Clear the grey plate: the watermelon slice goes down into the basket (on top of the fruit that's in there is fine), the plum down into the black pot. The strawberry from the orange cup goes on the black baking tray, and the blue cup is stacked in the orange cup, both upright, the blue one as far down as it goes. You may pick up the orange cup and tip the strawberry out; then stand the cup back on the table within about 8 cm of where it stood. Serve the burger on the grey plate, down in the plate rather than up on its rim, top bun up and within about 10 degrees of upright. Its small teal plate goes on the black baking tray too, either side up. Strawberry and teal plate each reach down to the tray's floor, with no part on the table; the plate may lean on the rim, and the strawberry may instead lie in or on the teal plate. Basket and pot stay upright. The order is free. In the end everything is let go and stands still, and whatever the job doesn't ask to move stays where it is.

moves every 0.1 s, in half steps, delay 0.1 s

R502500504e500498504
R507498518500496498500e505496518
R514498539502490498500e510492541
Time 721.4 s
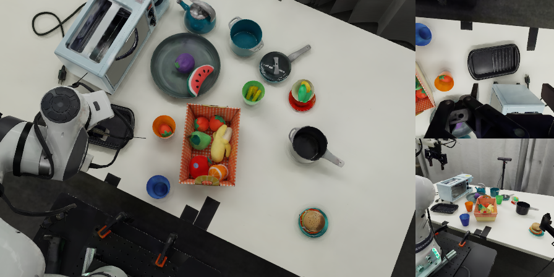C577 R414772322482598512409478535088e411687196

R526496569504484496500e518488569
R539500598506476494500e528484601
R555508623506470492500e535486630
R568518646503466490500e545492656
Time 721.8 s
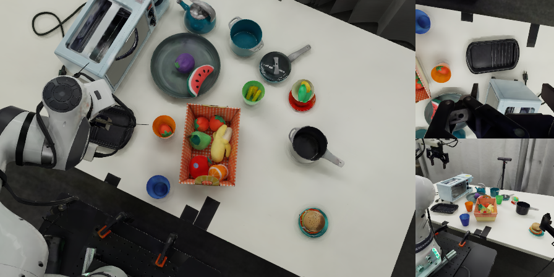C577 R416771329483598514406479528088e413686203

R581532666503462490500e552504677
R592548679503460490500e557518693
R603568689505458488500e563538703
R611586692505456486500e566558707
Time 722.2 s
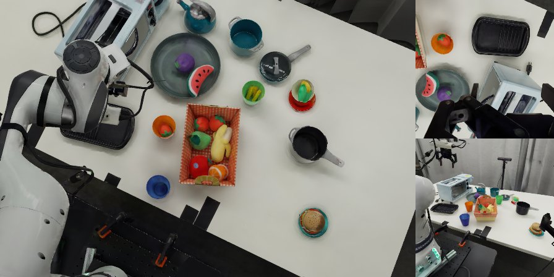C577 R426775350485598514402484510088e419686224

R615606692505454486500e568580707
R620622686503452484500e571600700
R624640677503452484500e571620690
R627652663503454484500e570638676
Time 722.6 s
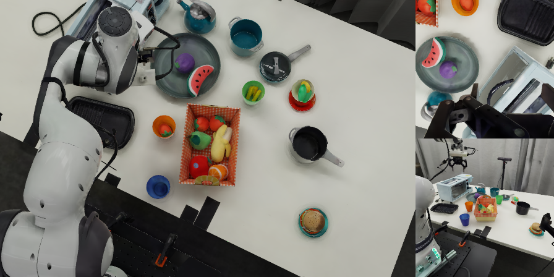C577 R442791374490599513401491488088e428696251

R624662647503456482500e565650659
R621666629503456482500e560658637
R614664610503458482500e553660617
R605658592503460484500e545658598
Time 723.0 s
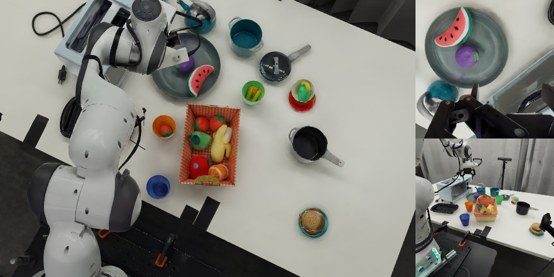C577 R459816392495599511405499467088e437714273

R596646577503464484500e538650578
R586628561501468486500e531638562
R573606548501472486500e525620547
R558580539503478488500e518598533
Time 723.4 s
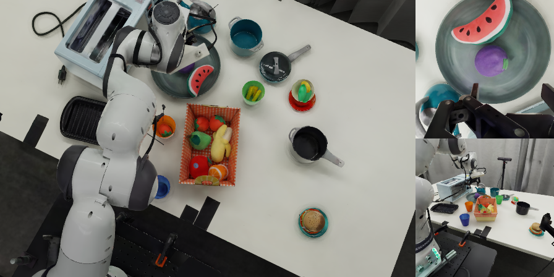C577 R471839400500599510412505452088e442733284

R542550532503484490500e511570521
R529524524504488494500e507544512
R521504519504492496500
R517496513502494496500
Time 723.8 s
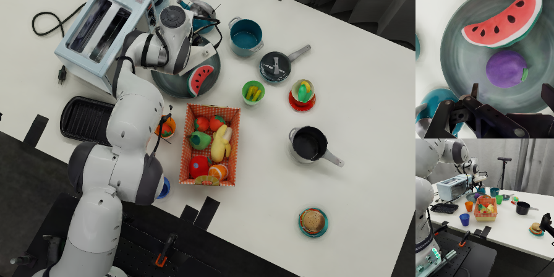C577 R476848403502599510416507447088e444743287

R515494509502496496500
R512496505
R512500503
R510500501
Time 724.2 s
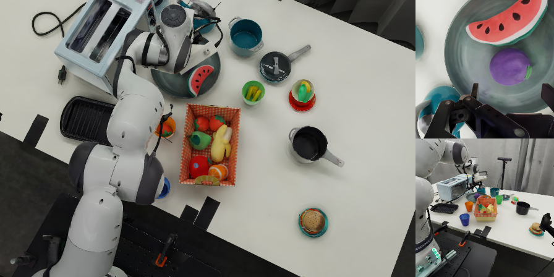C577 R477847404503599512416508446088e444744287

R506502502
hold
hold
hold
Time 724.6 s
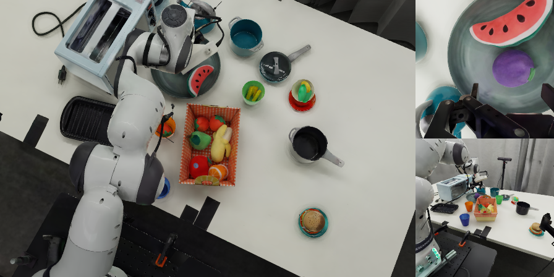C577 R478848405503599512417509445088e444744288

hold
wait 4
R498504496498484500500
R496506494496466498500
R492510492496454496500
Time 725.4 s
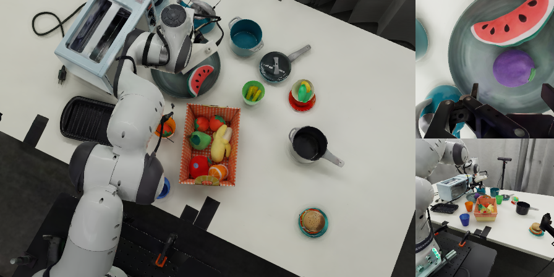C577 R478848405504599511420510441088e444745288

R487512491496448498500
R485516491494446498500
R485518489494444500500
R487530489494452500500
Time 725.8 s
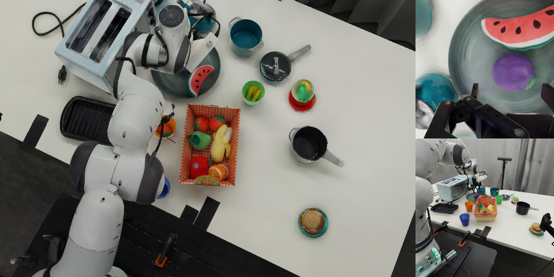C577 R477850404505599510438511422088e444746288

R487540489496458502500
R489532491498472504500
R492534496500484504500
R494530502502494504500
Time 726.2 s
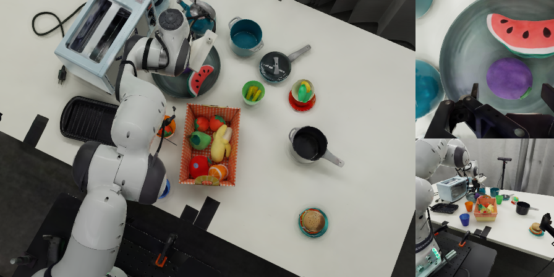C577 R477855402505600508454509411088e445748288

R494530506502496504500
R494522508504498506500
R495520510504498506500
R495518510504500504500
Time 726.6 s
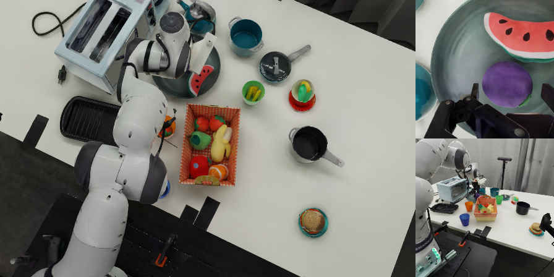C577 R476859401505600507456508411088e445750289

R495518512506500504500
R495518512506500504500
R495520510504500504500
R495516510504500504500
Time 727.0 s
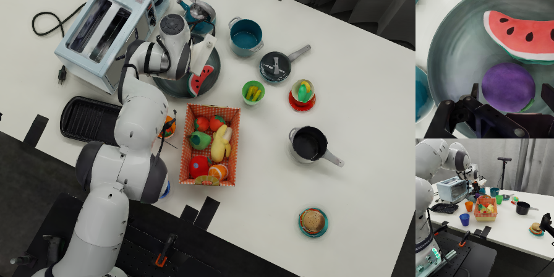C577 R476862401504600507456508411088e445752289

R495510510504500504500
R495504510504500504500
R495500510504500504500
R495500510504500504500
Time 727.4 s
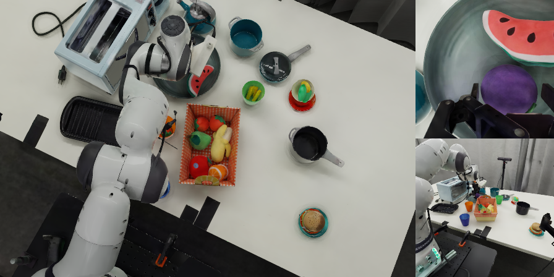C577 R476864401504600507456508411088e446753289

R494500508
R498502504
hold
hold
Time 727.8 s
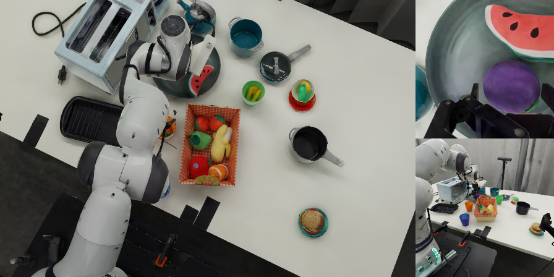C577 R476863402503600508456509411088e446754289

hold
hold
hold
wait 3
R500498500500500500460
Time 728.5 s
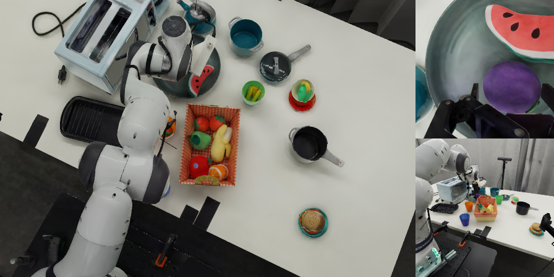C577 R476864403503600509456509411088e446754289

R500498500500500500460
R500498500500500500460
R500498500500500500460
R500498500500500500460
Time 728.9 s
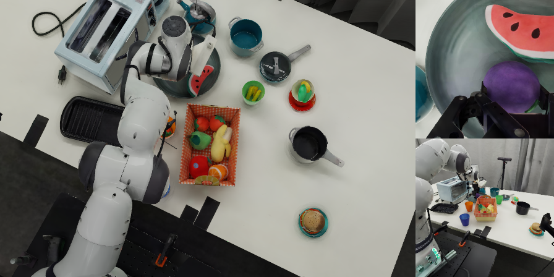C577 R476864403503600509456509411066e446754289

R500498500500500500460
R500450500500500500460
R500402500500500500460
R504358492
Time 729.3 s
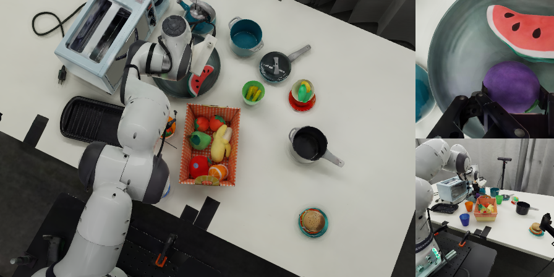C577 R476862404503599510456510411065e446753289

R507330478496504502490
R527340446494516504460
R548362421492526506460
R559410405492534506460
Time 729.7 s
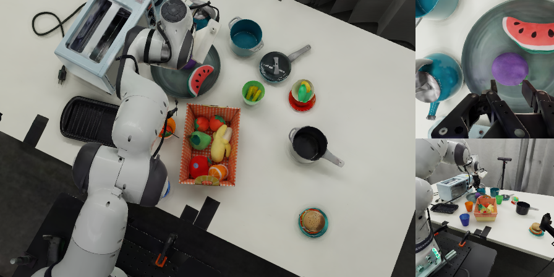C577 R480839406505599513454514412037e447743286

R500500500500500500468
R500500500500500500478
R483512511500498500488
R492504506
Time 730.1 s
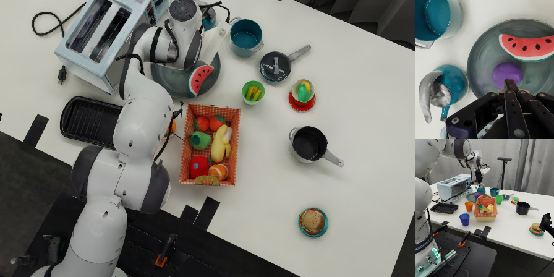C577 R485832402505599513450514414001e448736283

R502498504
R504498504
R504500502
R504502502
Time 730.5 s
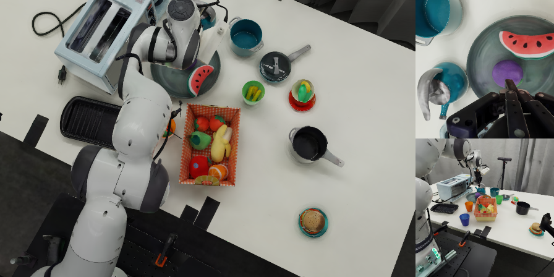C577 R485832403505599513451514414000e448736283

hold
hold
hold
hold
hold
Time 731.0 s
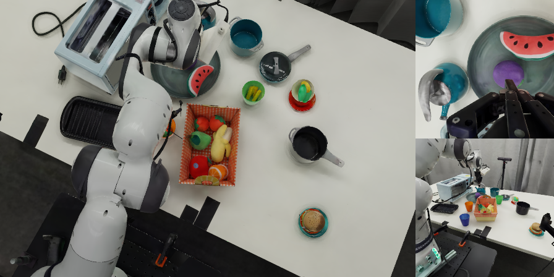C577 R485833403505599513451514414000e448737283

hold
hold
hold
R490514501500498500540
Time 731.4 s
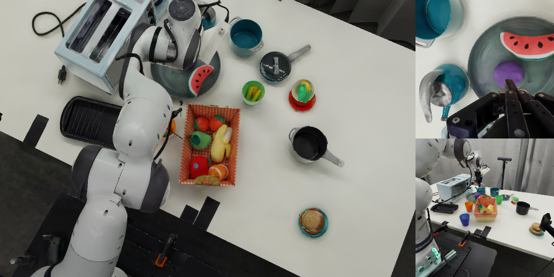C577 R485833403505599514450514415000e448737283

R484530503498496500540
R480544505498494500540
R478552507500492500540
R481554511500492500540
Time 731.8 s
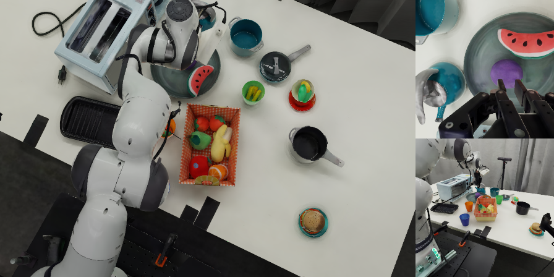C577 R483837403504599512451513414026e447739284

R485552513502492500540
R487550515502490498540
R487550515502490498538
R489550513502490498529
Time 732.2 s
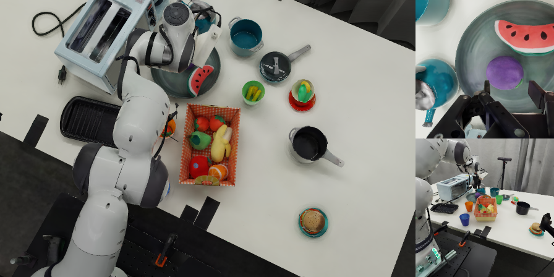C577 R479845404503599512452512413064e447743286

R493552512502490498520
R499552510502490498511
R503554510502490496500
R507538510502492496500
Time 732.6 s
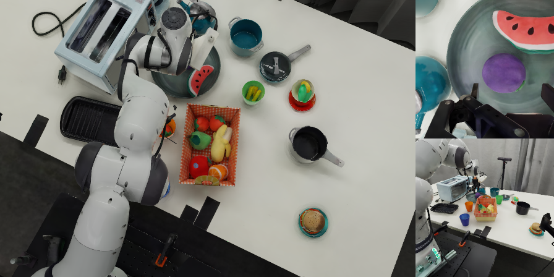C577 R477853405503599511453511412088e446748288

R509534510502492496500
R508530508504492498500
R508528508504492498500
R508522506502492498500
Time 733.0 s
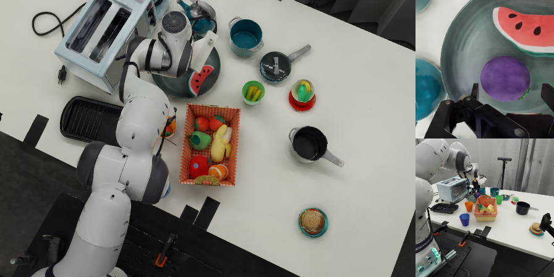C577 R477858405503599511453511412088e446752289

R506520506502492498500
R506518506502494498500
R506518506502494498500
R506518506502494498500
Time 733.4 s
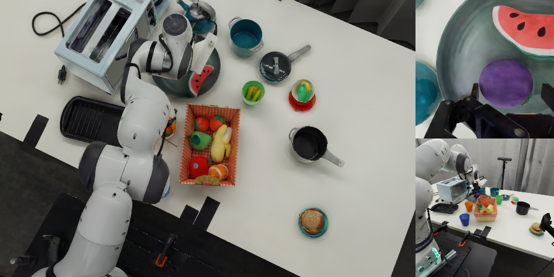C577 R477862405503599511454511412088e446755289

R506520506502492496500
R506518506502492496500
R506512506504492496500
R506506506504494498500
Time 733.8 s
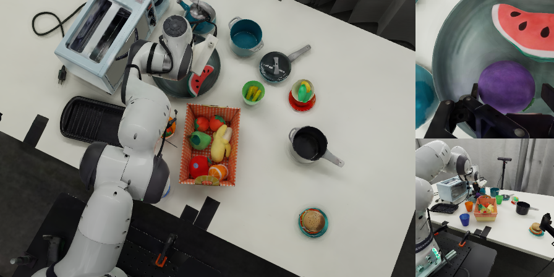C577 R477864405503599511454511412088e446757289

R506502504502494498500
R506500504502494498500
R506498504502494498500
R506500502502494498500
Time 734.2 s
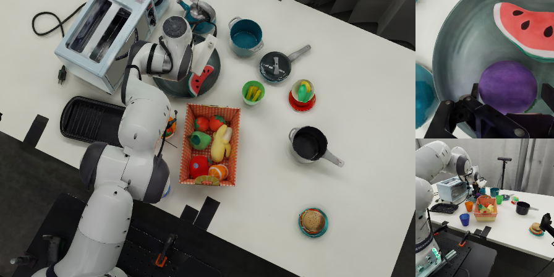C577 R477865406503599512454512412088e446757289

R504500500
hold
hold
hold
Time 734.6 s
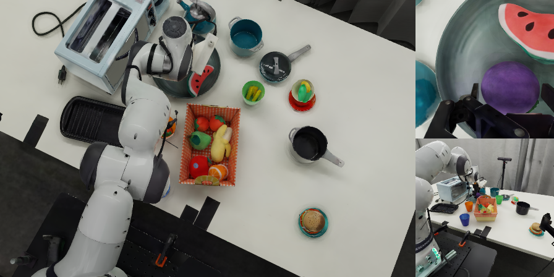C577 R477865406504599513456513411088e446757289

hold
hold
hold
R496500498
R496500498
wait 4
R498498500500500502460
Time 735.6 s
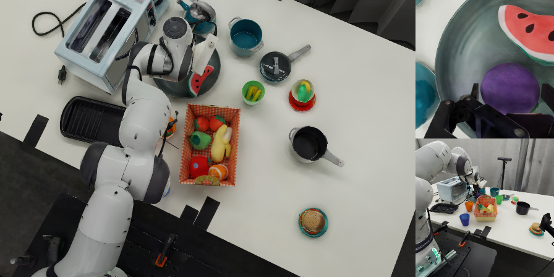C577 R478865406504599513457513411088e446757289

R498498500500500502460
R500498498500500500460
R500498498500500500460
R500498498498500500460
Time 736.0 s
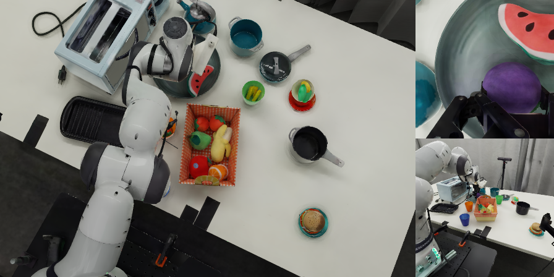C577 R478865406504599513456513411066e447757289

R500496498498500500460
R500496498498500500460
R500496498498500500460
R500450498
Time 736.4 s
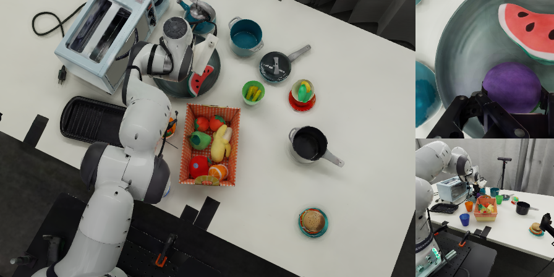C577 R478865406504599513457513411065e447757289

R500402498
R513366483498506500490
R526350465496512502490
R545386441494524504490
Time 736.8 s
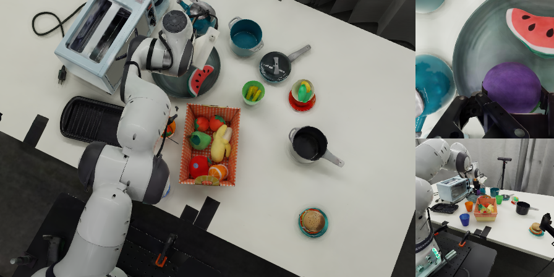C577 R479853408505599515456516411065e447751288

R556430425494532506490
R560470419494536508490
R561492416496540506490
R564498422498540506490
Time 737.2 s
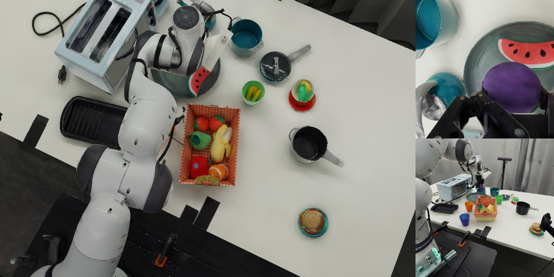C577 R489841400505599513446514417065e450739283

R566494430500542504490
R568490434502542504490
R569486436502542504490
R569486438502542504490
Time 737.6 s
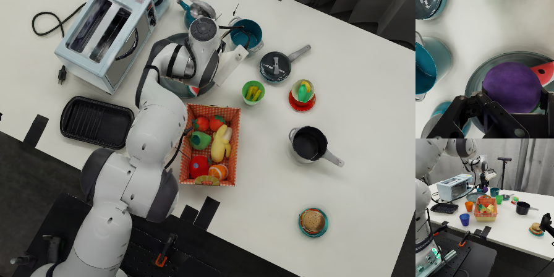C577 R500841389505599511432511427065e454734279

R571484438502542502490
R571486440504542502490
R571486440504542502490
R571486442504542502490
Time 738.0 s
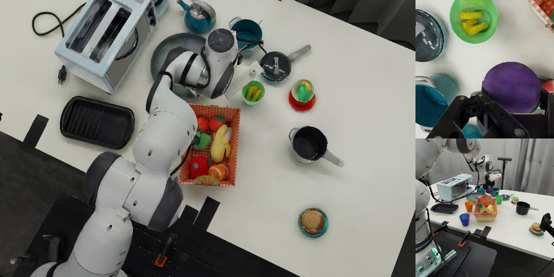C577 R512840380506599509420510440065e457730275

R573486442504542502490
R571486444504542502490
R571486444504542504490
R573486446504542504490
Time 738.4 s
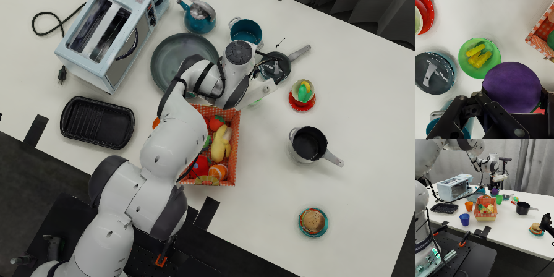C577 R523839370506599508411509456065e460727272

R573486446504542502490
R573486446504542502490
R571486446504542502490
R569484448504542502490
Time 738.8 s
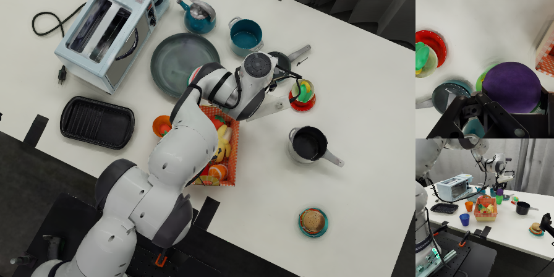C577 R535838361507599508404509472065e463726269

R571484446502542504490
R571484446502542504490
R571484448502540504490
R571484448502540504490
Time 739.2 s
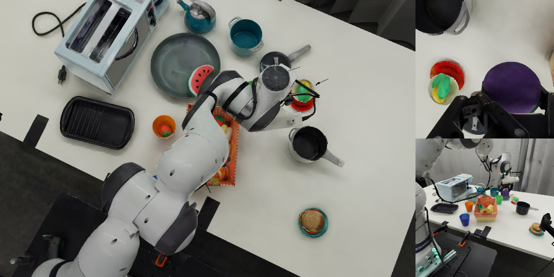C577 R546837352508599508401508490065e466726266

R571482450502540504490
R574482454500540506490
R576482454500542506490
R578486458500542506490
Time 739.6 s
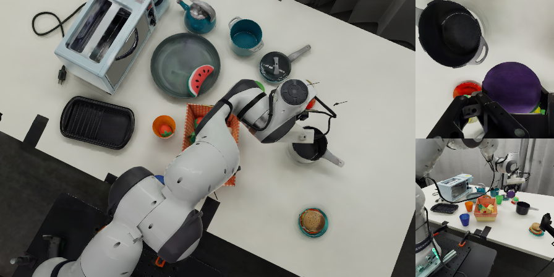C577 R557835341508599507401507508065e469726263

R580492462502540504490
R582502463502540504490
R584508463502540504490
R584512463502540504490
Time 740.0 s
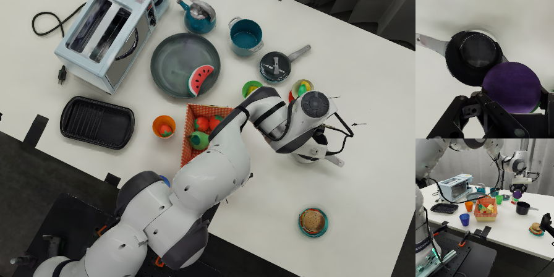C577 R568833332507600506403505526065e473728261

R569540476500532504490
R553566489500526502490
R540584502500520502490
R529570512502514500490
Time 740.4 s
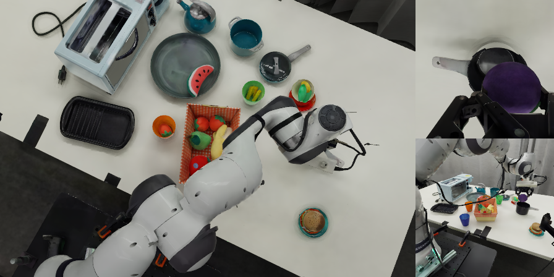C577 R577838324506600505408504539065e477734259

R525558521502510498490
R523548525504508496490
R521544525504508496490
R519544523504508496490
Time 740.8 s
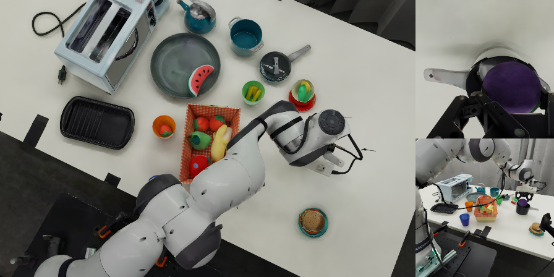C577 R577848323504600504409503541065e480740260

R519538523504506496490
R519534523504506496490
R519528523504506496490
R519526523504506496490
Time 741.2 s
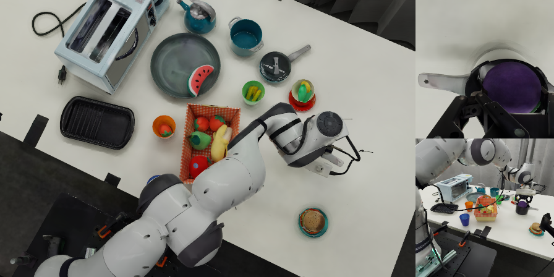C577 R578853323504600503409503541065e480743261

R519524521504506496490
R517524521504506496490
R517522521504506496490
R517520521504506496490
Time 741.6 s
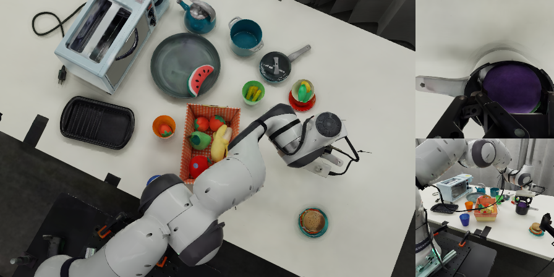C577 R578856323504600503409503541065e481745261

R517514521504506496490
R517510521506506496490
R517506521506506496490
R517506521504506496490
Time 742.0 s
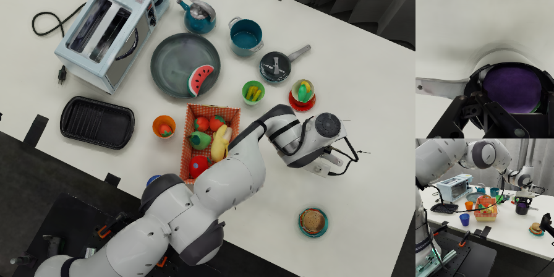C577 R578857324505600504409503542065e481747262

R515506517504504496490
R511504511
R506504506
hold
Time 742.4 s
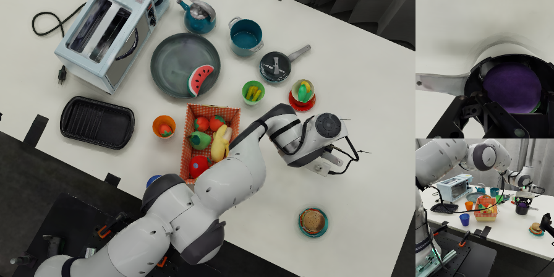C577 R580858326506600506410503544065e482749262

hold
hold
hold
hold
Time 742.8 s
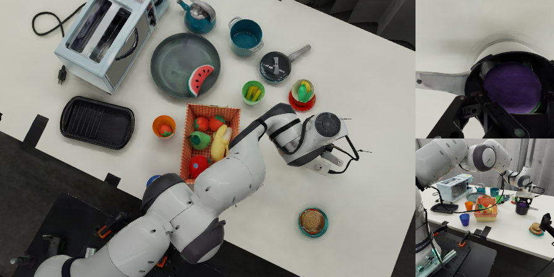C577 R580858326507600506410504544065e481750262

hold
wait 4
R498498498500500502514
R498498498500500502509
R494450500498500502509
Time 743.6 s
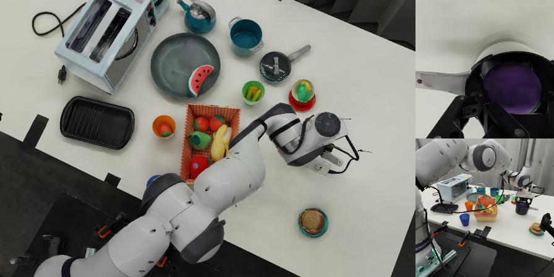C577 R580858326507600505410504544068e481749262

R490400505
R465394518
R435404528496502504500
R412432531494502506500
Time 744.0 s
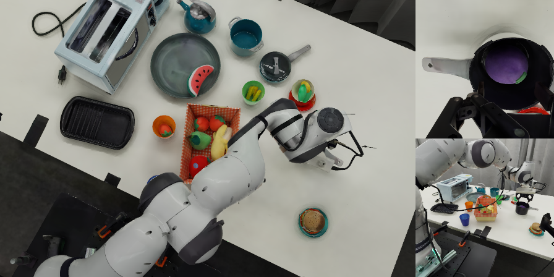C577 R581848330509599507410504544074e480745263

R400462532492502508500
R395478530492502506500
R401486528492502506500
R405488527492502504500
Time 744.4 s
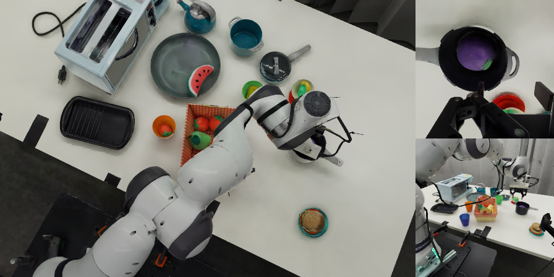C577 R568842338506600507411502545074e474737265

R409490529492500502500
R412490531494500502500
R414492531494500500500
R416494533
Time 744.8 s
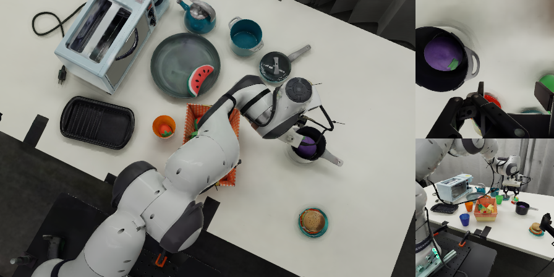C577 R555842346503600506411500545074e468733268

R418494535494502498500
R418494535
R418494537
R420496536496500498500
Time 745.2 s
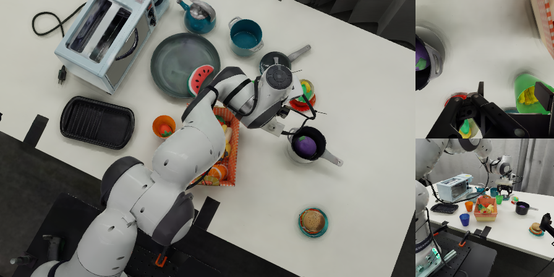C577 R542842353502600504411500546074e463730271

R422496536
R422496536496500500500
R422496536
R422496538496502498500
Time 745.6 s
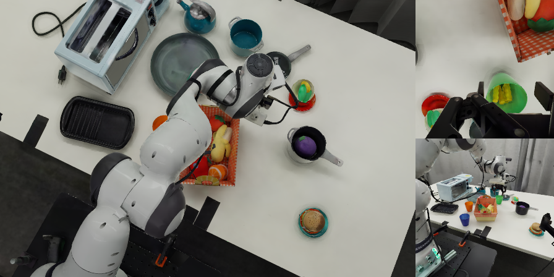C577 R529843361501600504411499546074e458729274

R420496540494502498500
R420496540
R418498541494500500500
R420500540
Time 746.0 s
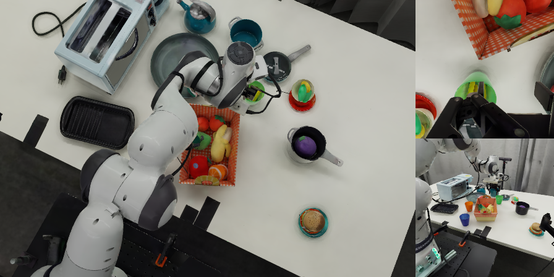C577 R517843369501600503412500548074e453729277

R422502540
R422504540494500502500
R422508544494500502500
R424510544492500502500
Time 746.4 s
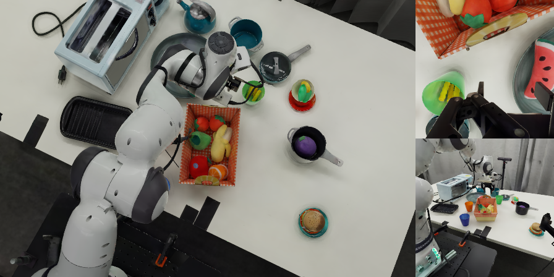C577 R505843376501600503412499548074e448730280

R450510533494500500500
R458514532494500500500
R463518528494500500500
R465518528494500500500
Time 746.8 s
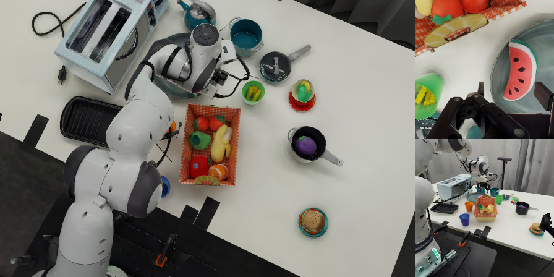C577 R495845382500600503413498548074e445731282

R467518528494500500500
R471514524494500500500
R477512521494498500500
R481510517494498500500
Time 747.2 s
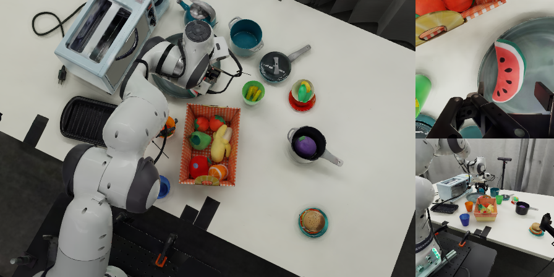C577 R490847385499600503413498549074e443733283

R489508513494498500500
R492512508494500500500
R494516506494500500500
R494518506494498500500
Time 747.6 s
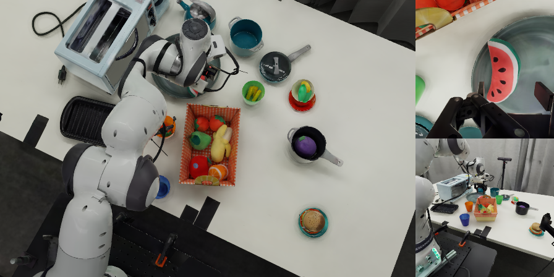C577 R488848387499600503413498549074e443735284

R494518506494498498500
R494514506
R496508506
R498504504
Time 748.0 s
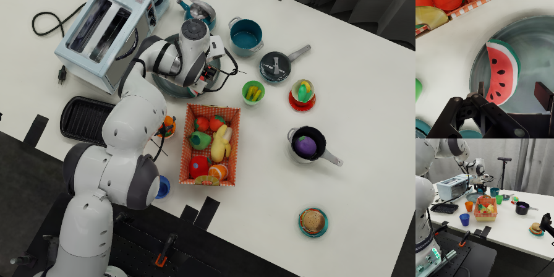C577 R487850387499600502413498549074e443736285

R500502504
hold
hold
R498504502
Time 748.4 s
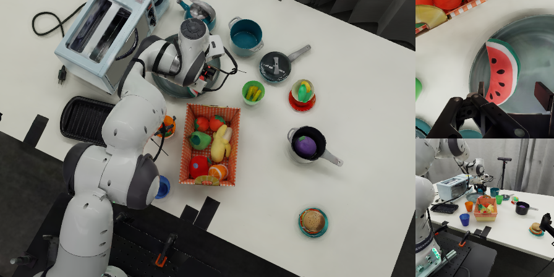C577 R487850387500600501413499549074e443737285

R498504502
hold
hold
hold
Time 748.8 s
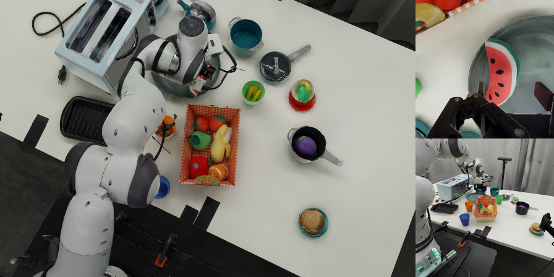C577 R487850388500600500412500548074e443738286

hold
hold
hold
hold
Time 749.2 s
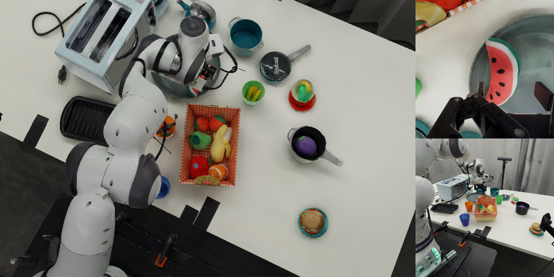C577 R487851388500600500413500549074e443739286

hold
R498518498
R498538500
R500536500
R500544502
R504544508
R505538512
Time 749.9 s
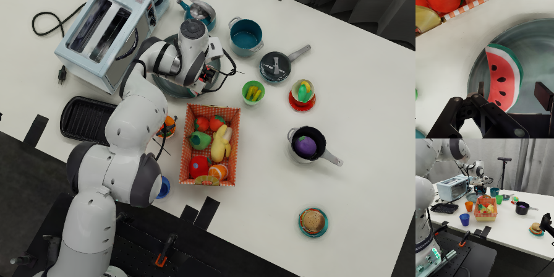C577 R486856386499600498412500548074e443741287

R507536516
R507532516506500500500
R507528516506500500500
R507526516506500498500
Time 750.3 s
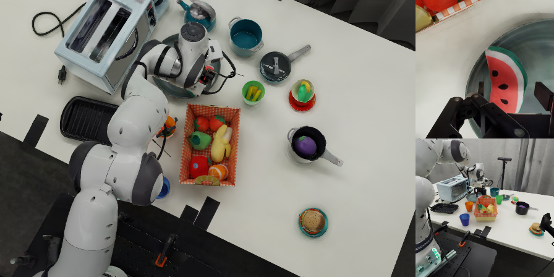C577 R486860386499600497412500548074e444744287

R507524516508500498500
R505524516508500498500
R505524516506500498500
R505518514506500498500
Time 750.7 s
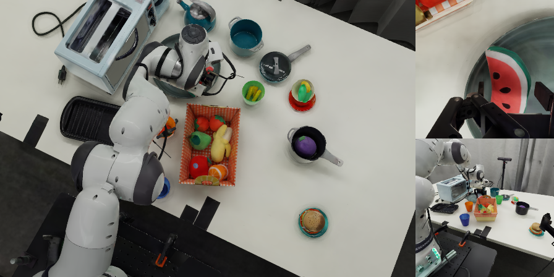C577 R486863386499600497412500548074e444746288

R505512514506500498500
R505508514506500498500
R505504514506500498500
R505504514506500498500
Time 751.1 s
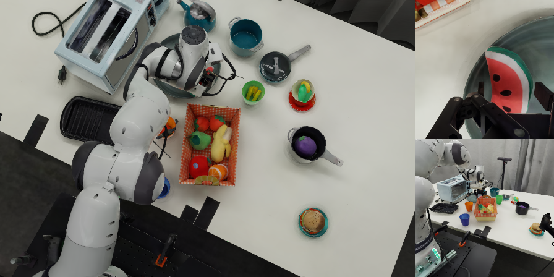C577 R486865386499600497412500548074e444747288

R505504512
R502504508
R500502504
hold
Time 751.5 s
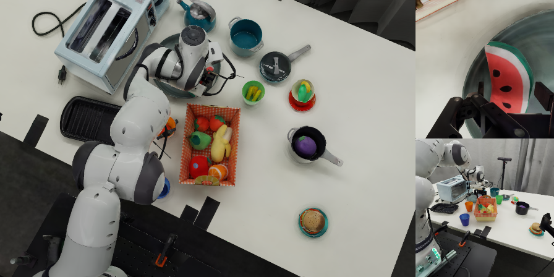C577 R487865387500600499412500548074e444748288

hold
hold
hold
R498500498500500502460
R498500498500500502460
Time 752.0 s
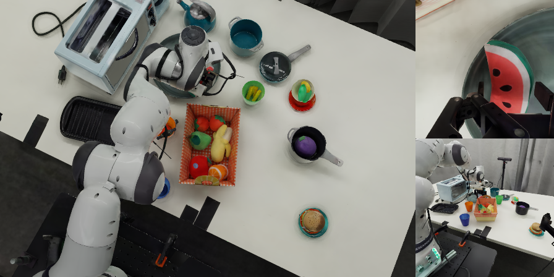C577 R487865388500600500412500548073e444748288

R498498498500500502460
R500498498500500502460
R500498498500500500460
R500498498500500500460
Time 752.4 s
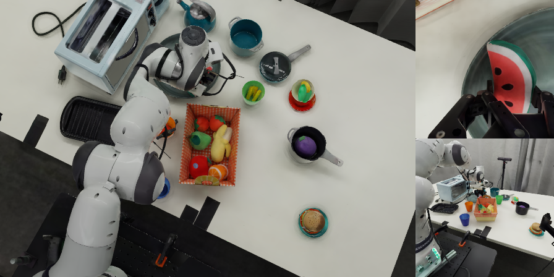C577 R487865388500600500413500549052e444748288

R500450498500500500460
R500404498
R500358496
R497328486
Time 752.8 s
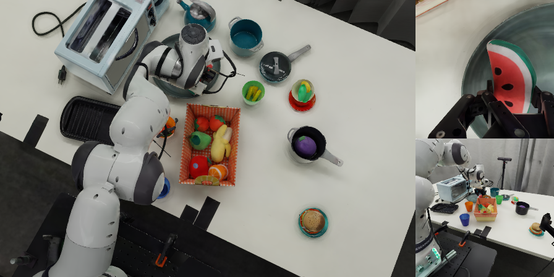C577 R487860390500600502413499549052e444745288

R496318470494500502490
R496320456492498500490
R502366426492494500490
R508410399492490500490
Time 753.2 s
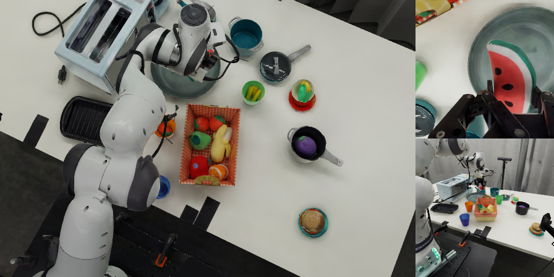C577 R488834392499600504413498549052e443733283

R515446381490488501490
R519472369492486500490
R521482369494486498490
R519488371496484496490
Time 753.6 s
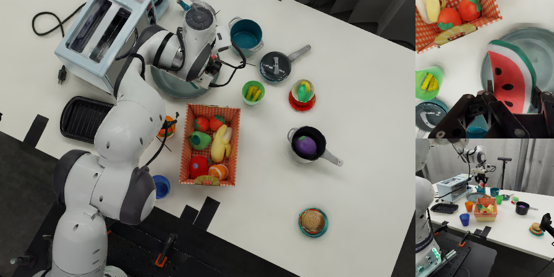C577 R491826380498600501411498545052e443721276

R517488371498484496490
R515488373498484496490
R515486375498484496490
R517484375498482496490
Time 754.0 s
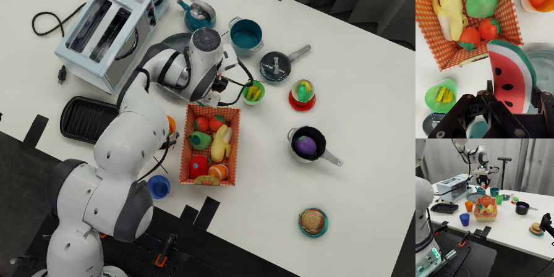C577 R495826365498600500408498540052e443712269

R517484375500482496490
R517484379500482496490
R517486379500484496490
R517488379500484496490
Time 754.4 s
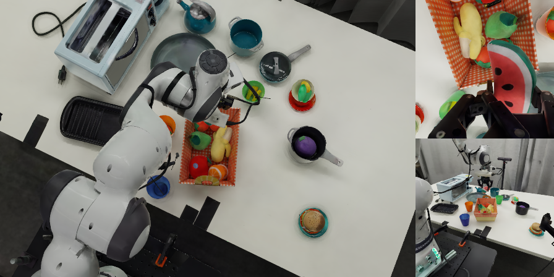C577 R499826350498600500406498534052e442705261

R517490381500484496490
R514516397500484496490
R509542415502486496490
R506562430502488496490
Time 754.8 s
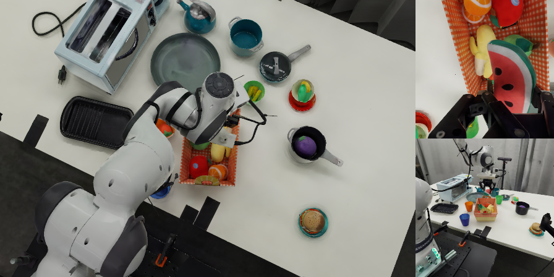C577 R502828336498600500404498529052e442701255

R503576452500490498490
R500578470500494498490
R501574488
R502566496
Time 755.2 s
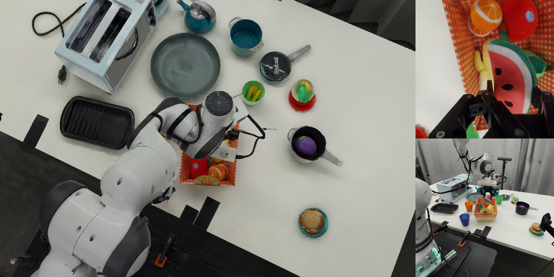C577 R502838329499600499403499526052e444702256

R502546500
R502536502
R502528504
R502524504
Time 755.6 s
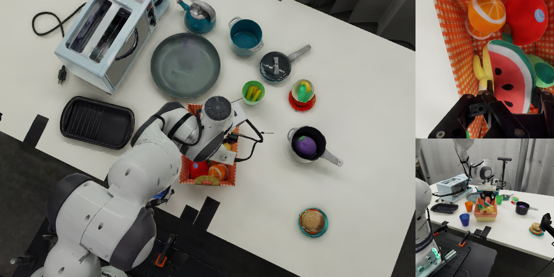C577 R502846328499600499403500526052e446705259

R502522504
R504522504
R504516504
R504516504
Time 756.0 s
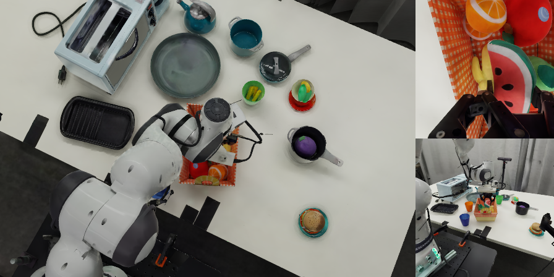C577 R502850328499600499403500526052e446707261

R504516506
R504514506
R506510506
R506506506
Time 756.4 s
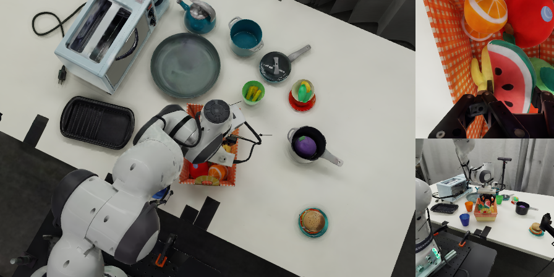C577 R502852328499600499403500526052e447708262

R506502506
R506500506
R506500506
R504502506
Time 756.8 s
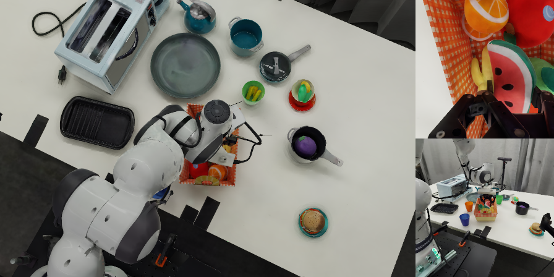C577 R502852328500600499403500525052e447708262

R502502504
hold
hold
hold
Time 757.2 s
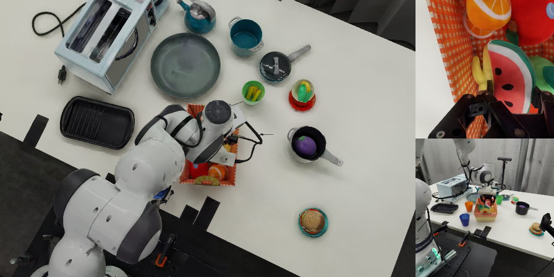C577 R503853329499600500403499524052e448708262

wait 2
R500498500500500500520
R500498500500500500520
R500498500500500500520
R500498498500500500513
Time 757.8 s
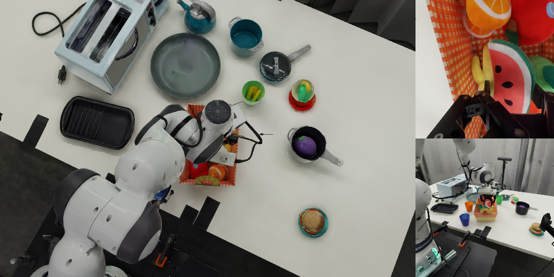C577 R503853329499600500403499524063e448708262

R519462483
R538426466
R557422447
R564428430498498502500
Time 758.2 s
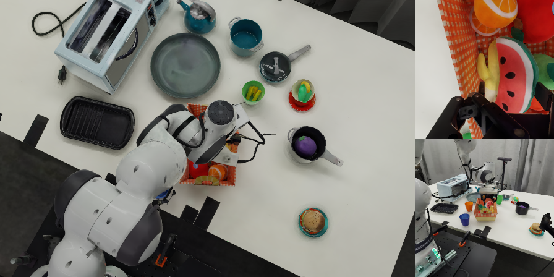C577 R506849328500600501403500524072e448707261

R564444420
R560464419494498502500
R556476419494498504500
R552482423494498504500
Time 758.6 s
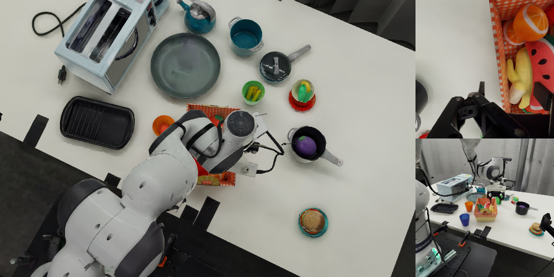C577 R519843319501600502403501524072e451704255

R554484425496498504500
R556484427496498504500
R558484429496498504500
R560486431496498504500
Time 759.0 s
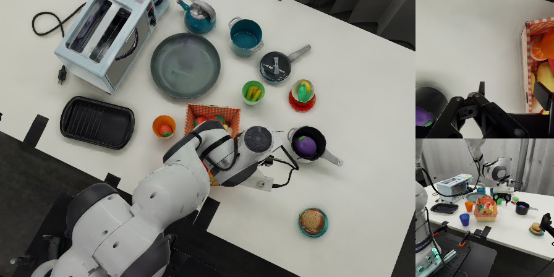C577 R529842309501600501403501523072e454704252

R562490432496498504500
R562494434496498504500
R566500434496498504500
R567502436496498504500
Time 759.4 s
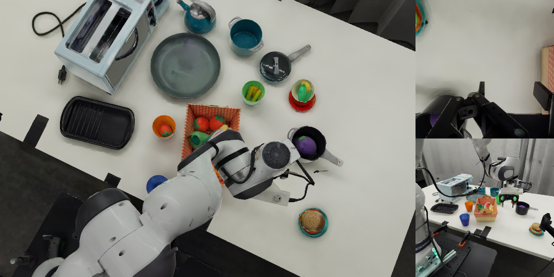C577 R540840299502600502403501522072e458704249

R569504436496498506500
R569504438496498506500
R571504438496498504500
R571504438496498504500
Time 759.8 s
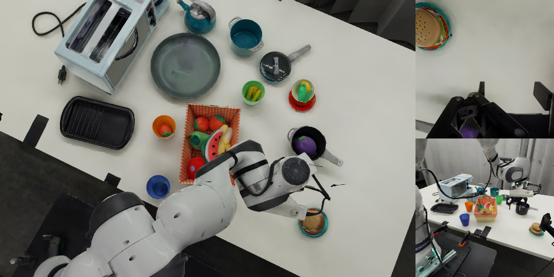C577 R551841289501600502402501522072e463707247

R569504438496498504500
R569506438496498506500
R569506440496498506500
R571508440496498504500
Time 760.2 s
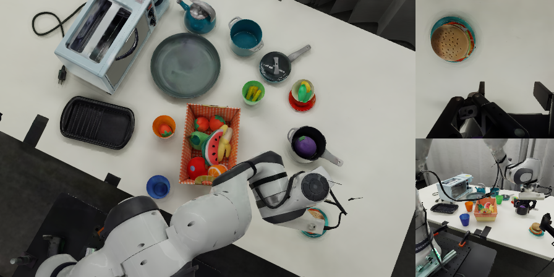C577 R562841280501600502402501521072e468710244

R571510442496498504500
R565512446496498504500
R550510459496498506500
R538514468496498506500
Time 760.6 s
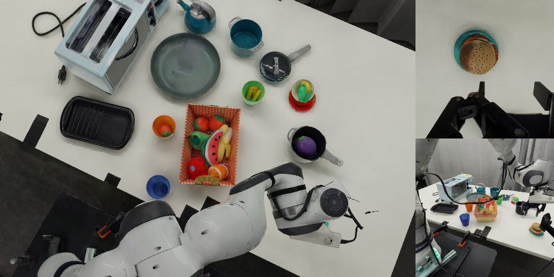C577 R572842271502600501402501520072e474714243

R531516474496498506500
R525518479
R521516481
R517514483
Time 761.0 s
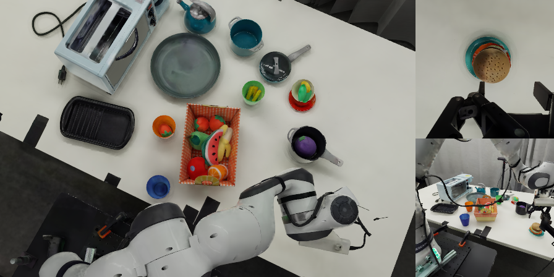C577 R578845266501600501402501519072e478718242

R513510485
R511508487
R509508487
R509508487
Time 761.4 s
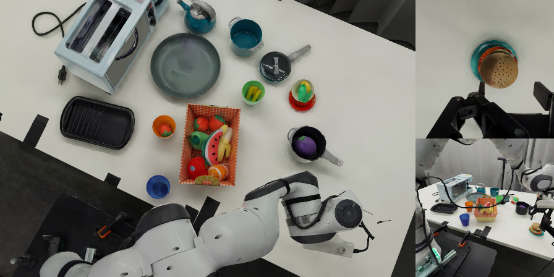C577 R580847264501600501402501519072e480721241

R507506490
R504504492
R500500496
R496498498
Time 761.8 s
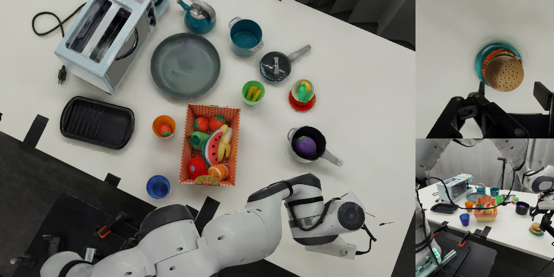C577 R582848263501600501402501519072e481722241

R494498498
R496498498
R498498496
hold
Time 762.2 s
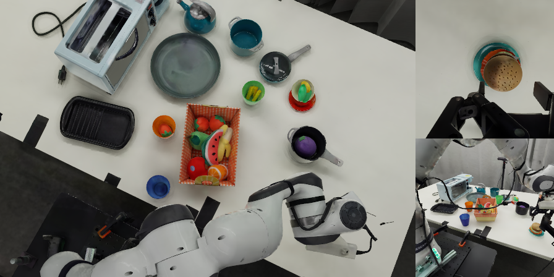C577 R582848263499600500402499519072e481722241

hold
hold
hold
hold
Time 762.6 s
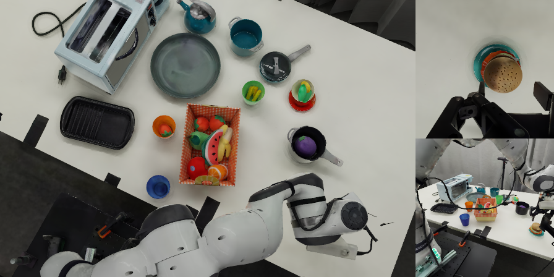C577 R582848263499600500402499519072e481723241

hold
hold
hold
hold
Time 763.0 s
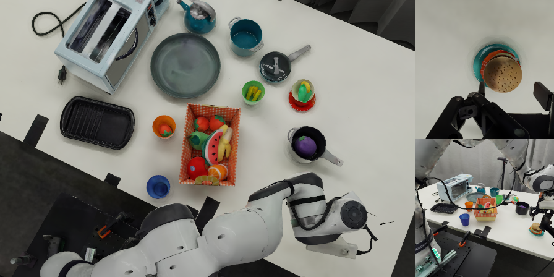C577 R582848263499600500402499519072e481723242

R500520498500500498517
R502540496500500498517
R502556496502500498514
R506560498502500498505
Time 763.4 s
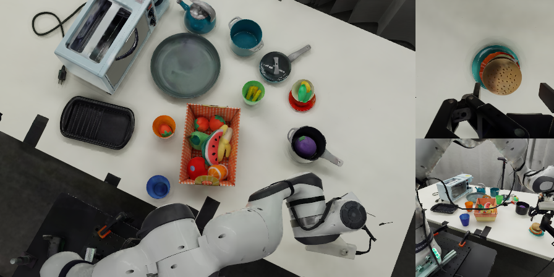C577 R581850262498600499402498519086e482724242

R510548501
R514538503
R516530505504500494500
R516528505504500494500
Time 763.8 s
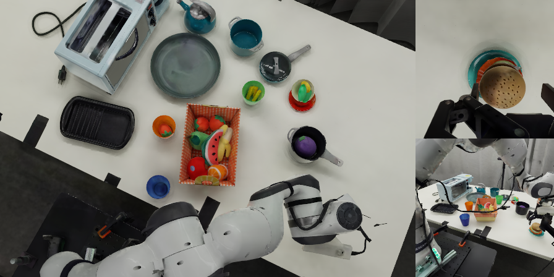C577 R580857262497600498402497519088e484727243

R514526505504500494500
R512520505504500494500
R512518505504500494500
R512518507504500496500
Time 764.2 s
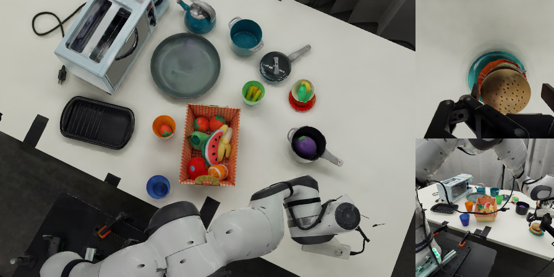C577 R580861261497600498402497519088e485730243

R512520507504500496500
R512520507504500496500
R510516507504500496500
R512510507506500494500
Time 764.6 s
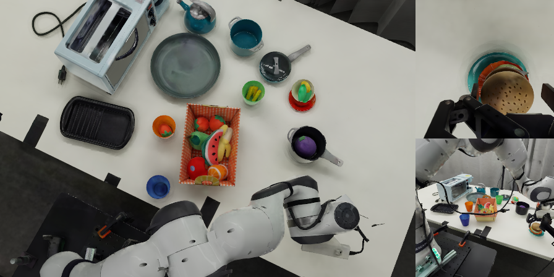C577 R580863261497600498402497519088e485731244

R512506507506500494500
R510502507506500494500
R508502508504500496500
R506502506
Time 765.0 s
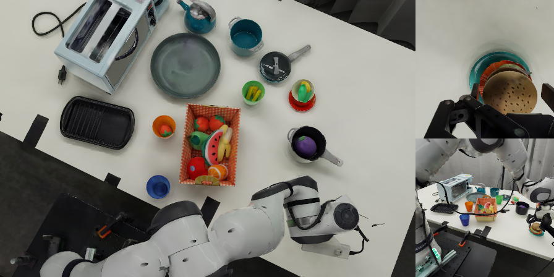C577 R581863262498600498402498519088e486732244

R502502504
hold
hold
hold
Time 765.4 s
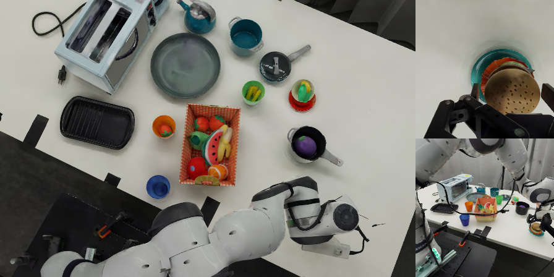C577 R582864262499600500402499520088e486732243

hold
hold
R498500498500500500460
R498500498500500500460
R498500498500500500460
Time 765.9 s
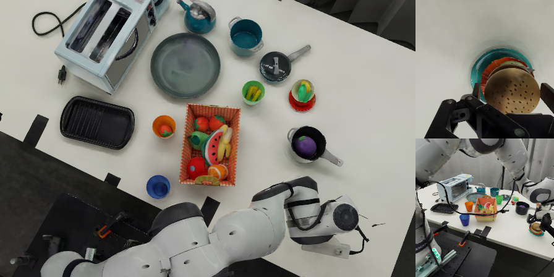C577 R582864263499600500402499520080e486732243

R498498498500500500460
R498500498500500500460
R498500498500498500460
R494452500500498500460
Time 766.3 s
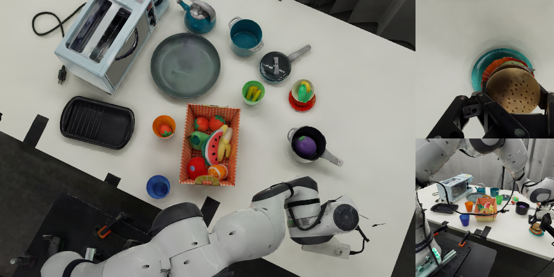C577 R582863263499600500402499519064e486731243

R492404504500498500460
R479362521500496500490
R458334534498494502490
R450368529498496506490
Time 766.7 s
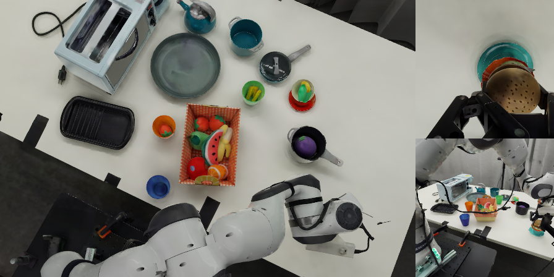C577 R584854265502600501402502517064e484727242

R430386542496496506490
R419402549496494506490
R415422557494494506490
R413432561494494506490
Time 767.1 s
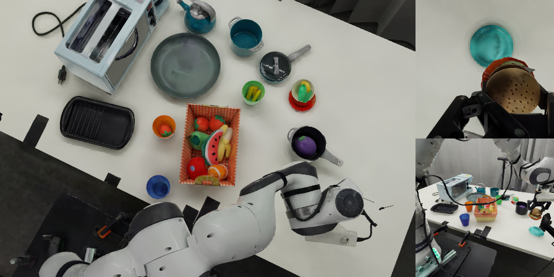C577 R578838273501600502401501511064e476717242

R415440559494494504490
R417452557496494504490
R417458557496496504490
R419462559496496504490
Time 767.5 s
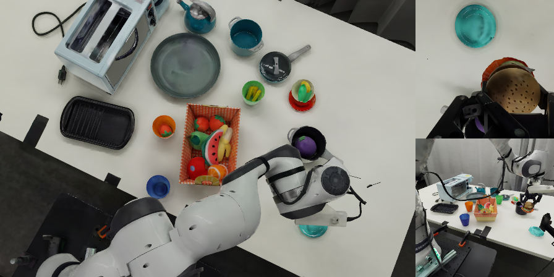C577 R568832285501600501400501504064e469711244

R421468560496496504490
R421472562496494504490
R423474560496494502490
R425476560496494502490
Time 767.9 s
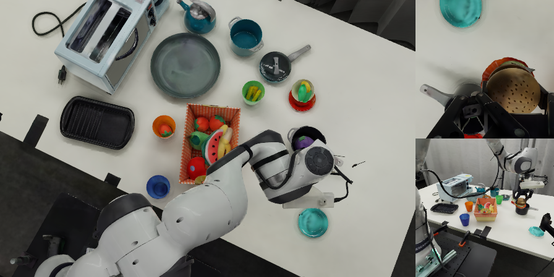C577 R559829296500600501400500497064e465708246

R425476560496496502490
R427476560496496502490
R429476560496494500490
R429476562496494500490
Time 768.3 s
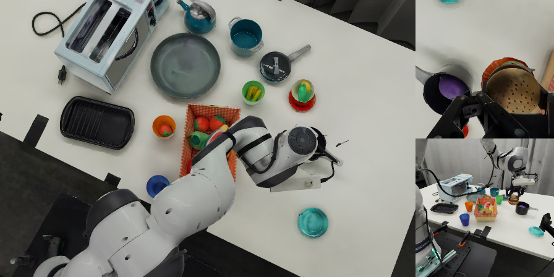C577 R549829307500600501400500491064e461707249

R431476560496494500490
R431476560496496500490
R431476560496496500490
R433476560496496502490
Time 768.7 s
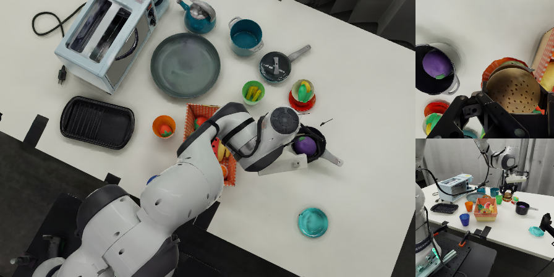C577 R539828319500600501401500484064e458706252

R433476560496494502490
R435476562496494502490
R437476562496496500490
R439476563494496500490
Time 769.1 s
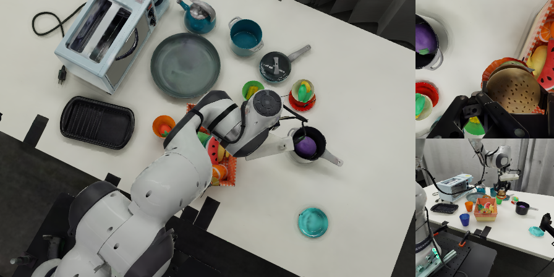C577 R529827330500600502403500477064e455706254

R440476565494496500490
R442476565494494500490
R444480567494494500490
R446482569494494502490
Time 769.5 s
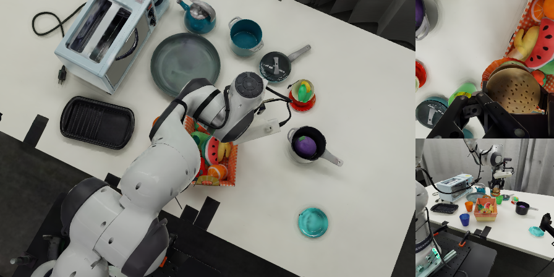C577 R520825341500600502404501471064e452706257

R446486569494496502490
R448490571492496500490
R448492573492496500490
R450492575492496500490
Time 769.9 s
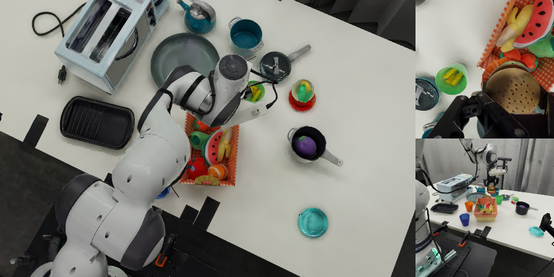C577 R510823352500600503407501465064e449707260

R450492577494494500490
R450492577494494500490
R450494575492496500490
R450498575492496500490
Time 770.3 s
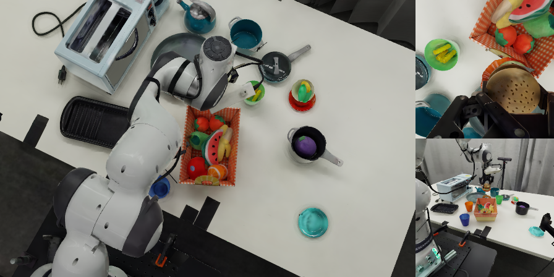C577 R501822363499600503409501458064e448710264

R450502577492496498490
R450504577494494498490
R450514577494494498490
R450520575492496498490
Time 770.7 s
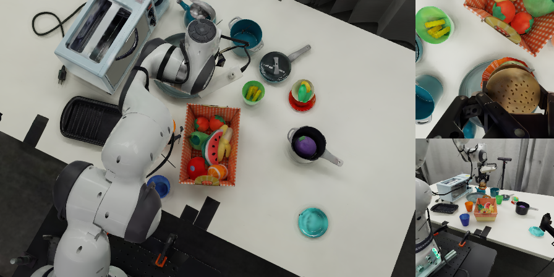C577 R492823374499600503412501452064e446715270

R452526575492496498490
R456540571492496498490
R460552568494496498490
R463560564494498498490
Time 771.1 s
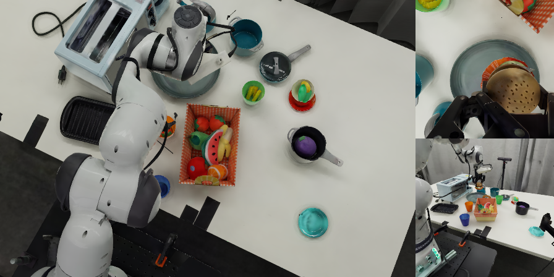C577 R483827385499600502415500447064e445722276

R469570556494500498490
R475578549494500498490
R478582543494500498490
R484588535494502498490
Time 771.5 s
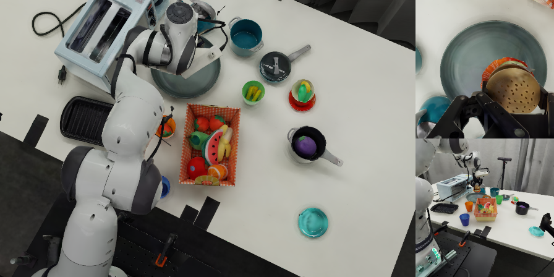C577 R478838392498600502417500444064e444732282

R490586529496502496490
R493578524496504496490
R497564524498504496490
R499550522500504496490
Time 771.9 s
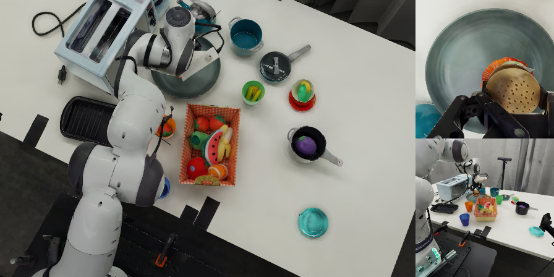C577 R475851394498600499418498442064e445742287

R501540520500506496490
R501526516500506496490
R501522514500504496490
R499520512500504496490
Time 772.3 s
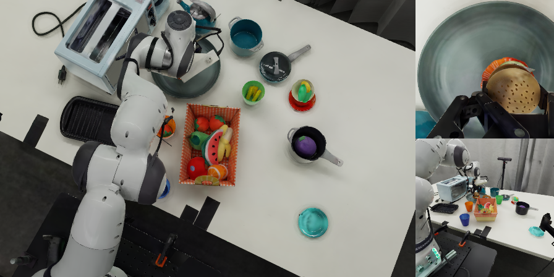C577 R475857395497600500418498442064e445748288

R499520512500504496490
R499516510500504494490
R499518510500504494490
R499518510498504496490
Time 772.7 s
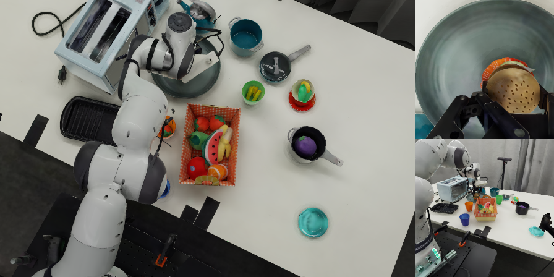C577 R476860396498600500418498442064e445750289

R498520508498504496490
R498518508498504496490
R498512508498504496490
R498506508500504496490
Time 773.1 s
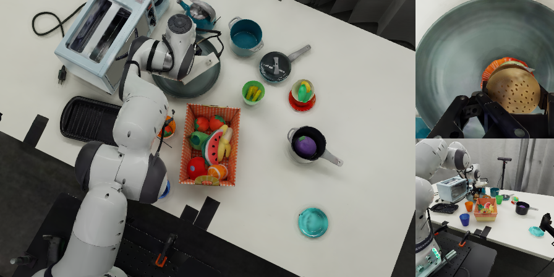C577 R476862396497600500418498442064e445751289

R498504508498504496490
R498504508498504496490
R498504506498504496490
R498504504498504496490
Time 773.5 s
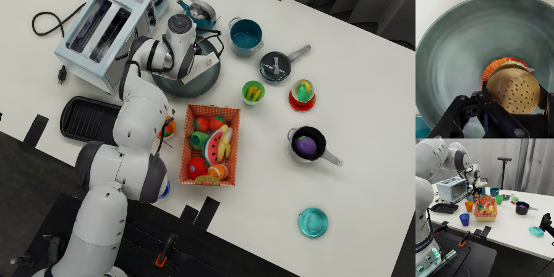C577 R476862396498600500418498443064e445752289

hold
hold
R502502494
R502502494
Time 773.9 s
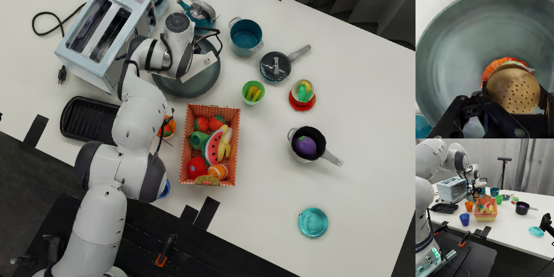C577 R475863397499600500417500444064e444753290

R502502494
R502502494
R502502494
R502502494
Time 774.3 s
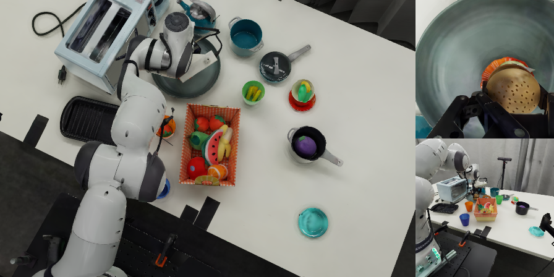C577 R475863397500600500417500444064e444753290

R500502496
R500502496
R500500496500500500524
R500500496500500500524
R500500496500500500524
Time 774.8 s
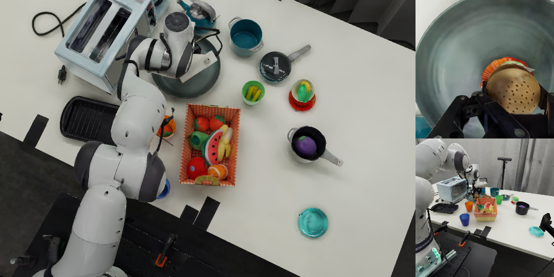C577 R475863397500600499417499444067e444753290

R498498500500500500518
R498444500500500500508
R502392498
R513358481498496502500
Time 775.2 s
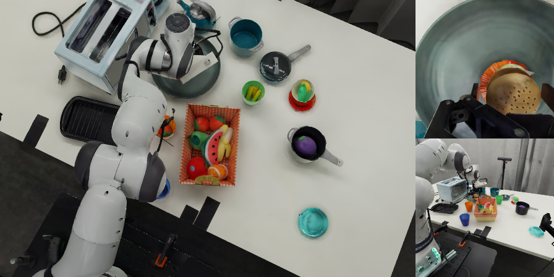C577 R476862397500600499417499444088e444752289

R526338461496492504500
R544356429492484506500
R559378405488478509500
R560418397488476509500
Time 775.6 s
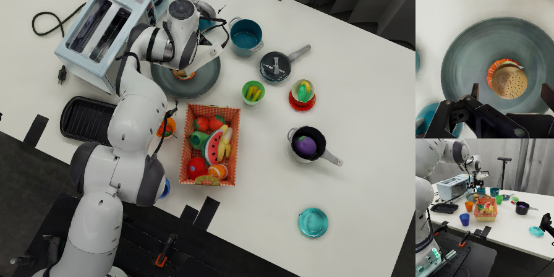C577 R482842393500600497418498442088e445742286

R555446401489476511500
R545466409491476511500
R539478416491474511500
R540484418493474510500
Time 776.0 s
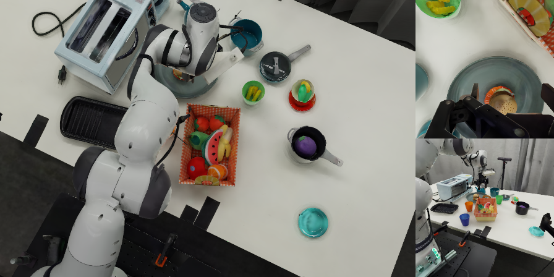C577 R494835380498599490424492436088e450733280

R542484420493474510500
R544486419492476508500
R546488419492474508500
R546490421492474508500
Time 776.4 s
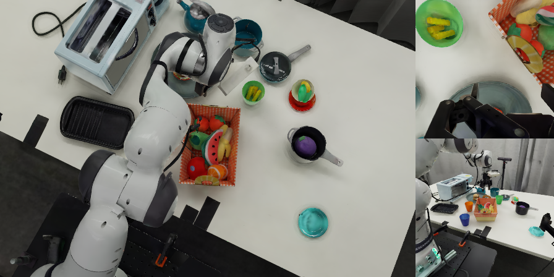C577 R502835368495599485430486430088e454730277

R548492423492474508500
R550492423492474506500
R550492425492476506500
R550492423492476506500
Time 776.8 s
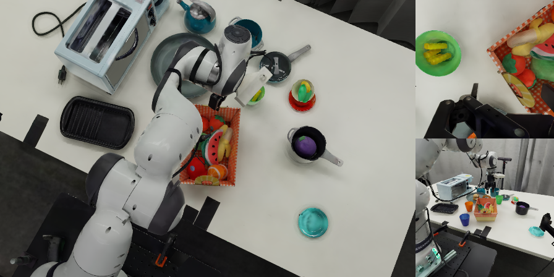C577 R511837357494598479437480425088e458729274

R552492423492474508500
R552492425492474508500
R554492425492474508500
R556494427492474506500
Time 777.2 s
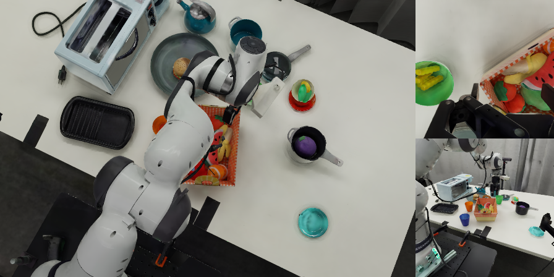C577 R521838345493596473445474421088e462729271

R554496427492476506500
R554498429492476506500
R556500429492476508500
R556502431494474508500
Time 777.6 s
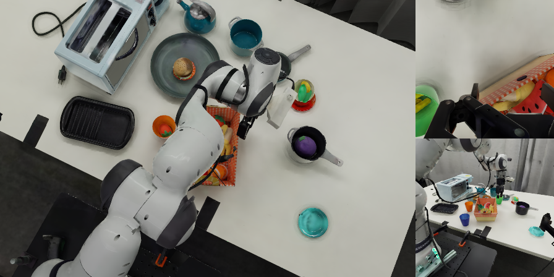C577 R530839334494594467453468418088e465729269

R558504433494474508500
R560506433492474508500
R558508435492476508500
R561508437492476508500
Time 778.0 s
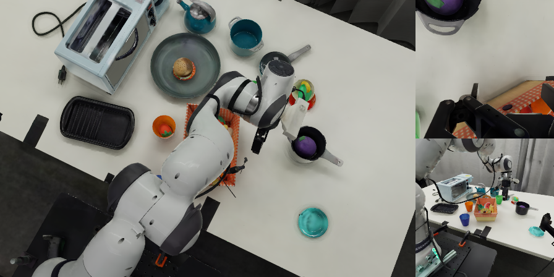C577 R539840322494592462462463415088e468729266

R563510438492476508500
R565508440494476508500
R567508442494474508500
R569508442494474508500
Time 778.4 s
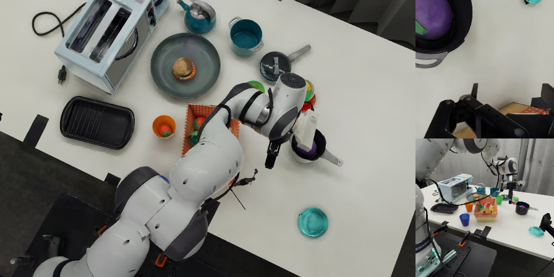C577 R548841310495590457470458414088e472731264

R569508444492476508500
R569510444492476508500
R569512444492476508500
R569514444494476508500
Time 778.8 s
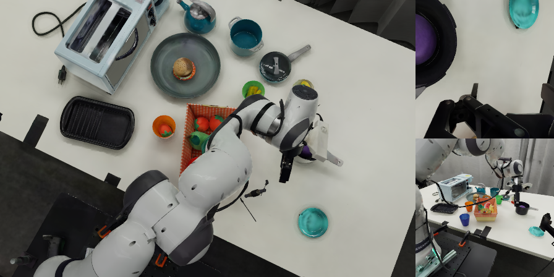C577 R557843299497588452480452414088e475733262

R569516444494476508500
R571516444494476508500
R571518446494476508500
R573524448494476508500
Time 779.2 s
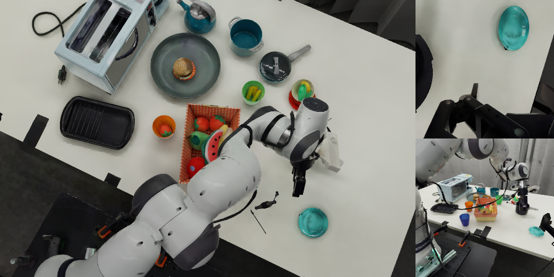C577 R566845287499585447489447416088e479737260

R571530450494476508500
R568532456496478506500
R554528471498480506500
R547532483500484504500
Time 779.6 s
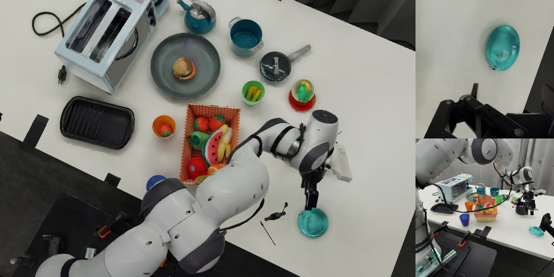C577 R575848277500582443497443418088e482742258

R540534496502484502500
R536534500502486502500
R532532502504486502500
R532530504504488502500
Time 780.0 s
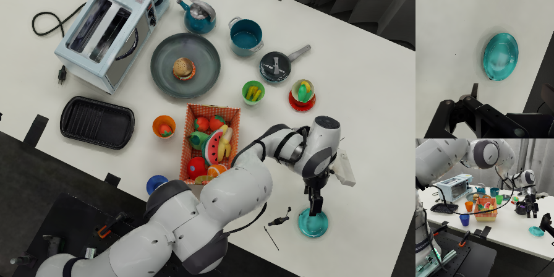C577 R578852273501581441500441419088e484746257

R530526504504488502500
R530524506506488502500
R528522506506490502500
R528522506506490502500
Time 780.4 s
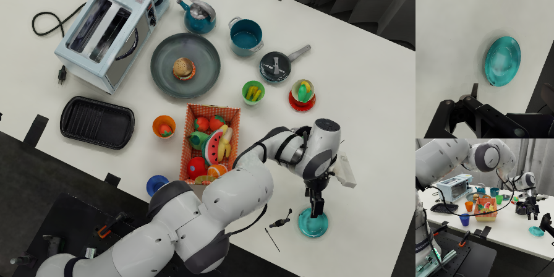C577 R579855272501580440502440420088e485749257

R526518507506490500500
R525516509506490500500
R523512511506490500500
R521508513506490502500
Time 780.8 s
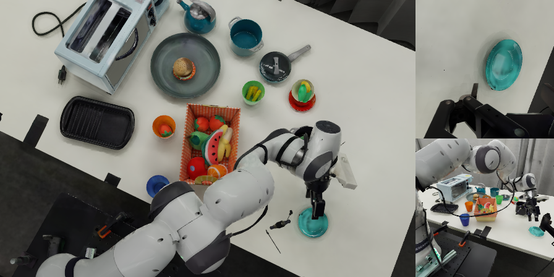C577 R580857271502580440502440420088e485750257

R519506515506490502500
R519506513506492502500
R515508511506494502500
R510508507
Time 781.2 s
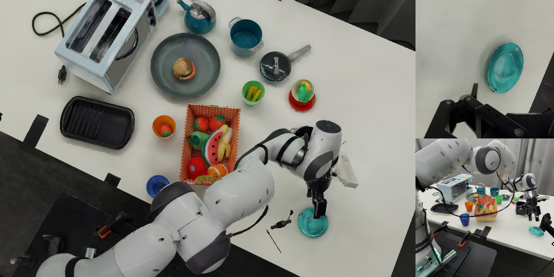C577 R582857272503581441505441420088e486751257

R504506506
R498504506
R496502506
R496500504
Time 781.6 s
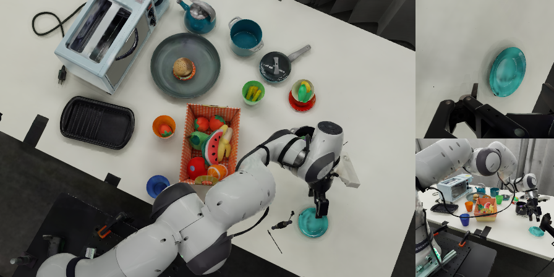C577 R583858272504582442506442419088e486752257

R496498502
hold
hold
R498498498
R498498498
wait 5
R496516496498500500460
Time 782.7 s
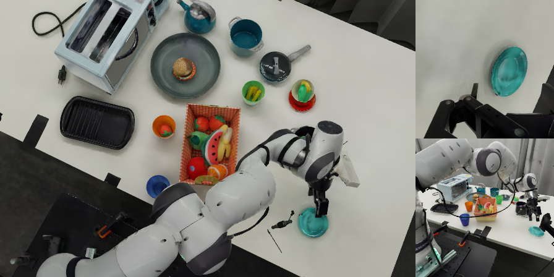C577 R583858273504582443506443418088e486753257

R496530494498500500460
R496532494498500500460
R500538494500500498460
R504538496500500498460
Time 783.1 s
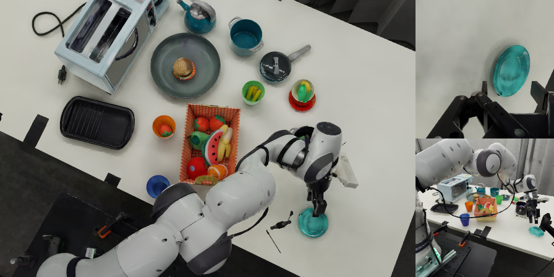C577 R582861272503581442507442419060e486754257

R508532498502500496469
R508528500502500496479
R510526499502500494488
R510524499
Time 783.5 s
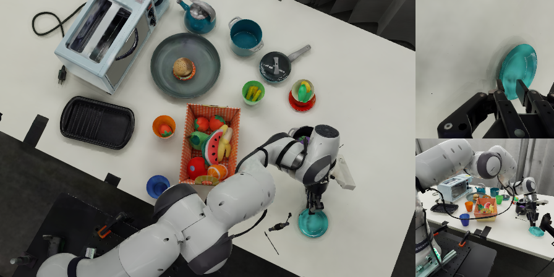C577 R581865271502581442508442419025e487756257

R510520499
R510516493
R511512489
R511510487
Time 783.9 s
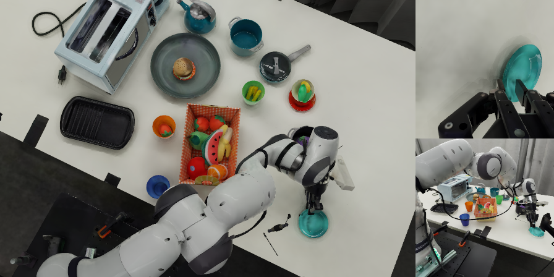C577 R581867271502582442508442419024e487756256

R509508489
R508508494
R506508496
R504508498
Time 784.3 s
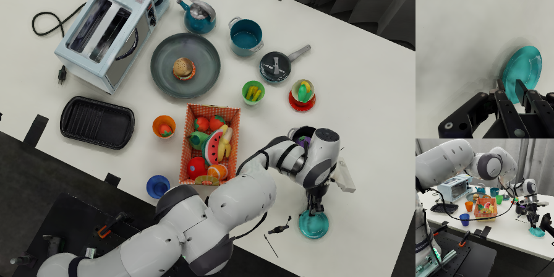C577 R582867270502582443507443418024e487757256

R504508498
R502506496
R502504496
R500504498
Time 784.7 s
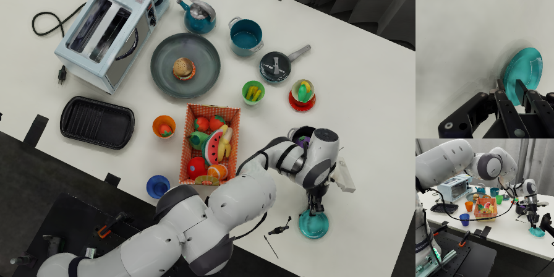C577 R583868270504582443506443418023e487757256

R498504498
R498504498
R498504498
R498504498
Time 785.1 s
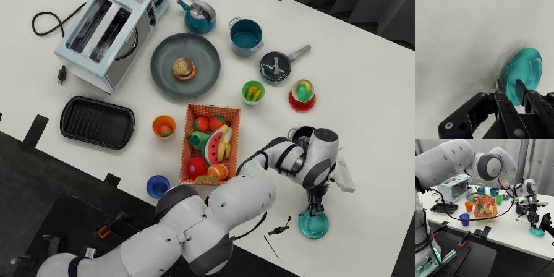C577 R583868270504582442506442419023e487757256

R498504498
R498504498
R498504498
R498504498
R498504498500500502477
R498504498500500502477
R498502498500500500479
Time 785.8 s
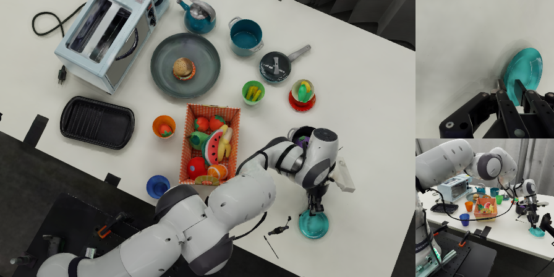C577 R583868270504582442506442419015e487757256

R502496500500502500489
R502496500500502500491
R500496502500500500491
R500496502500500500491
R500496502
R500496502
R500496502
R500496502
R500448502
R500400502
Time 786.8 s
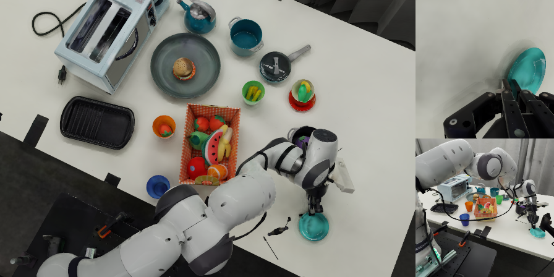C577 R583868269504581442506442419009e487756256

R496354502
R486326497
R466316496498502508492
R452320497497504510492
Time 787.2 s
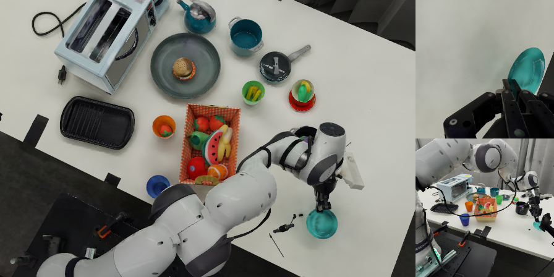C577 R586851271507582443503443418008e485747255

R428340506497506510492
R413356515499508510492
R389384528499512510492
R372402535498518508492
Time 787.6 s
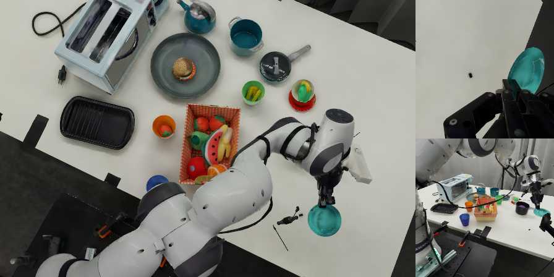C577 R581827274504582443501443418008e480732255

R370434537498520508492
R374456537498520506492
R382472533498520506492
R387484528498520504492
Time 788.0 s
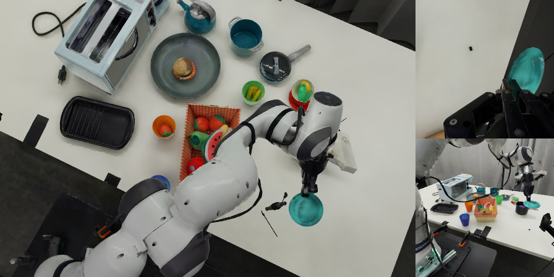C577 R565817281498582443494443418008e473723256

R389490528498520504492
R391494528498520504492
R390496530498520504492
R392496532500520504492
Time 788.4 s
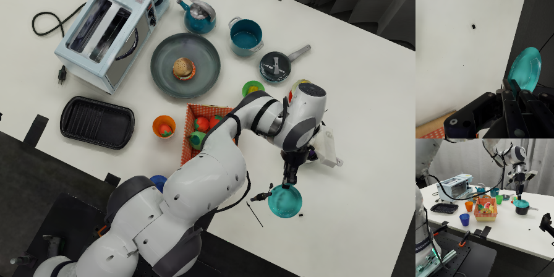C577 R551818287493582443487443419008e468719257

R394496532500518504492
R393496530498518504492
R393494530498518504492
R395496530498518504492
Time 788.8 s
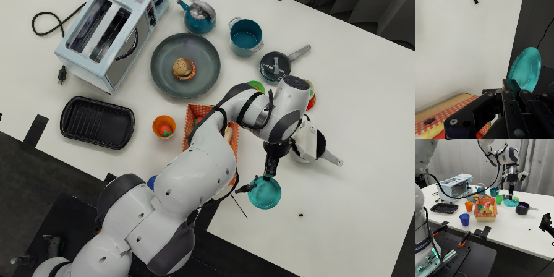C577 R538820294487582444480443420008e465717258

R396496532498520502492
R396494532498520502493
R397494530498518502493
R397494530498518502493
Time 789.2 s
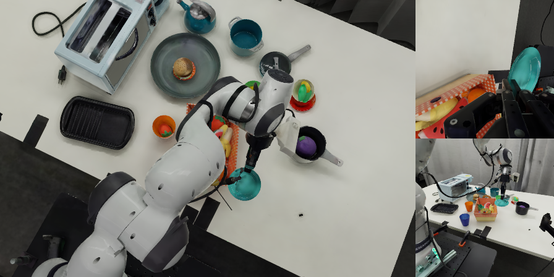C577 R524822300482582446473443422008e461715260

R397494530498518502493
R400494532498518502493
R400494532498518502493
R402494533500518502493
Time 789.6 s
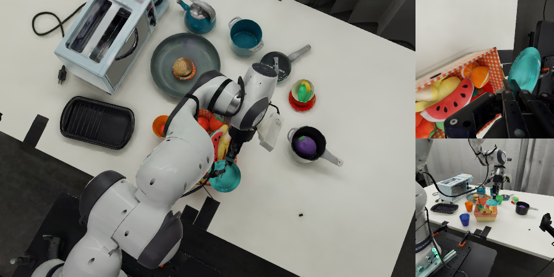C577 R510824306477582447466443425008e458713261

R404496531500518502493
R406496533500518502493
R406498535500518500493
R408500537500518500493
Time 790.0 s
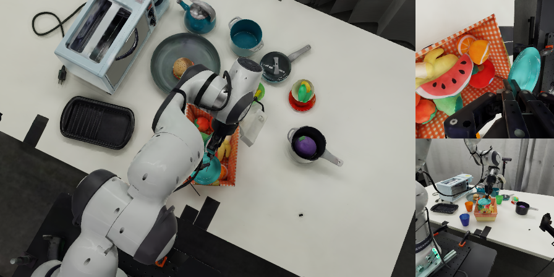C577 R497826312471581449460442429008e455712262

R408502539502516500493
R408502539502516500493
R410502537502516500493
R410502537502518498493
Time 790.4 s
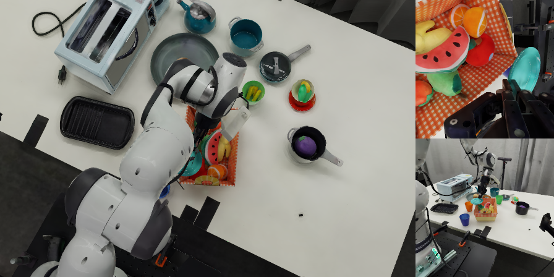C577 R483828319467581451454441433008e452712263

R410502539502518498493
R410500539502518498493
R410500539502518498493
R410500539502518500493
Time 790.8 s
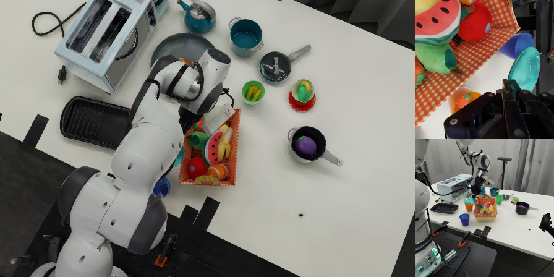C577 R470830325463581454448441438008e449712265

R412500539502516500493
R412502539502516500493
R412502539502518498493
R412504539502518498493
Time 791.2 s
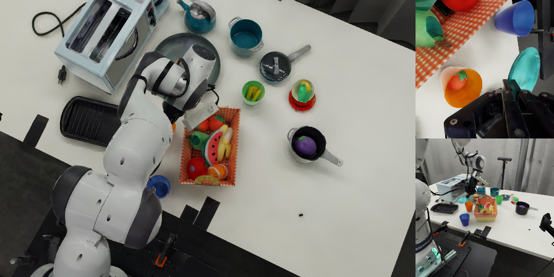C577 R457832331459581458443441443007e446711266

R412506539502518500493
R412510539502516500493
R414512541502516500493
R414520541502516500493
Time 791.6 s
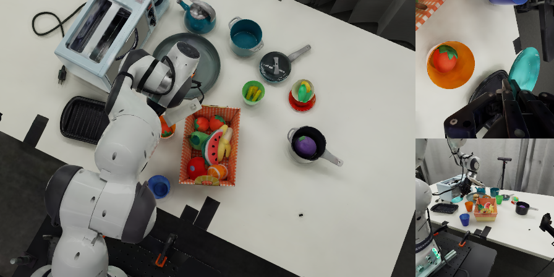C577 R444834337456581462438442448007e443712268

R414528543500516500493
R416534543500516500493
R420546540500516500493
R424554540500516502493
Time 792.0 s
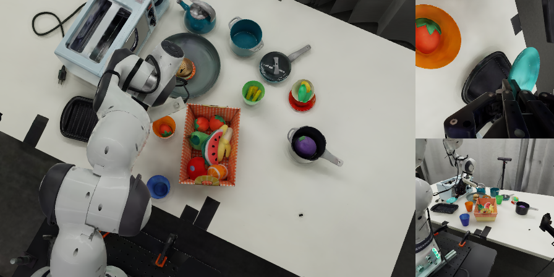C577 R431838343453582466433442453007e441713270

R428558538500514502493
R442568533500512502493
R458572528500508502493
R467568524500506502493
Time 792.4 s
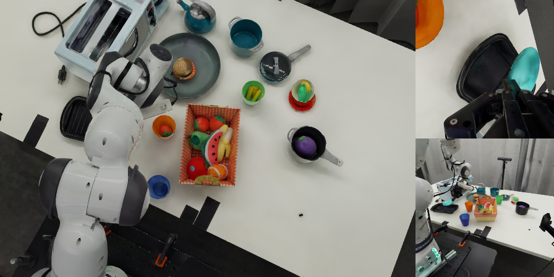C577 R421847347451582469430443457007e439717275

R475558523
R481540525
R485532525
R489524523
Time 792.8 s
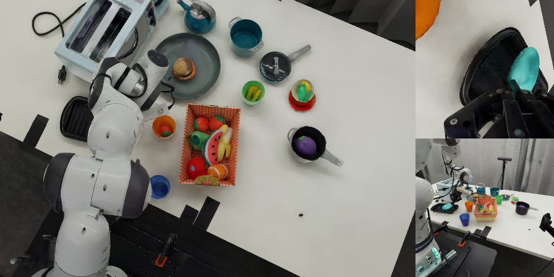C577 R419856347451582470429442459007e439722278

R491522521
R491520519
R491514519
R491514519
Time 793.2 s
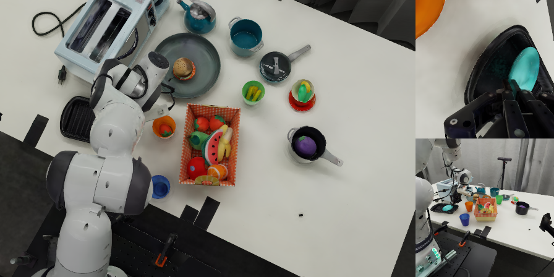C577 R418860348451582470429442459007e440724280

R491516519
R491518519
R491516517
R491512515
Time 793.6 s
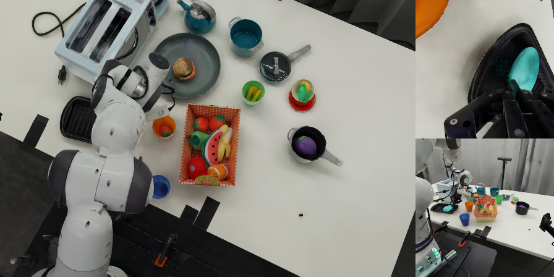C577 R418862348451582470429442460007e440725280

R491508515
R491504515
R493502514
R493500514
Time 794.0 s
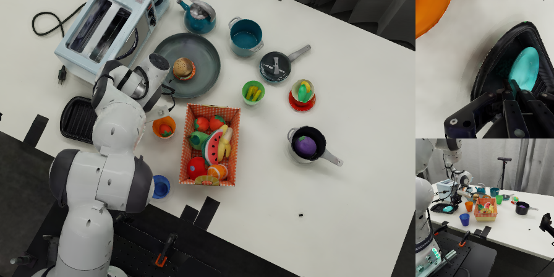C577 R418863348451582470429442460007e440726281

R493500512
R494500508
R498500504
hold
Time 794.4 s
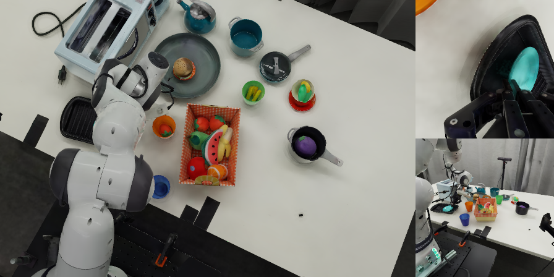C577 R417863350450582471429442459007e440727281

hold
R502498496
R502498496
R502498496
R502498496
R502498496
R502498496
R502498496
R502498496
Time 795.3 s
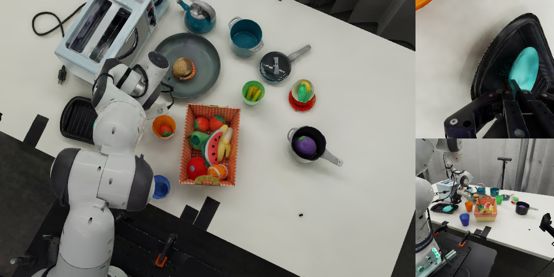C577 R417863351450581471430442459007e440728282

hold
hold
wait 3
R514456503502496496540
R526416507504490492540
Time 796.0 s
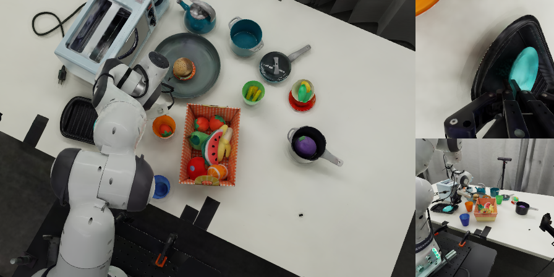C577 R417863350450581470430442459008e440727281

R530406504505484486540
R528412496505478482540
R523432487507474476540
R519454479507470474540
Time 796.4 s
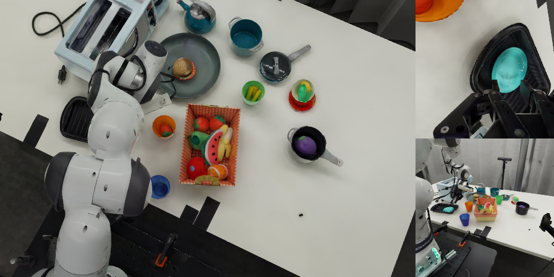C577 R422852352458585468431447451042e439722278

R517468475506468472540
R519474473506466470533
R523478473508466469523
R525478475510466469514
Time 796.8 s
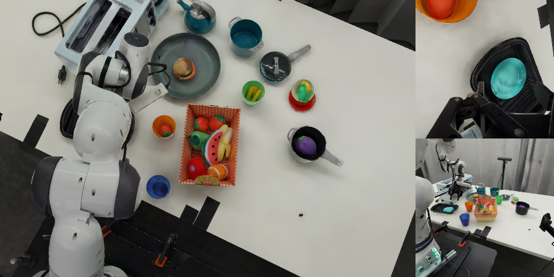C577 R425847350475590464435457438079e434717276

R525480479512464471505
R525482481512464471500
R525484483514464471500
R523486483514464471500
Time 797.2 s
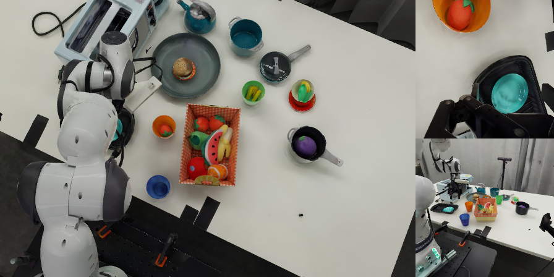C577 R429845348495593464442468425088e430713274

R523488483515464473500
R521488483515464473500
R521488483515464475500
R519488483515466475500
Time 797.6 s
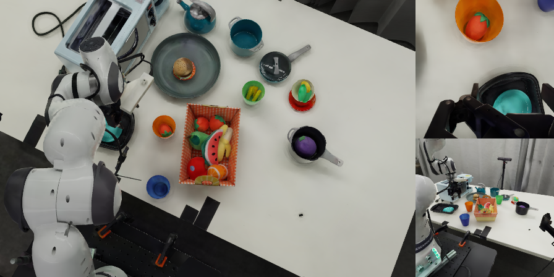C577 R433844346515594468454478414088e425710271

R517488483517466475500
R515488483517466475500
R513488483517468475500
R513488481517468475500
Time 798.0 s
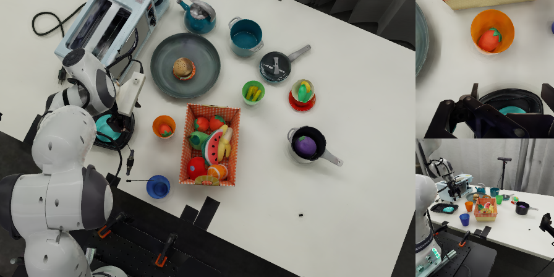C577 R437844345533591476470486405088e422707268

R511488483517468477500
R511488481517466477500
R509488481517466479500
R507490480517468479500
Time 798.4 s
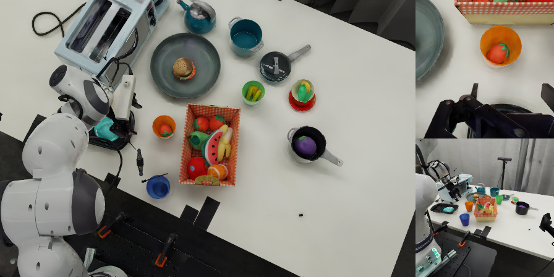C577 R441843343550586488488493401088e419704266

R505490480515468481500
R505490480515466481500
R503492480515466481500
R503492478515466483500
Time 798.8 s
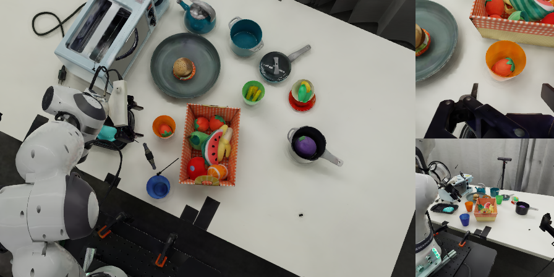C577 R445842342563577502506498400088e417702263

R501494478515466483500
R501494476513466483500
R499496476513466485500
R499498474511466485500
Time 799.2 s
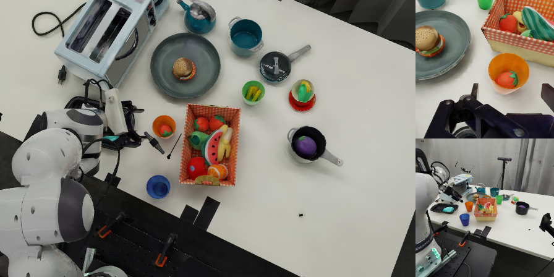C577 R449842341571567519526500403088e415701262

R501498474511468483500
R504498472511468481500
R505500474511470483500
R503504474509474485500
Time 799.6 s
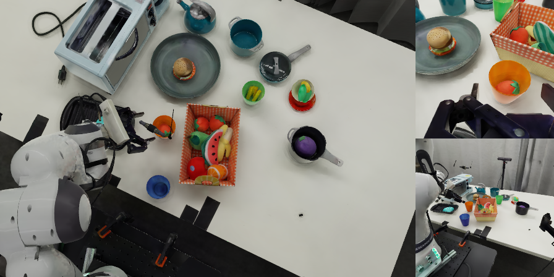C577 R451842340573558535544499410088e414701262

R503508476509478487500
R499508478508486494500
R495514480506492498500
R493518484
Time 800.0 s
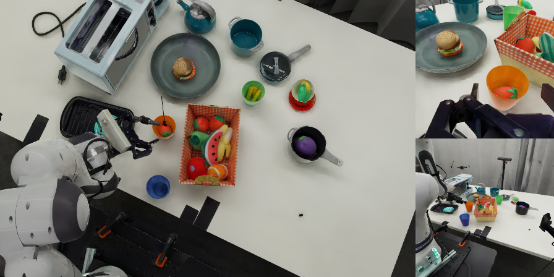C577 R452842339573551546554498416088e413701262

R493522486504498502500
R493520486
R493516486
R493512486
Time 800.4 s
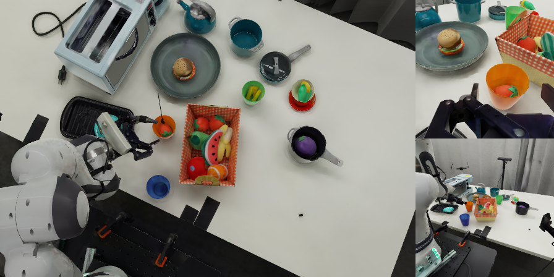C577 R452844338573550548556498417088e412702263

R493508488
R493508488
R493508488
R493508488
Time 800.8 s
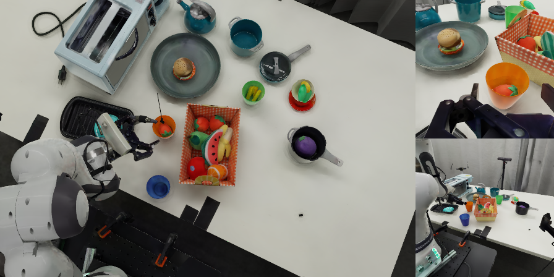C577 R452844338572549548556499417088e412703263

R495506490
R498504494
hold
hold
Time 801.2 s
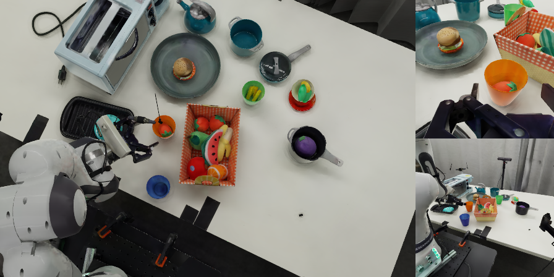C577 R452845337572549548556500417088e411703264

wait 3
R512518505
R525534511
R535548518
R539556526
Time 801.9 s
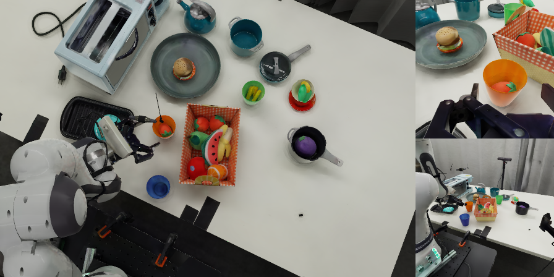C577 R453847337572550549556500417088e411704265

R531548524
R528546527
R521540525
R519536525
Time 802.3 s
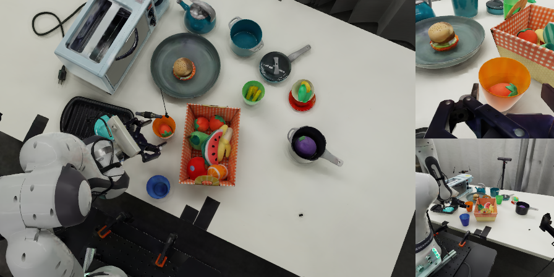C577 R458852339572550548556500417088e412708270

R517532523
R517528521
R515526519
R515526517
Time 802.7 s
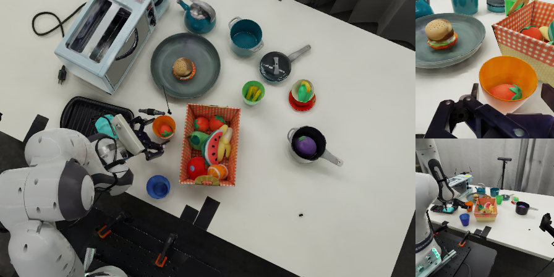C577 R460856341572549548556500417088e412711273

R513526515
R513526515
R511522513
R509518514
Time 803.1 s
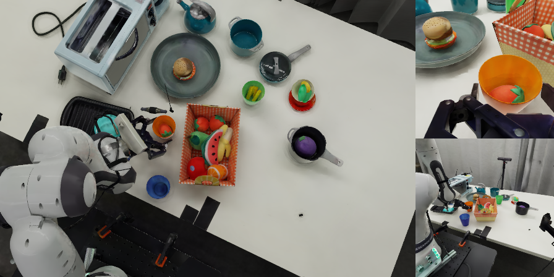C577 R462858342572549548556500417088e413713275

R507512512
R505510510
R502508508
R502508508
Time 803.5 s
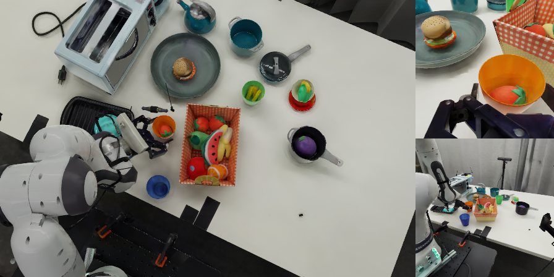C577 R462859342572549548556500417088e413714276

R502508506
R500508504
R498506502
R496502502
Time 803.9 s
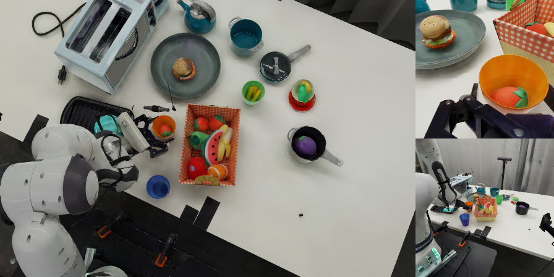C577 R463859343572550548555500417088e414715276

R496500500
hold
hold
hold
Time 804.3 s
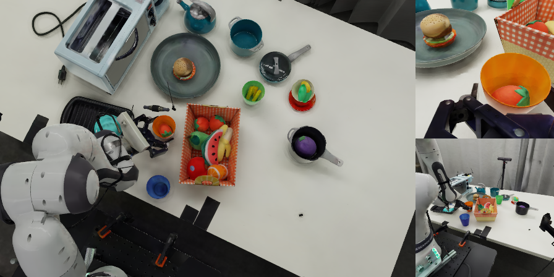C577 R463860343572550548556500417088e414715276

hold
R500496500500500498460
R500496500500500498460
R500496500500500498460
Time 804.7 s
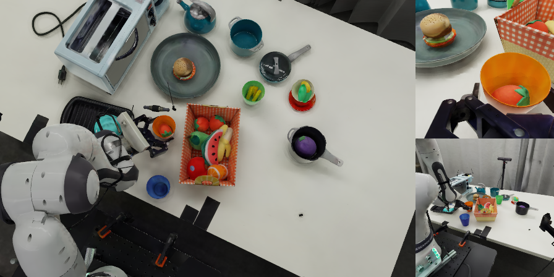C577 R463860343572550548555500417080e414715276

R500496500500500498460
R500496498500500498460
R500494498500500498460
R484450503496494494460
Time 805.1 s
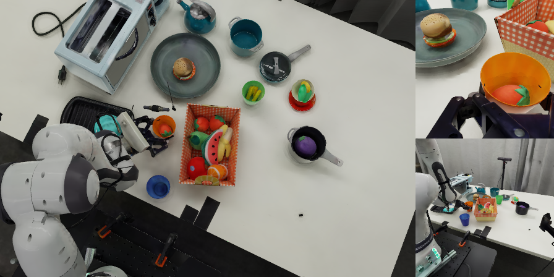C577 R463860343572550548555500417071e414715276

R468404508493488490490
R445394511487478485490
R426398508485472483490
R412424501483468479490
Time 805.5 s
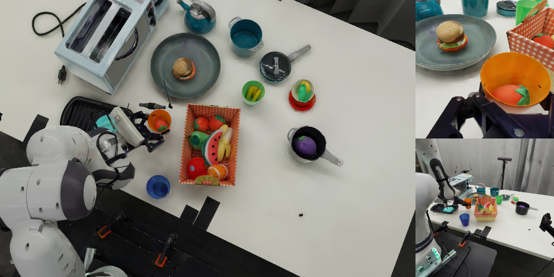C577 R458852347570549552562495422071e413711272

R408448499481466477490
R408466501479464475490
R410476505478464473490
R412482509480462473490
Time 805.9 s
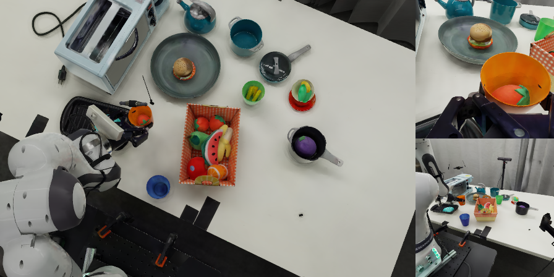C577 R443845349564548560574481436071e409705266

R413486513480462473490
R411488515480460473490
R411490517480460473490
R409494519482460473490
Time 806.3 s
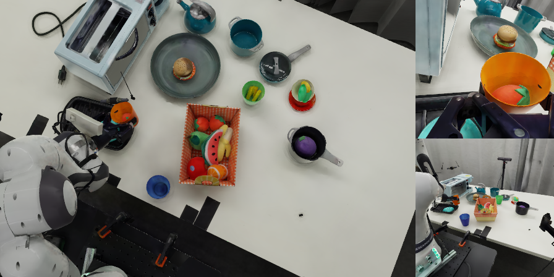C577 R429845352557548567582466454071e405705265

R409496523482460473490
R407500527482460473490
R411506527482462473490
R435510522487470479490
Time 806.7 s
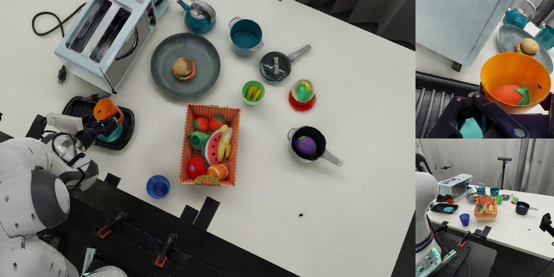C577 R415844354549547573584452475071e402705265

R445518519487474483490
R453522517487478485490
R455524517487480487490
R457524514487482489490
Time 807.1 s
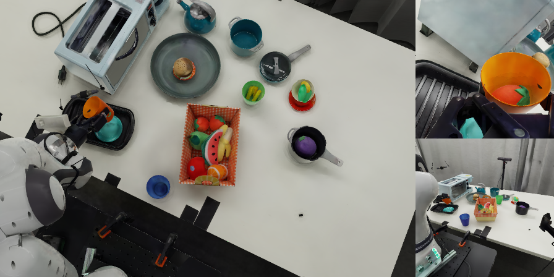C577 R407845357544547576582444488071e400706265

R463522512490486493490
R470524510492488494490
R476526507492490496490
R480528505492492496490
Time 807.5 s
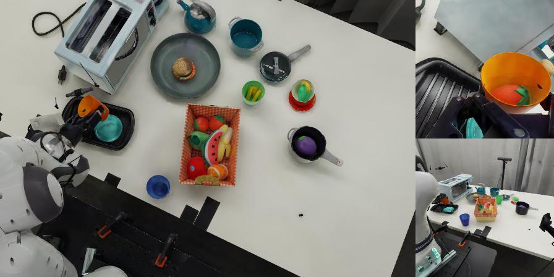C577 R403846358541548578580440494071e398708266

R480530505494492496490
R480530505494492496490
R480528505494492498490
R484522505480474467490
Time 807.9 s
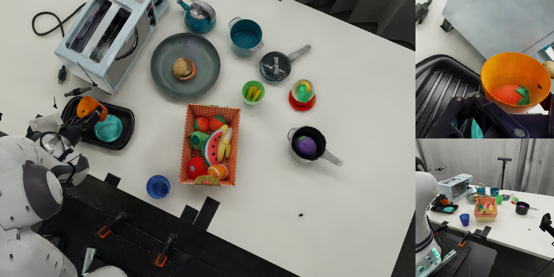C577 R401849358540548578579439497071e397709267

R488518505465456438490
R490514505453442414490
R494512504449436405490
R496510504446434399490
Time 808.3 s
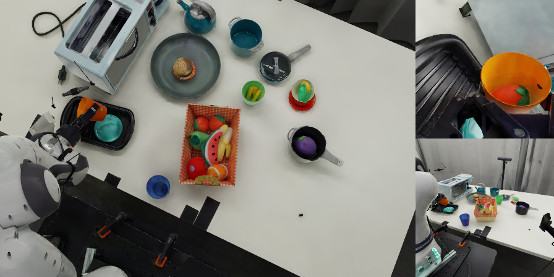C577 R400850358539549578555420522071e396710268

R498510504446434397490
R498510504446434397490
R498512502446434395490
R498512502451442409490
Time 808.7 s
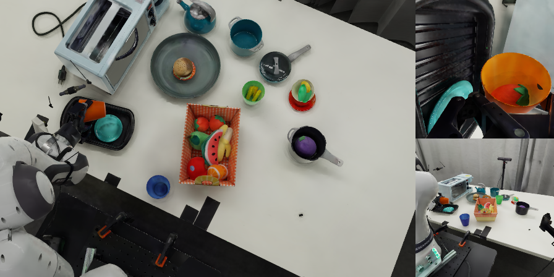C577 R400850359538548579497416554071e393710266

R498510502458450420490
R498510502471466448490
R500510502482482469490
R500510502489490485490
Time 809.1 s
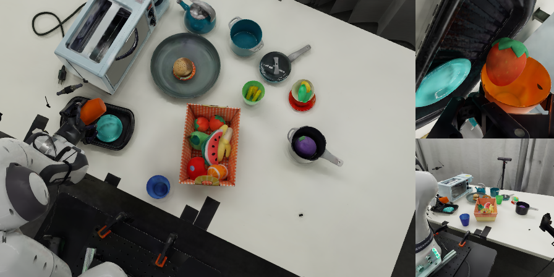C577 R399850359538548579455435561071e391711266

R502510502491496490490
R502508502494498494490
R500508502494498496490
R500508502
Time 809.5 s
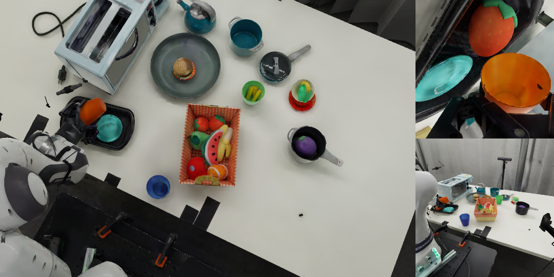C577 R400851359537549579450439562071e390711266

R500506502
hold
hold
hold
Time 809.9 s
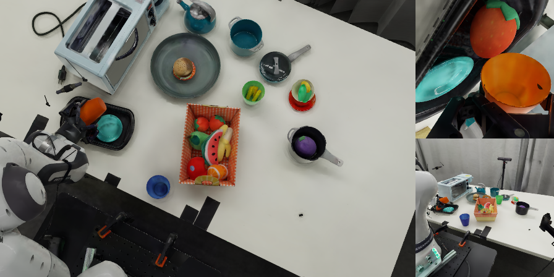C577 R399852359538550578450440562071e389711266

hold
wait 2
R514476495511510511490
R528454492519520521490
R539452490528528531490
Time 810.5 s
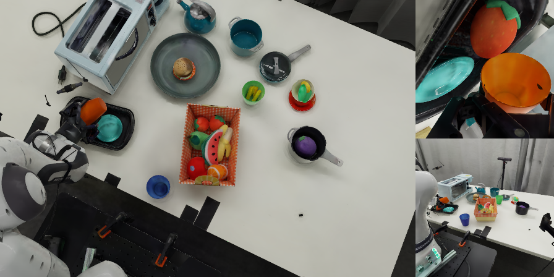C577 R400851359538550578452439563071e389711266

R547454483532530534490
R553464477536532536490
R555472475536534536490
R553476477538532536490
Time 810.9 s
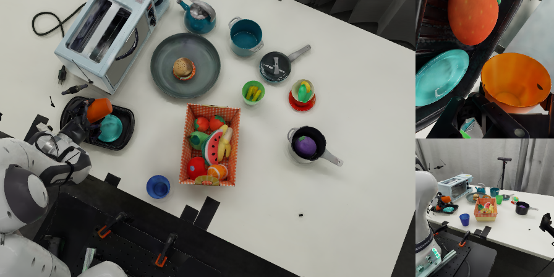C577 R406848359543546578472425560071e391710265

R549478479538532538490
R547480479538532538490
R545482479538532538490
R545484479538532538490
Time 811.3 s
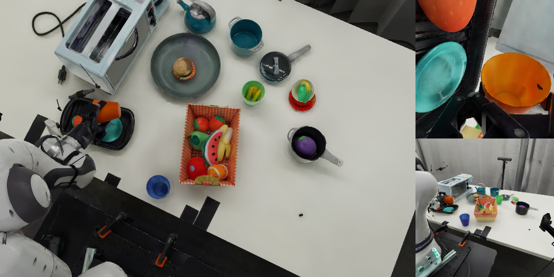C577 R414847357548542577495414550071e392710266

R545486479538534538490
R545488479538534538490
R545490479538534538490
R545492479540532536490
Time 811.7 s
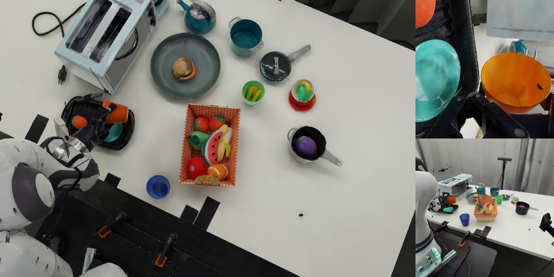C577 R421847355553539575519408535071e394710267

R545494481540532536490
R545496481540532536490
R543498482538534536490
R543498482538534536490
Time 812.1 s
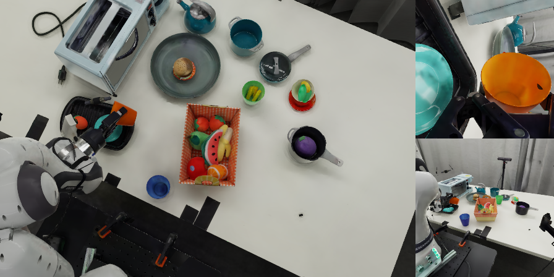C577 R428847353559537572539409515071e396710268

R543496482538532536490
R543496484540532536490
R545498483540532536490
R545498483540534536490
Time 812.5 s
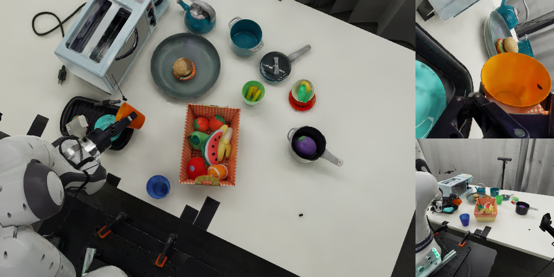C577 R435848351564538567555417494071e398711269

R543498484540534536490
R541500484540534536490
R541500486540532536490
R541500486538532536490
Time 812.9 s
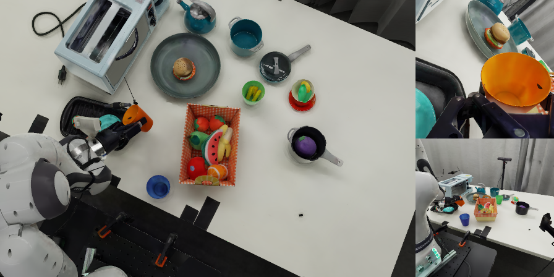C577 R442848349568538562566430471071e401711270

R541502486538534536490
R541504486538534538490
R539506488538534540490
R537508490538534540490
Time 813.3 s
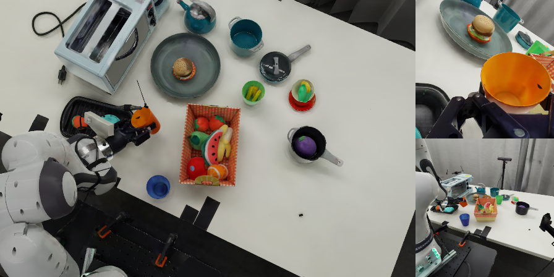C577 R449849347572540557569447450071e404711271

R537508490538534540490
R537508490538534540490
R537508490538532542490
R537512490538532542490
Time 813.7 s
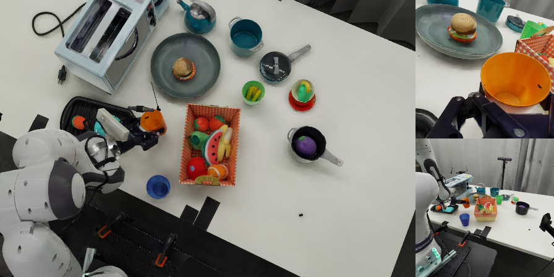C577 R456851345574544552566469432071e409711272

R536514490536532540490
R524508497530522530490
R512512501523514523490
R504516504519510517490
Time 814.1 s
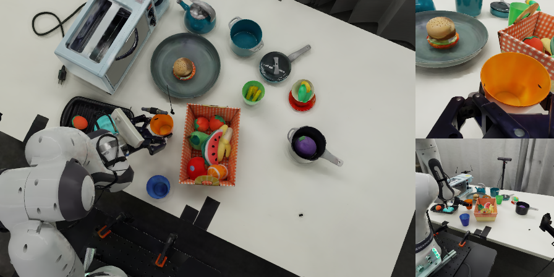C577 R462853343574549546558489419071e413711273

R498518504517506513490
R496522504513504509490
R494524506510502507490
R494526506508500506490
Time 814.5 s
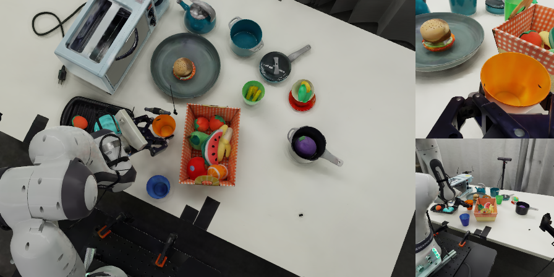C577 R463855342574550546555495417071e414712274

R496524508508500506490
R496522508508500506490
R496520508508500506490
R496514508508498506490
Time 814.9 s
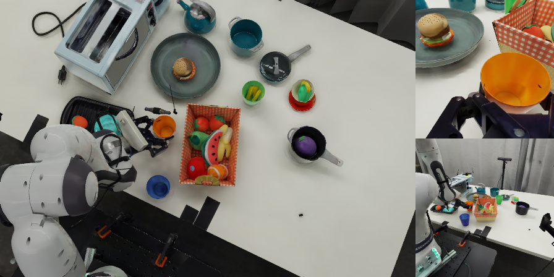C577 R463858342574550545555495417071e414714275

R496510508508498504490
R496506506508498504490
R496504506508500504490
R494502506510500503490
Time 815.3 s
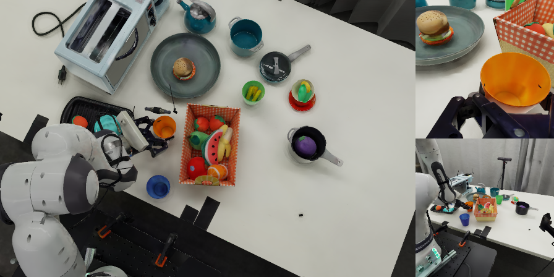C577 R463860342573551546555495417071e414715276

R494502508510500503490
R496502506508500504490
hold
hold
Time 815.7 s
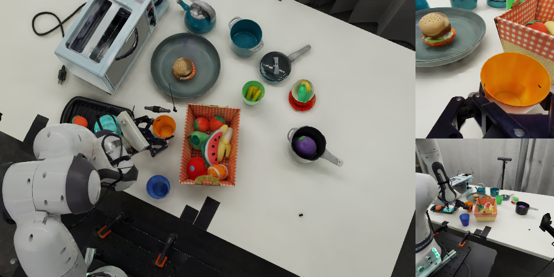C577 R463860343572551547555499417071e414715276

hold
hold
hold
hold
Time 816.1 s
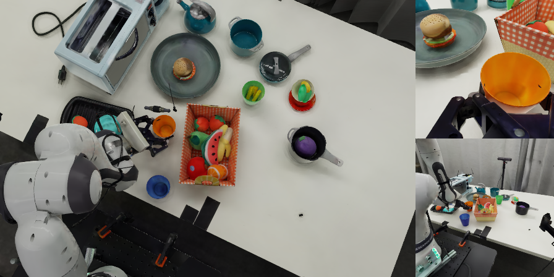C577 R463860344572550548555500417071e415715277

hold
R500500498500500500517
R500498498500500500517
R500498498500500500517
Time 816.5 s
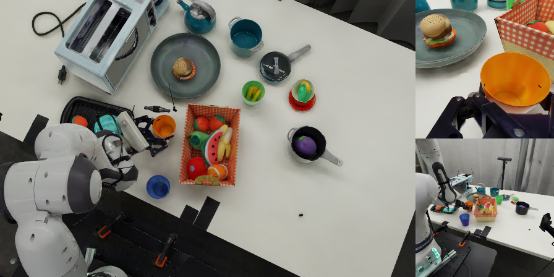C577 R463860344572550548555500417074e415715277

R500498498500500500512
R477462483
R454428468
R454412457500508508500
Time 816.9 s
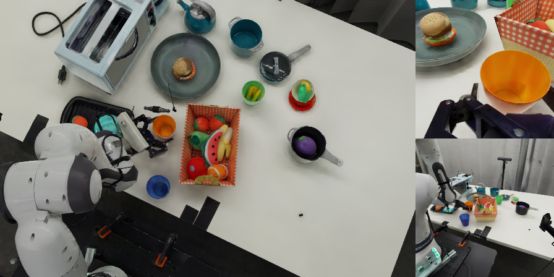C577 R461860343572550548555500417088e415714276

R463402446501518514500
R477414439499528524500
R486432435498534532500
R488450433496536538500
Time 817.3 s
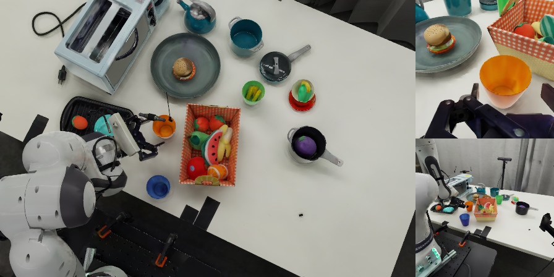C577 R456851338573554543547507412088e414706268

R490462432496538542500
R490468434496538542500
R488470437498538542500
R487472439498536542500
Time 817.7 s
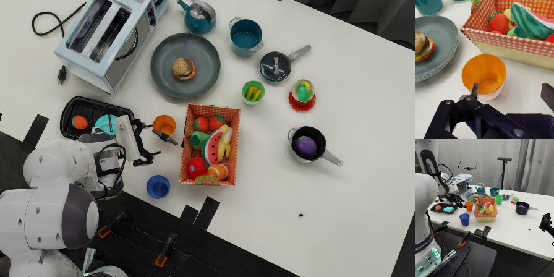C577 R456848329569567528526514404088e418700260

R483472441500536544500
R483474443500536544500
R485472443502536544500
R485472445502536544500
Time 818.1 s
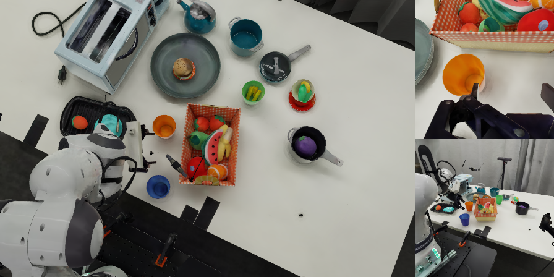C577 R454847321559580515502517401088e422696253

R485472445504536544500
R483474447504536544500
R483474449506534544500
R483474451506534544500
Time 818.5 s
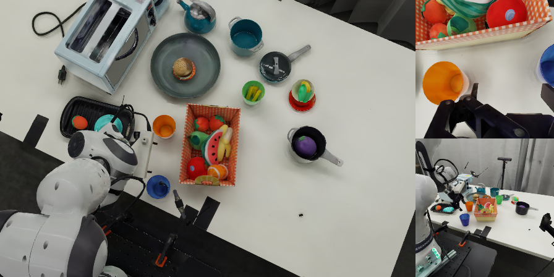C577 R453846313544590504477515404088e424692247

R485474453508534544500
R485474455510534541500
R487476455510534541500
R490478459512532537500
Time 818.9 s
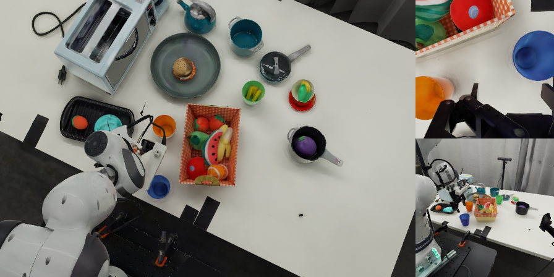C577 R450846305525597496455508411088e426690241

R492480464512528533500
R494482472514524527500
R499480486513514517500
R502486494513508511500
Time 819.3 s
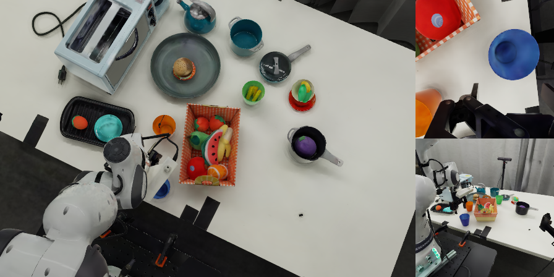C577 R448847299508600494439500420088e426689237

R504490500511504509500
R506494500511504509500
R508496502511504509500
R508500502510506507500
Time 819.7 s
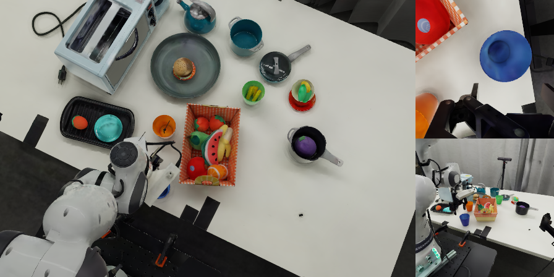C577 R447847296502600495436498423088e426689236

R508500506510504505500
R511498509510500501500
R511496511510498499500
R511494513510498499500
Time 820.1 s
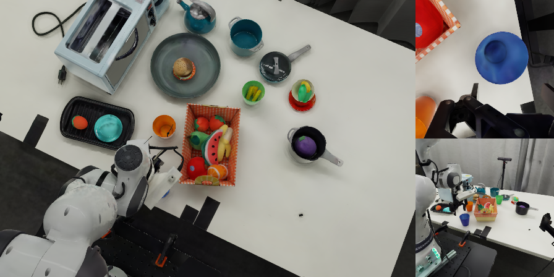C577 R447848295500600495433496425088e426689237

R511492513510498499500
R511492513508498500500
R511492509506496500500
R508494506
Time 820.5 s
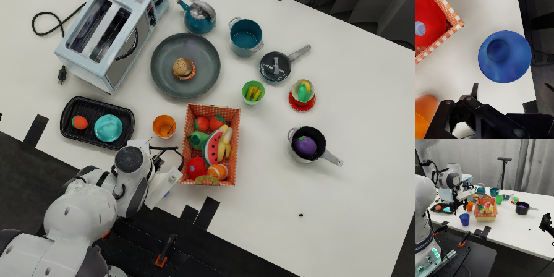C577 R448848296500600498434498425088e426689237

R504496502
R502496500
hold
R498496500
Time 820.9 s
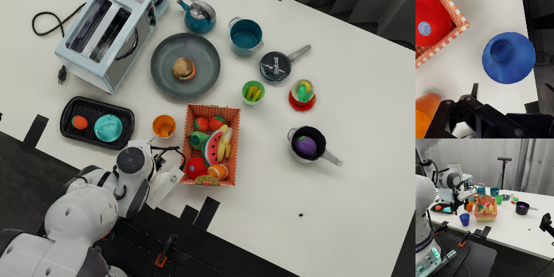C577 R449848297500600499435499424088e426689237

R496496500
R496496500
R496496500
R498496500
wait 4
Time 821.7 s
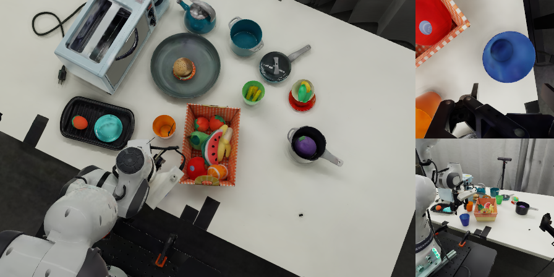C577 R449847297500600500435500424088e426689236

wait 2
R502518496
R504536496
R510550491
R517556489
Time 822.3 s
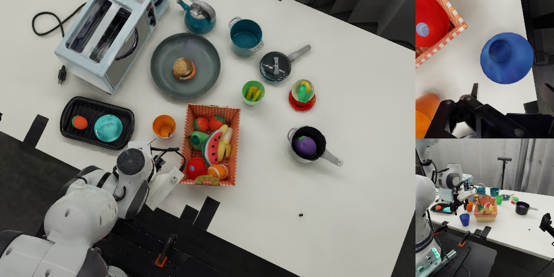C577 R449848296499600499434499425088e426689237

R518552493
R522540491
R522530493
R524522493
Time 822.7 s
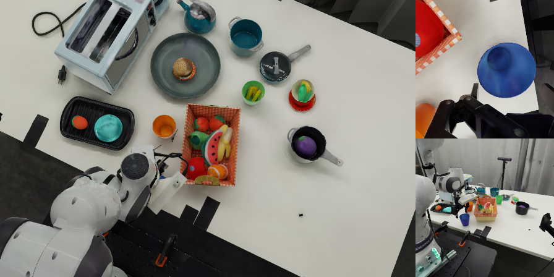C577 R450853293499600499434499425088e428691242

R522518495
R518516495
R516516495
R514516493
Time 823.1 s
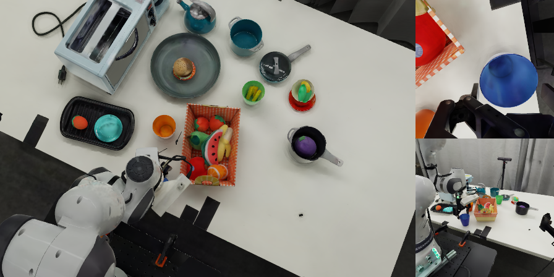C577 R453854292499600499434499425088e429691242

R514516493
R512516495
R508516500
R506514504
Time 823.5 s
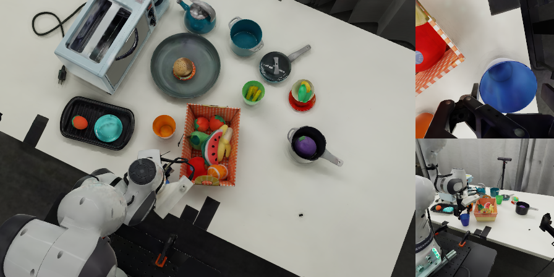C577 R455854290499600499434499425088e429691242

R504514504
R504514504
R504514504
R504514504
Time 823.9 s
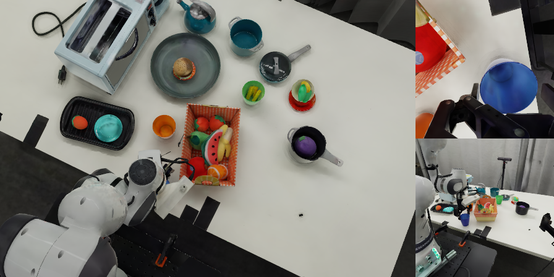C577 R455854291499600499434499425088e430691243

R502512502
R502506504
R502502506
R502498506
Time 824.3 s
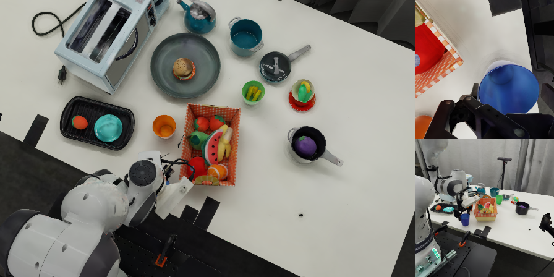C577 R455856290500600499435499424088e430692245

R502498506
hold
hold
hold
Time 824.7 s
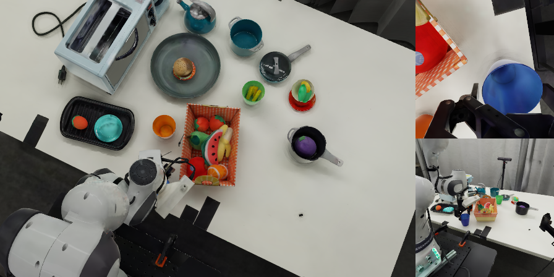C577 R455856291500600500435500424088e431692245

hold
hold
R498500498500500500460
R498498498500500500460
R498498498500500500460
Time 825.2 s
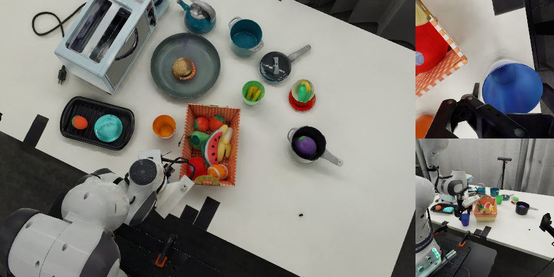C577 R456856291500600500435500424081e431692245

R498498498500500500460
R498498498500500500460
R498498498500500500460
R499454516
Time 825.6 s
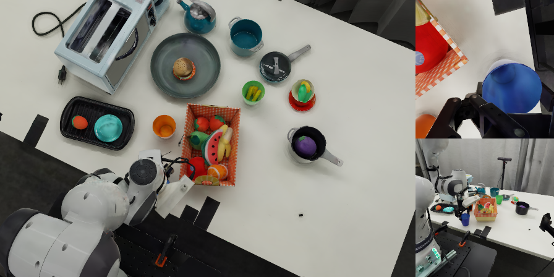C577 R456856291500600500435500424077e430692244

R502410534
R504388570
R505378598
R506396604
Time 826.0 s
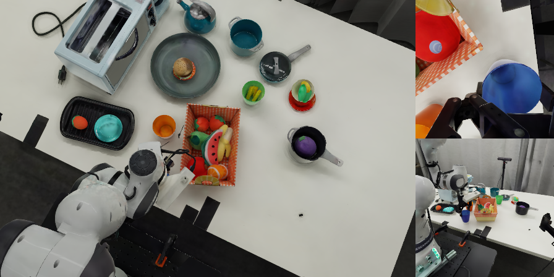C577 R456848298500600499436499423077e429690239

R507422598
R509446588
R509460586496506500490
R509470590496506500490
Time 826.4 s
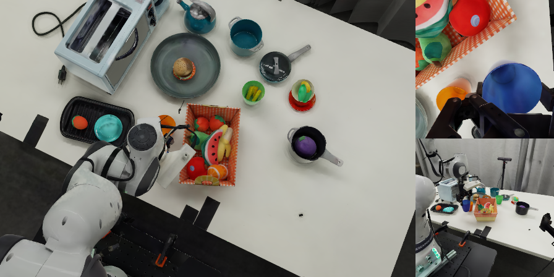C577 R457835312499600502436501423077e427688234

R507476594494506500490
R506486600494506500490
R506492604494506500490
R506498606496506498490
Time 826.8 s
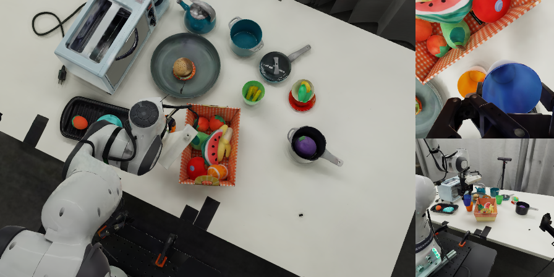C577 R459830325499600501436501423077e427690239

R507524598496506498490
R507548588496506500490
R503562560494506500490
R502568538494506500490
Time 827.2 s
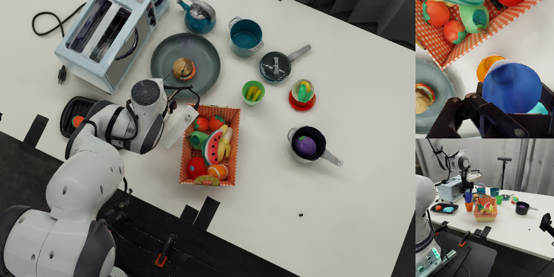C577 R460831338500600501436501423077e428694249

R501564522
R503558518
R503552516
R503546516
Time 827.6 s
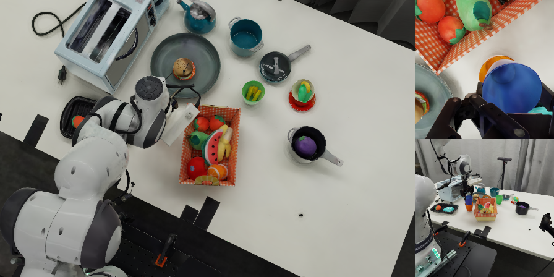C577 R459841340499600498435498424077e429698257

R503538514
R503532514
R503528514
R503526514
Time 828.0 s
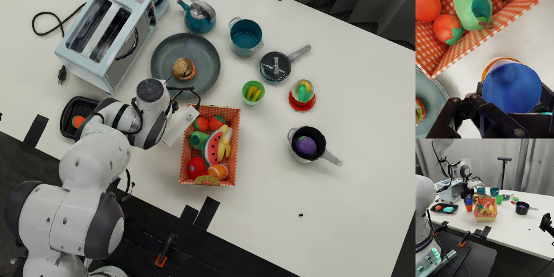C577 R459846340499600498435498424077e430701260

R505526512
R505526510
R505524510
R505520512
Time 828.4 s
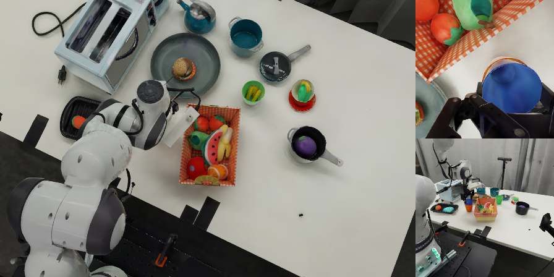C577 R459848340499600498435498424077e430702262

R503514512
R503512512
R503512512
R503512512
R503512510
R503512510
R503512510
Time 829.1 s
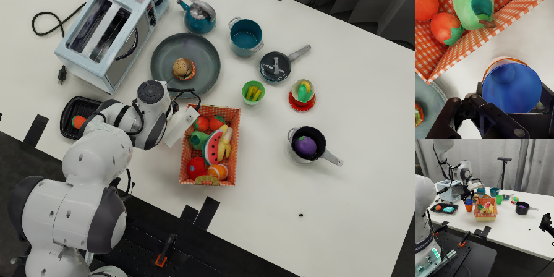C577 R460849341499600499435498424077e431703262

R502512508
R502512504
R502512502
R500512500
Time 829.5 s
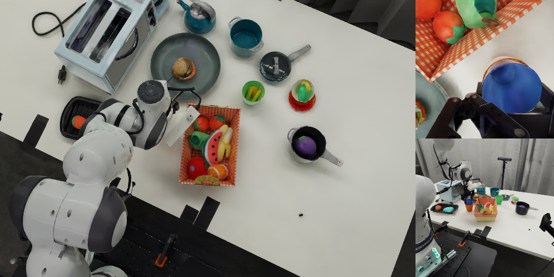C577 R460849342499600499435499424077e431703263

R500510500
R500510500
R500510500
R500510500
R500510500
R500510500
R500510500
R500510500500500500514
R500510500500500500511
R500510500500500500511
R500506500500500500506
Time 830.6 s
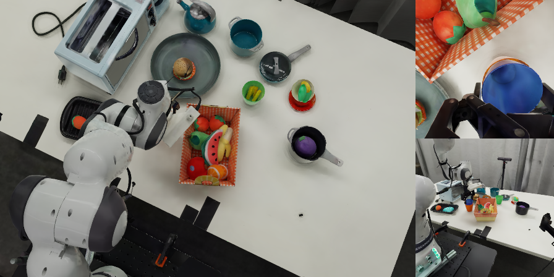C577 R460850342499600500435499424085e431703263

R500474500
R502442500
R500418498
R497402490
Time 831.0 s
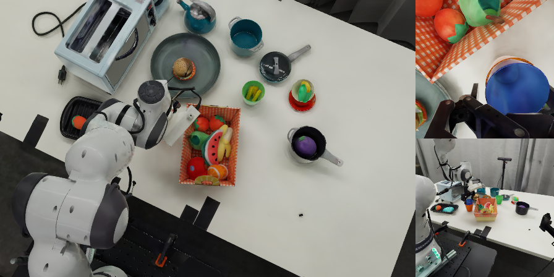C577 R460850343500600501435500424088e431704264

R497378482
R497360476
R498386472
R500420468494502498500
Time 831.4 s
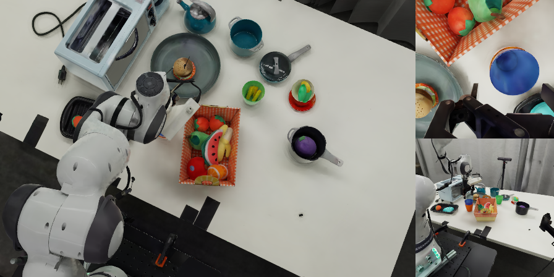C577 R460837346499600502435501424088e430699258

R502456466494502496500
R502478464492502496500
R500486464492502498500
R500486466492500498500
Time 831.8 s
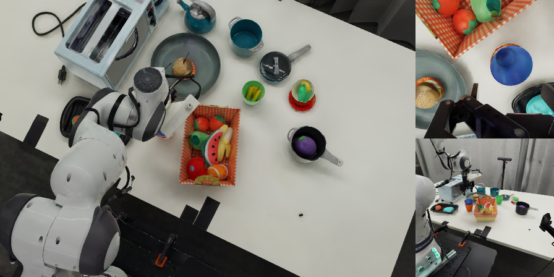C577 R460831345499600502435501424088e429696253

R500484472
R499482482
R495486490
R494492496
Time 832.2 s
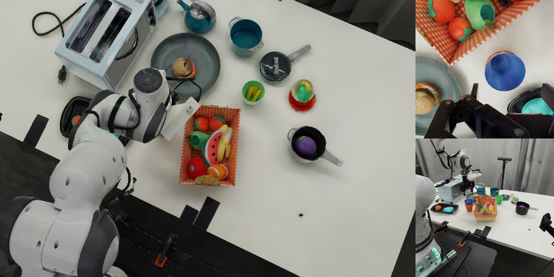C577 R460830342499600499434499424088e429695252

R496498500
hold
R502506502
R504504504
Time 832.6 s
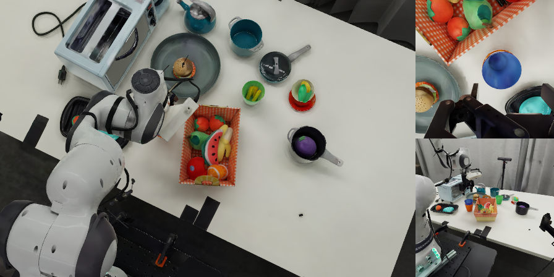C577 R459829341499600499435499424088e428695250

R502504504
R502504504
R502504504
R502504504
R502504504
R502504504
R502504504
R502504504
R502502506
R502502506
R502500506
R502500506
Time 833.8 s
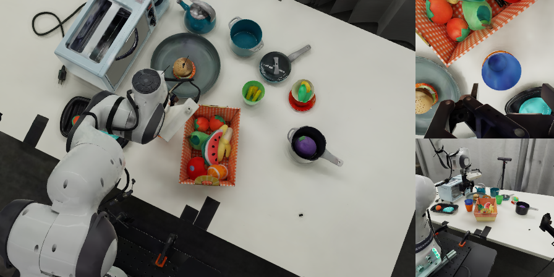C577 R460829341499600499435499424088e428695251

R502500504
hold
hold
hold
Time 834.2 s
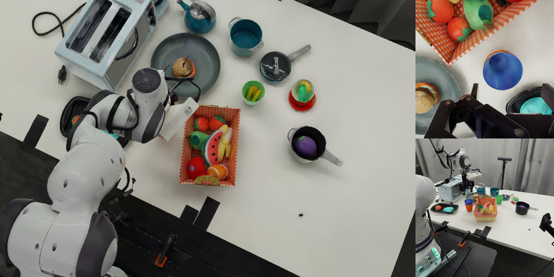C577 R460829342499600499435499424088e428695251

done
